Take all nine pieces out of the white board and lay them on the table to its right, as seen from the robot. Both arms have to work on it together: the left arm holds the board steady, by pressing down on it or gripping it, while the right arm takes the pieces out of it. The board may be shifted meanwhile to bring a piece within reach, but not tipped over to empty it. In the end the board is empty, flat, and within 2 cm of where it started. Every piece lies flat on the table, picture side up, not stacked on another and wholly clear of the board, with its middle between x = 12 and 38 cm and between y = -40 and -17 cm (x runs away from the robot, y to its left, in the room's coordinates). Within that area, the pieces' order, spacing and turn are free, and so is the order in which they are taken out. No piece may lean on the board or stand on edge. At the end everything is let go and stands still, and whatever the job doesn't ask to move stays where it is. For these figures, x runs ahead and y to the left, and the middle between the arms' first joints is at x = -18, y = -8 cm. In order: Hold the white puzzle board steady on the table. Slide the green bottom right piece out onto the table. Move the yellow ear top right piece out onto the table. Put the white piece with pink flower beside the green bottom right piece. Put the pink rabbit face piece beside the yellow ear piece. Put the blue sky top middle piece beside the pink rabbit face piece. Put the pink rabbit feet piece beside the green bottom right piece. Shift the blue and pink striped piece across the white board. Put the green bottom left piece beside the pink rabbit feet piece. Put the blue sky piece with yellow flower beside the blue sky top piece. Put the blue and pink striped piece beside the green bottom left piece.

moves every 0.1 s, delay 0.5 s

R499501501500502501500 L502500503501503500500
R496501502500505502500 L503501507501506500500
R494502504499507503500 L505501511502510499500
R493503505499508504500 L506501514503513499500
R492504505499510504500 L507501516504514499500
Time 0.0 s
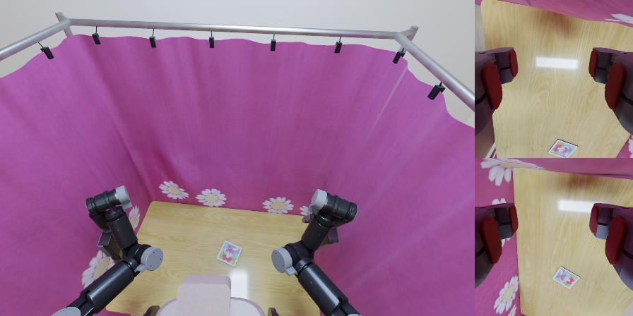C546 R582751368498596527499527404105e556703329 L372769350498600498498502600105e404713329

R491504505498511505500 L509501517504515499500
R490504505498511505500 L509501517504516499500
R491504505499512505500 L509501517504516499500e495505501
R490505506499512505500 L509501517504515500500e494506501
R489505506498511505500 L508501517504515500500
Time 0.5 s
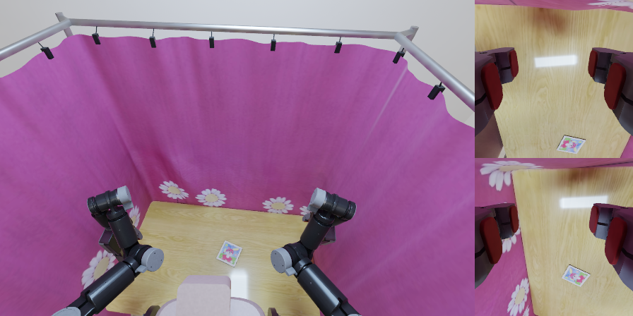C546 R581753371496596527483526405105e554703328 L376769357499600504517496598105e405713329

R490504505498511505500 L511501517505516499500
R491504505498512505500 L512501516505515499500
R491505505498511505500 L514501515504515500500
R491505505498511505500e503504501 L516501515505516500500
R491505505498512506500e504505502 L516502515505515499500e495509500
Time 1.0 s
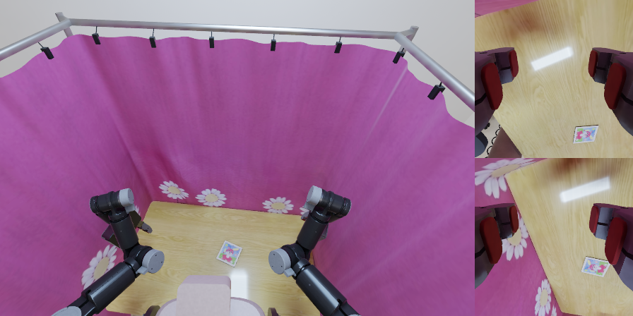C546 R576756375493596526459521411106e552702327 L382769367503599512545488588105e404714329

R493506505498512506500 L515502514505515499500e492510501
R492505505498511505500 L513501514506516500500
R491505504497511505500 L512501514505515500500
R490505504497512506500 L512502513505514500500
R490505504497512506500 L513502512506514500500
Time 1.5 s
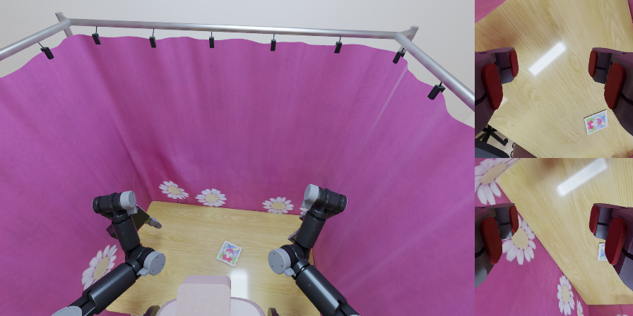C546 R572758378489596525438513423106e551702326 L390769375510597520569479569105e405716328

R489505504497511506500e504505502 L514502511506515500500e491511500
R489505504497511506500e505507502 L514502510506515500500e488511500
R491506504497512505500 L513502510506515500500
R490505503497512505500 L515502510506514499500
R489505503496512506500 L517502508506514499500
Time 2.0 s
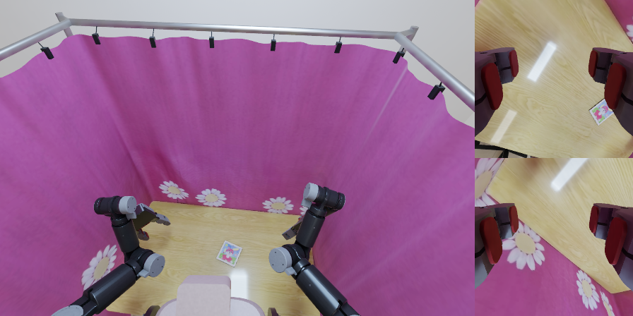C546 R568761381485596523421502439106e551702326 L398769383517595527585472544105e403720328

R488505503496512506500 L518502507506514500500
R488504503496511506500 L518502507507514500500
R488504503496511506500e505504502 L518502507507514499500e489514497
R488505502495512506500e505506502 L518503505507513499500e487515497
R489506502495512506500 L517503504507513500500
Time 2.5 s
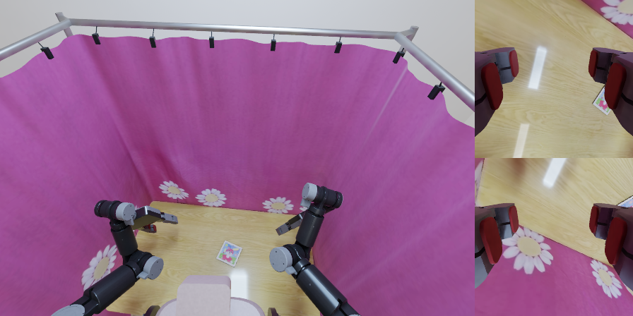C546 R563764384480595523410491457106e552703326 L406769388525591532593468518105e400724328

R488505502495512506500 L519503503507514500500
R487504502495512506500 L520502502507513499500
R487504502495511506500 L520502501507513499500
R487504501495512506500 L520503501508513499500e490515494
R487503501494512506500 L520503500508513499500e489516492
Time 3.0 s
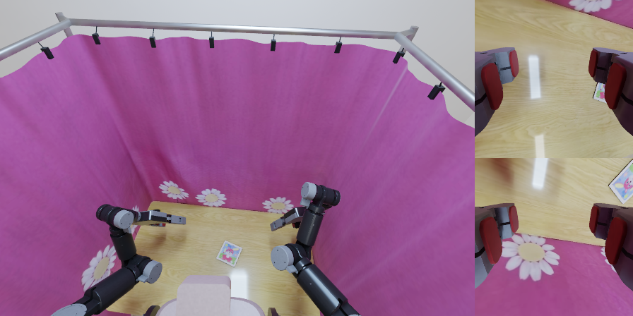C546 R557767386473594521404477483106e553704327 L418769392537586537593466485105e397731325

R486503501494511507500e504503501 L519504498507513499500
R488503501495511506500e503505501 L519502498507511499500
R490504500495510505500 L517502497507509499500
R491502500496507504500 L513503497505508499500
R492501500496505503500 L509503497504506499500e492508495
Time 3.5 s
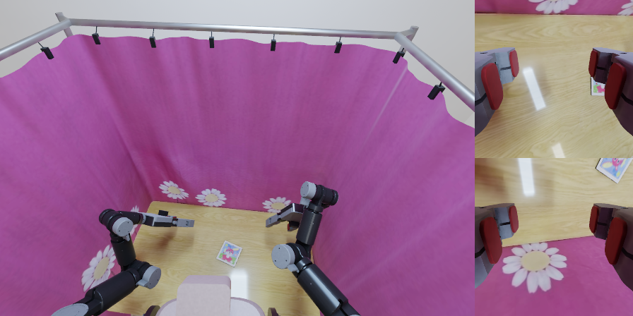C546 R551769388468593519406466507106e553703327 L428770393547579538586469460105e396736323

R495501499498503502500 L504502499502503499500e493506497
R498500499 L500503499
hold
R499500498
R499500498
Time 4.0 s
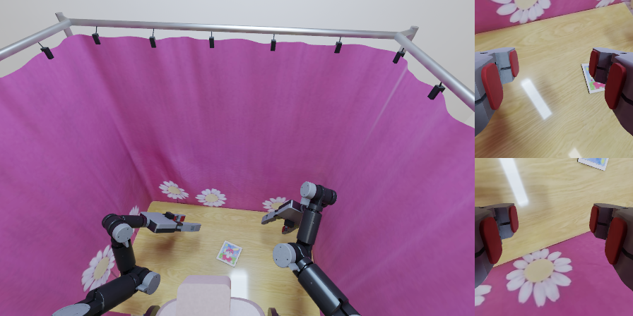C546 R546771389462591517414458528106e554704327 L438770391557573538575473440105e394742319

R498499499
hold
hold
hold
L501501500e500501499
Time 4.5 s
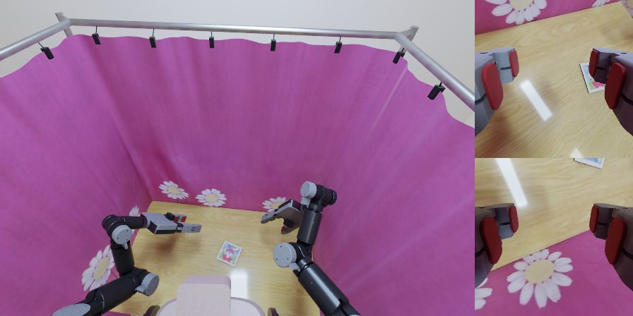C546 R545771389461590518414457529106e554704327 L438771391557573538575473439105e393743318

L506505498502504500500e499505496
L511511495504508500500e497511491
L516517492506510499500e495516485
L521521489507512498500e494520480
L523524485508514497500e493522477
L525524482509515497500e492522474
L527523478510515496500e492522470
L526521477511514495500e492522466
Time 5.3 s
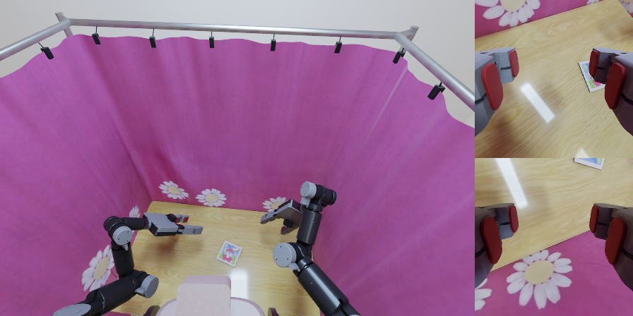C546 R545771389461590517414457528106e554704327 L442773390560571537569476432105e392746315

L525521474511512494500e491521464
L523519473512510494500e491519462
L520516473511509494500e492515463
L517513475510507495500e492511467
L514511478509505495500e492509468
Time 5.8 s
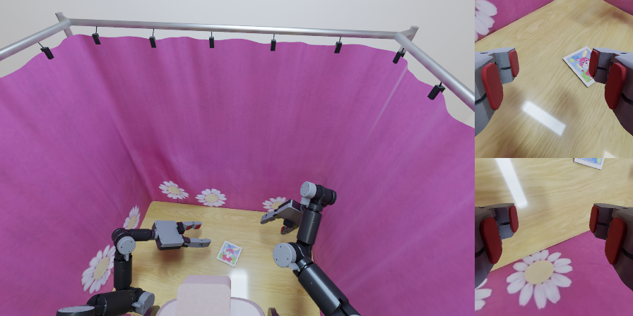C546 R545771389461590517414457528106e554704327 L455784381574560531546488412105e388757302

L510510481507504496500e493506473
L507507485506502497500e495504477
L505505489504501497500e496503482
L503503493502501498500e498501490
L500502497e500500496
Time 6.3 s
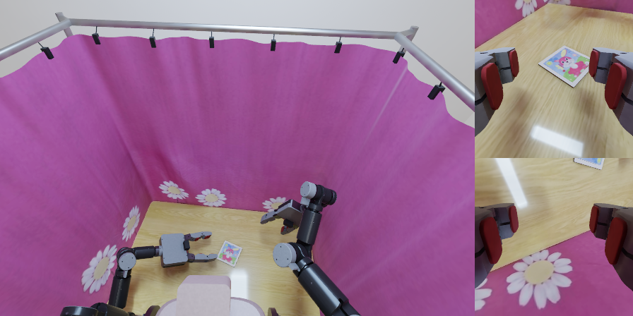C546 R545771389461590517414457528106e554704327 L467792369585544529529505405105e383766283

hold
hold
hold
hold
R502501502e501501500
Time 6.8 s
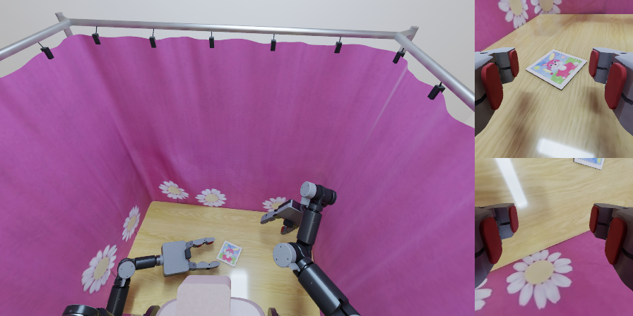C546 R545771389461590517414457528106e554704327 L470794363588537529526513404105e381768274

R507502506501503499500e503505501
R513502512502507498500e504510501
R518503516502509498500e507514502
R522504520503511497500e509519502
R522504522505512497500e509524500
R519504522506511497500e510527499
R514504521506509497500e512529498
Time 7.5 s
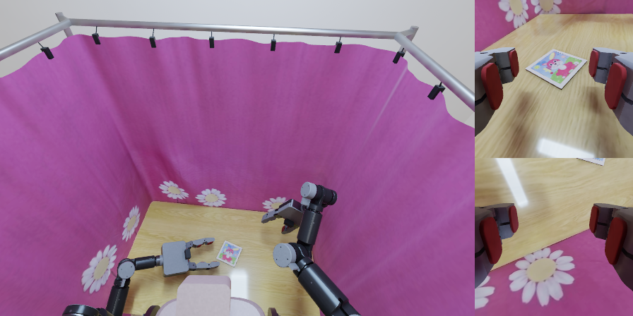C546 R547771390462591519415458531106e555706327 L470794362588537529526513404105e381768274

R506504518507507497500e512531496
R495505513507505498500e512533493
R481506506506501500500e512532491
R469510497505498501500e511532489
R456514487503495502500e510532486
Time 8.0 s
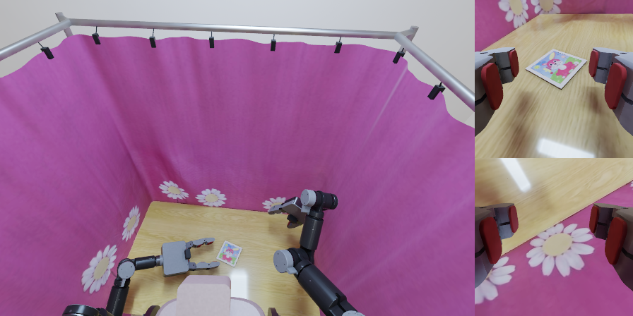C546 R557772402472590534421458544106e560717327 L470794362588537529526513404105e381768274

R447518475501492504500e510530485
R443520464499491505500e509528483
R440522454496490505500e507525483
R440522446495488506500e505522483
R447519442494489506500e505521482
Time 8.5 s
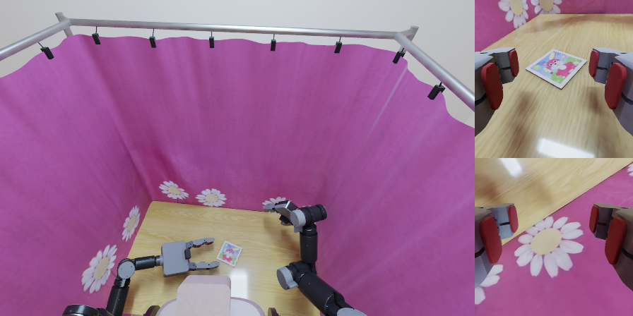C546 R547775406474585545422453543106e566734322 L470794362588537529526513404105e381768274

R455517443494490505500e504517484
R464513449494491505500e503514486
R476509461495494504500e502509490
R487505478497497502500e501505494
R495502492e500501499
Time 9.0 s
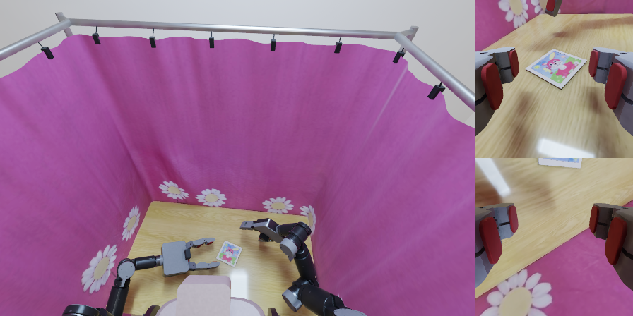C546 R515786383457583535421447531106e570748314 L470794362588537529526513404105e381768274

hold
hold
hold
hold
R494504501502501500460 L501502508500500500460
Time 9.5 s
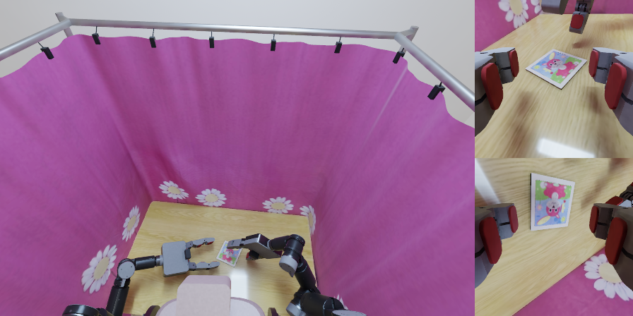C546 R501791363448582522422444526106e571754308 L470794362588537529526513404105e381768274

R488507502504502500460 L502505516500500500460
R487508502504503501460 L501505519500499500495
R487509502504503501460 L501505519
R486510501504502500490 L502505519500500501505
R486509502504502500500 L501505520
R487509502504503501500e489509480 L501509511
R487509501504503501500e487509478 L500514503500500500505
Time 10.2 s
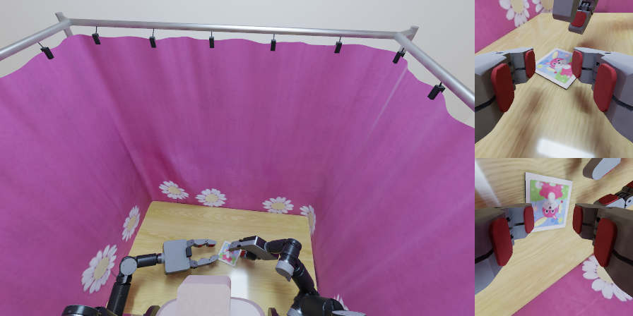C546 R496793364448581527423442526022e570756304 L470796367588537529527512404059e381767278

R491506499 L500509500
R498502499 L500502500
hold
hold
hold
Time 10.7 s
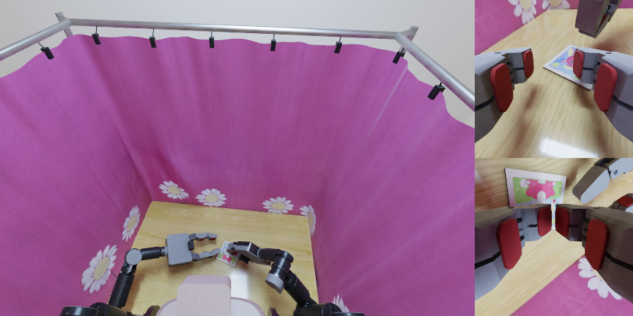C546 R489797366449577537425438525012e567761296 L471801374588538529526513404061e381766285

hold
L500500500500500500505
hold
hold
hold
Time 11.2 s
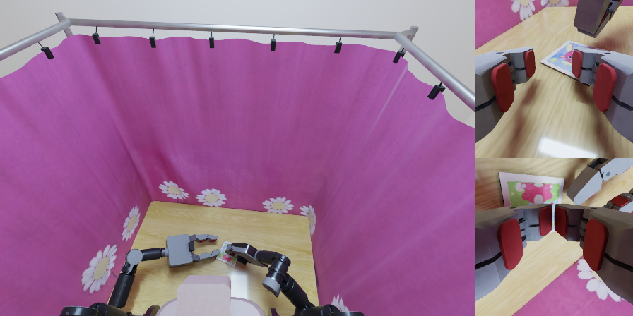C546 R488798365449577537425438525013e566762294 L471801374588538529526512404058e381766285

hold
hold
hold
L500500500500500500505
hold
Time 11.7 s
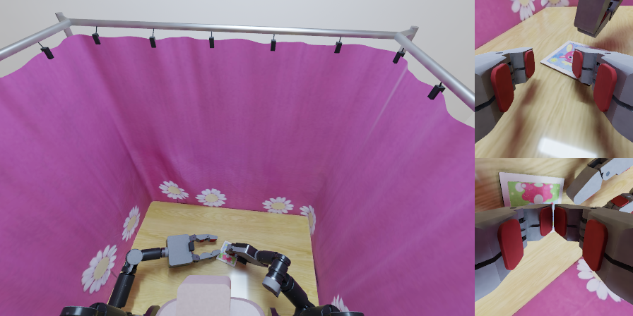C546 R488798365449577537425438525013e566762294 L471801374588538529526512404063e381766285

hold
hold
hold
hold
hold
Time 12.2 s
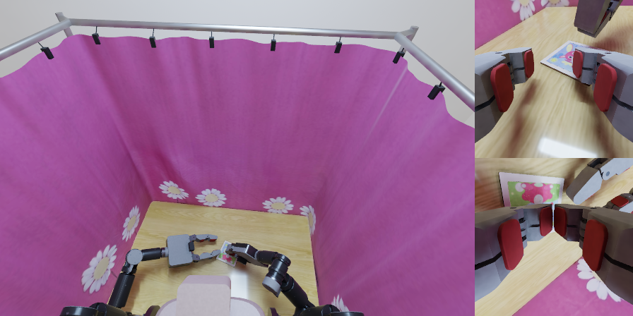C546 R488798365449577537425438525013e566762294 L471801374588538529526512404057e381766285

L500500500500500500505
hold
hold
hold
L500500500500500500505
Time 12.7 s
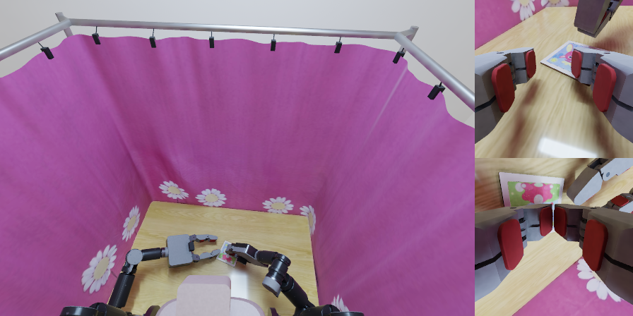C546 R488798365449577537425438525013e566762294 L471801374588538529526512404060e381766285

hold
hold
L500500500500500500505
hold
hold
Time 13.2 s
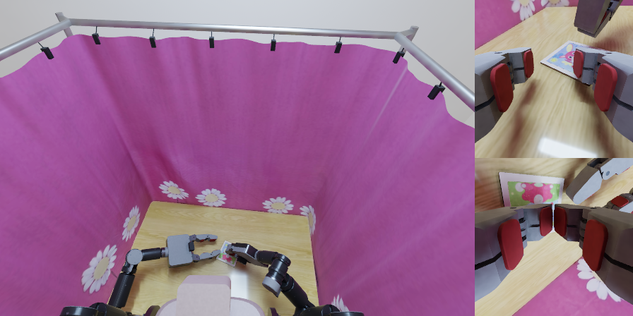C546 R488798365449577537425438525013e566762294 L471801374588538529526512404060e381766285

hold
L500500500500500500505
L500501500
L499502500
L499502500500500500505
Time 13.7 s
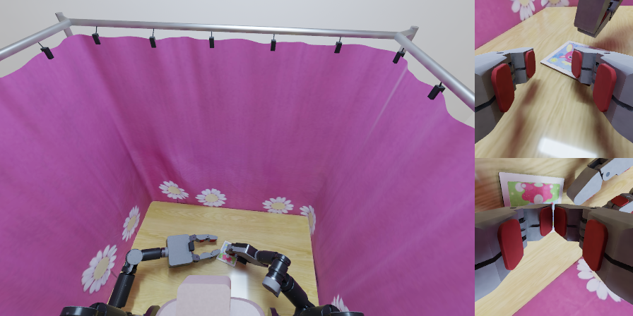C546 R488798365449577537425438525013e566762294 L471801374588538529526512404058e381766285

L500503500
L500503500
L500502500
L500502500500500500505
hold
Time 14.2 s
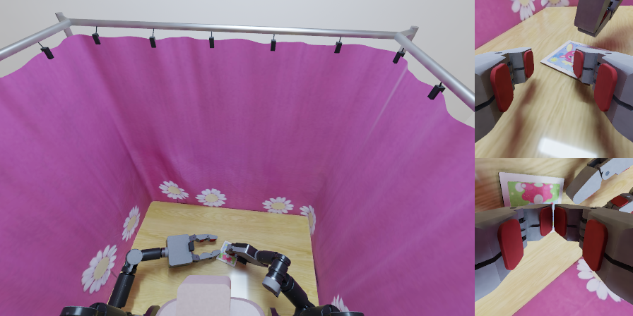C546 R488798365449577537425438525013e566762294 L471802374588538529526512404062e380766285

L500502500
L500503500500500500505
L499503500
L500502500
L500502500
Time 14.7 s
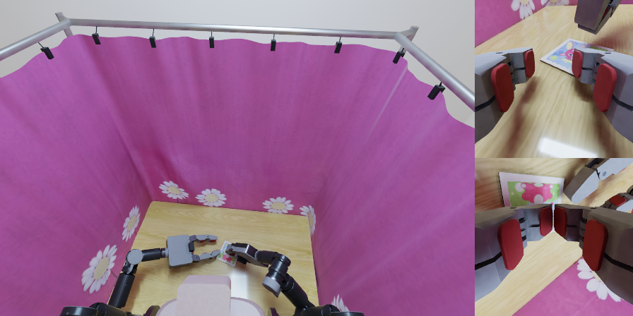C546 R488798365449577537425438525013e566762294 L471803374588538529526512404058e380766285

L500503500500500500505
L500503500
L500502500
L500502500
L500503500
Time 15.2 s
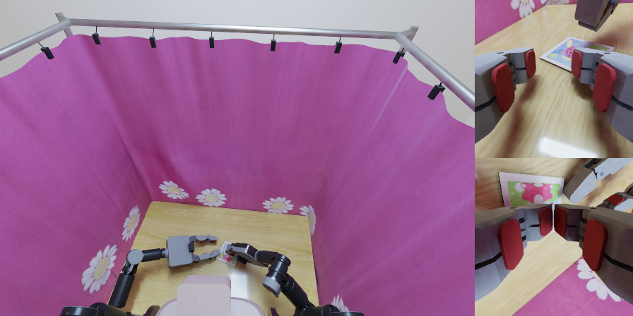C546 R488798365449577537425438525013e566762294 L471804374588538529526512404060e380766284

L500503500
L500502500
L500503500
L500503500
L500503500
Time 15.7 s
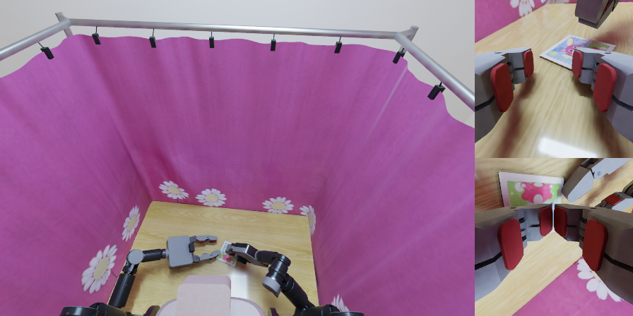C546 R488798365449577537425438525013e566762294 L471805374588538529527512404061e380766284

L499503500
L499503500
L500500500500500500500
hold
hold
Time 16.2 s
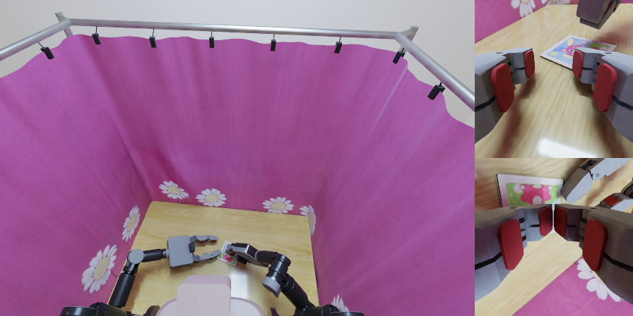C546 R488798365449577537425438525013e566762294 L471805375588537529527511404060e380765285

L500500500
L501499500
L501499500
hold
hold
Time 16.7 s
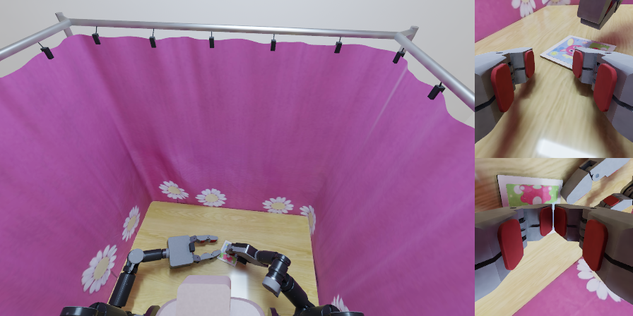C546 R488798365449577537425438525013e566762294 L471805375588537529527511404060e380765285

hold
L499499500
L500498500
L500498500
L500498500
L500498500
L500497500
L500497500
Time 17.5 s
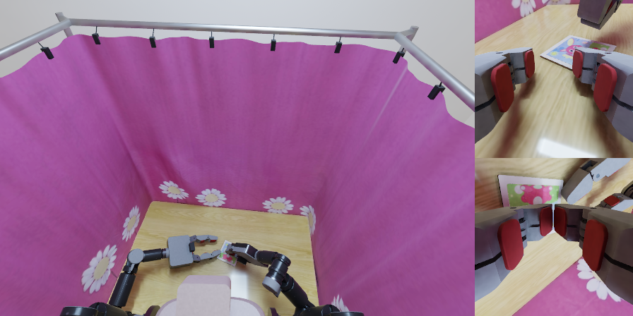C546 R488798365449577537425438525013e566762294 L471805375588537530527511404061e381765285

L500498500
L500498500
L500498500
hold
L501499499
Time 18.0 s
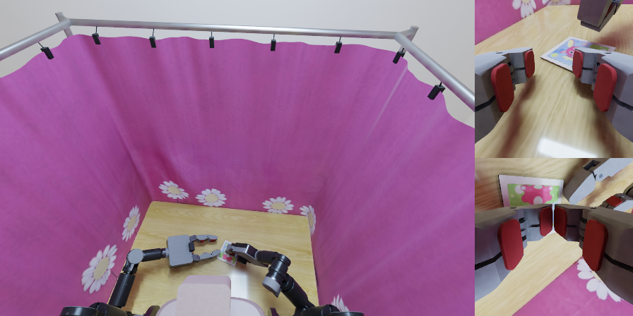C546 R488798365449577537425438525013e566762294 L471804375588537530527511404061e380765285

L502498499
L502498499
L502498499
L502499499
L502499499
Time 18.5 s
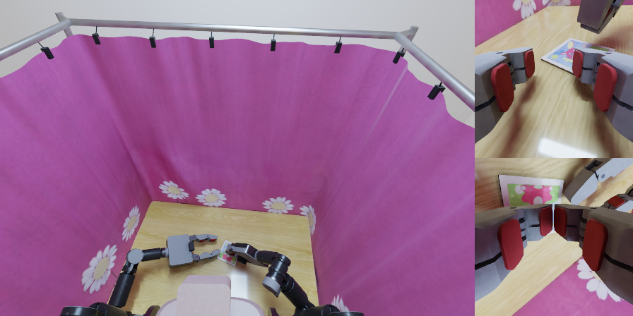C546 R488798365449577537425438525013e566762294 L471803375588537530527512404061e381765285

hold
L500501500
hold
L500502500
L500503500
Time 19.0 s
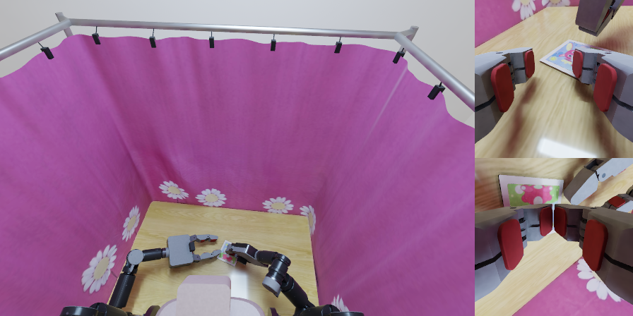C546 R488798365449577537425438525013e566762294 L472802375588537530527512404061e381766284

L500503500
hold
L500501500
L500502500
L500502500
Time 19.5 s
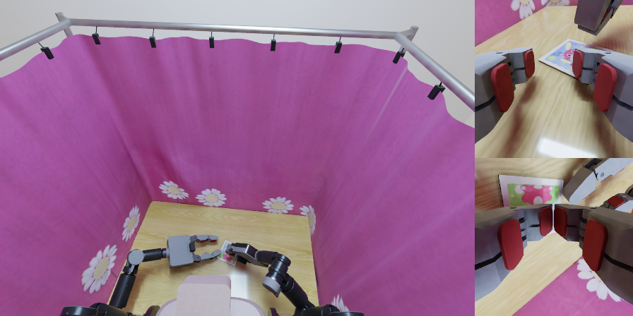C546 R488798365449577537425438525013e566762294 L472803374588538529527512404061e381766284

L500503500
L500503500
L500503500
L500503500
L500503500
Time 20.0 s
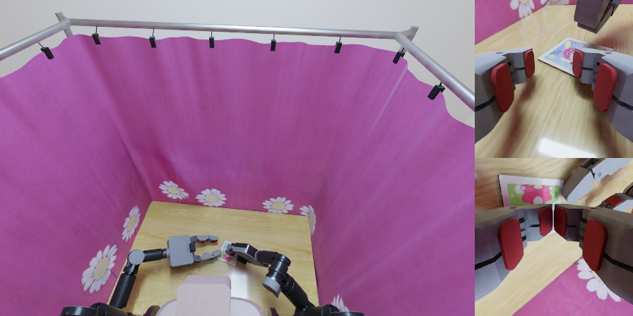C546 R488798365449577537425438525013e566762294 L472804374588538529527512404061e381766284

L500503500
L499503500
L500503500
L500503500
L500500500
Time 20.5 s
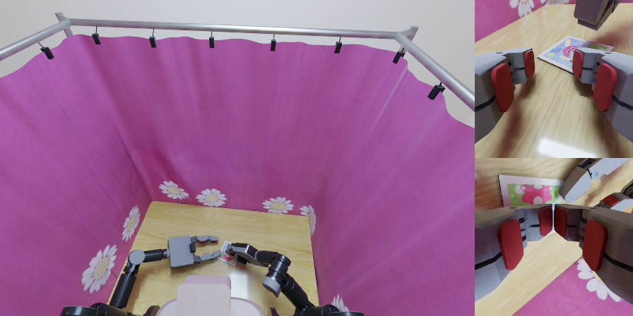C546 R488798365449577537425438525013e566762294 L472805374588538529527511404061e381766284

hold
hold
hold
hold
R501511501 L500502500
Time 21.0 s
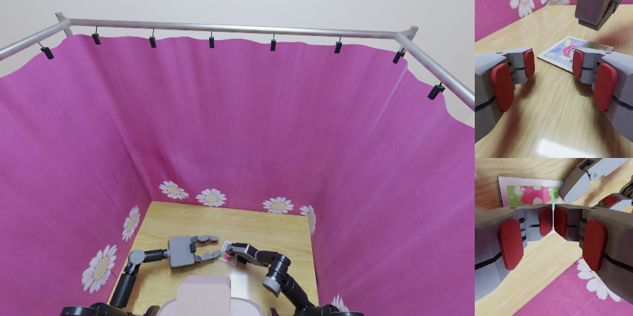C546 R488798365449577537425438525013e566762294 L473805374588537529527511404061e381766284

R503521501499499500500 L500503499
R503518500 L499503499
R501512500e495503489 L499503499
R499508500e492503489 L499503499
R499506500 L499503499
R500503500 L499503499
L499502499
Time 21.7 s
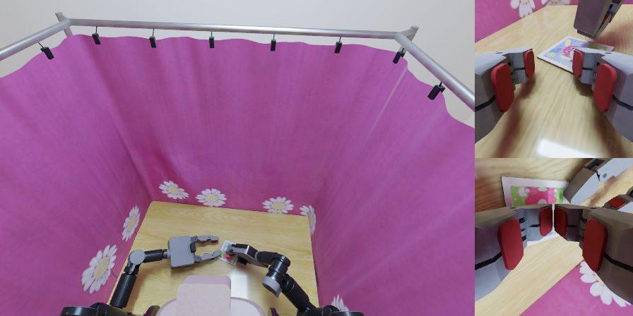C546 R489802366448577536425438525013e568763292 L473805375588537530527511404060e381766284

L499502499
hold
hold
hold
hold
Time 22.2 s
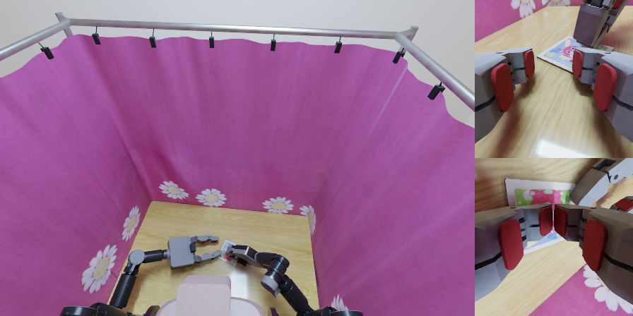C546 R489806366448578536425439525013e567764289 L473806375588536530528510405060e381766284

hold
R500500501
R501501502
R501501501
R501502501
R500501502
R500501502e495500497
R500502501e495500496
hold
R500502500
R500502501
R500502500
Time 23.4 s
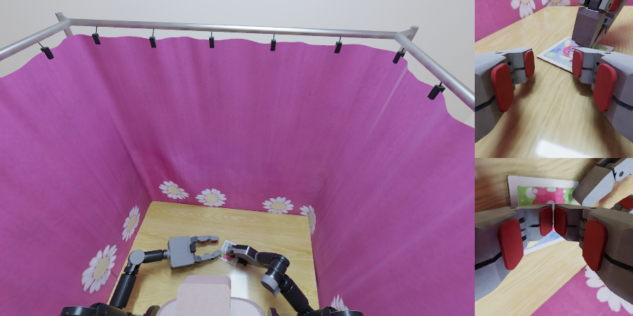C546 R489807367448578536425439525013e567764289 L473806375588536530528510405060e381766284

R500502500
R500500500
hold
hold
hold
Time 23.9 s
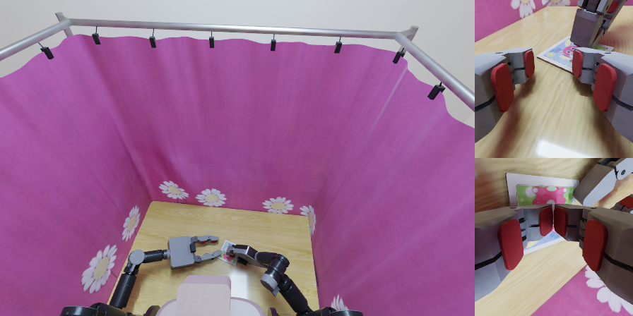C546 R489807367448578536425438525013e566764288 L473806375588536530528510405060e381766284

R500502500
R501503499
R501502499499500497500
R500502500498500494500
R499500501497500494500
R499500501497500494500
R499499501498500493500
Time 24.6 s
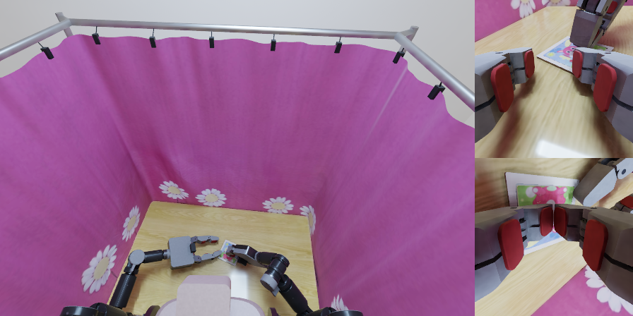C546 R489808367448577536426438525012e565764289 L473806375588536530528510405060e381766284

R499500500498500493500
R499500501497500494500e494487519
R500500500497500494500e496486521
R502500500498500493500
R503500500498500493500
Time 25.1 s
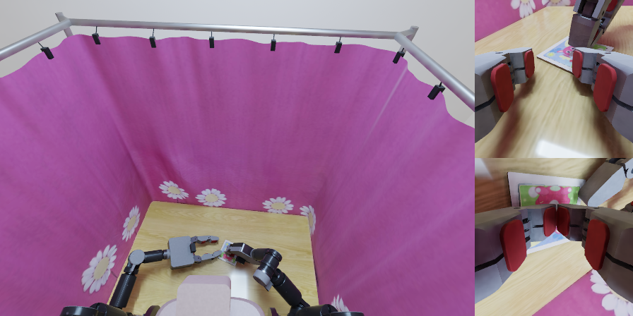C546 R489809367458585532419449528012e560759296 L473806375588536530528510405060e381766284

R505500498498499496500 L499502500
R507500497
R508500497e512503503
R508500497e513503503
R505500499
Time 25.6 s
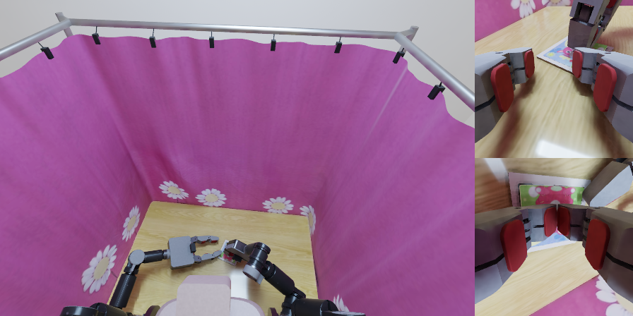C546 R489809367469591528413461531012e556753303 L473806375588536530528510405060e381766284

hold
R501497500
R501493500
R500490500
R499489500
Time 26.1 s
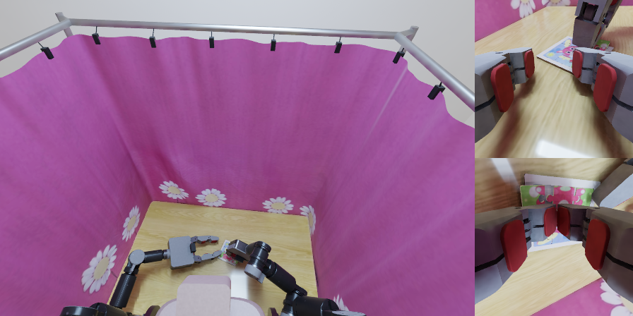C546 R493809365470592527413462531013e558752305 L473806375588536530528510405060e381766284

R499493500
Re504500502
Re505501502
L499502499
hold
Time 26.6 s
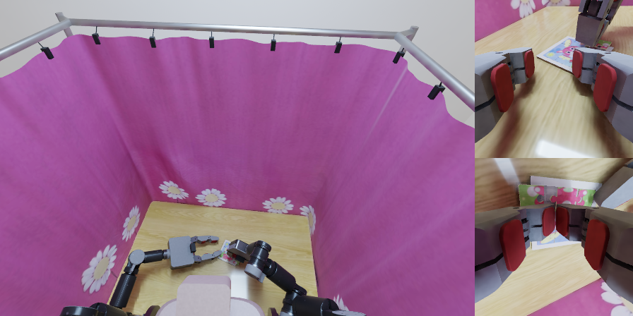C546 R494807364471592526412464530013e557752306 L473806375588536530528510405060e381766284

L499502499
hold
hold
R503501495 L499502500
R506502490501500501500
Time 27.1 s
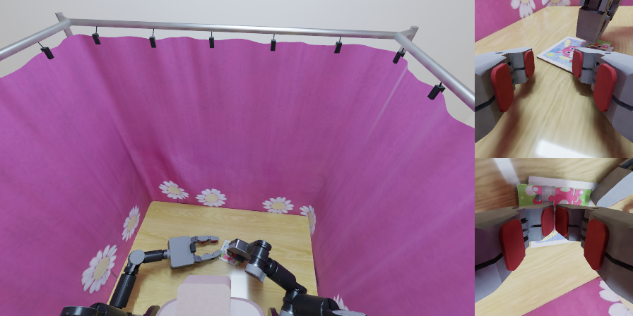C546 R494806364471592526412464531013e558751307 L473806374588536530528510405060e381766284

R505502491
R504503492
R504505492
R503505495
R501505499
R500503500
L500502499
R504502500500500499500
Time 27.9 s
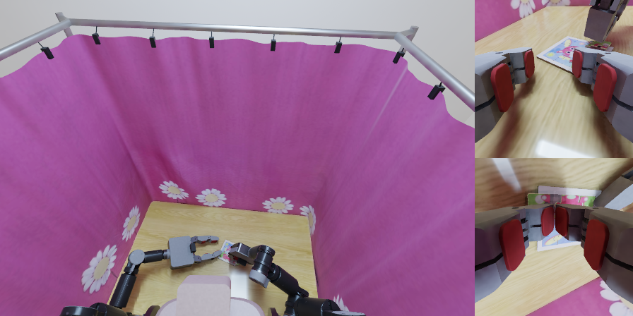C546 R496807360470591527412462530013e559754304 L473806375588536530528510404060e381766284

R508502499499500498500
R511503499499500497500 L499502499
R513503499499500497500
R508502499
R508501500500500499500 L499502500
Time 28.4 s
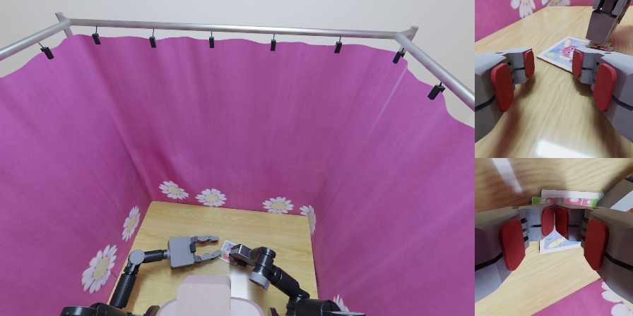C546 R496808360469591527413462530013e561755303 L473806375588536530528510405060e381766284

R513501499499500498500
R511501499
R510500500500500498500
R513500500499500498500e498500499 L499502499
R510500500
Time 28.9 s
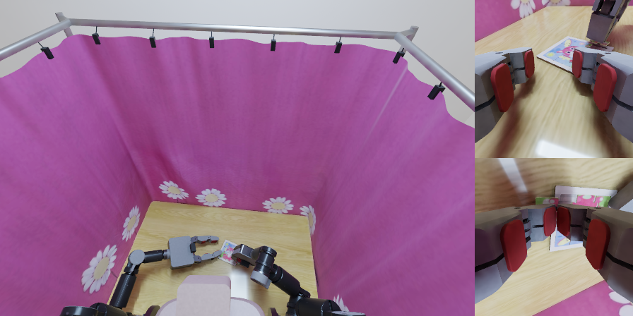C546 R501809359473593526411466531013e561755304 L473806375588536530528510405060e381766284

R509500500499500498500
R512501499
R509501500
R510501500500500498500
R513500500499500497500
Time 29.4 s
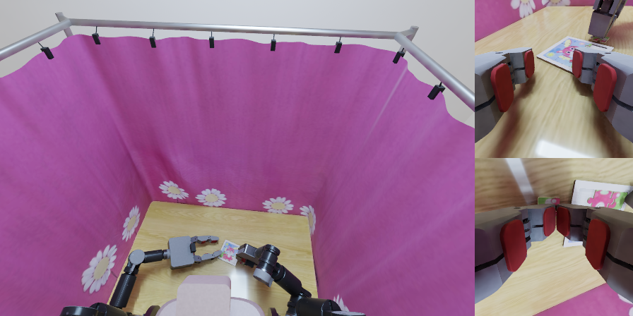C546 R507809359476594524410469531013e562755304 L473806375588536530528510405060e381766284

R510500500
R510501501499500498500
R513501501
R510500501
R510500501499500498500
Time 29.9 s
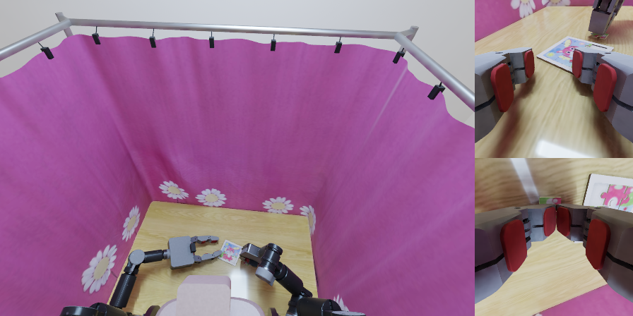C546 R513810359479595523409472532012e563755305 L473806375588536530528510405060e381766284

R513501501499500497500
R510500501
R510500501499499498500
R513501501
R509501501500500498500
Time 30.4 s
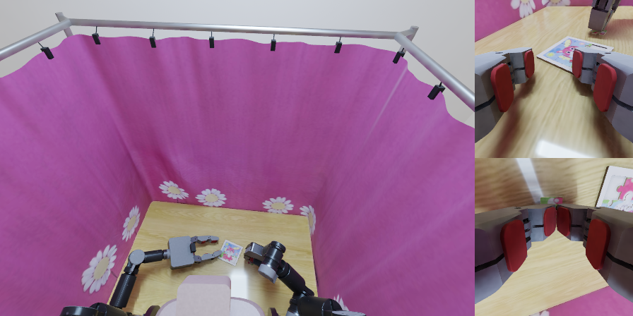C546 R519810359483596522409476533012e565754306 L473806375588536530528510405060e381766284

R510501501
R513500501499500498500
R510500501
R509500502499500498500
R512501502
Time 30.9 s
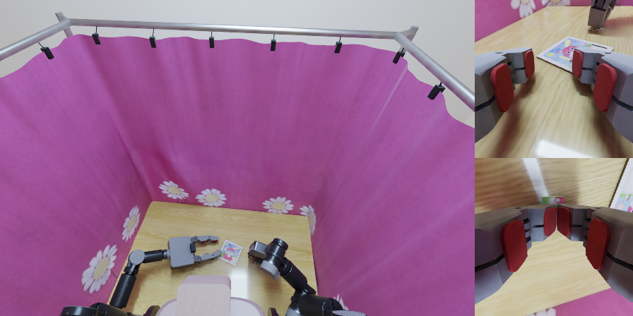C546 R524810360485597521408479532012e567754307 L473806375588536530528510405060e381766284

R509500502500500498500
R509500502
R511500502499500498500
R510501502
R509500503499500498500
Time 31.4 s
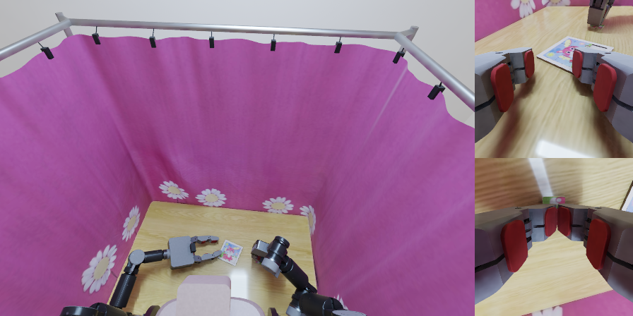C546 R530810360489597519407483533012e568753309 L473806375588536530528510405060e381766284

R509500502
R507500501499500498500
R503494501
R501489500
R500487504
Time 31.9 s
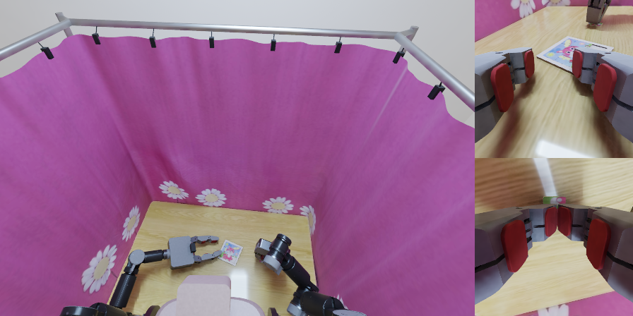C546 R535810361492598518407487533012e570752310 L473806375588536530528510405060e381766284

R499486509
R499492507
R500498502
hold
R500501500
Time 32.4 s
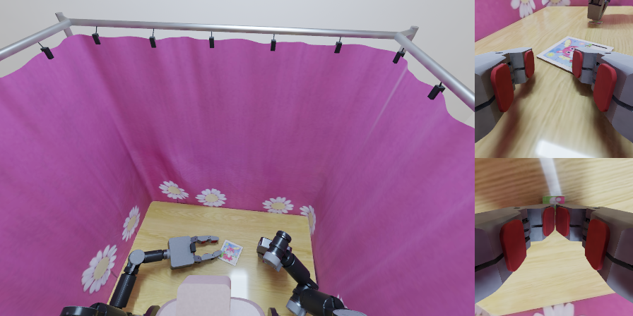C546 R538807362495599516406490534013e569750312 L473806375588536530528510405060e381766284

R500500500
R500500500
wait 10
R495497502501500502500
R489494504502500504500
R484493506502500506500
R480492508503500507500
R476491509504500509500
R473491509504500510500
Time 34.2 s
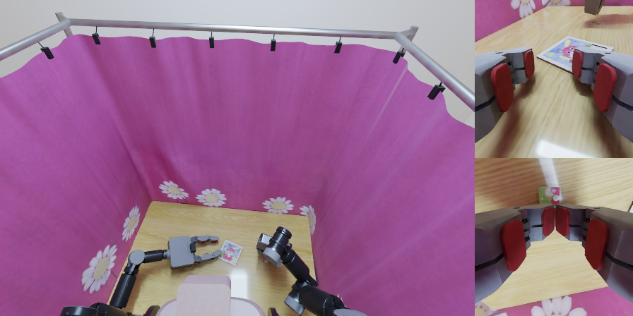C546 R538805364494598517406489534013e568747314 L473806375588536530528510405060e381766284

R472493510504500510500
R471495511504500511500e507507495
R471498511504500511500e508509492
R472500511504500510500
R472502510504500510500
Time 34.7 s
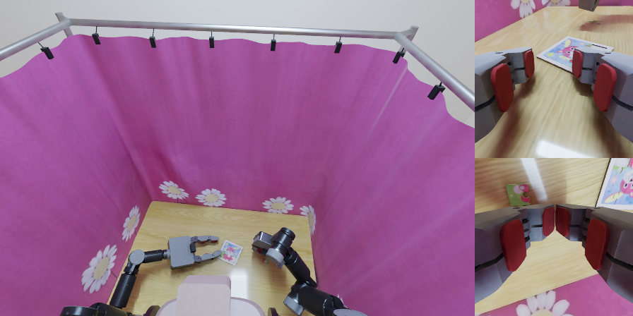C546 R527801368481596522409474532013e568748313 L473806375588536530528510405060e381766284

R473504510504500510500
R477505508504500509500
R480506507503500507500
R484507505502500506500
R488506504501500505500
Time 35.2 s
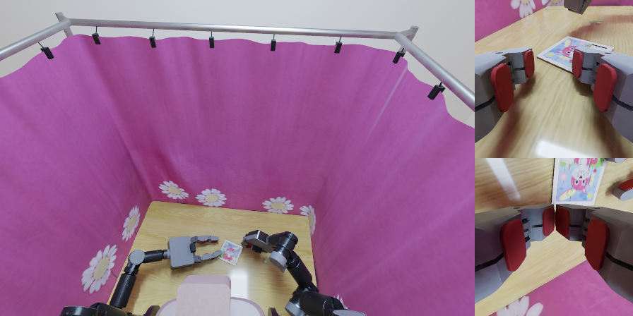C546 R508798375460586531417451528013e570753308 L473806375588536530528510405060e381766284

R490509503
R491513503
R494512501
R498509500
R500506500
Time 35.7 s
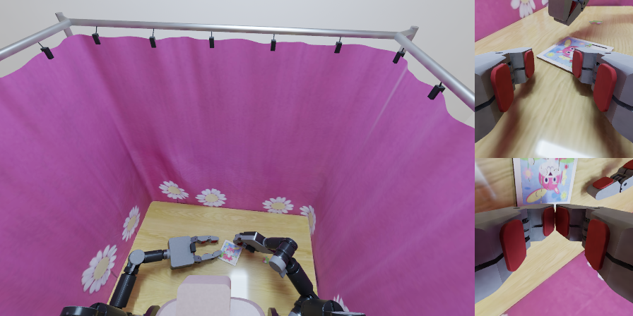C546 R498800379449578536424439525013e571758301 L473806375588536530528510405060e381766284

R500505500
R500503500
hold
hold
hold
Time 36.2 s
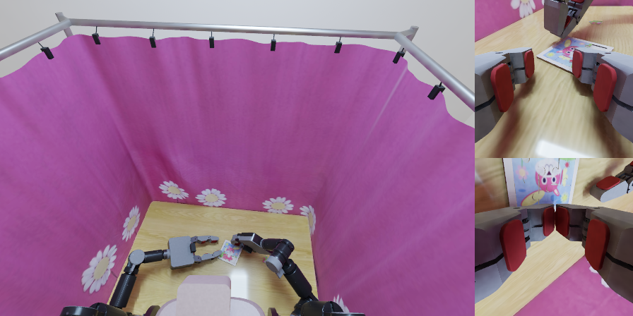C546 R495805381448577536425438525013e571760299 L473806375588536530528510405060e381766284

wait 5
R500501499
R500502499
R500502500
R500503500
R500502500
R500502500
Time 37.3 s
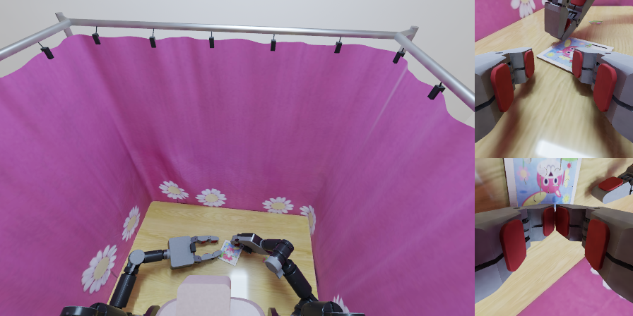C546 R495806380448578536425438525013e571760299 L473806375588536530528510405060e381766284

R500502500
R500503499
R500502500
R500502500
R500500500
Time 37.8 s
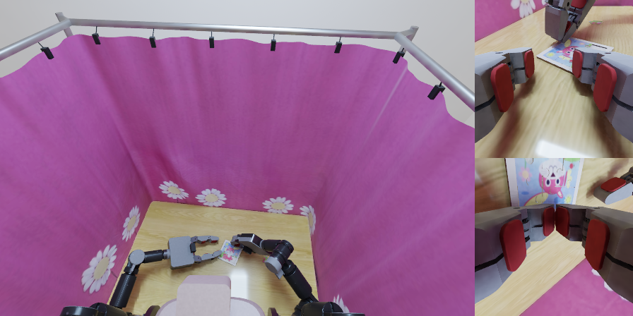C546 R495807380448577536425438525013e571760298 L473806375588536530528510405060e381766284

R500500500
R500500500
R500499500
R500498500
hold
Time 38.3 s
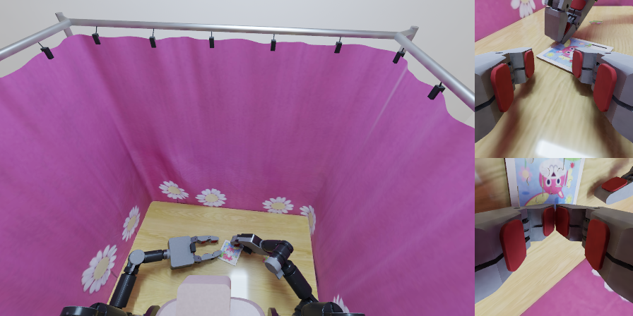C546 R495808381448577536426438525013e571760298 L473806375588536530528510405060e381766284

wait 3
R501501499
R502503499
R501502499499500497500
R500501499498500494500
R499500501497500494500
R499501501497500494500
R499500501498500493500
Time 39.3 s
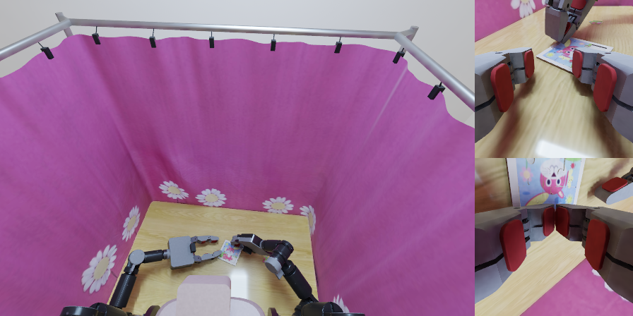C546 R495808380448577536425438525013e571760298 L473806375588536530528510405060e381766284

R499500500497500493500
R500499501497499493500e497484520
R501499501498499493500e500484519
R503500501498500493500
R503500500498500494500
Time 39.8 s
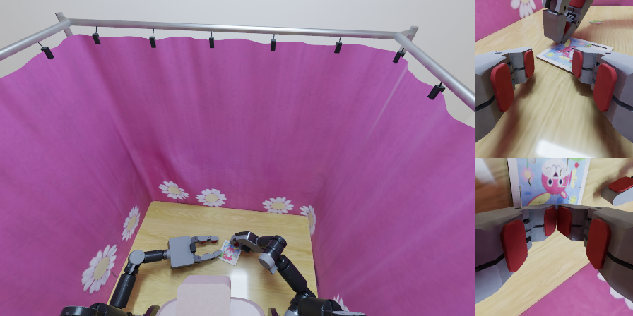C546 R495808381456584533420447528012e567756304 L473806375588536530528510405060e381766284

R505500498499500497500
R507500497e509499504
R508500497e512500504
R509501497
R505501498
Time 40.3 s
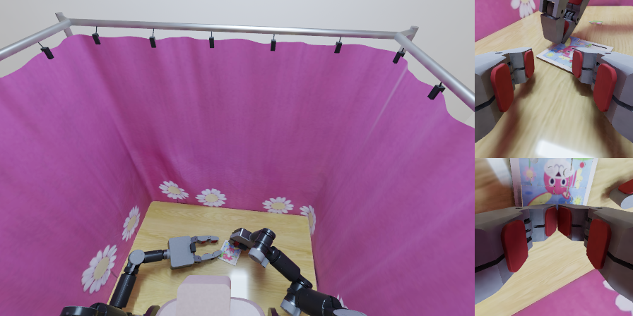C546 R496809380468590528414460530012e563748313 L473806375588536530528510405060e381766284

hold
R500496500
R500492500
R500490500
R500489500
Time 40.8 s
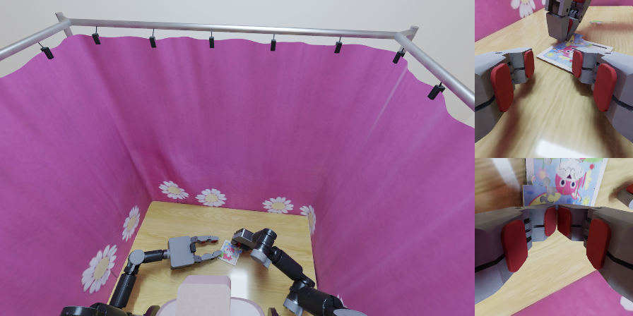C546 R499809379469591527413461531013e565747314 L473806375588536530528510405060e381766284

R499494501
hold
hold
hold
hold
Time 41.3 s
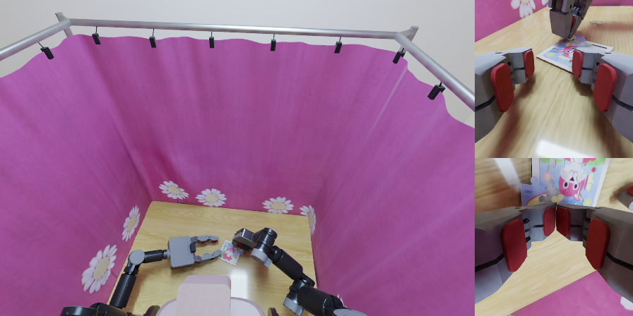C546 R500807378470592526412463530013e565747314 L473806375588536530528510405060e381766284

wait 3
R503500495
R507501489
R505502491500500499500
R504504493
R504505492
R503505495
R501504499 L499502499
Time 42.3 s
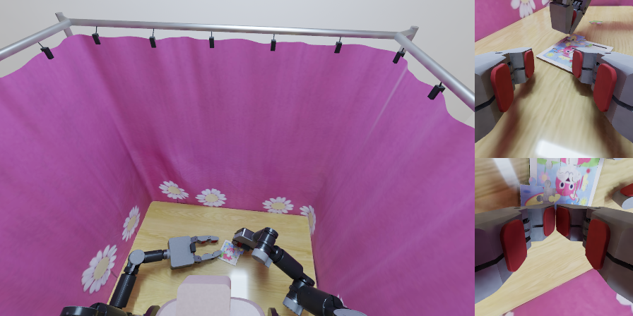C546 R501806376470591527413462530013e565747314 L473806375588536530528510405060e381766284

R500503500
R500502500
R503503500499500499500
R506503501
R510503503499500498500
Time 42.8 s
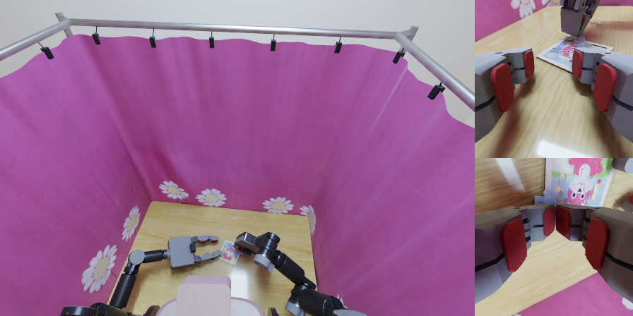C546 R503808373470592527412463530013e567750312 L473806375588536530528510405060e381766284

R513503504499500497500
R513502505499499497500
R514501506
R508500503500500499500
R508500503500501498500
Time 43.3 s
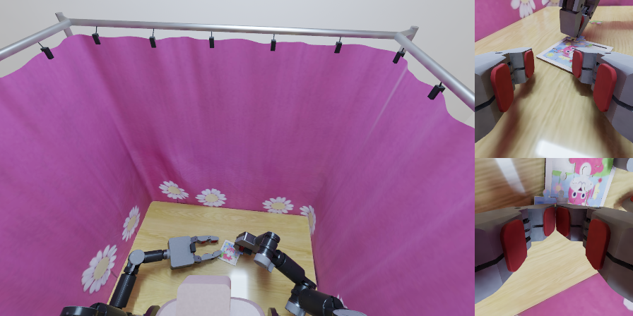C546 R504808374471592526412464531012e567749313 L473806375588536530528510405060e381766284

R511501505499500498500
R508501504
R509500505499500498500
R511500506
R508500505500500498500
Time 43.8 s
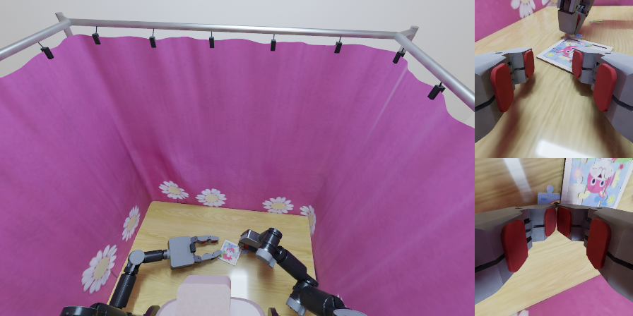C546 R510809376475594524411468531012e569747315 L473806375588536530528510405060e381766284

R508501505
R510501506499500498500
R508500505
R508500506
R511501507499500498500
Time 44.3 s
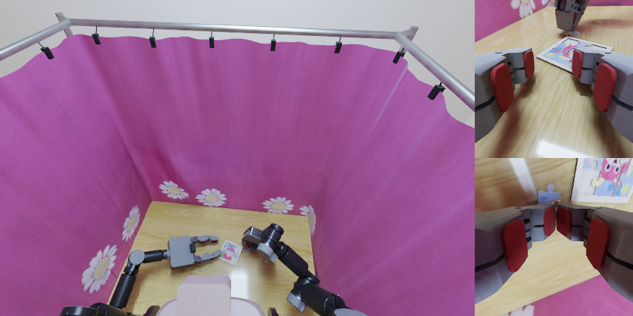C546 R515810379478595523410471532013e571745317 L473806375588536530528510405060e381766284

R509500506
R507500506500500498500
R510501508
R508500506499500499500
R508500506499500498500
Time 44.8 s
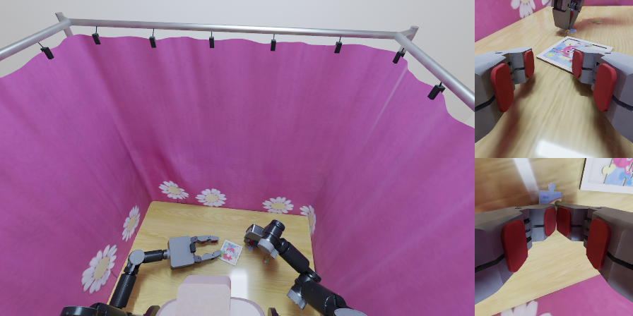C546 R520810382481596522409474532012e572743319 L473806375588536530528510405060e381766284

R509500509
R507500507499500499500
R508501507499500498500
R509501509500499498500
R507500507500499498500
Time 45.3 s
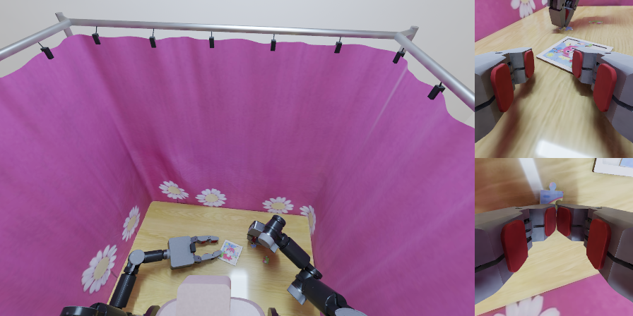C546 R524810385483596521408477532012e572740321 L473806375588536530528510405060e381766284

R507500507
R508500508499500498500
R508500508
R504500505
R504501504499500499500 L499502499
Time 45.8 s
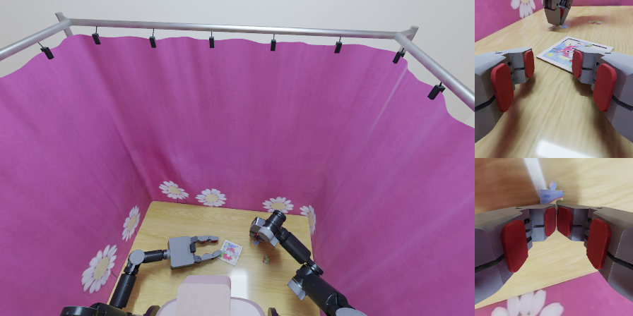C546 R528810390486597520407480532012e573736324 L473806375588536530528510405060e381766284

R505500506
R505500506500500498500
R503500503
R501494501
R501489500
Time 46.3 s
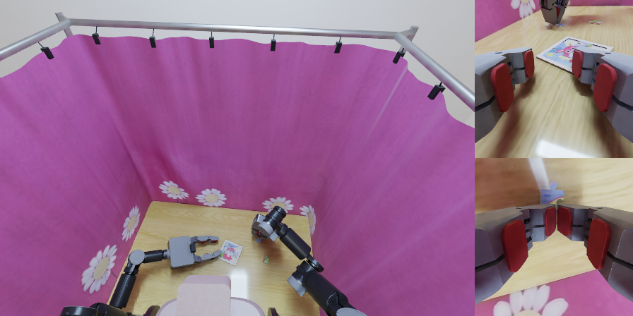C546 R531810393488597519407482532012e573732326 L473806375588536530528510405060e381766284

R500486505
R499486509
R499492506
R500499501
R500500500
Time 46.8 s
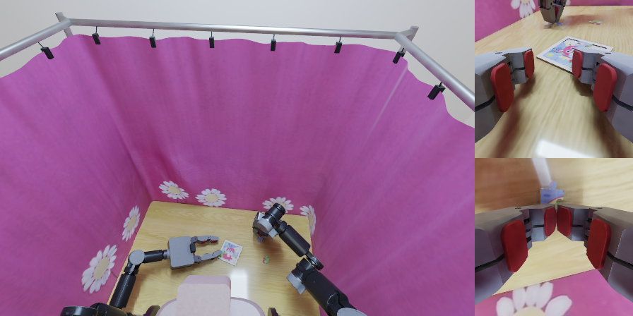C546 R533809394491598518407485533013e572729328 L473806374588536530528510405060e381766284

hold
hold
hold
hold
hold
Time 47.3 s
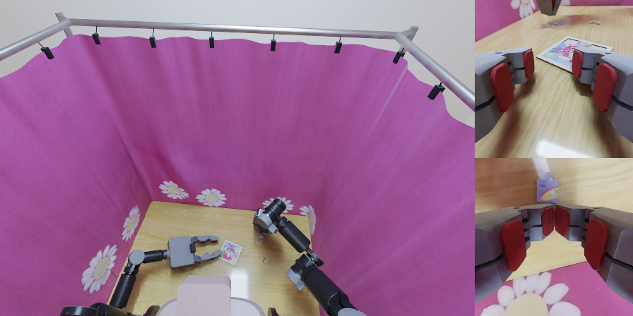C546 R533805397491598518407485533013e571726329 L473806374588536530528510405060e381766284

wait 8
R493497496501500502500
R486494492502500504500
R479491489503500507500
R475490485503500509500
R470491482504500510500
R466491481505500511500
R463494479505500512500
R462496478505500512500
R464501477504500511500
R466503479504500511500 L500502500
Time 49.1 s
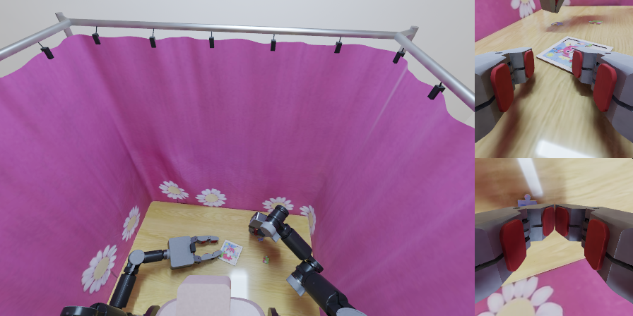C546 R521800390477594524410470531013e572736323 L473806374588536530528510405060e381766284

R470505480504499510500
R472507481503499509500
R478507485502500507500 L499502499
R484507488501500505500 L499502499
R488510492 L499502500
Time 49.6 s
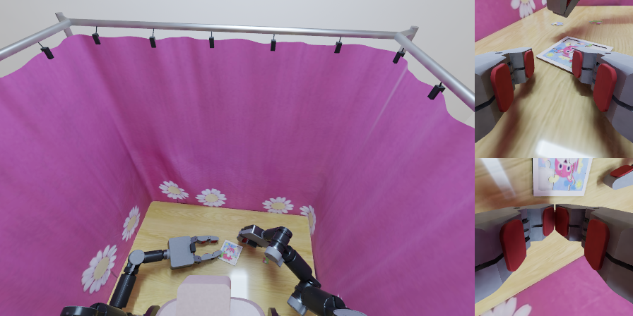C546 R501798379458585533419449528013e572751311 L473806375588536530528510405060e381766284

R491514494e491507485
R495512497e491506487
R498509498
R499506500 L499502499
R500505500 L499502499
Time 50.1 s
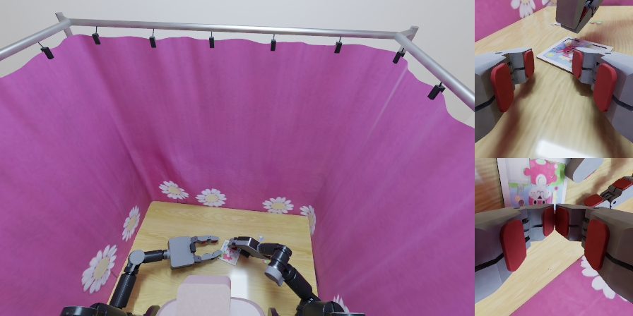C546 R491801373448578536425439525013e572760300 L473806375588536530528510405060e381766284

R500502500
Re497501496
Re497501496
hold
hold
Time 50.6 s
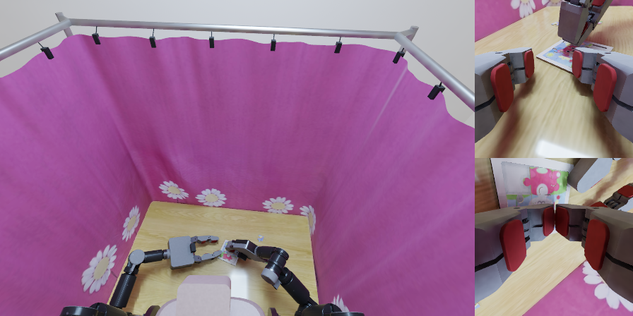C546 R488805372448577536425438525013e570762295 L473806375588536530528510405060e381766284

hold
hold
hold
R500501500
R501502500
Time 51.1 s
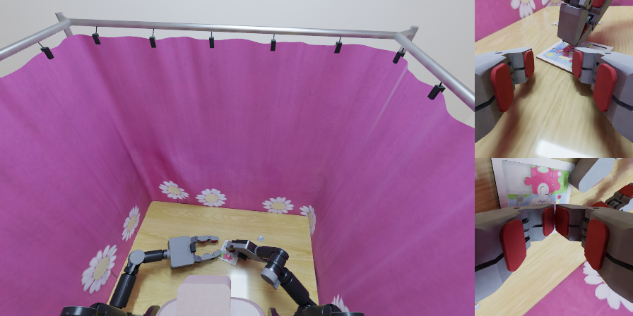C546 R489806372448578536425439525013e569762295 L473806375588536530528510405060e381766284

R501502501
R500502501
R500502500
R500502500
R500502500
R500502500e497502495
R500503500e496502495
R500503500
hold
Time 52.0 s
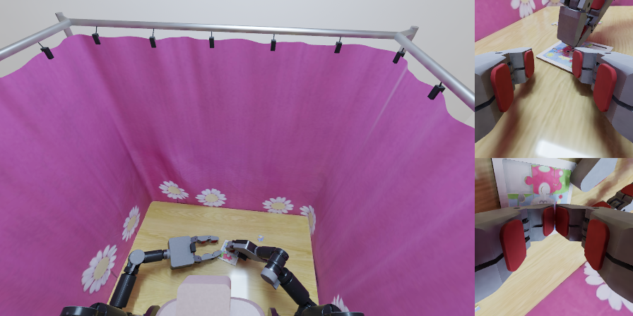C546 R489807372448578536425438525013e569762294 L473806375588536530528510405060e381766284

hold
hold
R500499500
R501498499
hold
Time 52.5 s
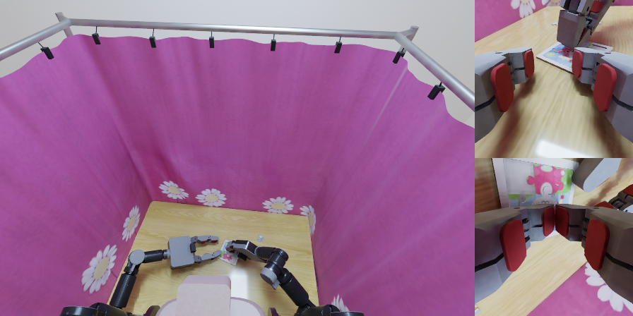C546 R489808373448577536425438525013e568762293 L473806375588536530528510405060e381766284

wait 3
R500501500
R501503499
R501503499499500497500
R500502500498500494500
R499500501497500494500
R499500501497500493500
R499500501498500493500
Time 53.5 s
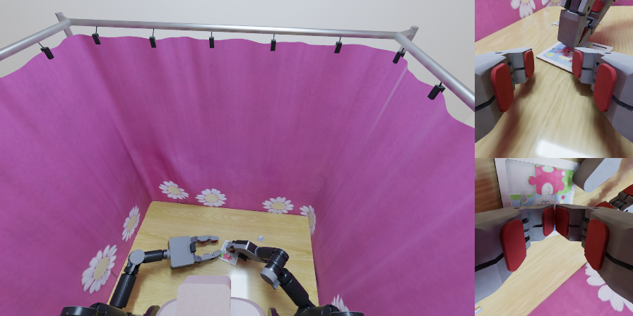C546 R489808372448577536425438525013e568762294 L473806375588536530528510405060e381766284

R499499501498499494500
R500500500497499494500e494486519
R500500501497500493500e494484519
R502500502498500493500
R503500500498500493500
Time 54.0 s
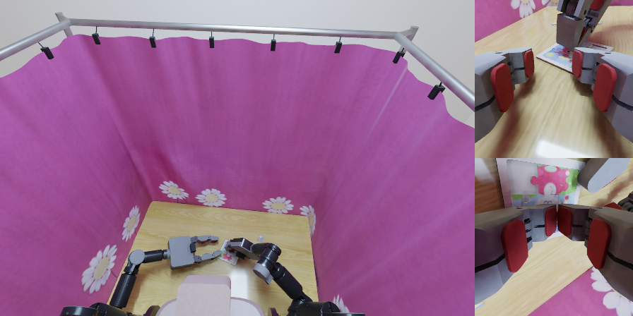C546 R489809372458585532419449528012e562757301 L473806375588536530528510405060e381766284

R504499498499500496500
R505500498e508500504
R506501498e512502504
R508500498
R505501498
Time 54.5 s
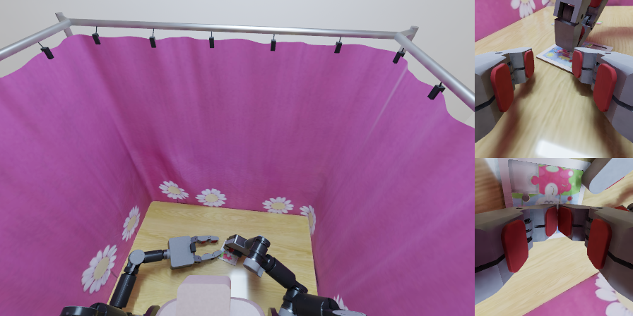C546 R490809372469591527413461531012e558750308 L473806375588536530528510405060e381766284

hold
R500496500
R500492500
R500490501
R499490501
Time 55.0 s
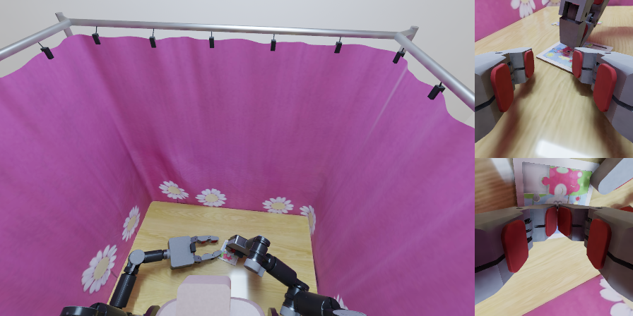C546 R493809371470591527413462531013e559749310 L473806375588536530528510405060e381766284

R499494500
hold
hold
hold
hold
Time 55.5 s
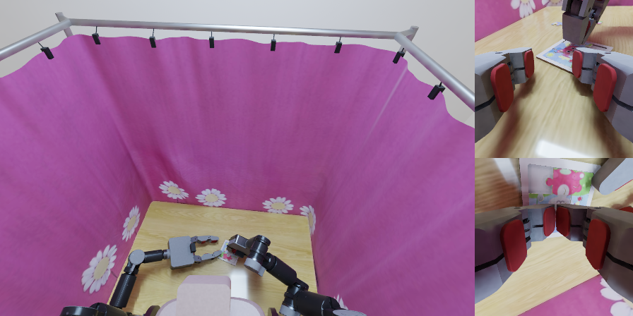C546 R494807370471592526412464530013e559749311 L473806375588536530528510405060e381766284

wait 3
R499496501501500503500
R498491501502500506500
R497490502503500508500
R496490502504500510500
R497497501505500511500
R497502501505499511500
R499506500503499508500
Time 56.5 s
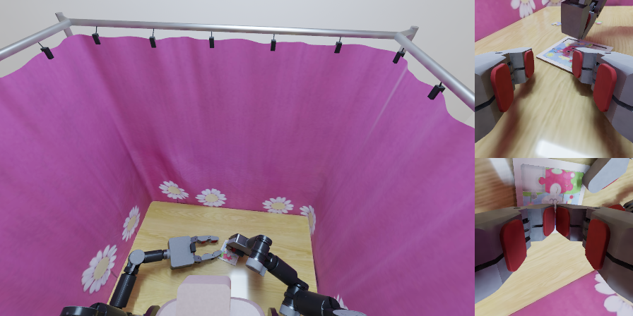C546 R492803371466590528414459530013e561750309 L473806375588536530528510405060e381766284

R500508500502500506500
R499508500501500503500
R499507500e494503493
R499506501e492502493
R498507500
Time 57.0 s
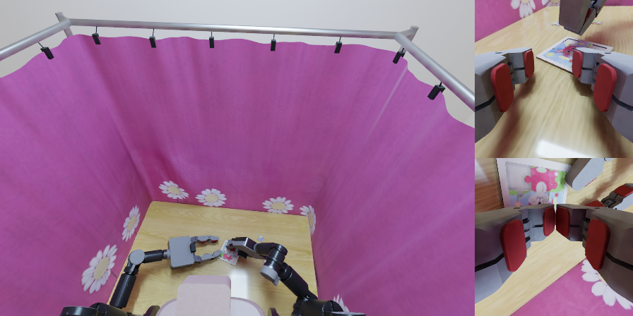C546 R490801372451580534423442525013e569758302 L473806375588536530528510405060e381766284

R499506500
R500504500
R500502500
hold
hold
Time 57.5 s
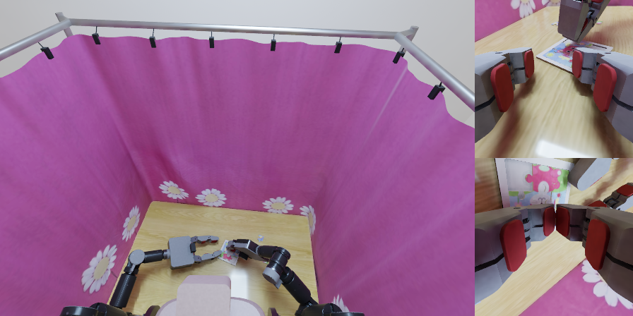C546 R490805372448577536425438524013e570762296 L473806375588536530528510405060e381766284

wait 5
R500501500
R500502501
R499502501
R500502500
R500502500
R500502500e495501496 L499502499
R500502500e495501496
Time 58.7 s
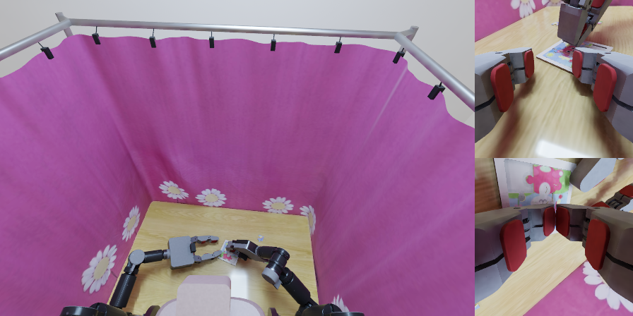C546 R489806372447577536425438524013e570762295 L473806375588536530528510405060e381766284

R499502500
R500503500
R500503500
R500502500
R500502500
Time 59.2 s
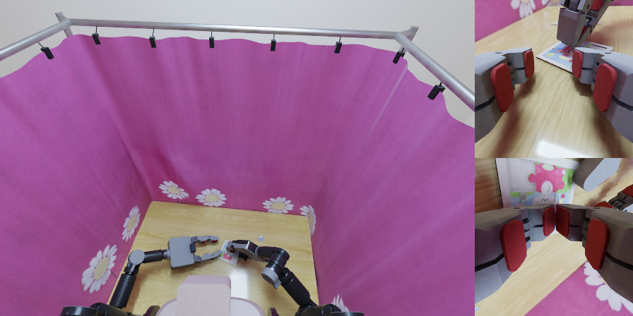C546 R489807373448577536425438523013e570762294 L473806375588536530528510405060e381766284

R500500500
R500500500
R500500500
R500499500
R500498500
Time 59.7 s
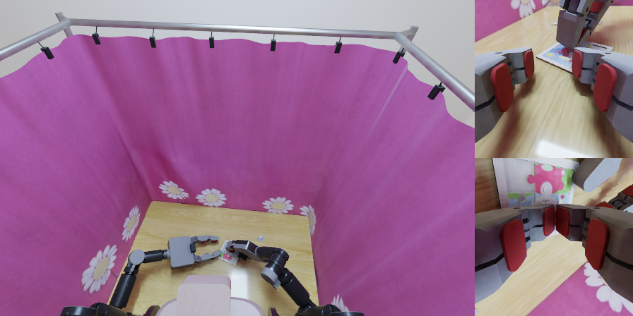C546 R488808373447577536425438523013e569762294 L473806375588536530528510405060e381766284

hold
hold
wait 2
R500501499
R501503499
R501503499499500497500
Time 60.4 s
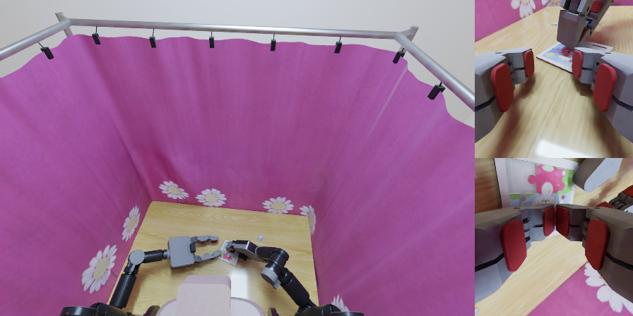C546 R489808373447577536425438524013e569762294 L473806375588536530528510405060e381766284

R500502500498500494500
R500501501497500493500
R499500500497500494500
R498499501498500494500
R499499501498500493500
R500500500498499493500
R500500500497499494500e494485518
R501500500497500494500e495484518
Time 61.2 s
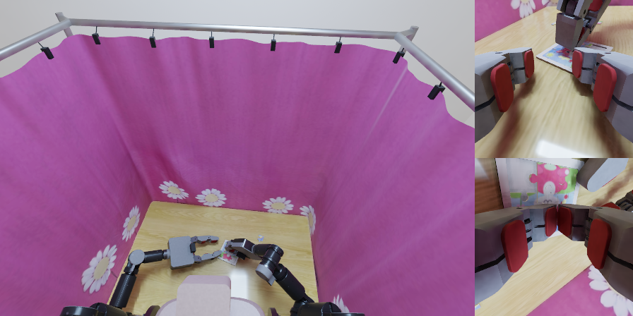C546 R489809373455583533420446527012e564758300 L473806375588536530528510405060e381766284

R504500500498500493500
R505500499499500496500
R505499499
R506500498
R506501497e510502503
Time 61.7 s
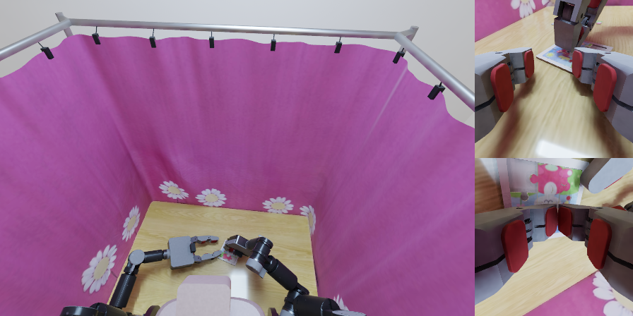C546 R489809373466590528414458529012e559752307 L473806375588536530528510405060e381766284

R503501498e508500504
R502500501
R501496500
R501493500
R500491500
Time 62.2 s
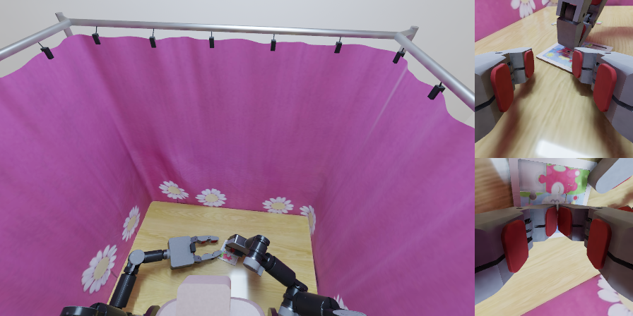C546 R491809372469591527413461529013e558749309 L473806375588536530528510405060e381766284

R499489500
R499494501
hold
hold
hold
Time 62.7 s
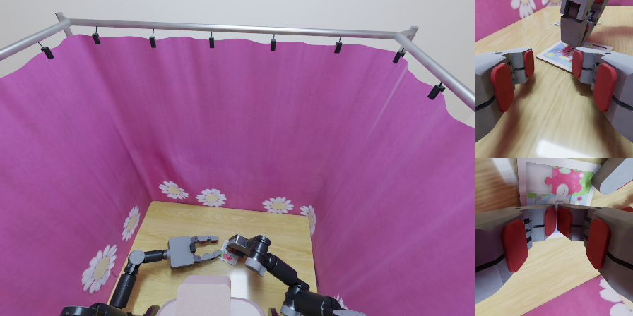C546 R493808371470592526412463530013e560749311 L473806375588536530528510405060e381766284

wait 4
R499495500501500503500
R498490500502500505500
R497490501503500508500
R497491502504500510500
R498497501504500510500
R498501501505500510500
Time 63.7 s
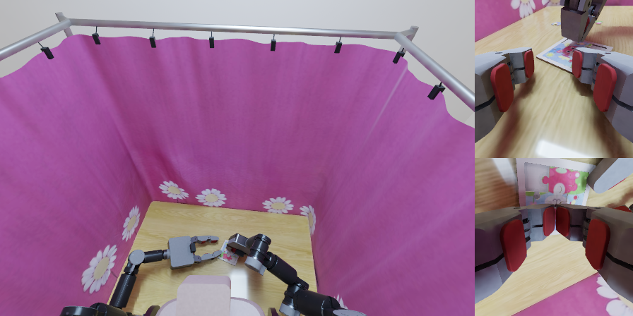C546 R492805371469591527412461529013e560749311 L473806375588536530528510405060e381766284

R499505500503501508500
R499507500502500506500
R498507500501500503500
R499506500e495504491
R499506500e493503492
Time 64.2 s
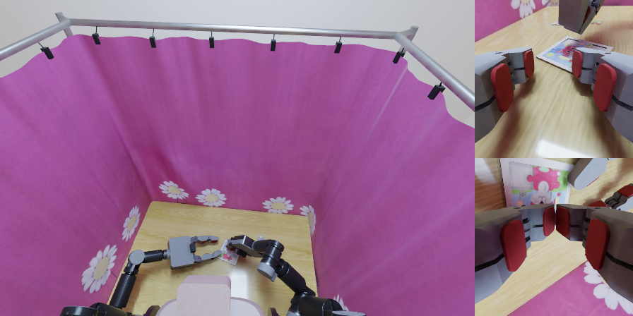C546 R490801372452581534421443525013e567756304 L473806375588536530528510405060e381766284

R499507499
R500506500
R500505500
R500503500
hold
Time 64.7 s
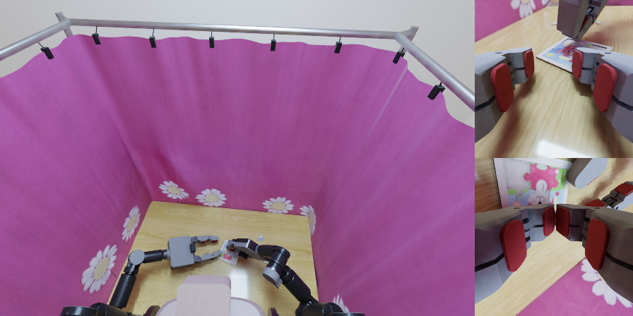C546 R490804372448578536425439524013e571761297 L473806375588536530528510405060e381766284

hold
hold
hold
hold
hold
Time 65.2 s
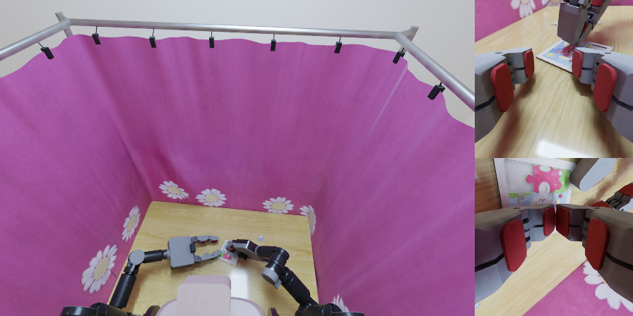C546 R489806372448578536425439524013e570762296 L473806375588536530528510405060e381766284

hold
R499501500
R499502501
hold
R500501500
R499502500
R499503500e495502495
R500502500e495502494
R499502499
R499502500
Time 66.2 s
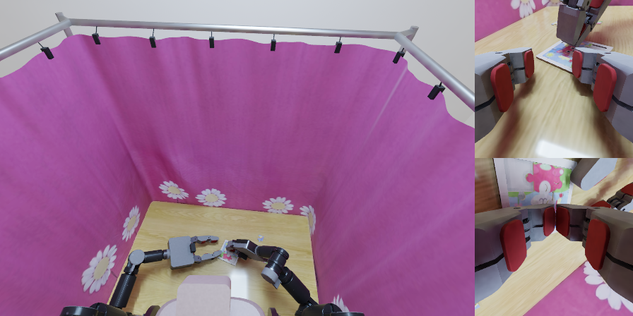C546 R489806373448578536425439524013e570762296 L473806375588536530528510405060e381766284

R500502500
R500502500
R500502500
R499503500
R499503500
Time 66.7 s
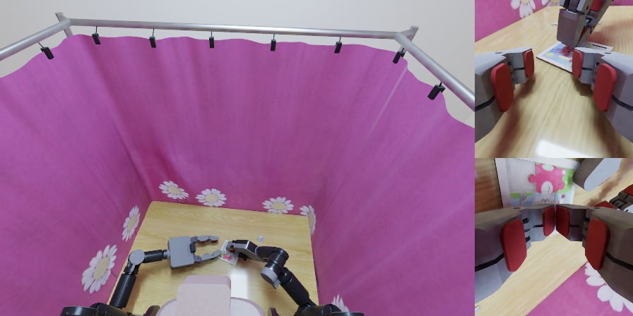C546 R489807373448578536425439524013e569762294 L473806375588536530528510405060e381766284

R500500500
hold
R500500500
R499499501
R499498501
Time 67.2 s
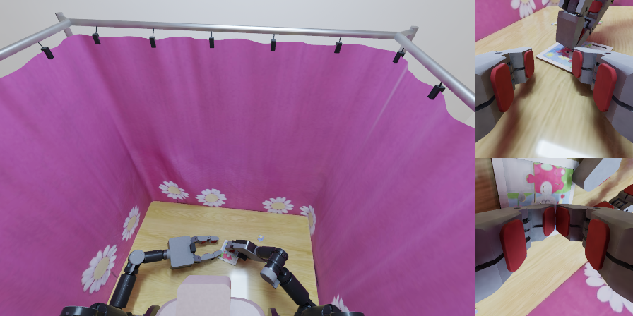C546 R488808373448577536425438524012e569762294 L473806375588536530528510405060e381766284

R500498500
hold
hold
hold
R500502499
R501503499
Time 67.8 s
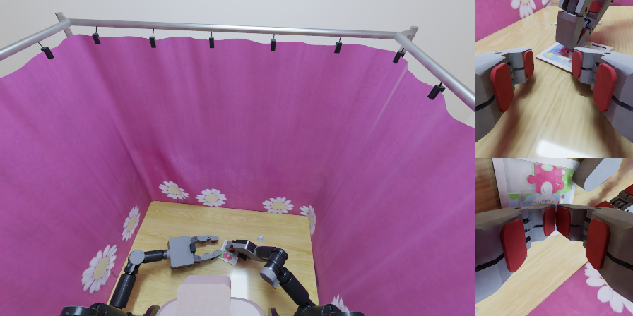C546 R489808373448578536425439524012e569762294 L473806375588536530528510405060e381766284

R501502499499500497500
R500501499498500494500
R499500501498500494500
R499500501497500494500
R499500501497500493500
R499499501498500493500
R500500500498500494500
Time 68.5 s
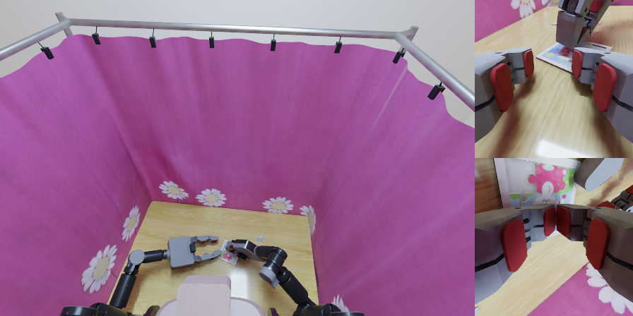C546 R489808373450579535423441525012e567761296 L473806375588536530528510405060e381766284

R500500500497500494500e494485518
R501500500497499493500e495483520
R503500501498499493500
R504499500499500496500
R505499498
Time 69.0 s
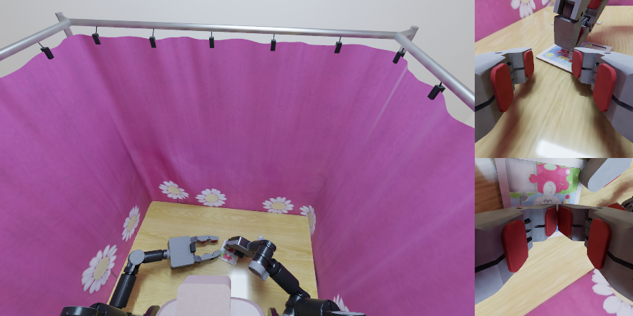C546 R489809373462587531416454529012e560754304 L473806375588536530528510405060e381766284

R506500497
R506501497e510502502
R503501499e509501503
hold
R501496500
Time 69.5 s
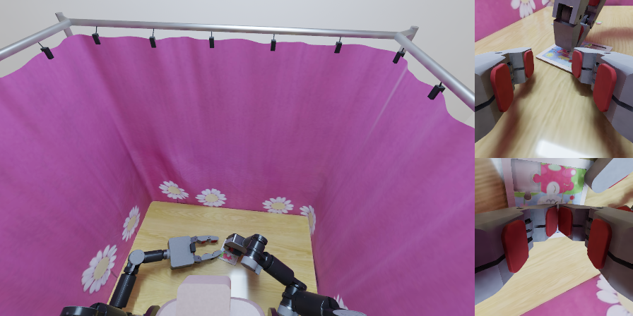C546 R490809372470592527412462530012e558748310 L473806375588536530528510405060e381766284

R500492500
R499490500
R500490500
R500494500
R499498501
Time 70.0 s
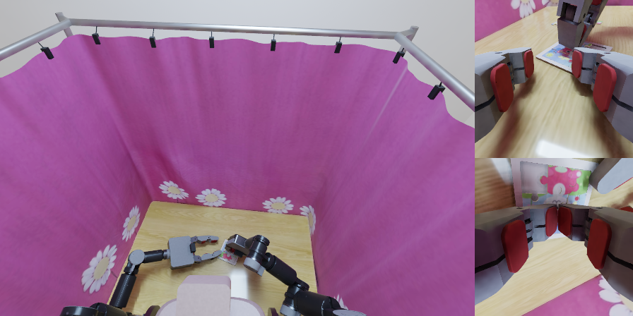C546 R492809371470592527412462530012e560749311 L473806375588536530528510405060e381766284

hold
hold
hold
hold
hold
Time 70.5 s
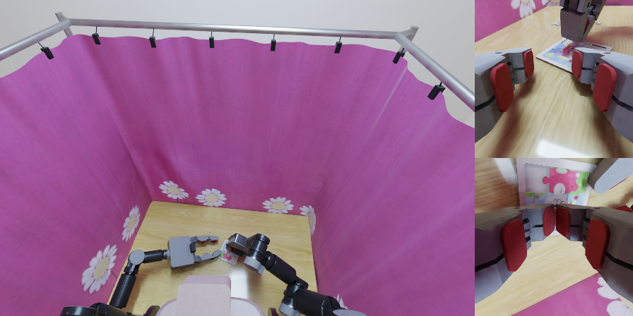C546 R493806371471592526412464530013e559748312 L473806375588536530528510405060e381766284

hold
R499495500501500503500
R499491501503500506500
R498492501504501509500
R498496501504501510500
R499501500503500509500
R500505500502500507500
R500506500501501503500
R500506500
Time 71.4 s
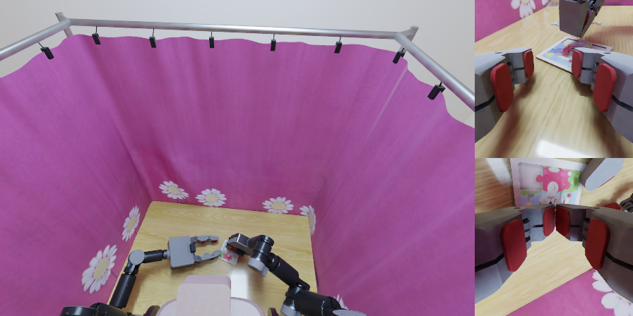C546 R491802372463588530416455529013e562751309 L473806375588536530528510405060e381766284

R499506501
R499507500
R500506500e496503493
R500505500e495503493
R499502499
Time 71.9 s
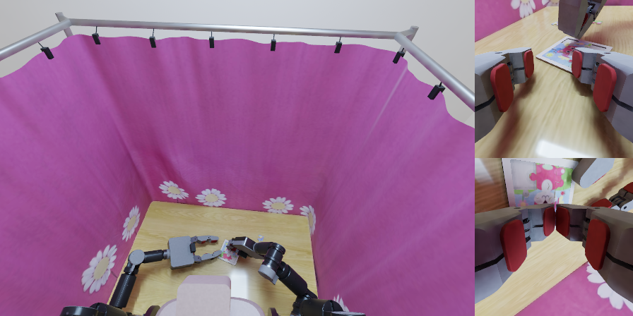C546 R491803372454582534421445527013e568757303 L473806375588536530528510405060e381766284

hold
hold
hold
hold
hold
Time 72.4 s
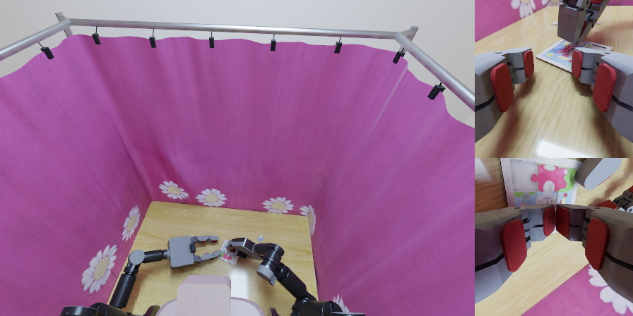C546 R490806372454582534421445527013e567758301 L473806375588536530528510405060e381766284

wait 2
R500501501
R499502501
R498502501
R498501501
R500501501
R500502501
R500502500
R500502500
R499502500
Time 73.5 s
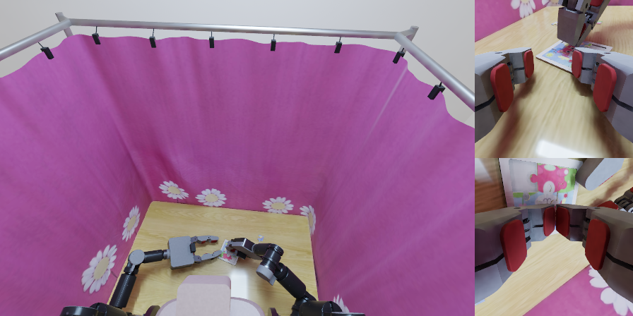C546 R490807372454582534421445527013e567758301 L473806375588536530528510405060e381766284

R500502500
R500503501
R500502501
R500502500
R499502500
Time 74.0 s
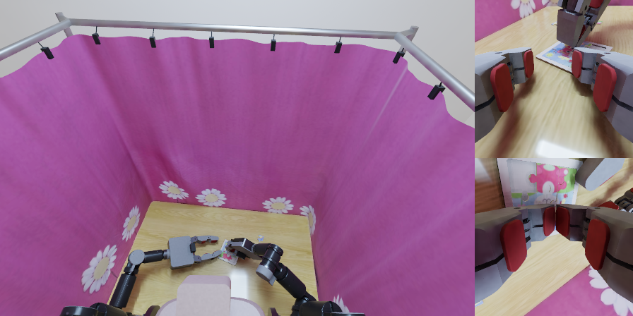C546 R490807373454582534421445527013e567759300 L473806375588536530528510405060e381766284

R500500500
R500500500
R500500500
R500498500
hold
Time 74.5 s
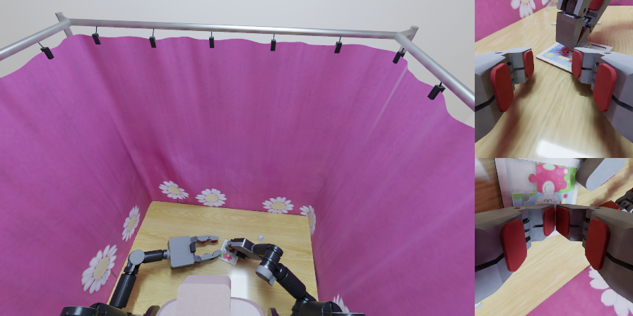C546 R489808373454582534421444527013e567759300 L473806375588536530528510405060e381766284

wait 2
R500501500
R501502499
R501502499499500497500
R500502500498500494500
R499501501497500493500
R499500501497500494500
R499499501498500494500
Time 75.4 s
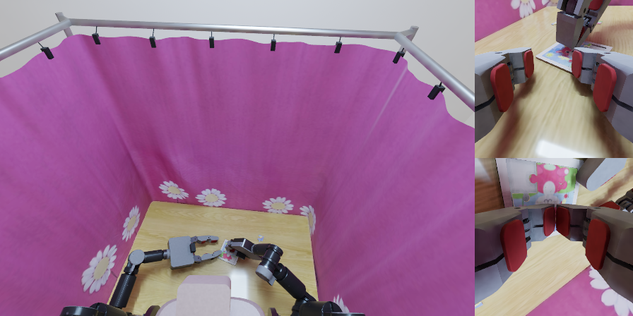C546 R489808373454582534421445527013e566758300 L473806375588536530528510405060e381766284

R499500500498500493500
R500500500498499493500
R500500500497500494500
R502500500497500493500e493482516
R502499499498500493500e495481516
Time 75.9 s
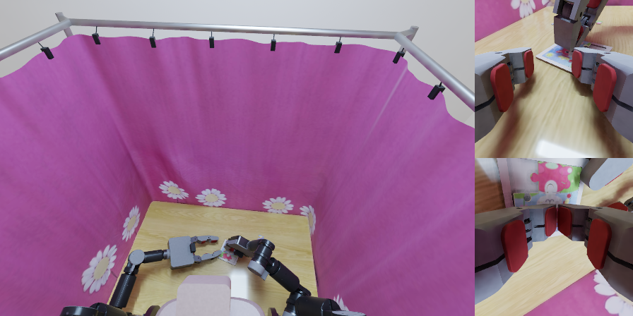C546 R489809373464589530416456531012e560752307 L473806375588536530528510405060e381766284

R505500499499500496500
R506500499
R507500498
R507501497
R503501498
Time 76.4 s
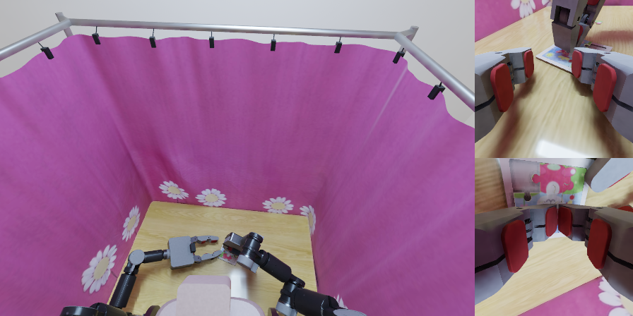C546 R490809373475593526411468532012e555745313 L473806375588536530528510405060e381766284

hold
R501497500
R501492500
R499490500e503494507
R499490501e503493508
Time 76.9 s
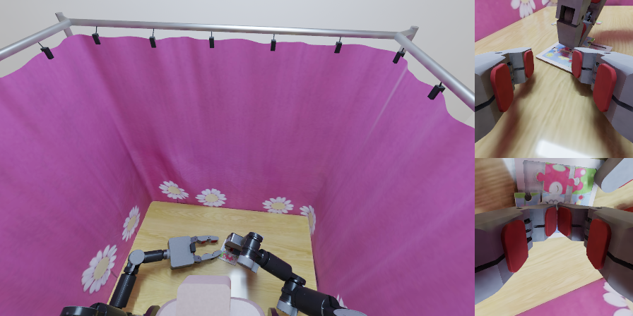C546 R493809372477594525410470532013e556744314 L473806375588536530528510405060e381766284

R501494502
hold
hold
hold
hold
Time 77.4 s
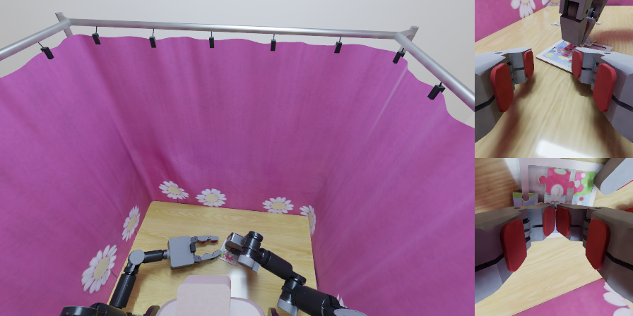C546 R493807371478595524410471532013e556743315 L473806375588536530528510405060e381766284

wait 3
R505500498
R511501495500499500500
R510503495
R509504496
R510505496
R506505498
R501504499
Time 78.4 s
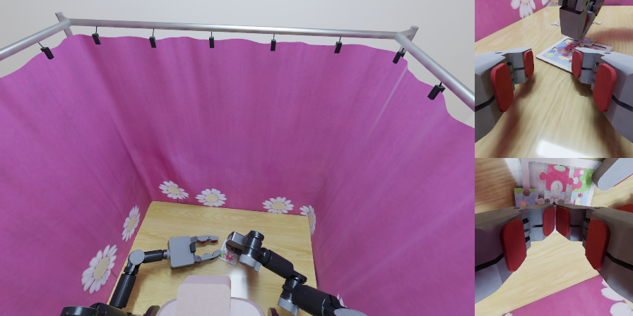C546 R496806371478594524410470532013e558743316 L473806375588536530528510405060e381766284

R500503500
R500503500
R503503498499499499500
R506502497
R510502496499500499500
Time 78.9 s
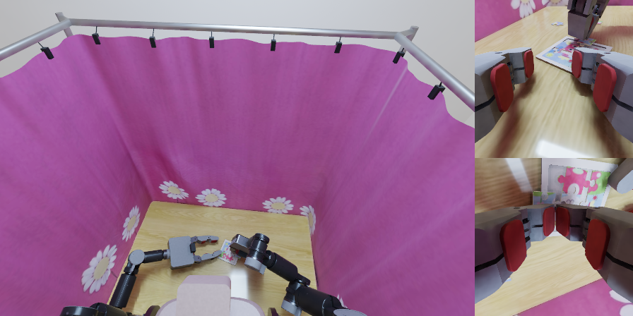C546 R499808369477594524410470532013e561746314 L473806375588536530528510405060e381766284

R512503495499500498500
R512503494499500498500
R512502494
R509501496499500499500
R509501496
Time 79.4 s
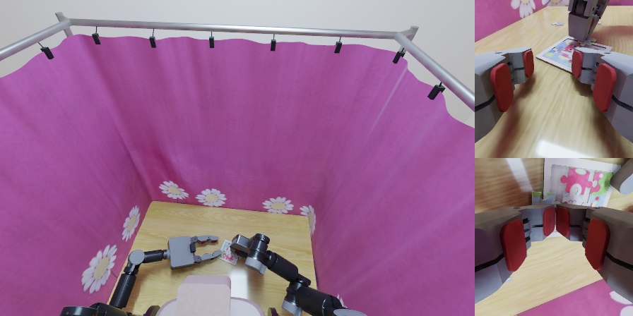C546 R500808368478595524409471531012e562746314 L473806375588536530528510405060e381766284

R511501495499500498500
R508501496e497503496
R508500496e498504495
R511500494499500499500
R508501496
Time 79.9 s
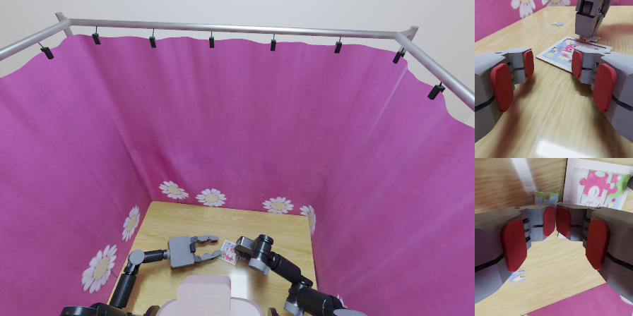C546 R507809365481596522409474532013e564748313 L473806375588536530528510405060e381766284

R508501497
R511501495499500499500
R509501496
R508501496499500498500
R511501494
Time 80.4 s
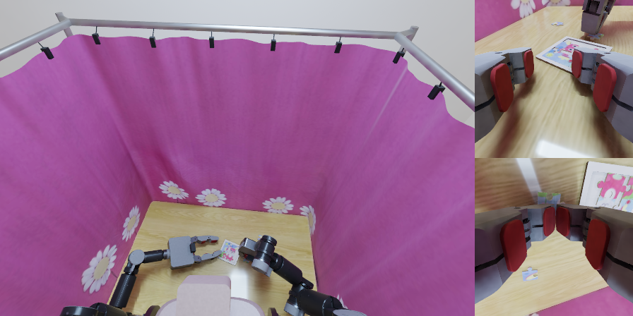C546 R512810363483596521408477532013e564749312 L473806375588536530528510405060e381766284

R508500496
R509501496499500499500
R512501494e498504495
R508501496e497504495
R507501495499500499500
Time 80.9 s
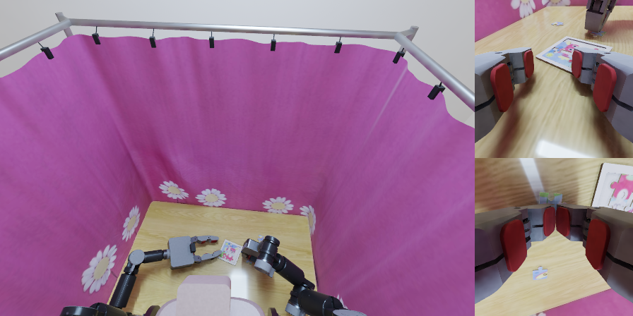C546 R517810361485597519408479533012e566750311 L473806375588536530528510405060e381766284

R511501494
R508501496499500499500
R508501496499500498500
R512501494
R509501496
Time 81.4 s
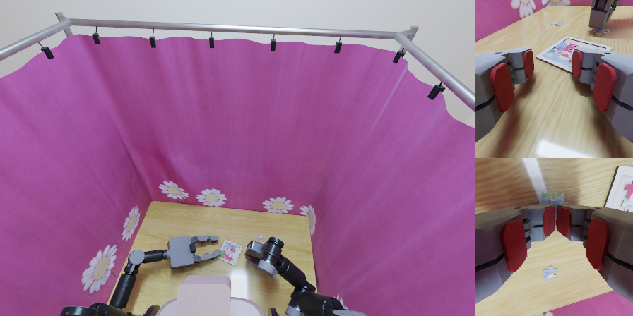C546 R522810358487597518408481534012e567752310 L473806375588536530528510405060e381766284

R509501496499500499500
R511500494499500498500e497502497
R508500496e496502496
R507501496499500499500
R509501495
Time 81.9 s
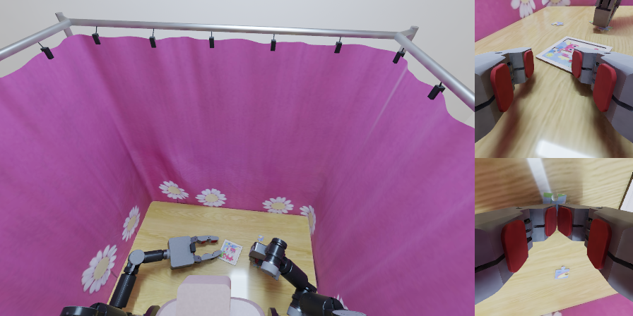C546 R527810356488598517408483534012e568753309 L473806375588536530528510405060e381766284

R508501495499500499500
R508501496
R508501496499499499500
R507501497
R503494499e491498500
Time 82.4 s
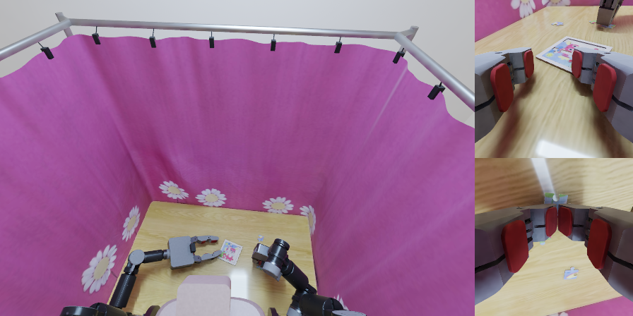C546 R531810354491598516407486534012e568753308 L473806375588536530528510405060e381766284

R501488499e487495503
R498486504
R499486509
R498492506
R499499502
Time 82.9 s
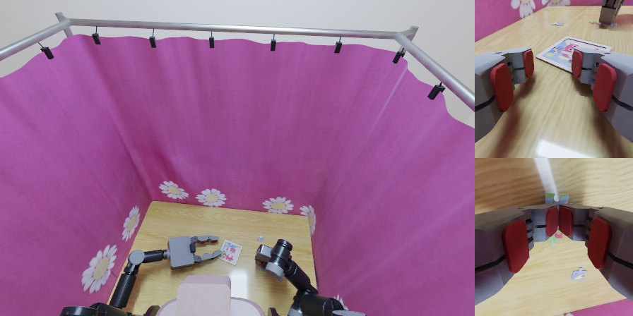C546 R536810352492599514407488534013e569754308 L473806375588536530528510405060e381766284

hold
R500501500
R500500500
hold
hold
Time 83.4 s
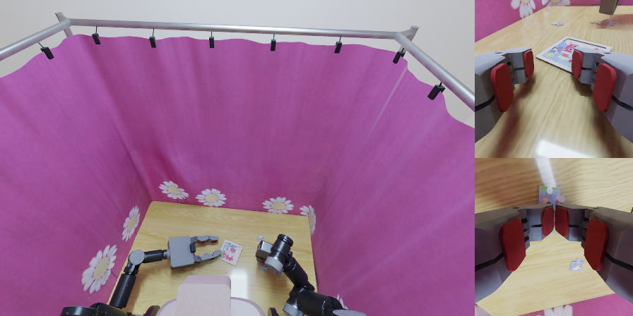C546 R536805354493599514407488534013e565751310 L473806375588536530528510405060e381766284

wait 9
R492497503501500502500
R484494507502500504500
R477491510503500506500
R472489513504500507500
R467490515504500508500
R463491517504500510500e503499502
R462493517505500510500e506502501
R462496518505500510500
R461499518505500510500
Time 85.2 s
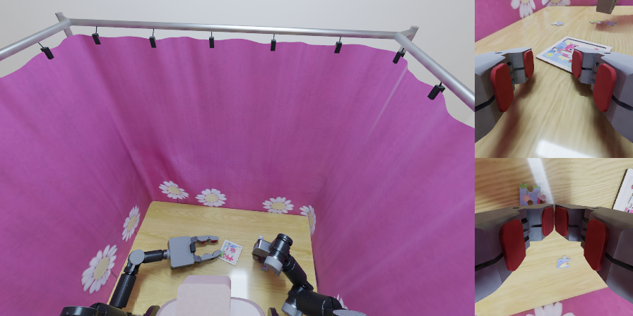C546 R526802358484597518408479533013e564750311 L473806375588536530528510405060e381766284

R464503516505500509500
R468505513504500508500
R472506512503500507500
R476506510503500506500e506506495
R483506507502500505500e507505495
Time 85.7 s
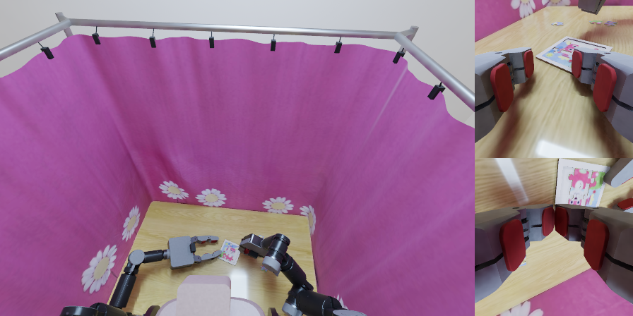C546 R506798367467591526413460530013e564750310 L473806375588536530528510405060e381766284

R488510506
R489513504
R495511502
R499508500
R500506500
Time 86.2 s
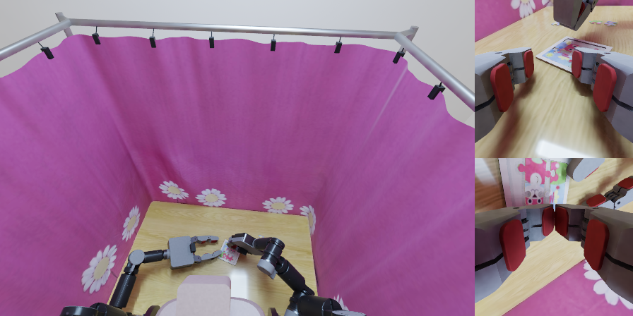C546 R489800375454582533421445526013e565754306 L473806375588536530528510405060e381766284

R500505500
R500503500
hold
hold
hold
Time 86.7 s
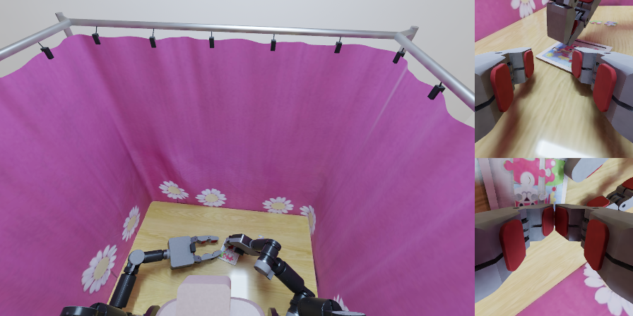C546 R487805376454582533421445527013e566756304 L473806375588536530528510405060e381766284

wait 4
R501500500
R502500500
R502501500
R502501500
R501502500
R501502500
R501503500
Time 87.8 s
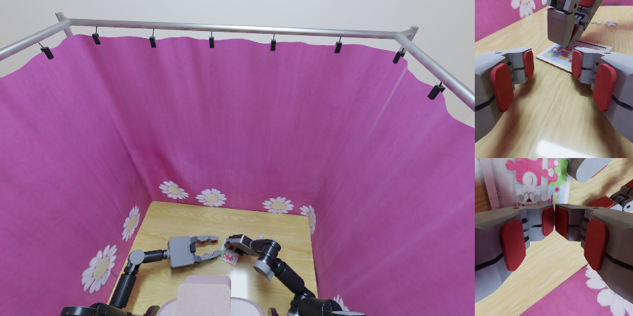C546 R487806376454582533421445527013e566756304 L473806375588536530528510405060e381766284

hold
R500502500
R500502500
R500502500
R500502500
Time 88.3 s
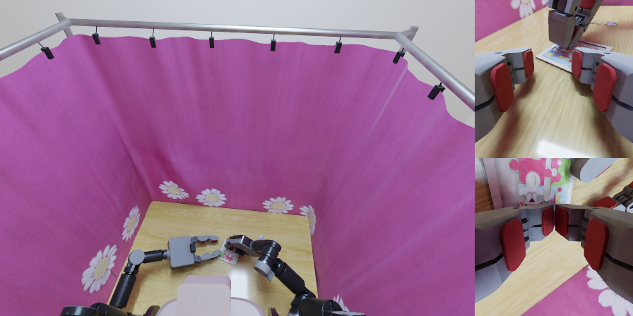C546 R488807376454582533421445526013e567756304 L473806375588536530528510405060e381766284

R500502500
R500500500
hold
R500500500
R500499500
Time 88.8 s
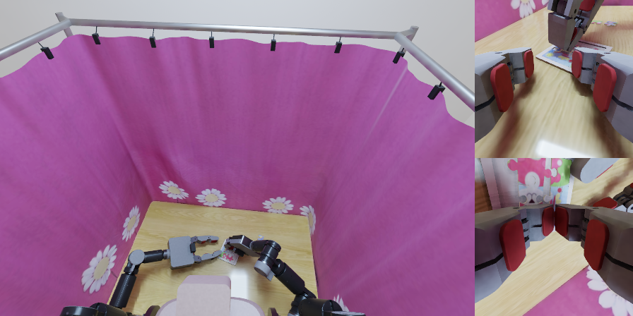C546 R487808376453582533421445526013e567757303 L473806375588536530528510405060e381766284

R500498500
hold
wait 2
R501501500
R501502499
R503501498
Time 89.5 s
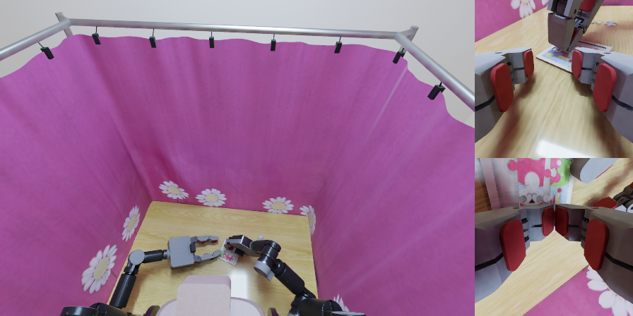C546 R487808376454582533421445526013e567757303 L473806375588536530528510405060e381766284

R506501498
R506501498
R506500497
R503501498499500497500
R501502500498500494500
R500501501497500493500
R499500501498500494500
R499499501498500494500
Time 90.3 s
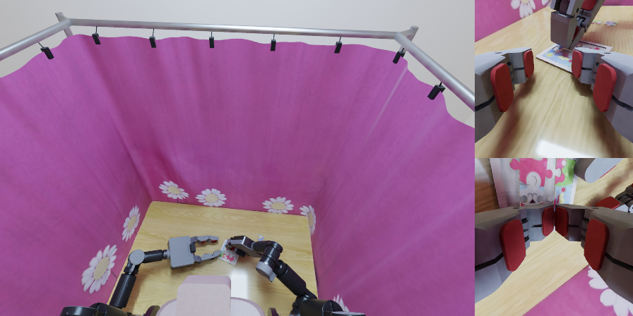C546 R489808375454582533421445526013e567757303 L473806375588536530528510405060e381766284

R499500501497500493500
R499499501498499493500
R500499500498499494500
R502500500497500494500e494482515
R503500500497500493500e494480515
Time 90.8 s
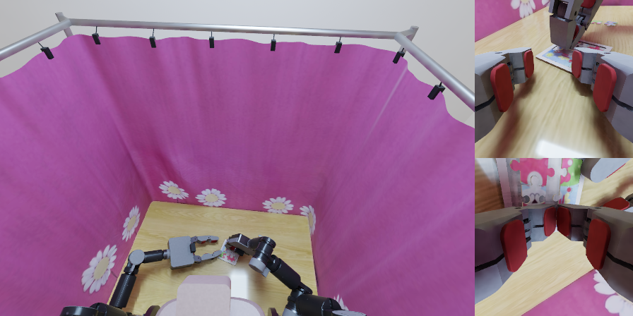C546 R490809375463588530416454529012e562752308 L473806375588536530528510405060e381766284

R505499500499500496500
R506499498
R507500498
R507501497
R507501497
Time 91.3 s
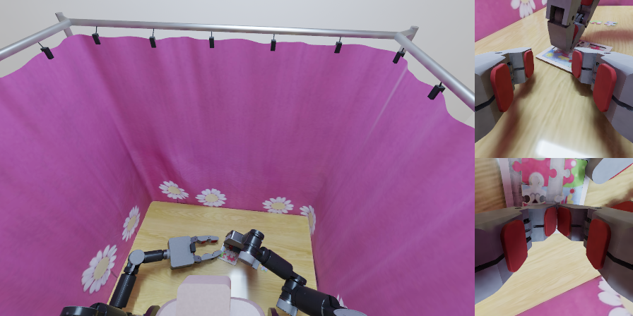C546 R491809375476594524410469531012e557743315 L473806375588536530528510405060e381766284

R506501497e509502502
R507501497e509502502
R508500498
R504500499
hold
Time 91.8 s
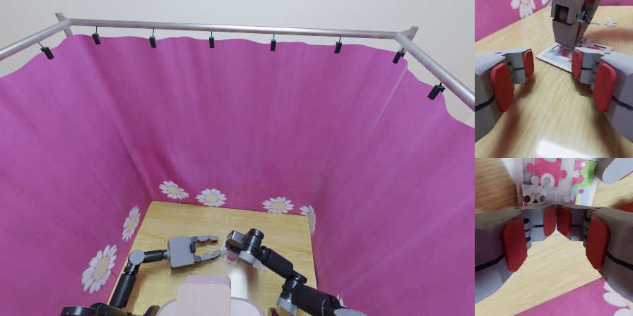C546 R493809374476594524410469531013e557743316 L473806375588536530528510405060e381766284

R500497500
R500493500
R500490500
R500489500
R499494501
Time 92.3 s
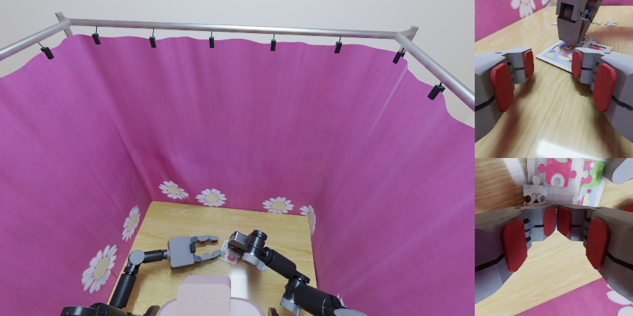C546 R496809373476594524410469531013e560743316 L473806375588536530528510405060e381766284

hold
hold
hold
hold
hold
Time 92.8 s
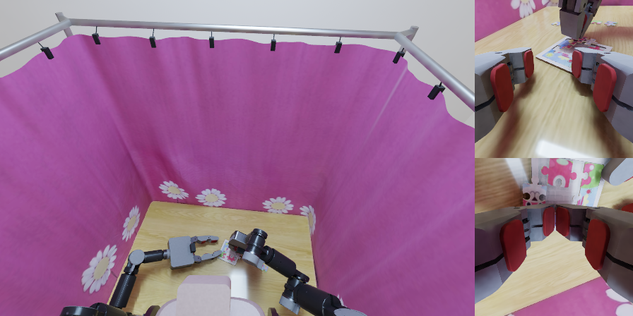C546 R497806372477595523410471531013e559742317 L473806375588536530528510405060e381766284

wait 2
R505500497
R510501495501500499500
R508504496
R506506496
R503505498
R501504500
R500503500
R500502500
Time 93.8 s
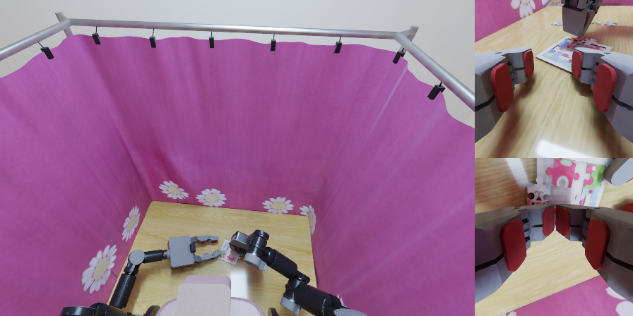C546 R499806371477594524409471531013e560743316 L473806375588536530528510405060e381766284

R504503500499500499500
R508504500
R510503501499500498500
R513503501
R509502501
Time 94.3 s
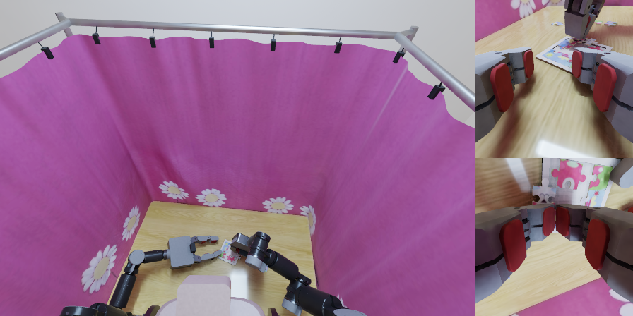C546 R500808370477594524410470531013e562745315 L473806375588536530528510405060e381766284

R509501501499500498500
R512501501
R509500501
R510500502499501499500
R513501502499501498500
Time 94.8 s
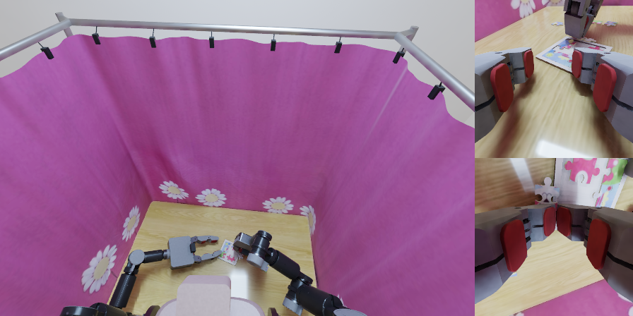C546 R504809371479595523409473531012e564745316 L473806375588536530528510405060e381766284

R510500502
R509500502499500499500
R512501503499500498500
R510501503
R509500503499500499500
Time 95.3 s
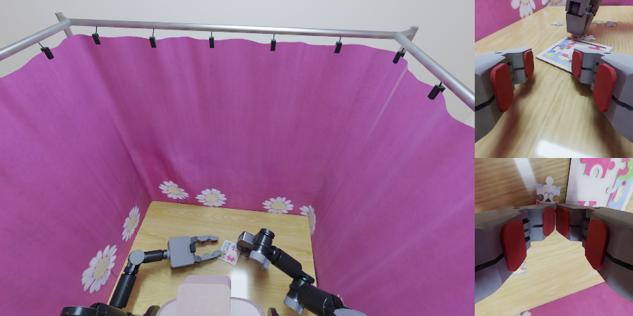C546 R510809371482596521409476532013e565745316 L473806375588536530528510405060e381766284

R512500503498500498500
R510500503
R509500503
R512501504499500498500
R510501503
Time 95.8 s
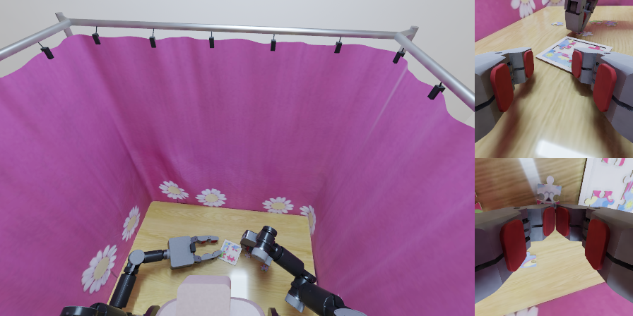C546 R515810373485597520408478533013e567744318 L473806375588536530528510405060e381766284

R510500504
R512501505499500498500
R509501503
R508500504
R511500505499500499500
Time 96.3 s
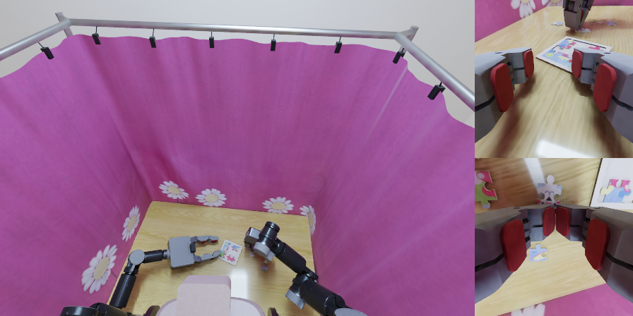C546 R521810375487597518408482533013e569742319 L473806375588536530528510405060e381766284

R509500504
R509500504499500498500
R510501505
R509501505
R508500504499500498500
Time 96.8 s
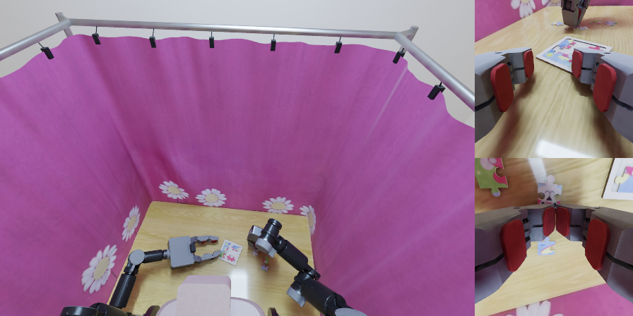C546 R526810377489598517407484534013e571740321 L473806375588536530528510405060e381766284

R508500504
R506500503
R504495501
R501489501
R499486505
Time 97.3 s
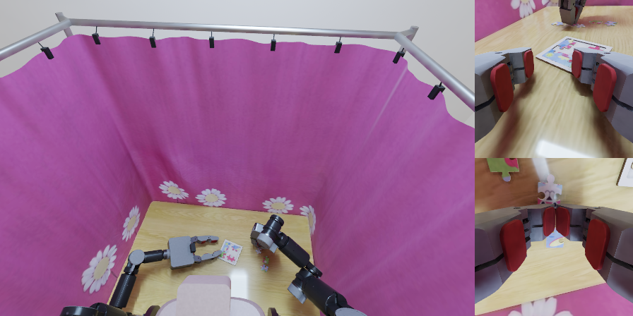C546 R530810379492598516407487534012e572738322 L473806375588536530528510405060e381766284

R499486509
R500492506
R500498502
R500501500
R500502500
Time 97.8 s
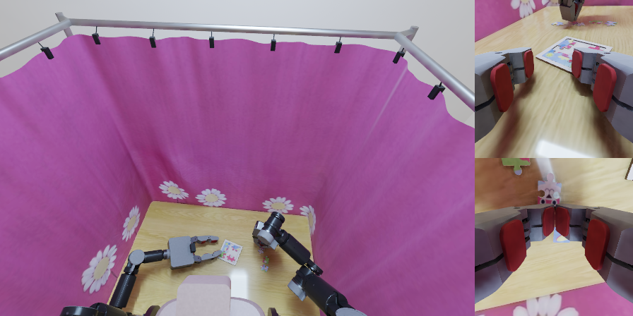C546 R533808380494599514407489534013e572736324 L473806375588536530528510405060e381766284

R500500500
R500500500
hold
hold
hold
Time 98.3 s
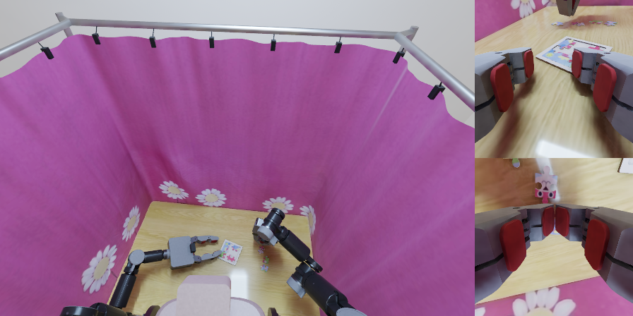C546 R533805382494599515407489534013e572733326 L473806375588536530528510405060e381766284

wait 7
R493497500501500502500
R487493500502500504500
R480491499503500506500
R475490499503500507500
R471491498504500509500
R468491498505500510500 L499502499
R466494498504499510500
R465496498504500510500
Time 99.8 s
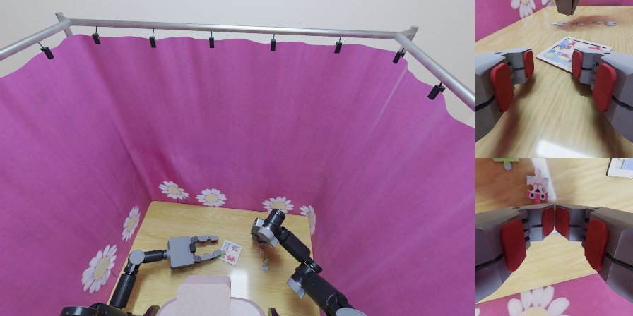C546 R529803382489598517407484534013e571734325 L473806375588536530528510405060e381766284

R466500498505500510500
R466502498505499510500
R471505497504500509500
R474507497503500508500
R479507497502500506500
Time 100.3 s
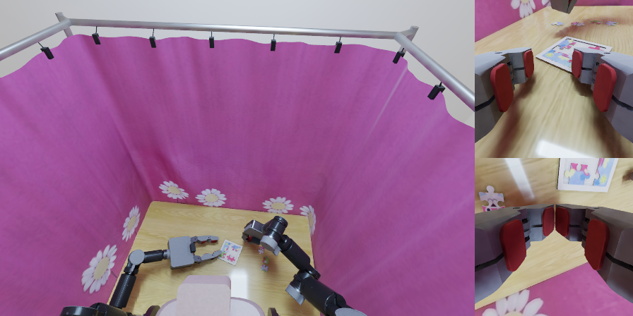C546 R512798382472593525412466531013e570741320 L473806375588536530528510405060e381766284

R484506498502500505500
R488509499
R490513499
R494511499
R498508500
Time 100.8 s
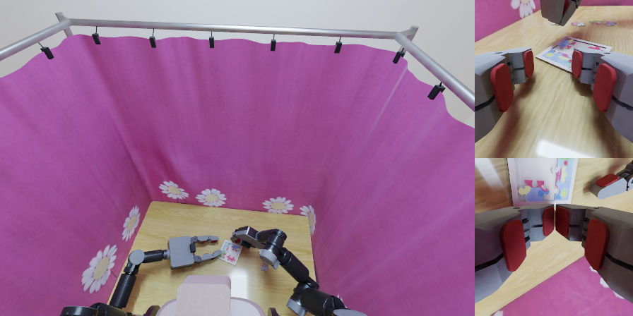C546 R495800381456584532419448527013e570750312 L473806375588536530528510405060e381766284

R499506500
R500505499
R500503500
hold
hold
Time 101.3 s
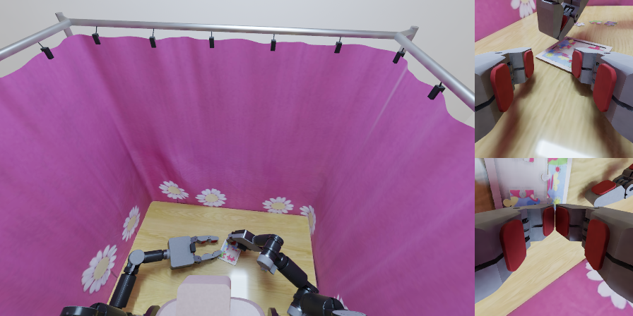C546 R490804381454582533421445527013e570753308 L473806375588536530528510405060e381766284

hold
hold
hold
hold
hold
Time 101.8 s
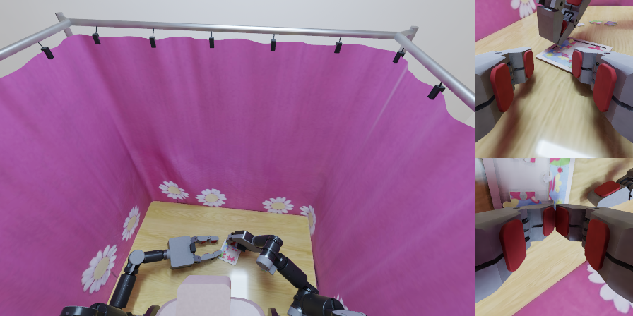C546 R490806381454582533421445527013e570754308 L473806374588536530528510405060e381766284

R501501500
hold
R500502500
R500503500
R500503500
hold
R500502500
R500502500
R501503500
R501502500
R500502500
R500503500
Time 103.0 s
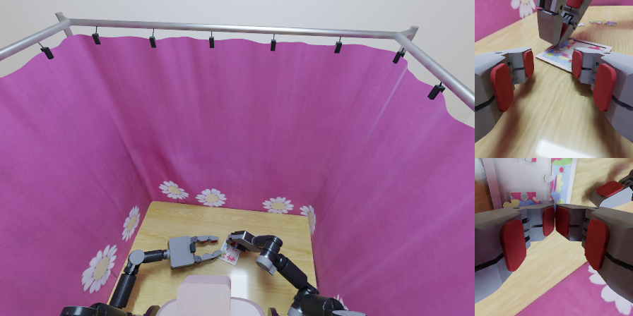C546 R490807381454582533421445527013e570754307 L473806374588536530528510405060e381766284

R500503500
R500500500
R500500500
R500500500
R500499500
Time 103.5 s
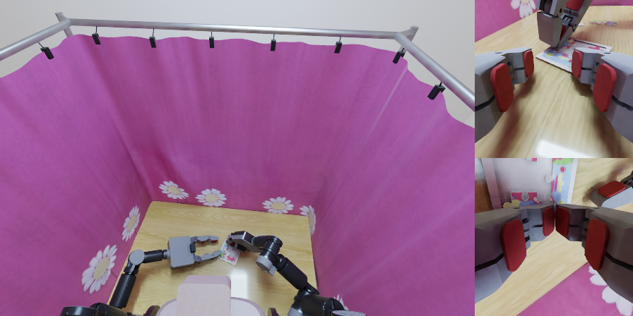C546 R489808381454582534421444526013e570754307 L473806374588536530528510405060e381766284

hold
hold
hold
R501500499
R501501498
R500502498499500497500
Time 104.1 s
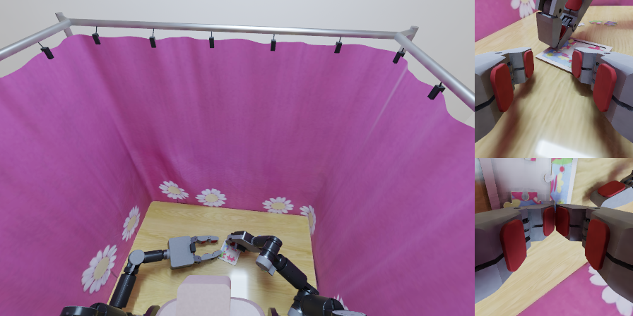C546 R489808381454582534421445527013e570754307 L473806374588536530528510405060e381766284

R500502498498500494500
R500500499497500494500
R500500498497500494500
R500500499498500493500
R501500499498500493500
R502500499497500493500
R502500499497500494500
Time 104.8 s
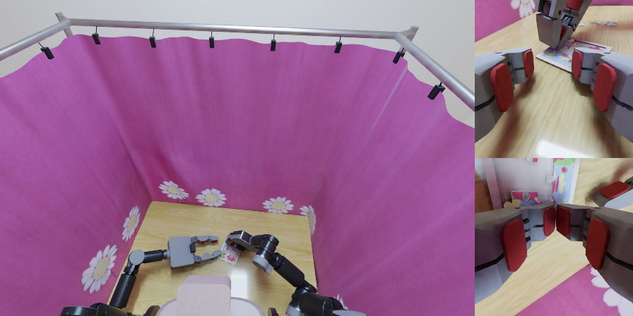C546 R490808381459586531418451528012e566751310 L473806374588536530528510405060e381766284

R504501499497500494500
R504500498498499493500
R505499498499500496500e501490508
R506500498e509499505
R508501498
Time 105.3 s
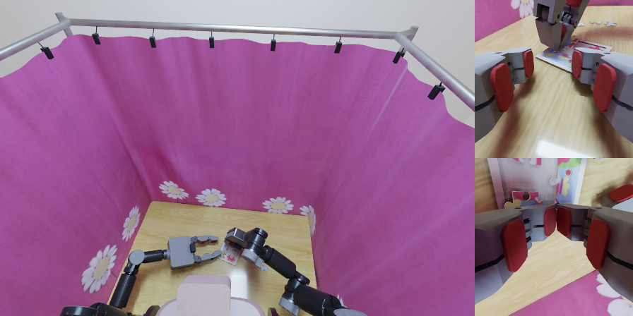C546 R490809380471592527412463530012e560743316 L473806374588536530528510405060e381766284

R506500497
R506500497
R507501497
R504501499
hold
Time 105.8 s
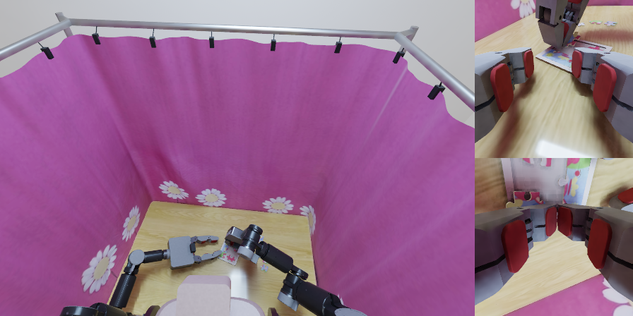C546 R493809379476594525410469531012e558739319 L473806374588536530528510405060e381766284

R500496499
R501492499
R500490500
R499490500
R499494500
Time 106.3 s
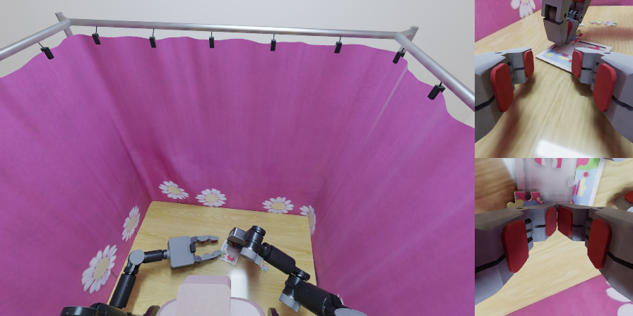C546 R495809378476594525410469532012e560740319 L473806374588536530528510405060e381766284

hold
hold
hold
hold
hold
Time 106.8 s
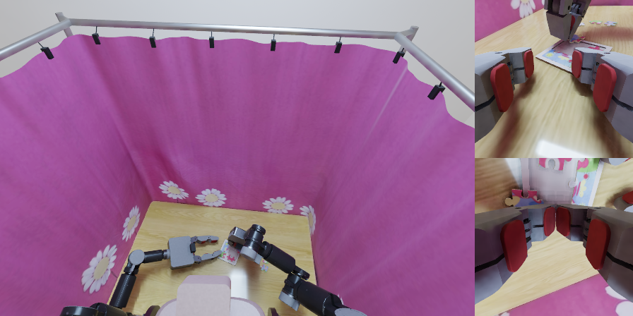C546 R496807377478595524410471531013e560739319 L473806374588536530528510405060e381766284

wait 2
R506500499
R512501497
R510502497
R508503497
R509504497
R505505498
R501505500
R500503500
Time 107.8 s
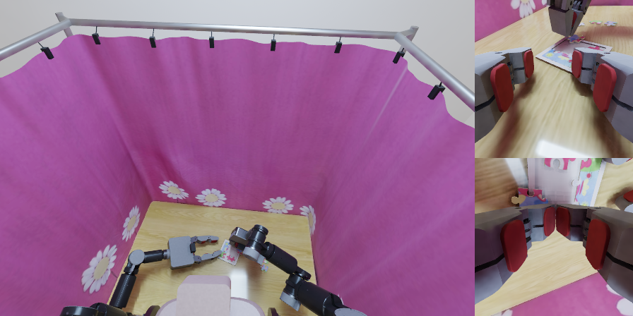C546 R499806376477594524410470531013e561741319 L473806374588536530528510405060e381766284

R500502500
R503502501500499499500
R506501501
R509502502499500498500
R510503503
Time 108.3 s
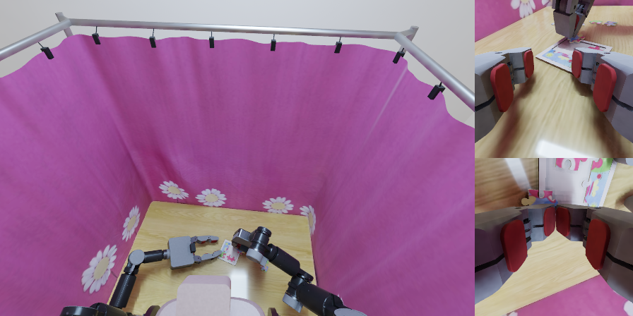C546 R501808376477594524410470532013e564743318 L473806374588536530528510405060e381766284

R511502504
R513502505500499498500
R513502506
R512500506499500499500
R513500506499500498500
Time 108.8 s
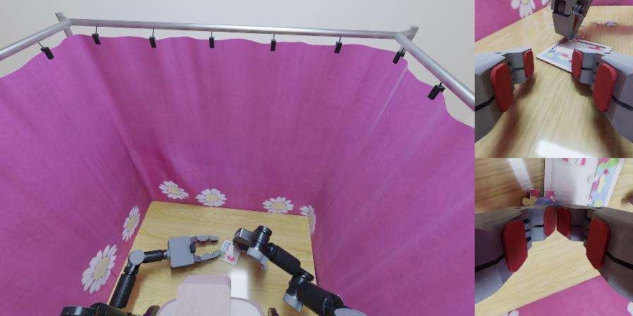C546 R503808377478595524409471531012e564742318 L473806374588536530528510405060e381766284

R513500508
R511500508500500499500
R511500508499500498500
R507500505
R506500506
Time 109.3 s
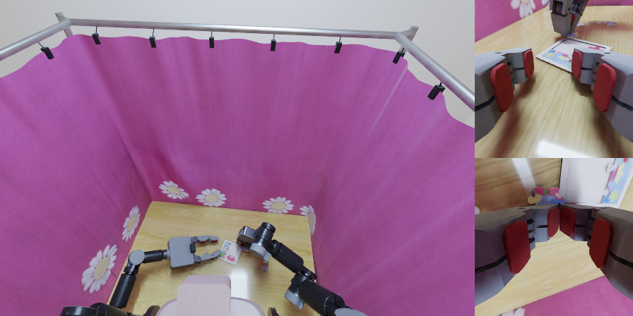C546 R510809379481596522408474531012e567741320 L473806374588536530528510405060e381766284

R507501507
R507500506
R506500506500500499500
R505500506
R504500504499500499500
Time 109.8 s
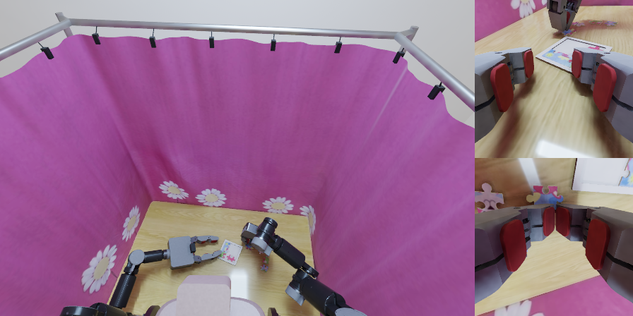C546 R515809383483596521408477531013e569738322 L473806374588536530528510405060e381766284

R502494502
R501488501
R500486505
R499486509
R499492506
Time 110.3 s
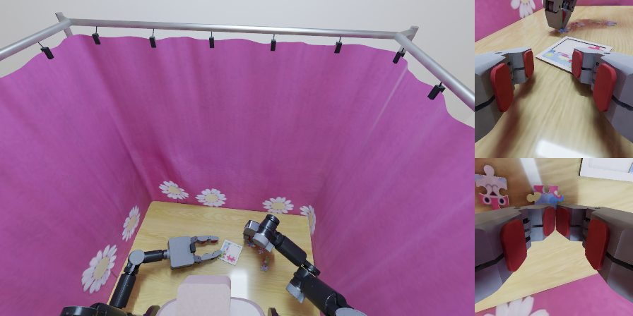C546 R519810386484597521408478532013e570736324 L473806374588536530528510405060e381766284

R499499502
hold
R500502500
R500500500
R500500500
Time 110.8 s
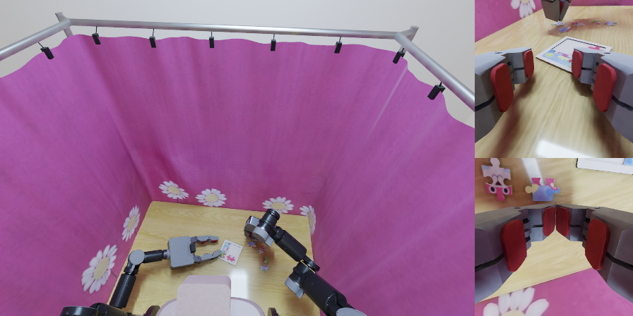C546 R519804388485597520408479532013e569732326 L473806374588536530528510405060e381766284

hold
hold
hold
hold
hold
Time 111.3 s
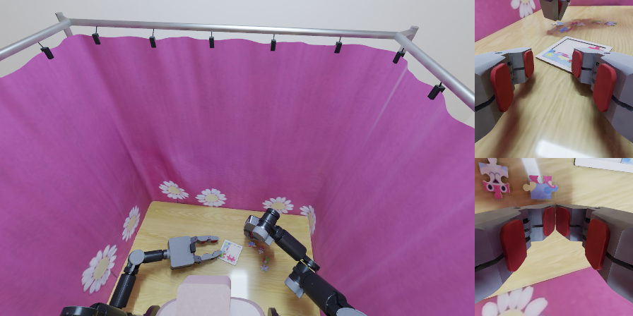C546 R519804389485597520408479532013e569733325 L473806374588536530528510405060e381766284

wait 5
R491495495501500503500
R483491489502500505500
R474490483503500508500
R466488479504500510500
R463493476504500511500
R460496474505500512500
R462501475504500511500
R465506476503500510500
R472507481503500508500
R479508484502500506500
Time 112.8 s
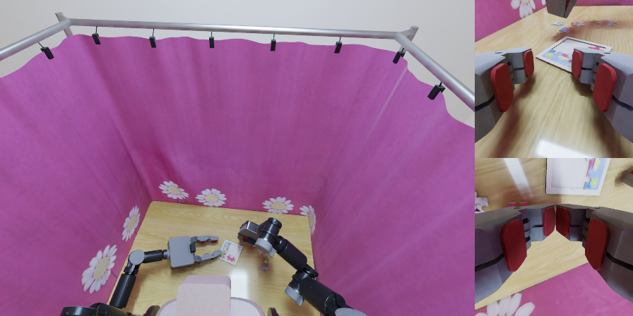C546 R506799381472593526411465530013e568740320 L473806374588536530528510405060e381766284

R486511489501500503500e491514478
R490514492e488510481
R494511496
R498509499
R499506500
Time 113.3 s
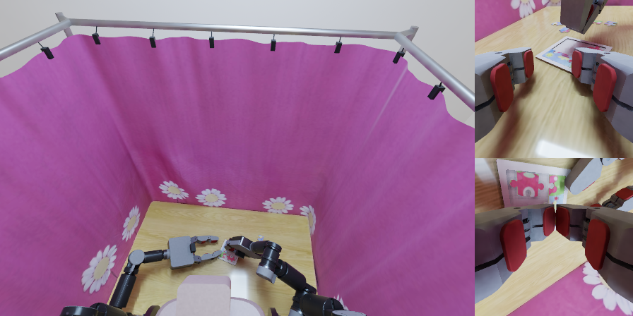C546 R487801369455583533420446527013e567754307 L473806374588536530528510405060e381766284

R500505500e494503492
R500502500e493502493
hold
hold
hold
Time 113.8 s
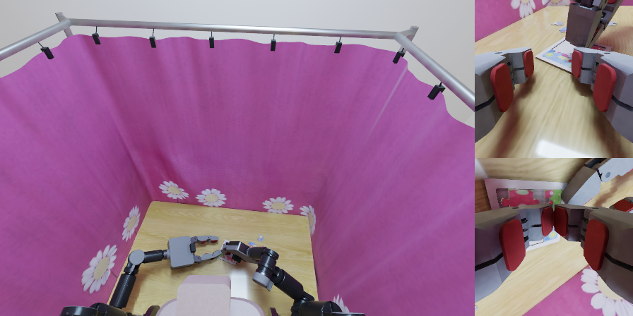C546 R484806368454582533421445527013e565758301 L473806375588536530528510405060e381766284

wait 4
R500501501
R499501502
hold
R500502500
R500503500
R500500500
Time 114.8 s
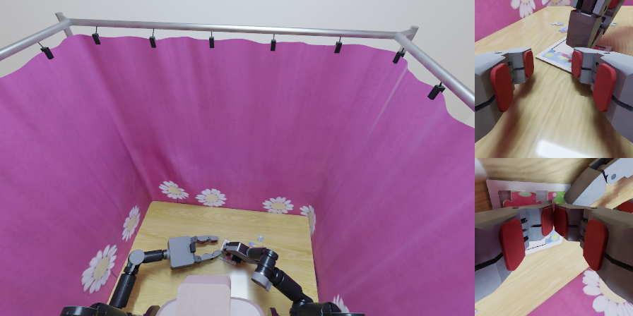C546 R484806367454582533421445526013e564759299 L473806375588536530528510405060e381766284

R500500500
hold
hold
hold
R501502500
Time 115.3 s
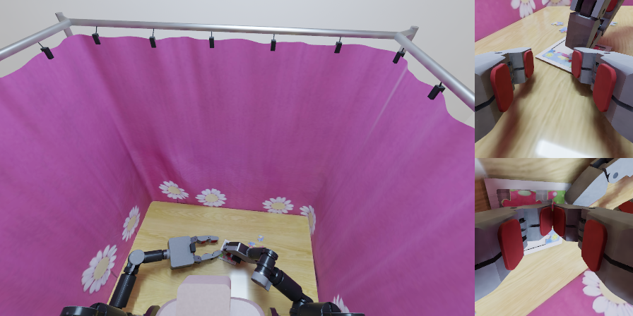C546 R484807368454582533420445526013e564759299 L472806375588536530528510405060e381766284

R501504500
R501503500499500497500
R501502500498500494500
R500501501497500493500
R500500500500500500500
R500500500500500500500
R501494500
R499497497498500496500
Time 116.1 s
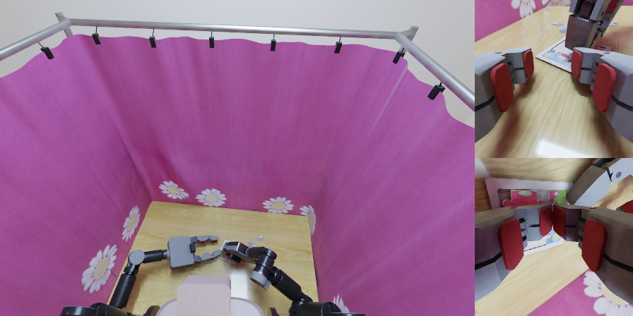C546 R484808368457584533419449527013e563758300 L472806375588536530528510405060e381766284

R495494500e494495504
R499494500
R500492500
R500491501
R500490501
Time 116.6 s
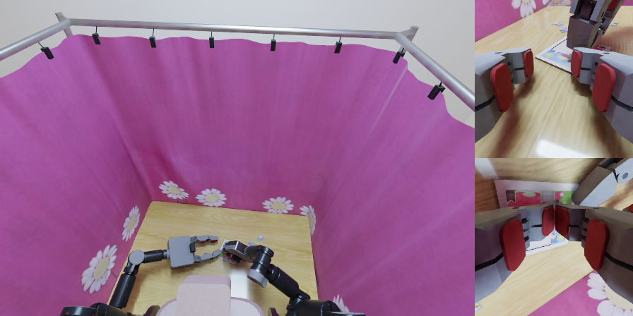C546 R485808367460586531417451528012e561756302 L472806375588536530528510405060e381766284

R499495500
hold
hold
hold
hold
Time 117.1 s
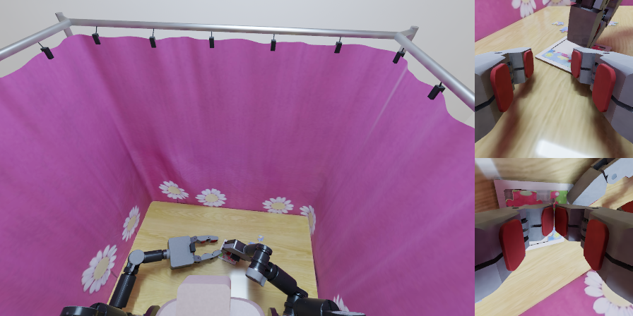C546 R485804367461587531416453528013e559754304 L472806375588536530528510405060e381766284

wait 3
R501498500500500503500
R501496500501500505500
R502501500502500504500
R502505499501500504500
R502505499
R501504500
R500505500
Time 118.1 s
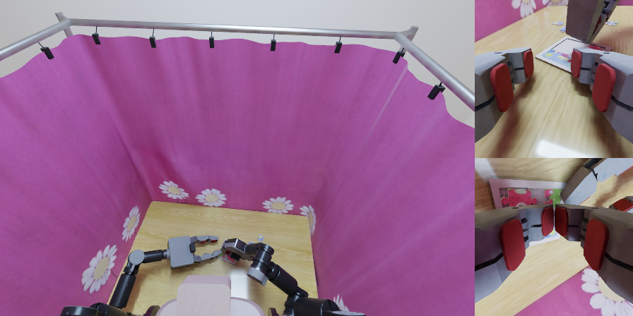C546 R484802367457585532419449528013e560755303 L472806375588536530528510405060e381766284

R500507500
R500507500
R500505500
R500502500
hold
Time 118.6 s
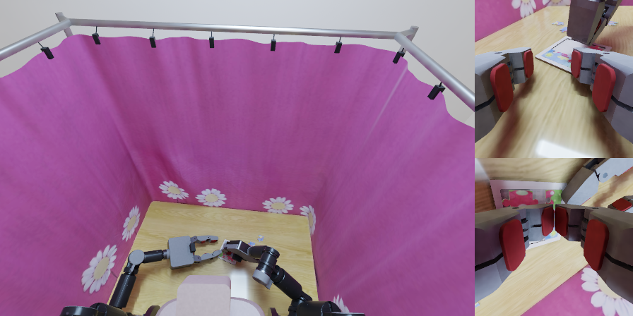C546 R484803367454583533421445527013e563758301 L472806375588536530528510405060e381766284

hold
hold
hold
hold
hold
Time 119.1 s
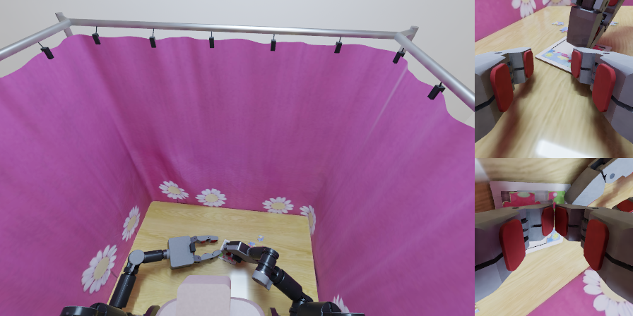C546 R484806368454583533421445527013e564758300 L472806375588536530528510405060e381766284

hold
R500501500
R500502501
R500502502
R499502501
R499502500
R500502500
R500502500
Re496502495
R500502500e496502495
R499503500
R500503500
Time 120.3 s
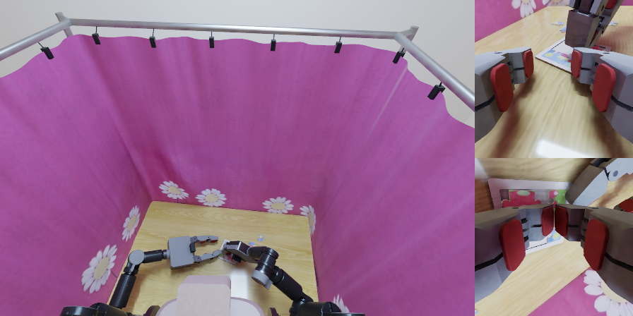C546 R484807368454583533421445527013e564758299 L472806375588536530528510405060e381766284

hold
R499502500
R499503500
R500500500
R500500500
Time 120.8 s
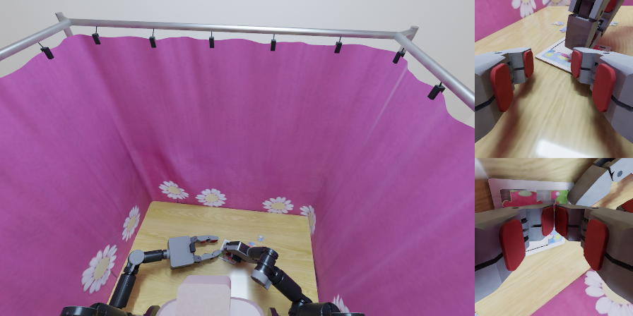C546 R484808368454583533421445527013e563759298 L472806375588536530528510405060e381766284

R500500500
R500499500
hold
R501501500
hold
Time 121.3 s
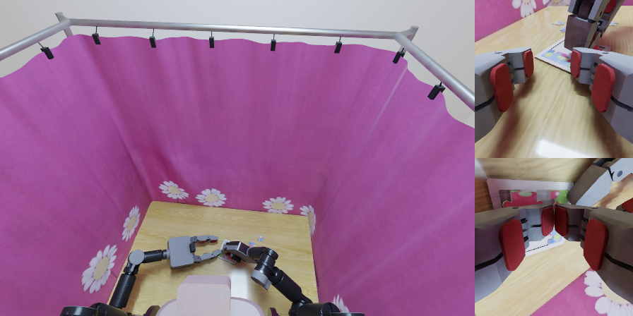C546 R484808369454582533421445527013e563759298 L472806375588536530528510405060e381766284

R501501503
R502501505
R503500506
R504500507 L498506498
R504501508
R504501508
R503500506
R503500505
R502500502
hold
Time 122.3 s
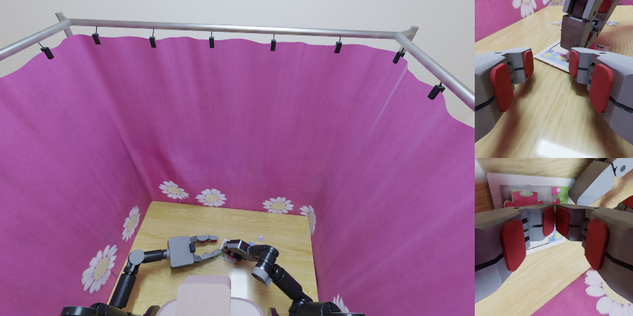C546 R484808371453582532421445527012e564758299 L472806375588536530528511405059e381766284

hold
hold
hold
R500501500
R501503499
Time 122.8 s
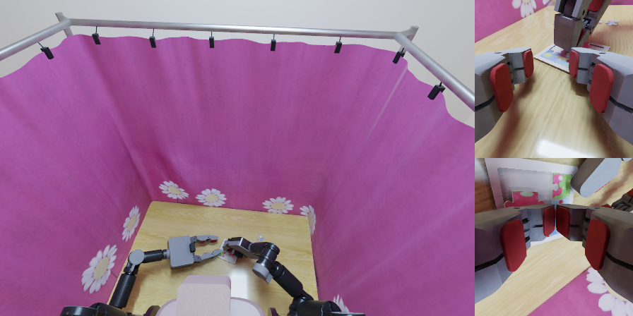C546 R486808373454582533421445527013e564757301 L472806375588536530528511405059e381766284

R501502499499500497500
R500502499498500494500
R500501500498500494500
R500500500497500494500
R501500499497500493500
R502500500498500493500e493483517
R501500499498499493500e495483517
R503500500497500493500
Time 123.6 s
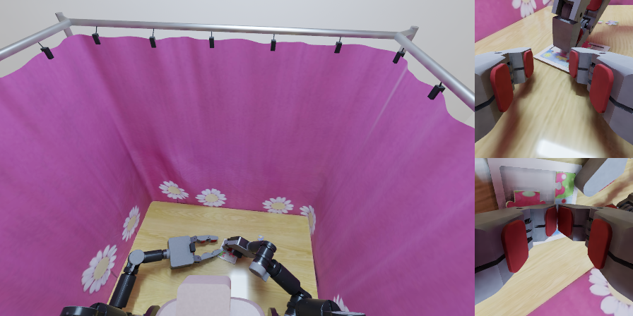C546 R486809374458585532418450528012e562755304 L472806375588536530528511405059e381766284

R504500499497500493500
R504500498498500494500
R505500498499500497500
R506500497e509499506
R508501497e511501505
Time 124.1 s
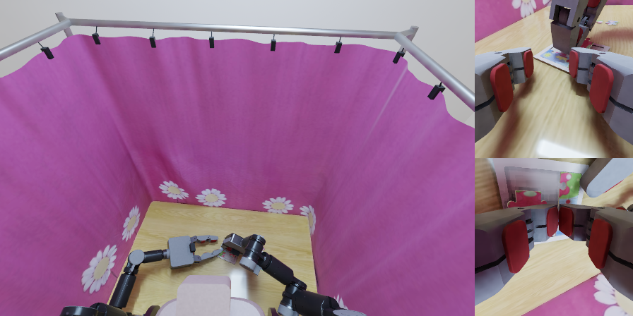C546 R487809373470592527413462531012e557747311 L472806375588536530528511405059e381766284

R509501498
R504500498
hold
R501497500
R501493500
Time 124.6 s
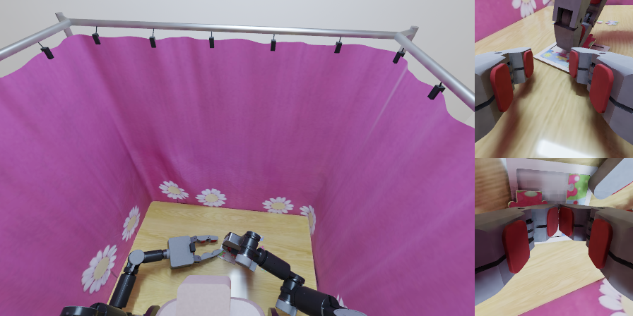C546 R490809372476594524410469532012e555743315 L472806375588536530528511405059e381766284

R500490500
R499489500
R499494500
Re502497504
Re503497504
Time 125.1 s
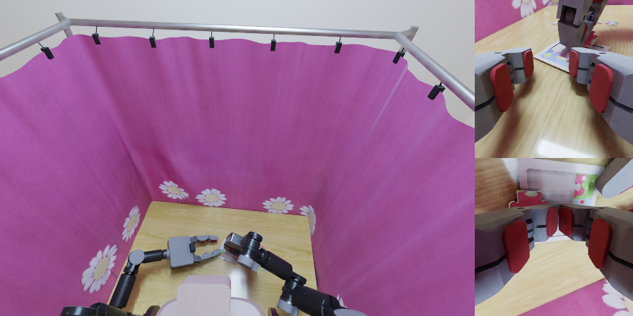C546 R492809371477594524410470532013e556743315 L472806375588536530528511405059e381766284

hold
hold
hold
hold
R505500496
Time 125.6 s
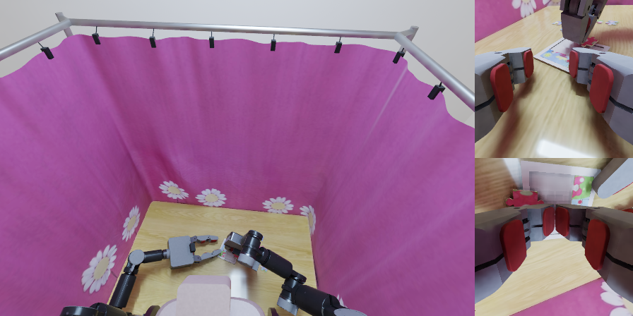C546 R492807371477595523410471532013e556742316 L472806375588536530528511405059e381766284

R510501493500499499500
R509502494
R507503494
R508504494
R505504497
R501504499
R500503500
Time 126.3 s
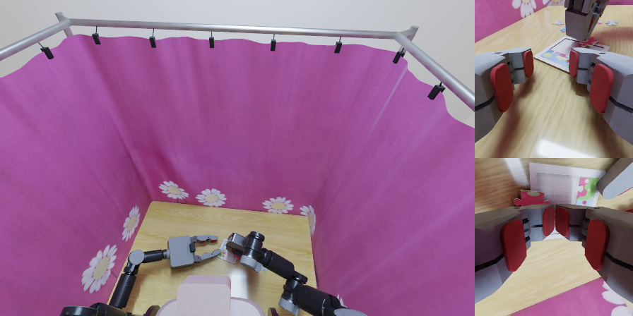C546 R495806369478595523409471531013e558743316 L472806375588536530528511405059e381766284

hold
R504501499
R507501499499500498500
R510502499
R512503499499500498500
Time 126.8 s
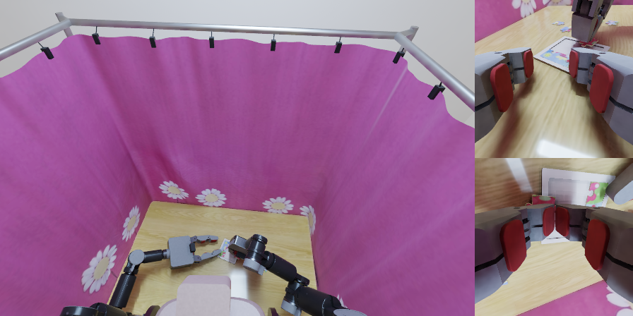C546 R497808367477595523409471531013e560745315 L472806375588536530528511405059e381766284

R513503498
R514502498500500498500
R510501499
R509500499499500499500
R513501499e500502498
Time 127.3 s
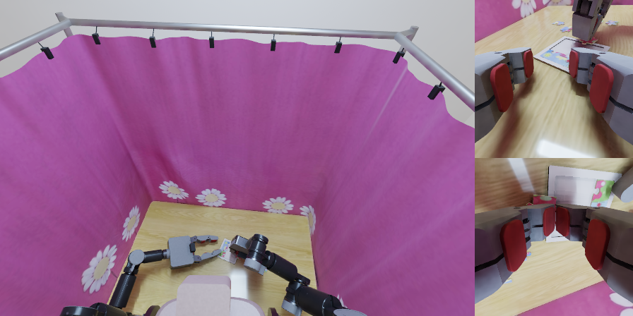C546 R500808367479595523409473531012e561745315 L472806375588536530528511405059e381766284

R509501500500500499500e499503497
R507501499500500498500
R512500499
R509500499
R508501500499500499500
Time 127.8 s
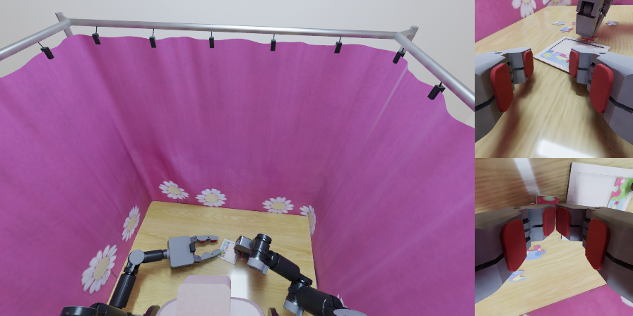C546 R507809366482596522408476531013e563746315 L472806375588536530528511405059e381766284

R512501500499500498500
R509500500
R509500500499500499500
R512501500499500498500
R509501500
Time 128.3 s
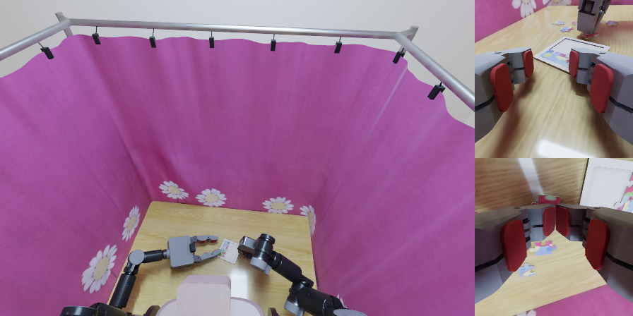C546 R511809366484596521408478532013e564747314 L472806375588536530528511405059e381766284

R508500500
R510500501499499499500
R509501501e498500499
R508500501500500498500e497501498
R507500500
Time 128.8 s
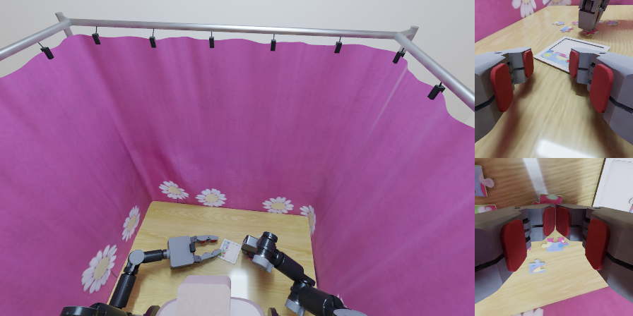C546 R517810366487597520407481532013e566747315 L472806375588536530528511405059e381766284

R506501500499500499500
R503495500
R501488500
R500486504
R499486510
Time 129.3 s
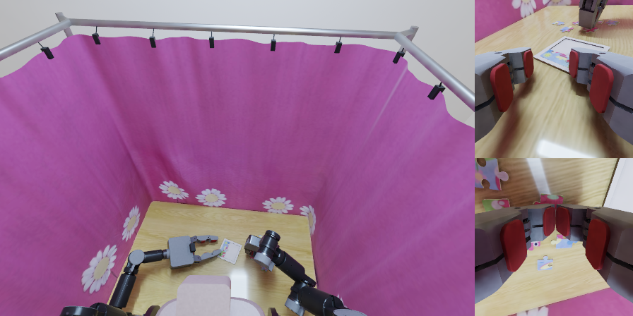C546 R522810366489597519407483532012e566747315 L472806375588536530528511405059e381766284

R499492507
R500498502
R500501500
R500502500
R500500500
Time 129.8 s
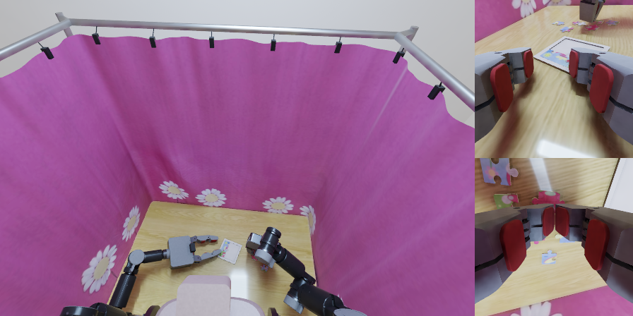C546 R523805368490598518407485532012e566745317 L472806375588536530528511405059e381766284

R500500500
hold
hold
hold
hold
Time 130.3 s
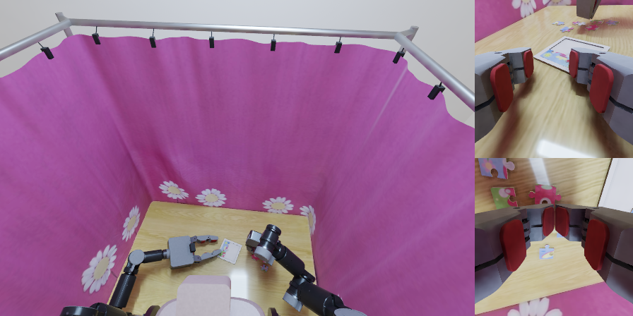C546 R523805368490598518407484532013e565743318 L472806375588536530528511405059e381766284

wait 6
R492496502501500502500
R485492504502500505500
R478489506503500507500
R472489507503500508500
R467490508504500510500
R464492509505500511500e504506496
R464497508504500511500e506508495
R466500508504500511500
R468504508504501510500
R471507507503501508500
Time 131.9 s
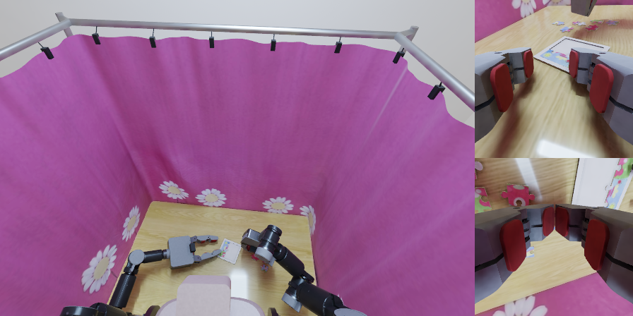C546 R512800371479595523409472530013e564744317 L472806375588536530528511405059e381766284

R477507505502500507500
R482507503502500506500
R487511502
R490514502
R495511501
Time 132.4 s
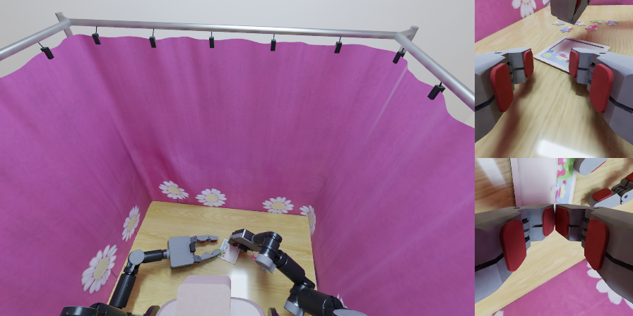C546 R491799377458585532418450527013e566750312 L472806375588536530528511405059e381766284

R499509500
R500507500
R500505500
R500502500
hold
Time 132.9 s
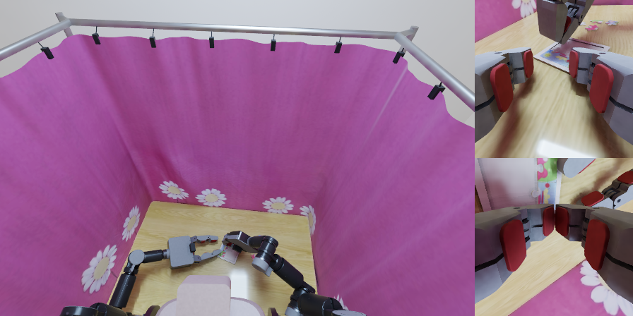C546 R484804379454582533421445527013e566753308 L472806375588536530528511405059e381766284

hold
hold
hold
hold
hold
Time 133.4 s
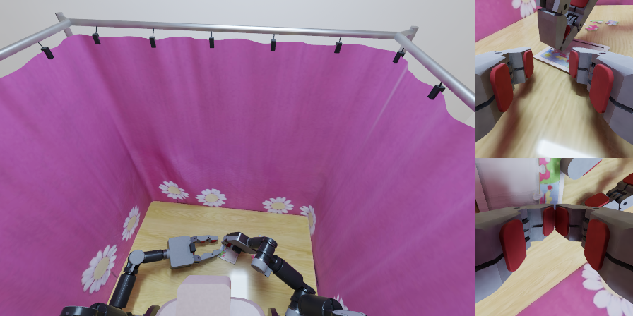C546 R484806379454582533421445527013e566754307 L472806375588536530528511405059e381766284

hold
R499501500
R498501500
R498501500
R499502500
R499503500
R499503500
hold
R500502500
R500502500
R500502500
R499502500
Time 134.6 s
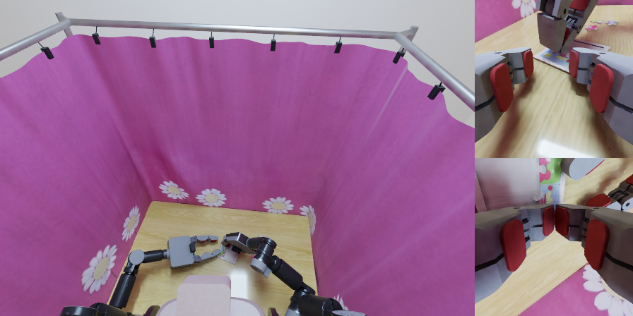C546 R483807379454582533421445527013e566754307 L472806375588536530528511405059e381766284

R500500500
R500500500
hold
hold
hold
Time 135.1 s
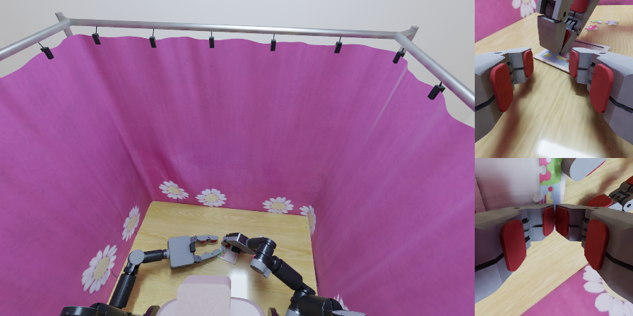C546 R483808379454582533421445527013e566754307 L472806375588536530528511405059e381766284

R500501500500498499500
R502501499
R505501499
R507501497
R509500496
R510500496
R510501496
R509500497e501506492
R509500497e499506491
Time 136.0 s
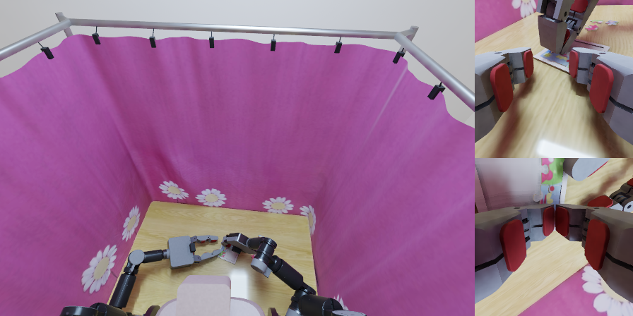C546 R484808379454582533420445525013e567754307 L472806375588536530528511405059e381766284

R508500496
R509500496
R509500496
R509500497
R508500497
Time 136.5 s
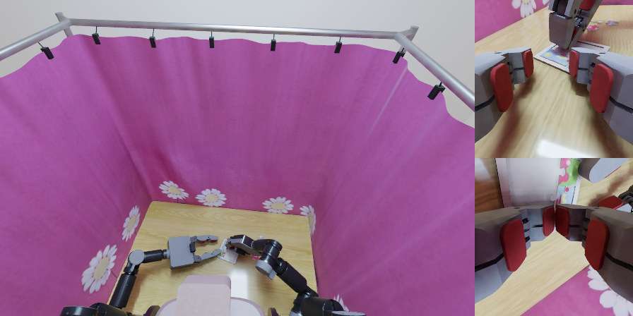C546 R490808376454583533420445525013e570757304 L472806375588536530528511405059e381766284

R507500497
R503495499
R501491500
R500491500e493499500
R499491501e492499500
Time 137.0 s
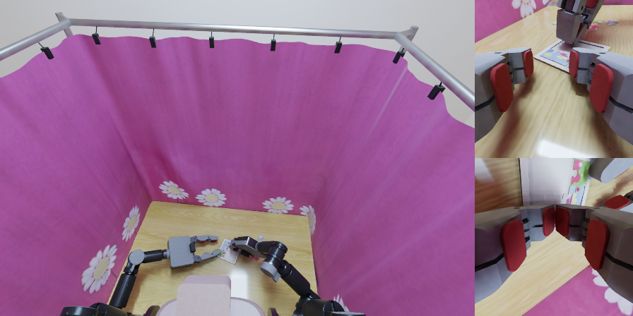C546 R494808375454583533420445525013e572758302 L472806375588536530528511405059e381766284

R499493500
R499495500
hold
hold
hold
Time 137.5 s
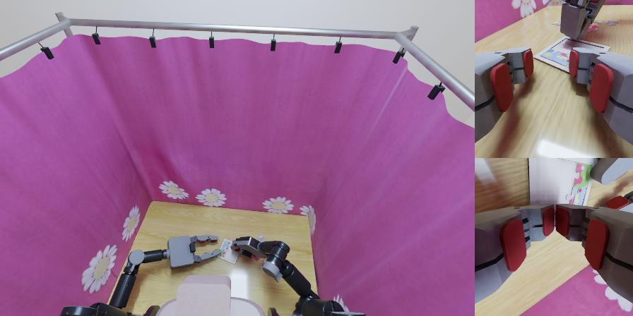C546 R496806373455583532420446526013e571758302 L472806375588536530528511405059e381766284

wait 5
L499501498
L499501496
L500502495
L500502494
L499501494
L499501495
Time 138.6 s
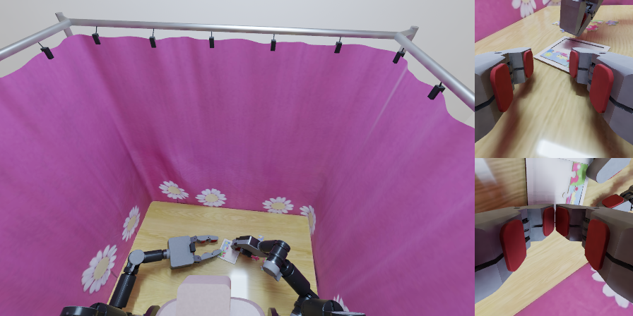C546 R496805374455583532420446525013e570758303 L472806375588536530528511405059e381766284

L500499497
L500497499
L499496500
L499495501
L498497503
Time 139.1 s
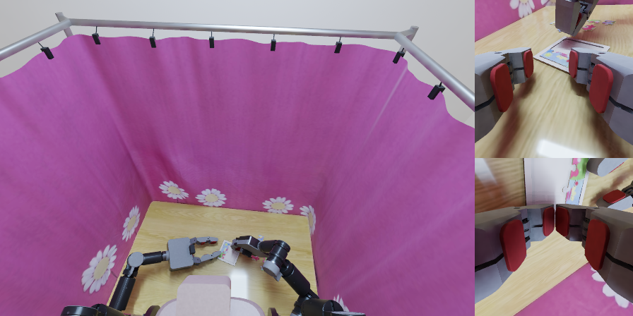C546 R496805374455583532420446525013e570758303 L472805372588536530528511405059e381766282

L498499503
L499501502
L500503501
L500503500500500500505
L500502499
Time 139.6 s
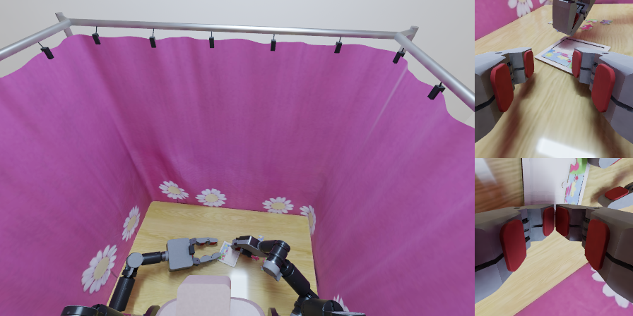C546 R496805374455583532420446525013e570758303 L471805372588538529527511404062e381766281

hold
hold
hold
hold
hold
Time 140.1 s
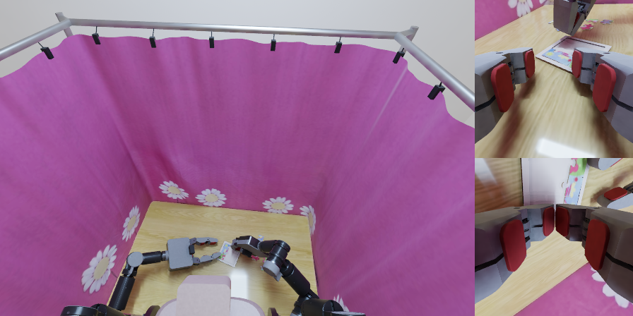C546 R496805374455583532420446525013e570758303 L471805372588537529527511404060e381766282

L500498501
L500495501
L499495501
L498496501
L497499501
L497501501
L498502501
L499504500
L500504500
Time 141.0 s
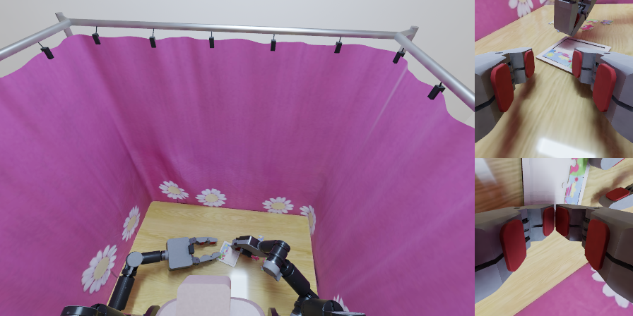C546 R496805374455583532420446525013e570758303 L471805372588538529527511404061e381766282

L500503500
hold
hold
hold
hold
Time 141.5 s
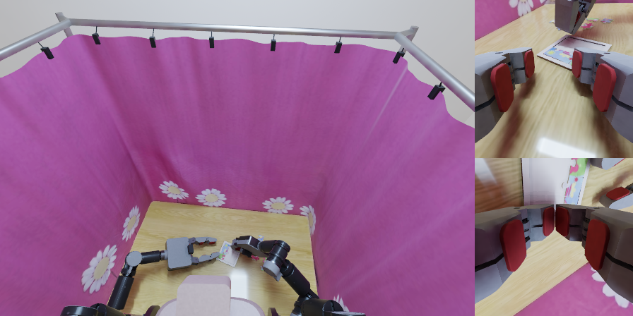C546 R496805374455583532420446525013e570758303 L470805372588537529527511404061e380766283

R489496501 L500501500
R479491502500501501500 L500502500
R475493503 L500503499
R475497503500502500500 L500502499
R483504501 L500502499
R490509500 L500503499
R496509501 L500502499
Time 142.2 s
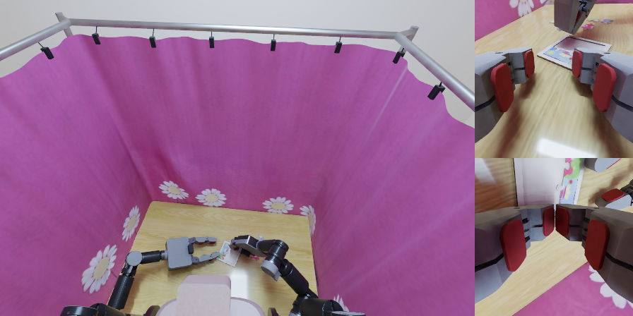C546 R492803374454583532420445526013e568757303 L470805373588537529527511404061e380766283

R499508500
R500506500
R500505500
R500503500
hold
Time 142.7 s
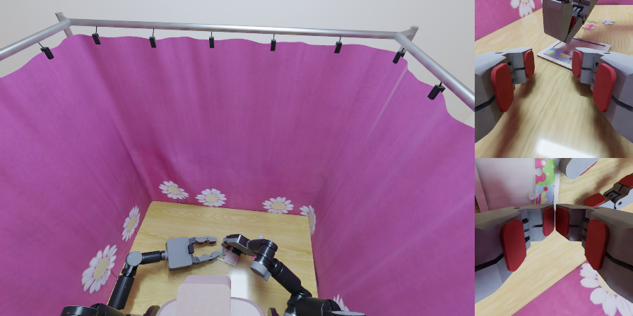C546 R484804375454582534421445527013e562755304 L470805373588536530528511405061e380766283

hold
hold
hold
hold
hold
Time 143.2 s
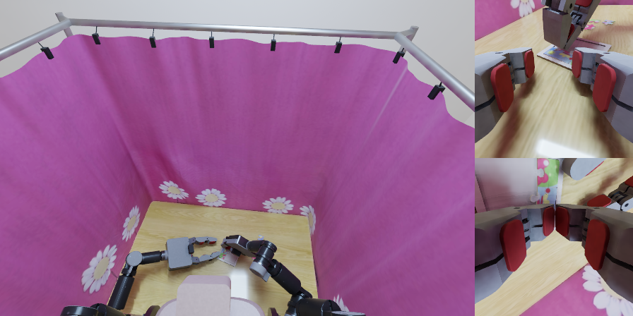C546 R483806375454582534421445527013e563756303 L470805373588536530528511405060e380766283

R500500501
R500501501
R500501501
R500502501
R500503501
R500503501
hold
R500502500
R500502500
R500503500
R500502501
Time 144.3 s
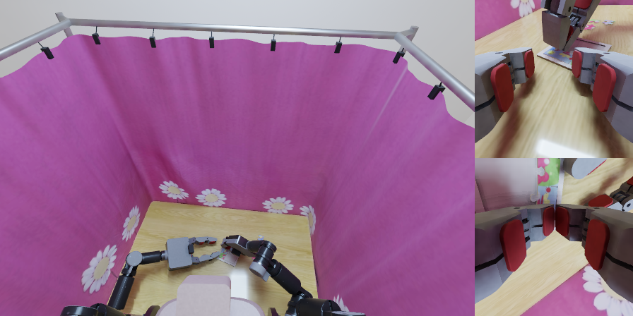C546 R483807376454582534421445527013e563756303 L470805373588536530528511405060e380766283

R500502500
R500500500
hold
hold
hold
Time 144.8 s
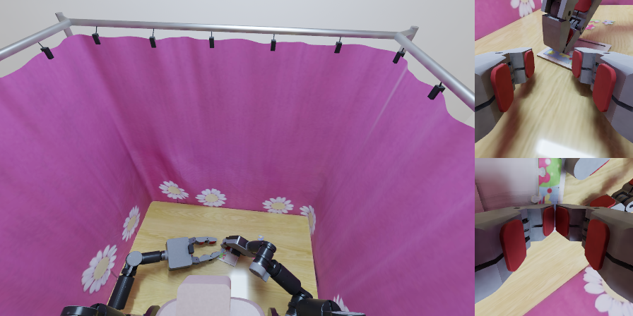C546 R483808376454582534421445527013e563756303 L470805373588536530528511405060e380766283

R500501500
R500502500500499500500
R502501499
R505500499
R507500497
R509501496
R510501496
R510501496
R509501497
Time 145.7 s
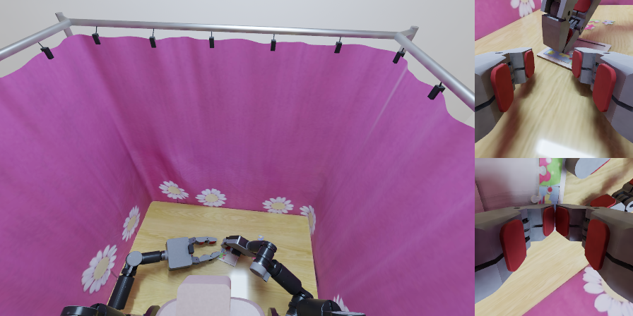C546 R484808376454582534421445526013e564756303 L470805373588536530528511405060e380766283

R509500497
R510500496
R510501496
R510501496
R510501496
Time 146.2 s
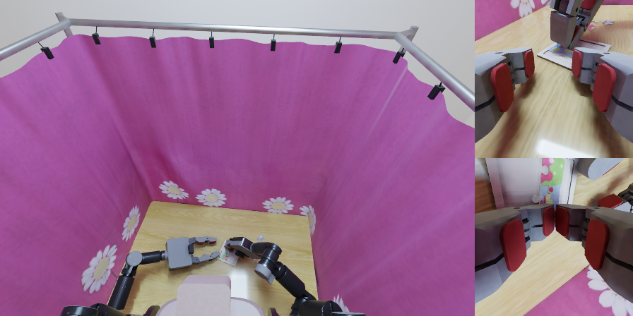C546 R488808374454582534421445526013e567758301 L470805373588536530528511405060e380766283

R508501497e498503493
R507500497e496503493
R503495498
R500492500
R499491501
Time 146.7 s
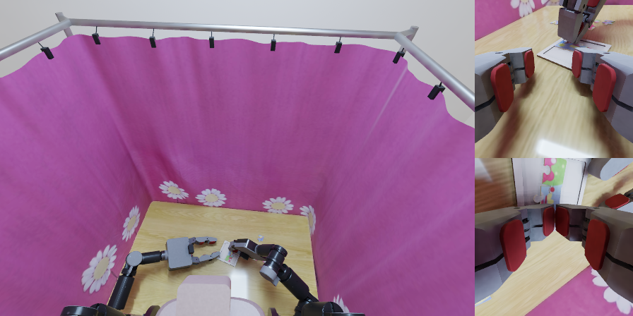C546 R494808372454582534421445526013e570760299 L470805373588536530528511405060e380766283

R500491500
R500493500
R499496501
R499498501
hold
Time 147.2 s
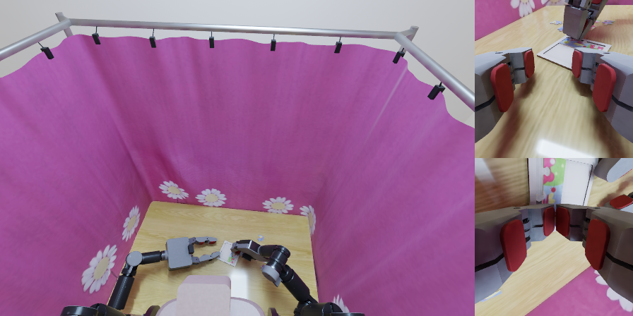C546 R497807370455583533420446526013e569760298 L470805373588536530528511405060e380766283

hold
hold
hold
R492495495
R484491489
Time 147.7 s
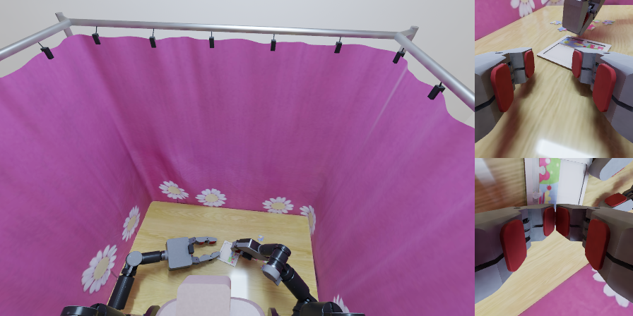C546 R497805371455583533420446527013e567759299 L470805373588536530528511405060e380766283

R481494488
R481497489
R487504493
R493509496
R497509498
R499508500
R500506500
R501505500
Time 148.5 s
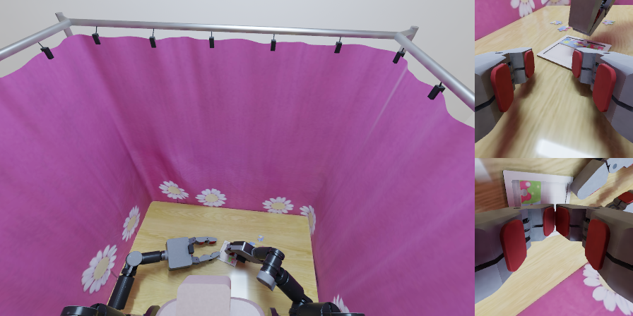C546 R488802366454582533421445526013e563759298 L470805373588536530528511405060e380766283

R500503500
hold
hold
hold
hold
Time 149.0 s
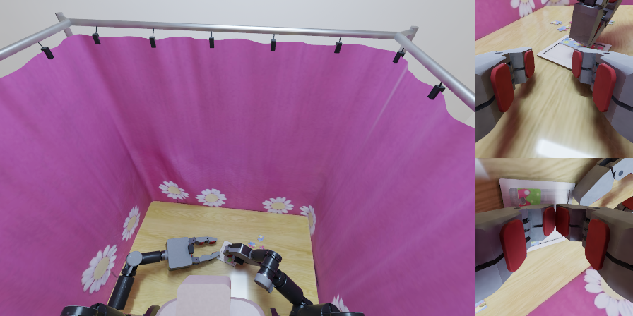C546 R486806365454582533421445526013e564760296 L470805373588536530528511405060e380766283

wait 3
R501501500
R501501501
R500502501
R500502500
R500502500
R500502500
R500502500
R500502500e495501496
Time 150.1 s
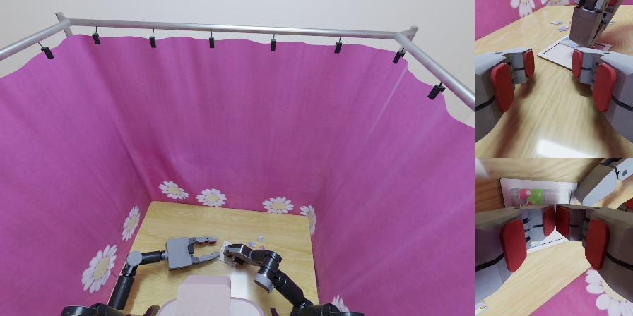C546 R487807365454582533421445526013e564760296 L470805373588536530528511405060e380766283

R500503500e495501495
R499502500
R500500500
hold
hold
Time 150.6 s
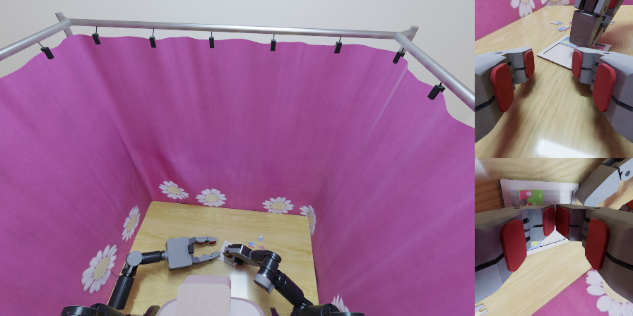C546 R487808365454582533421445526013e564761296 L470805373588536530528511405060e380766283

hold
R500501500
R501502499
R501502499499500497500
R501502499498500494500
R500501500497500493500
R499500501497500493500
R499501501498500494500
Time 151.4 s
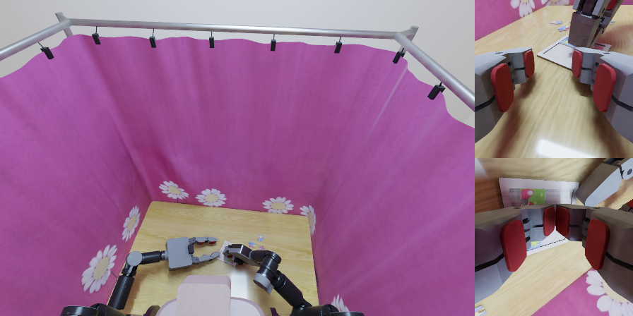C546 R486808366454582534421445526013e563761295 L470805373588536530528511405060e380766283

R499500501498500494500
R500500500497500493500
R500499500497500493500e493483518
R502500499497500494500e496483518
R504500500498500494500
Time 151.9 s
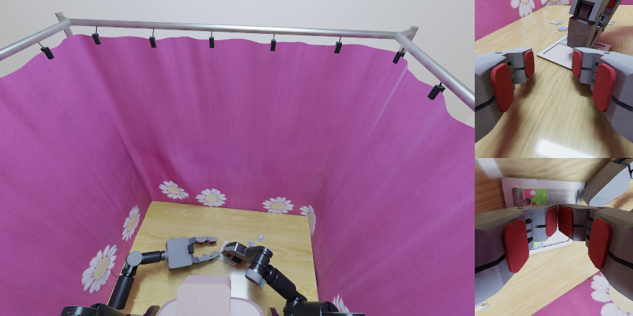C546 R487809366464588530415456529012e556755301 L470805373588536530528511405060e380766283

R505500499499500496500
R506500498
R506500497e509502504
R507500497e511502505
R508500498
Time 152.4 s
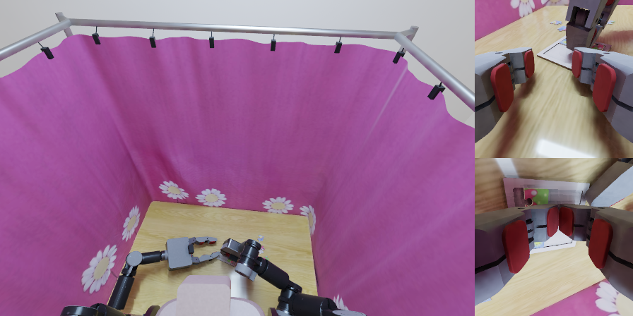C546 R487809365475594525411468532012e552748308 L470805373588536530528511405060e380766283

R508501497
R507501497
R507501497
R505500498
hold
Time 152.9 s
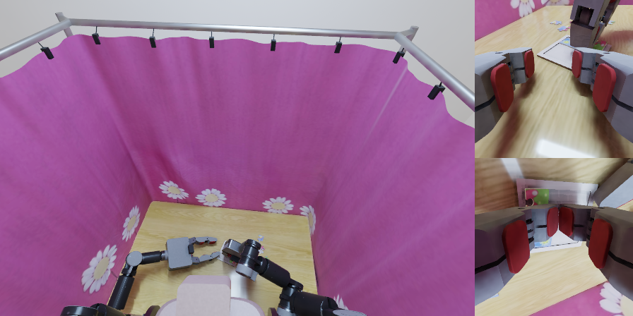C546 R490809364476594524410469532012e554747310 L470805373588536530528511405061e380766283

R501497500
R500493500
R500490500
R500490500
R499494500
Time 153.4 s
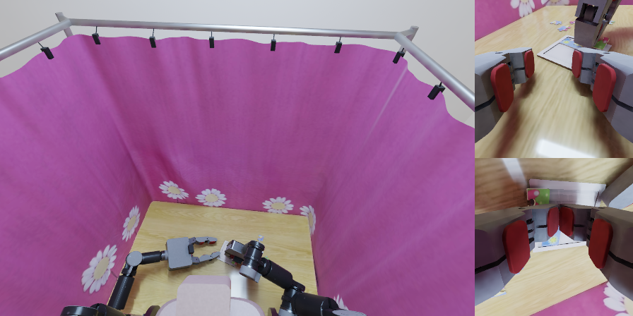C546 R493809363476594524410469532012e555748309 L470805373588536530528511405061e380766283

hold
Re504499503
Re504499503
hold
hold
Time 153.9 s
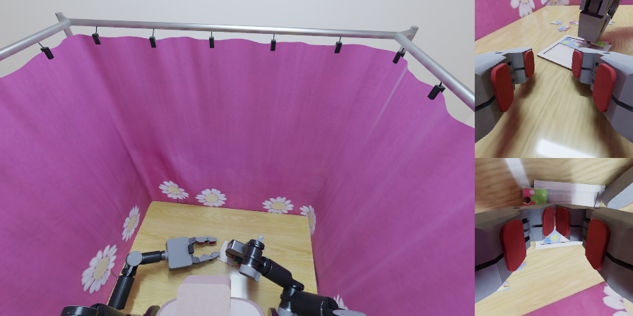C546 R494807362478595524410471531013e554747310 L470805373588536530528511405061e380766283

hold
hold
R504500501
R509501501500499500500
R508503501
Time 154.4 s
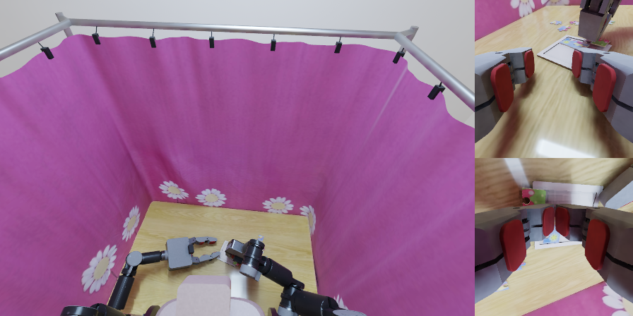C546 R494807362478595523410471532013e555747311 L470805373588536530528511405061e380766283

R506505501
R503504500
R501503500
R500502500
R500502500
R503502499
R506503497
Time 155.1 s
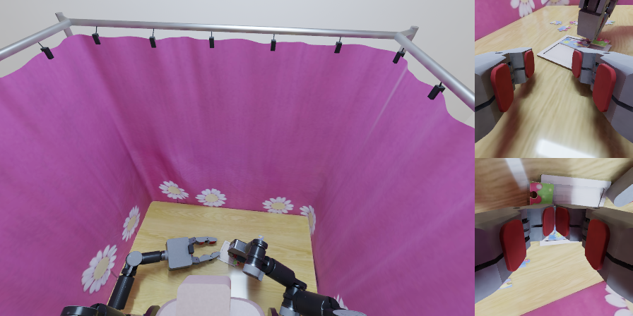C546 R497808363477595524409471531013e558748311 L470805373588536530528511405061e380766283

R509503496
R511504496499500499500
R512503495
R513501495
R509501497
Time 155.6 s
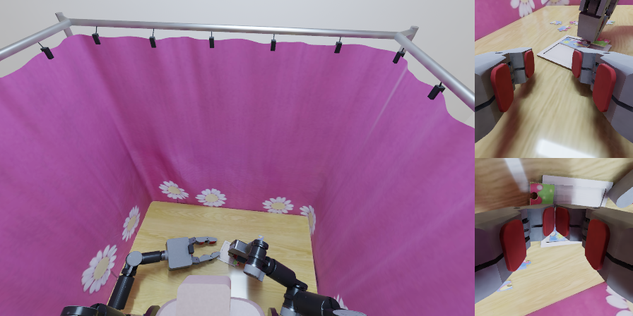C546 R498808362476594524410470531012e559749310 L470805373588536530528511405061e380766283

R508501497
R511500495499500500500
R507501496
R507501497
R512500496499500499500e500504494
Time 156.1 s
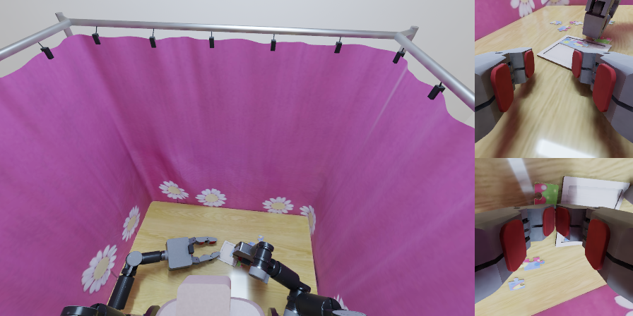C546 R503809360478595523409471531013e562752309 L470805373588536530528511405060e380766283

R508500497e497503495
R506501496
R511501495
R508500497
R508501497
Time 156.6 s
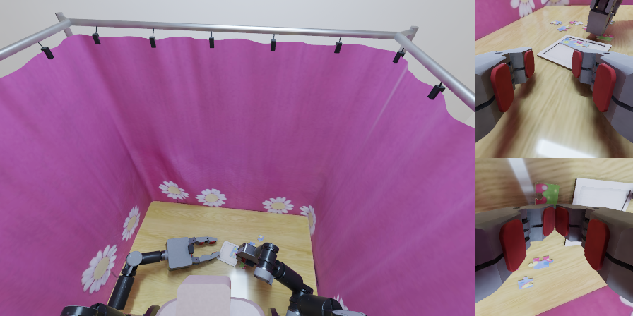C546 R509809358478595522409472531013e564753307 L470805373588536530528511405060e380766283

R512501496499501500500
R509501497
R507501497e497503494
R509500496e496503494
R508500495
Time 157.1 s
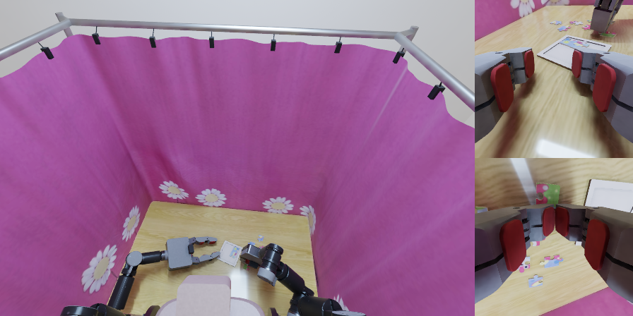C546 R512809356478595522409472531013e565755306 L470805373588536530528511405060e380766283

R508501497499500499500
R507501497
R506500498
R503494499
R500489500e489496502
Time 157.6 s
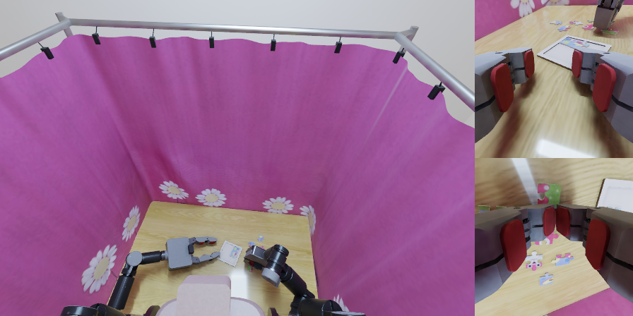C546 R518810355478595521410472533012e566756303 L470805373588536530528511405060e380766283

R499486504e489493506
R498485509
R499492507
R499499502
hold
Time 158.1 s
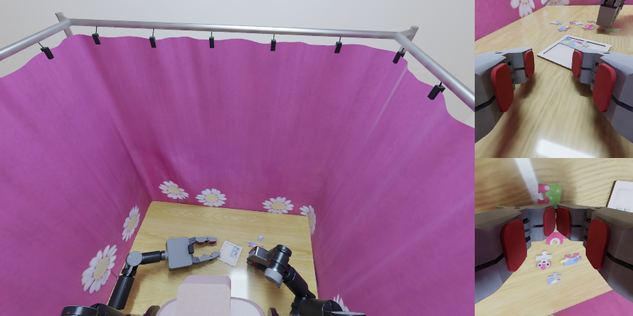C546 R521809353480596520409474533012e566756303 L470805373588536530528511405060e380766283

R500501500
R500500500
hold
hold
hold
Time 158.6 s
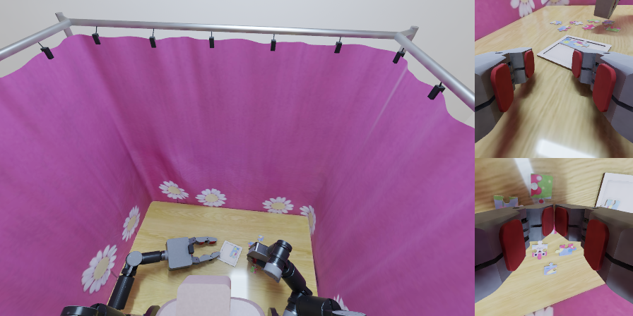C546 R521804356480596520409474533013e563753306 L470805373588536530528511405060e380766283

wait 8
R493496506501500502500
R486491512502500504500
R480489518503500506500
R474488522504500508500
R471491525505500509500
R469495527505500510500e511502502
R471501524505500509500e513504500
R475505523505500508500
R479506518503500506500
R484507514502500505500
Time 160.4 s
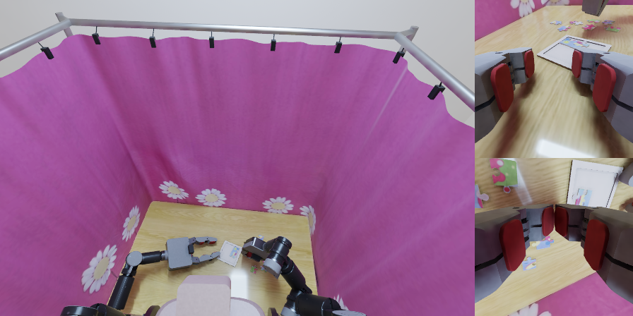C546 R508799366467591526414460530013e563753307 L470805373588536530528511405060e380766283

R488510510501500503500
R493514506
R496512503e507500501
R499509501e508501501
R500506501
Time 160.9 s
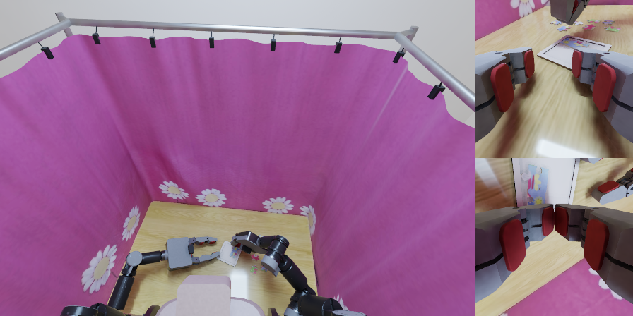C546 R496800377455583533420446527013e567754306 L470805373588536530528511405060e380766283

R500504500
R500502500
hold
hold
hold
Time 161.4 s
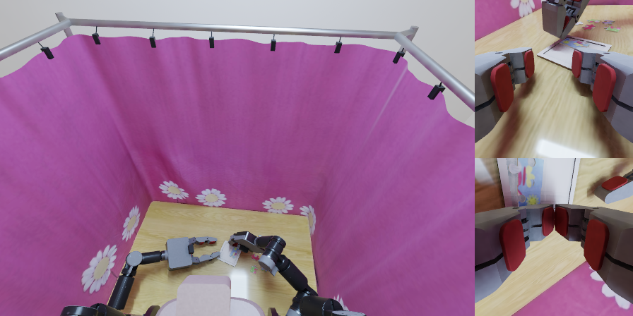C546 R493805379454582533421445527013e569755305 L470805373588536530528511405060e380766283

R500501499
R500501498
R500501498
R500501498
R500501499
R500502500
R500503500
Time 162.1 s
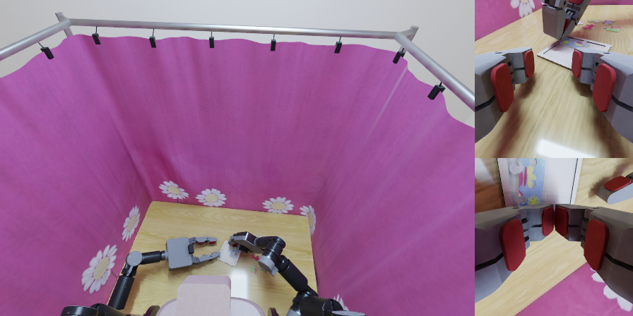C546 R493807379454583533421445527013e569756305 L470805373588536530528511405060e380766283

R500502500
R500502500
R500503500
R500503499
hold
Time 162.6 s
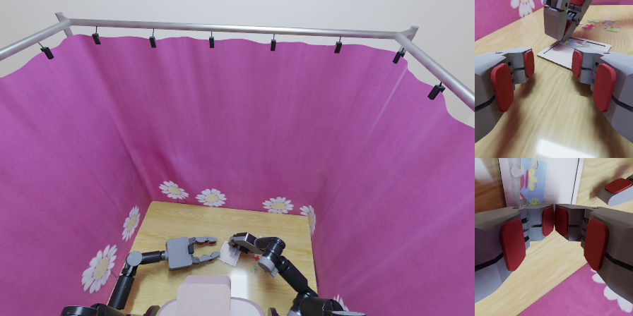C546 R493807379454582533421445527013e569756304 L470805373588536530528511404060e380766283

R500500500
hold
R500499500
R500498499
hold
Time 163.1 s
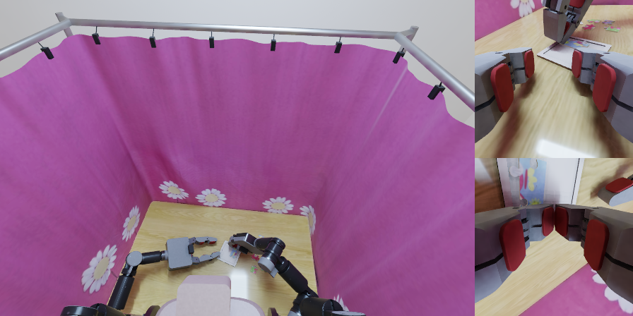C546 R492808379454582533421445527013e569756304 L470805373588536530528511405060e380766283

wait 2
R500502500
R501504499
R501503499499500497500
R500502499498500494500
R499500500497500493500
R500501501497500493500
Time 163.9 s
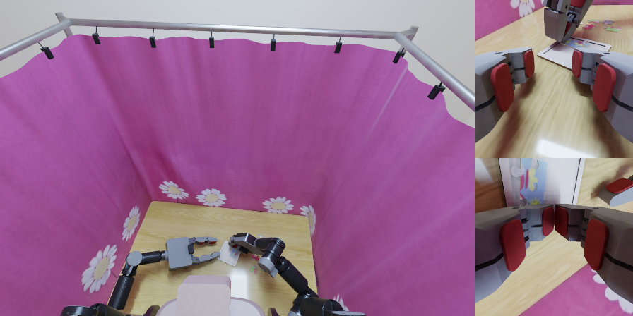C546 R493808379454582533421445527013e569756304 L470805373588536530528511404060e380766283

R499500501498500494500
R499500500498500494500
R500500500497500493500e493481517
R500500500497500493500e494480517
R503500500498499493500
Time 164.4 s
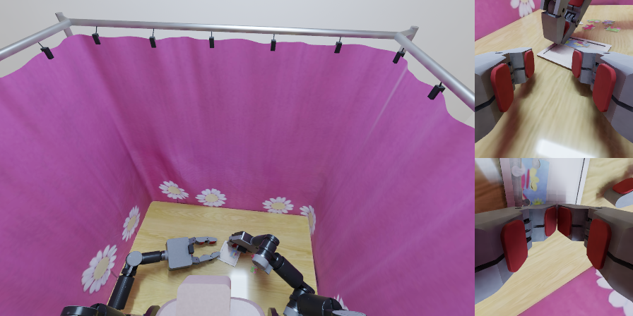C546 R493809379462588530416454529012e564751309 L470805373588536530528511404060e380766283

R503500499498499493500
R505500499498500496500
R507499498
R508500497
R507501497e512504501
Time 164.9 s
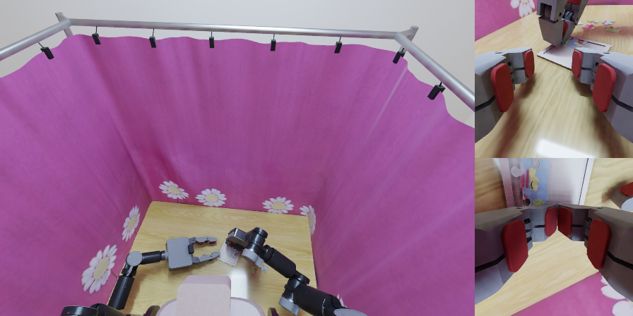C546 R492809379472593526412465531012e560743316 L470805373588536530528511404060e380766283

R508501497e512504502
R510501497
R505501498
hold
R500496499
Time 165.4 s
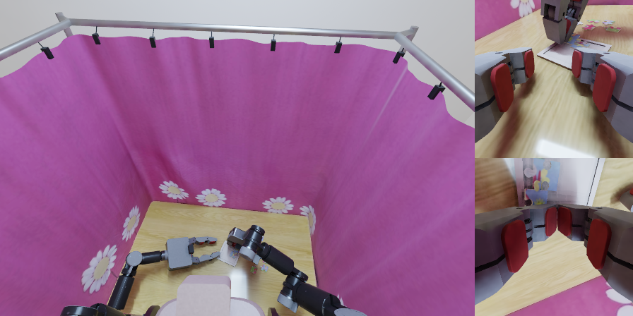C546 R495809377477594524410470531013e558741317 L470805373588536530528511404060e380766283

R501492500
R500490500
R499490500
R499494501
hold
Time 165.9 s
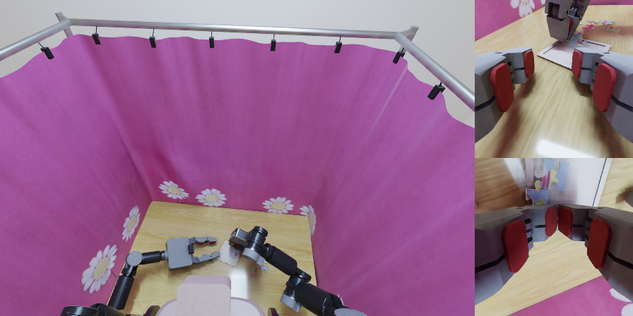C546 R498809376477595523410471532013e561741318 L470805373588536530528511404060e380766283

hold
hold
hold
hold
hold
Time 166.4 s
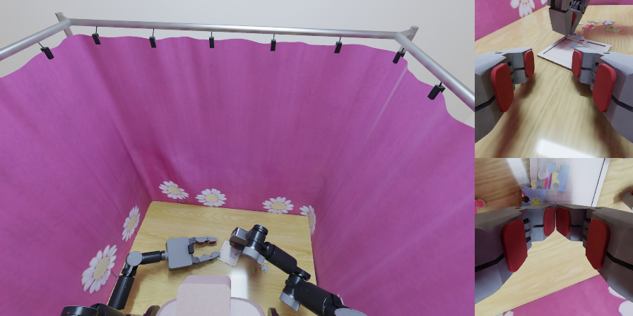C546 R499806376478595523409471531013e561740319 L470805373588536530528511404060e380766283

hold
R507501498
R514501496501500500500
R509503498
R502505500
R500505500
R500505500
R501504500
R501503499
R500503500
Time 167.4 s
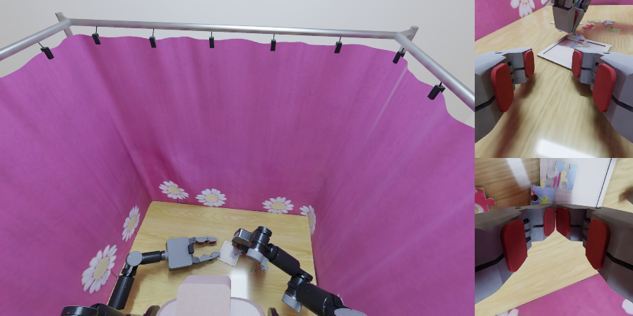C546 R502806375477594524410470531013e563742318 L470805373588536530528511404060e380766283

R500503500
R503502499
R505501499
R508501500
R510502500
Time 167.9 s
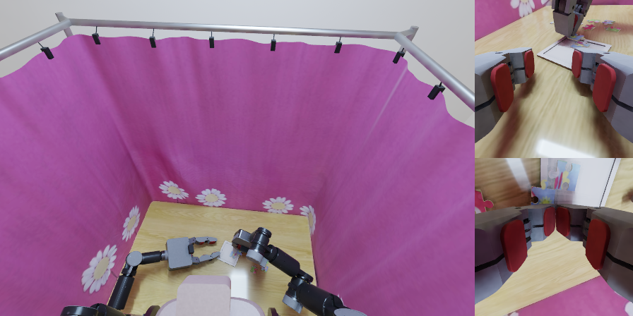C546 R502808375477594524410470531013e564743317 L470805373588536530528511404060e380766283

R511503501
R512503501
R512502501
R512502502
R511501503
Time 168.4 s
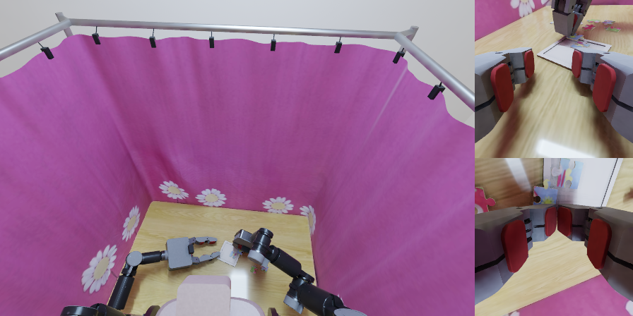C546 R503808375477594525410469531012e565744317 L470805373588536530528511404060e380766283

R511500503e502504497
R510500503e501504496
R506500502
R504496501
R501491501
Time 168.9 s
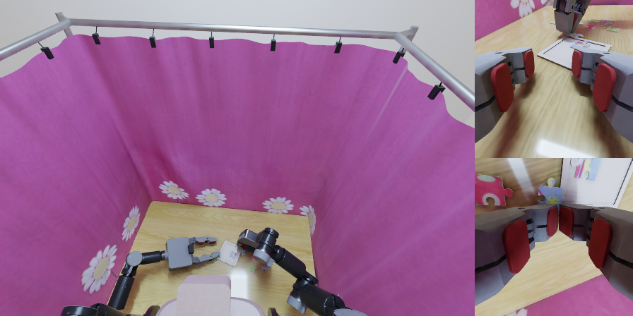C546 R509809376477594525410470531013e569746316 L470805373588536530528511404060e380766283

R500491501
R500491502
R499494506
R499496510
R500498506
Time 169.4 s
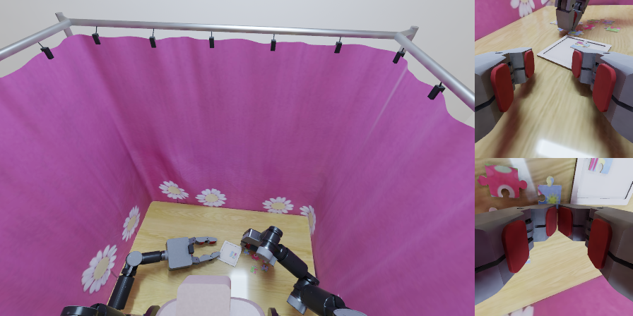C546 R514809377478595524410471531013e570746316 L470805373588536530528511404060e380766283

R500499502
hold
hold
hold
hold
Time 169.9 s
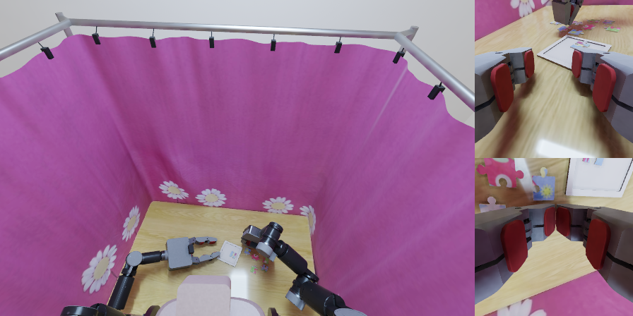C546 R514806379478595524410471531013e569744318 L470805373588536530528511404060e380766283

hold
R492495497501500503500
R484490494502500506500
R476489491503500508500
R470488490504500510500
R469494488504500511500
R470500488504500511500
R475504488503500509500
R481506491502500506500
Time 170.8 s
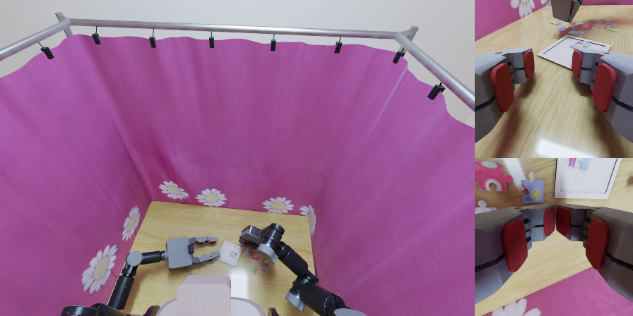C546 R508802378471592527412463530013e569746315 L470805373588536530528511404060e380766283

R486510494501500503500
R490513496e492508486
R494511498e491506489
R496509497
R500507500
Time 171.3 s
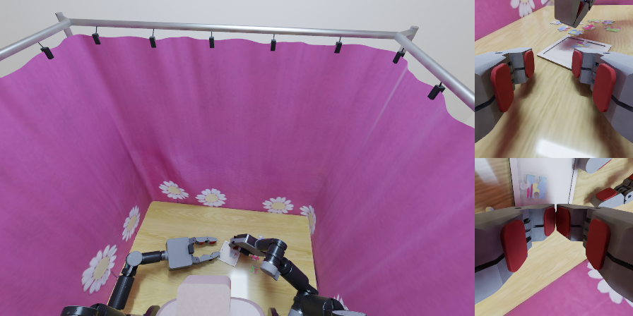C546 R493801373456583533420447527013e569755307 L470805373588536530528511404060e380766283

R500505500
R500502500
hold
hold
hold
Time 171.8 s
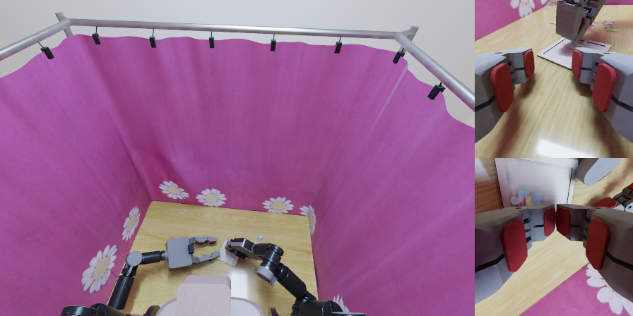C546 R489806372454582534421445526013e567758301 L470805373588536530528511404060e380766283

hold
R501501500
R502501501
R502501501
R501501501
R500502501
R500502500e495502495
R500503500e495502495
R499502500
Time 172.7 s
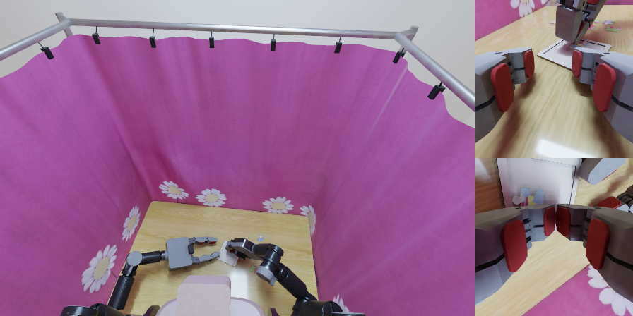C546 R490807372454582534421445527013e568758301 L470805373588536530528511404060e380766283

R500502500
R500502500
R500503499
R500502500
R500502500
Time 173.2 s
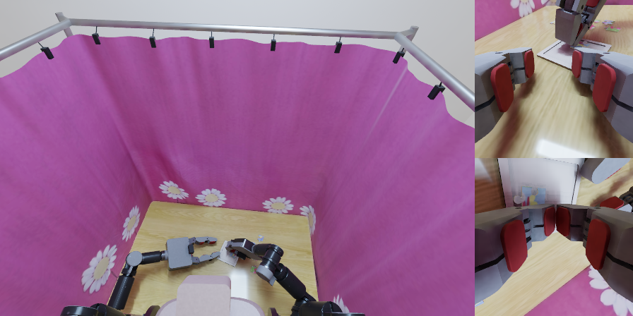C546 R490808372454582534421445526013e567759300 L470805373588536530528511404060e380766283

R500500500
hold
hold
hold
hold
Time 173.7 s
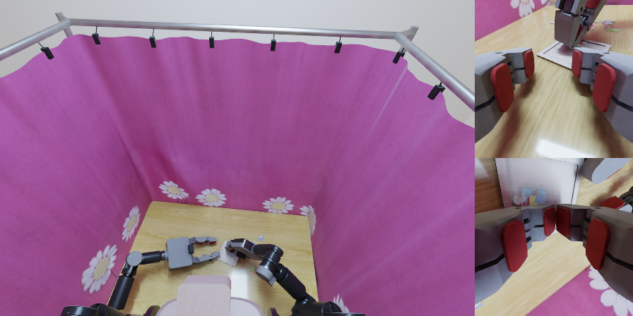C546 R489808373454582534421445526013e567759299 L470805373588536530528511404060e380766283

R501501499
R501502499499500497500
R500502500498500494500
R499501500497500493500
R499500500497500494500
R499499501498500494500
R499500501498500493500
R500500500497499493500
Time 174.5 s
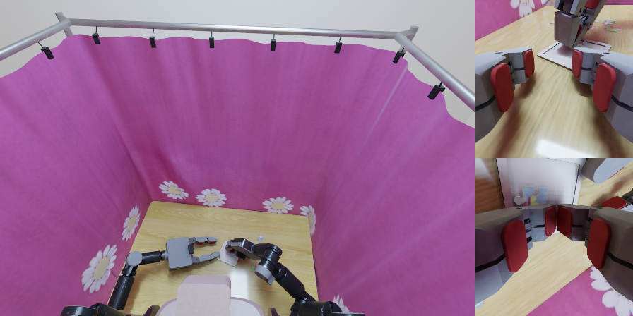C546 R490809373457584533419448528012e564757302 L470805373588536530528511404060e380766283

R501500499497500493500e493482516
R501499500498500494500e495483516
R504500500498499493500
R505500499498500496500
R505499498
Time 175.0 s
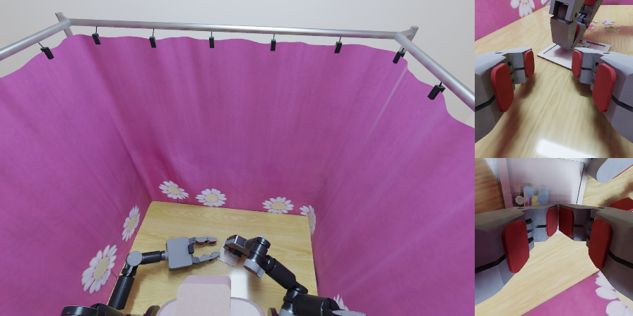C546 R489809373469591528413461530012e557750309 L470805373588536530528511404060e380766283

R507500497
R507501497
R507501497e511504502
R507501497e511503502
R508501497
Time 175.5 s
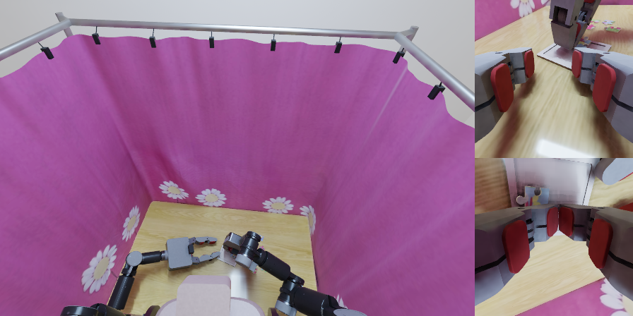C546 R491809372477594524410470531012e555743314 L470805373588536530528511404060e380766283

R508500497
R504500498
hold
R501497500
R501493500
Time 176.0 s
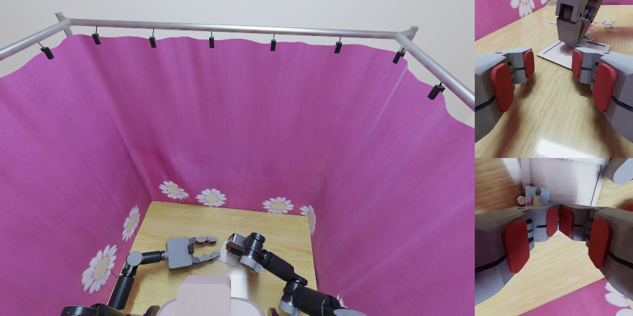C546 R495809371476594524410469532012e558745314 L470805373588536530528511404060e380766283

R500490500
R499489500
R499494500
hold
hold
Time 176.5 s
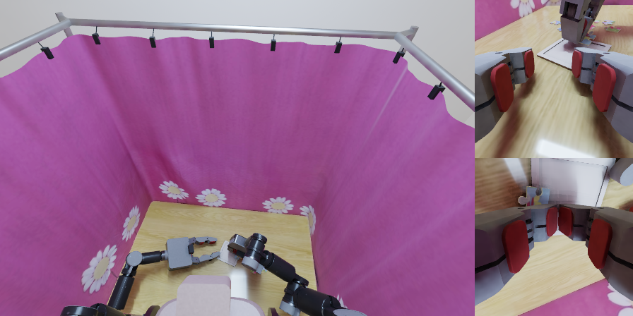C546 R497809369477594524410470532013e559746314 L470805373588536530528511404060e380766283

hold
hold
R506501495
R513502489
R508503493
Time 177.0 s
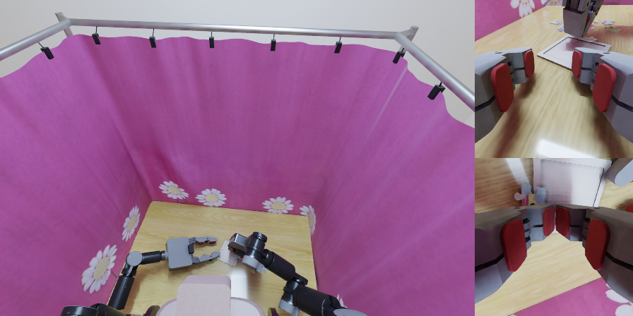C546 R497806369478595524410471531013e558745314 L470805373588536530528511404060e380766283

R502504498
R500505500
R500505500
R500504500
R500503500
R500502500
R501503499
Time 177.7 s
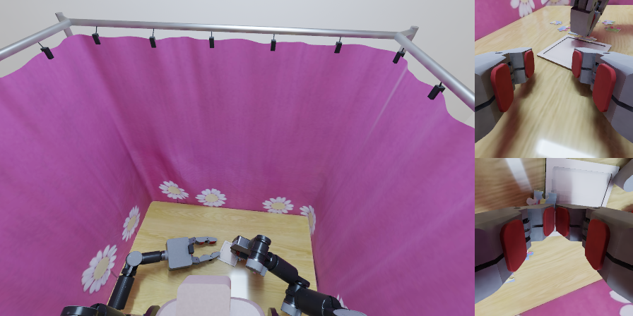C546 R500807367477594524410470531013e560747313 L470805373588536530528511404060e380766283

R503503498
R500500500
R500500500
R503496498
R502495498
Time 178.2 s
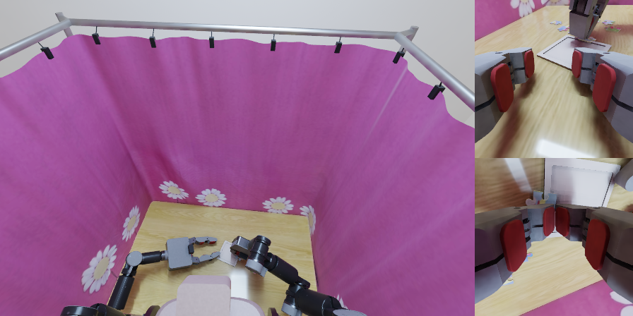C546 R500808367477594524410470531012e561748312 L470805373588536530528511405060e380766283

R500498500
hold
hold
R499501500
R498502501
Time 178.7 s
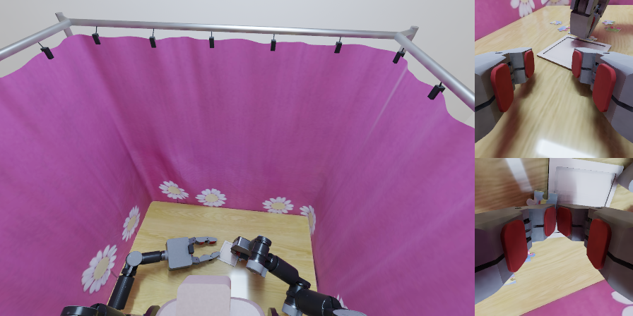C546 R501808366478595524410471531012e561748312 L470805373588536530528511405060e380766283

R497503502
R498503501
R500502500 L497505499
R502502499
R504502498
R505502496
R507503496
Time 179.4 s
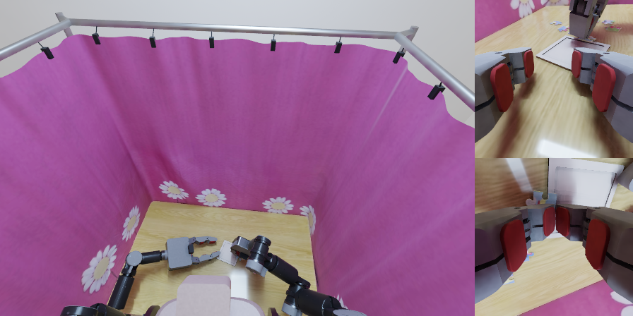C546 R500808367477594524410470531013e561748312 L470805373588536530527511405061e380766283

R508502496
R508501495
R509502494e500507492
R509501495e500507491
R507500495
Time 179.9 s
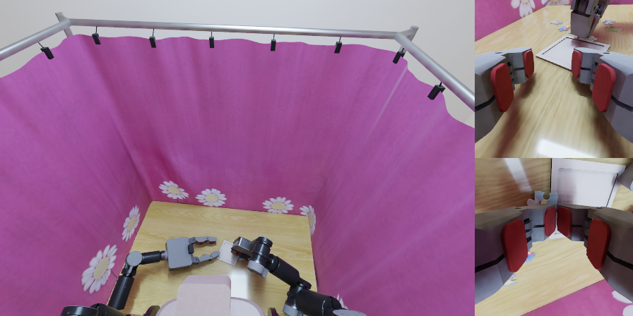C546 R501809366476594524410469532012e562749311 L470805373588536530528511405060e380766282

R507501495
R507501495
R508500495
R507500495
R506501496
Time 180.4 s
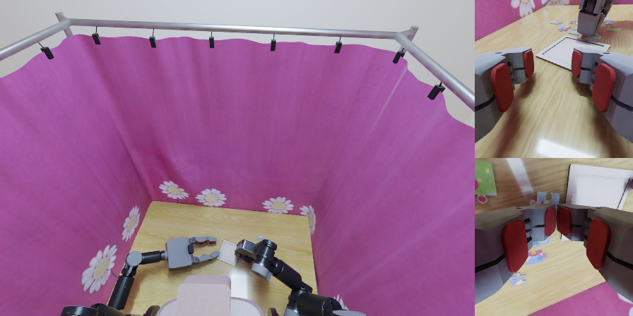C546 R506809363477594524410470531013e563752309 L470805373588536530528511405060e380766282

R503496498e494502495
R500492500e490499498
R498491501
R499492502
R499494506
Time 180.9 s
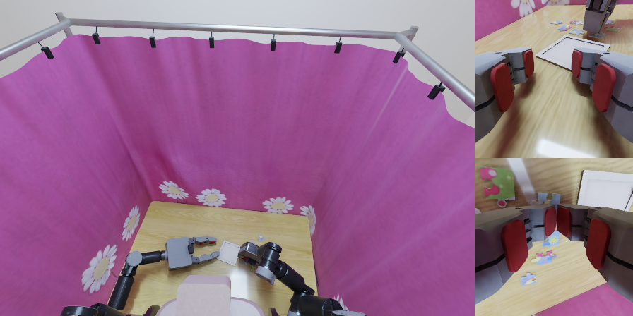C546 R510809361477594524410470532013e565754307 L470805373588536530528511405060e380766282

R499496510
R499498507
hold
hold
hold
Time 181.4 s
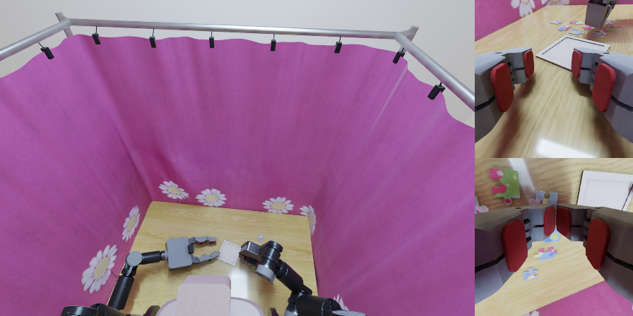C546 R511807361477595524410471532013e563753307 L470805373588536530528511405060e380766282

R501492501 L499496499
R502485503500500499500 L499492500
R503480507499500497500 L500486500
R503475510499500496500 L501480500
R505476515499500496540 L501473500500500500540
R507479518498500495540e503467527 L500468500500500499540
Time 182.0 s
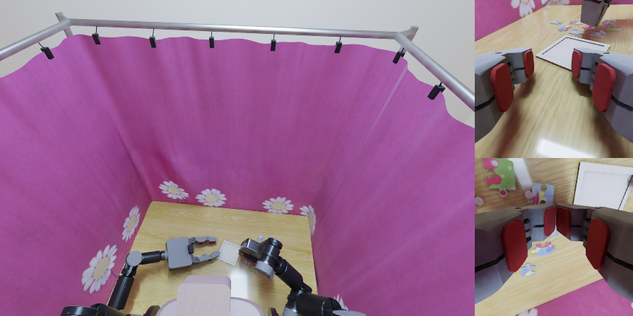C546 R511805363478595523410471532013e562751309 L470805373588537530528511405060e380766282

R509483520498500493540e506463527 L500467500500500499520
R511486521498500493540 L500470501500500500508
R509489518498500494534 L501476500
R507490516498501495517 L500481500
R506493510498501496500e505475512 L500486500
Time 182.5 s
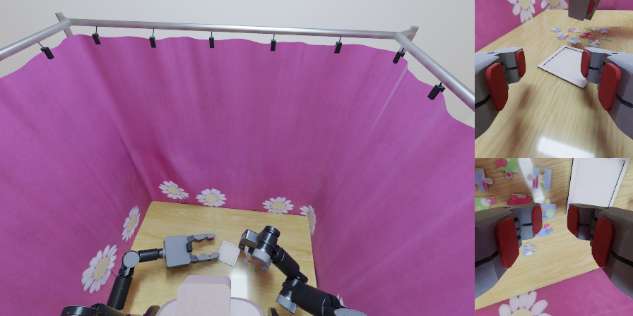C546 R513794368484596521408477532047e558740317 L469796372588538529527511404093e380766283

R504494508500500497500e508480510 L501489500
R503496505 L501495500
R502499501
hold
hold
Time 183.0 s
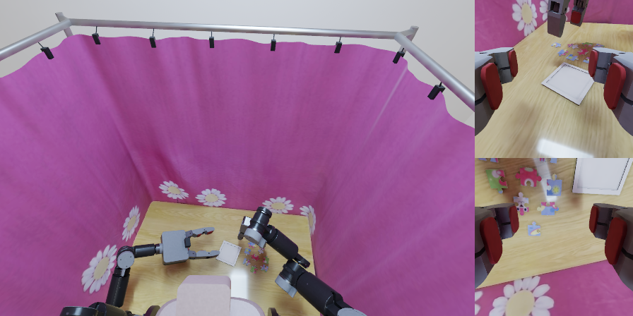C546 R517788376494598516406489533105e558724327 L469783372588537529527511404106e380765286

hold
hold
hold
hold
hold
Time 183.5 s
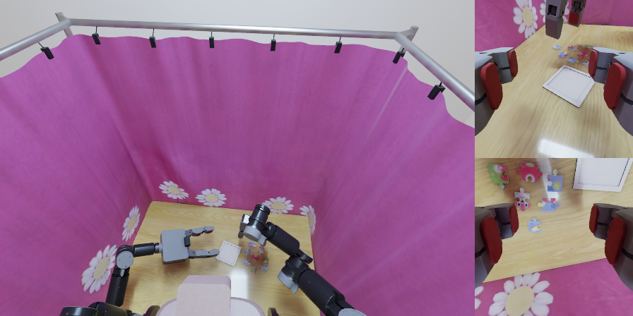C546 R518787378496599516406491533106e560720329 L469781372588537529527511404106e380765287

hold
hold
hold
hold
hold
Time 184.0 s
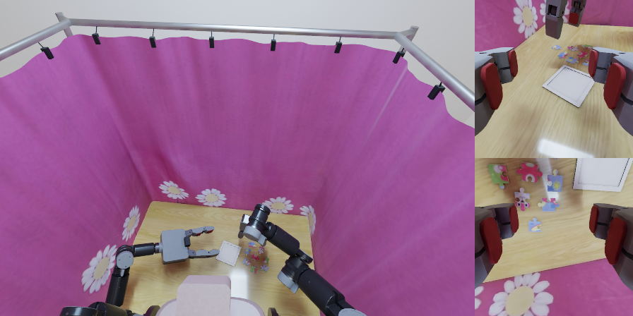C546 R518787378496599516406491533106e560720329 L469781372588537529527511404106e380765287

hold
hold
hold
hold
hold
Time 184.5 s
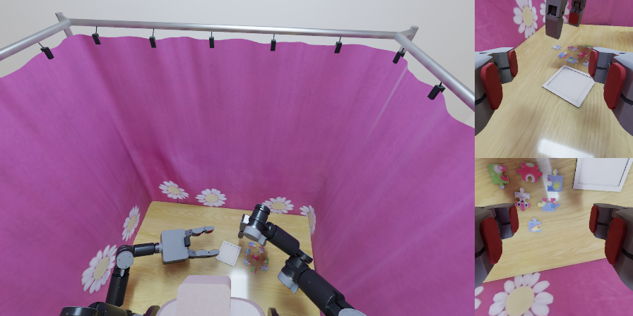C546 R518787378496599516406491533106e560720329 L469781372588537529527511404106e380765287

done
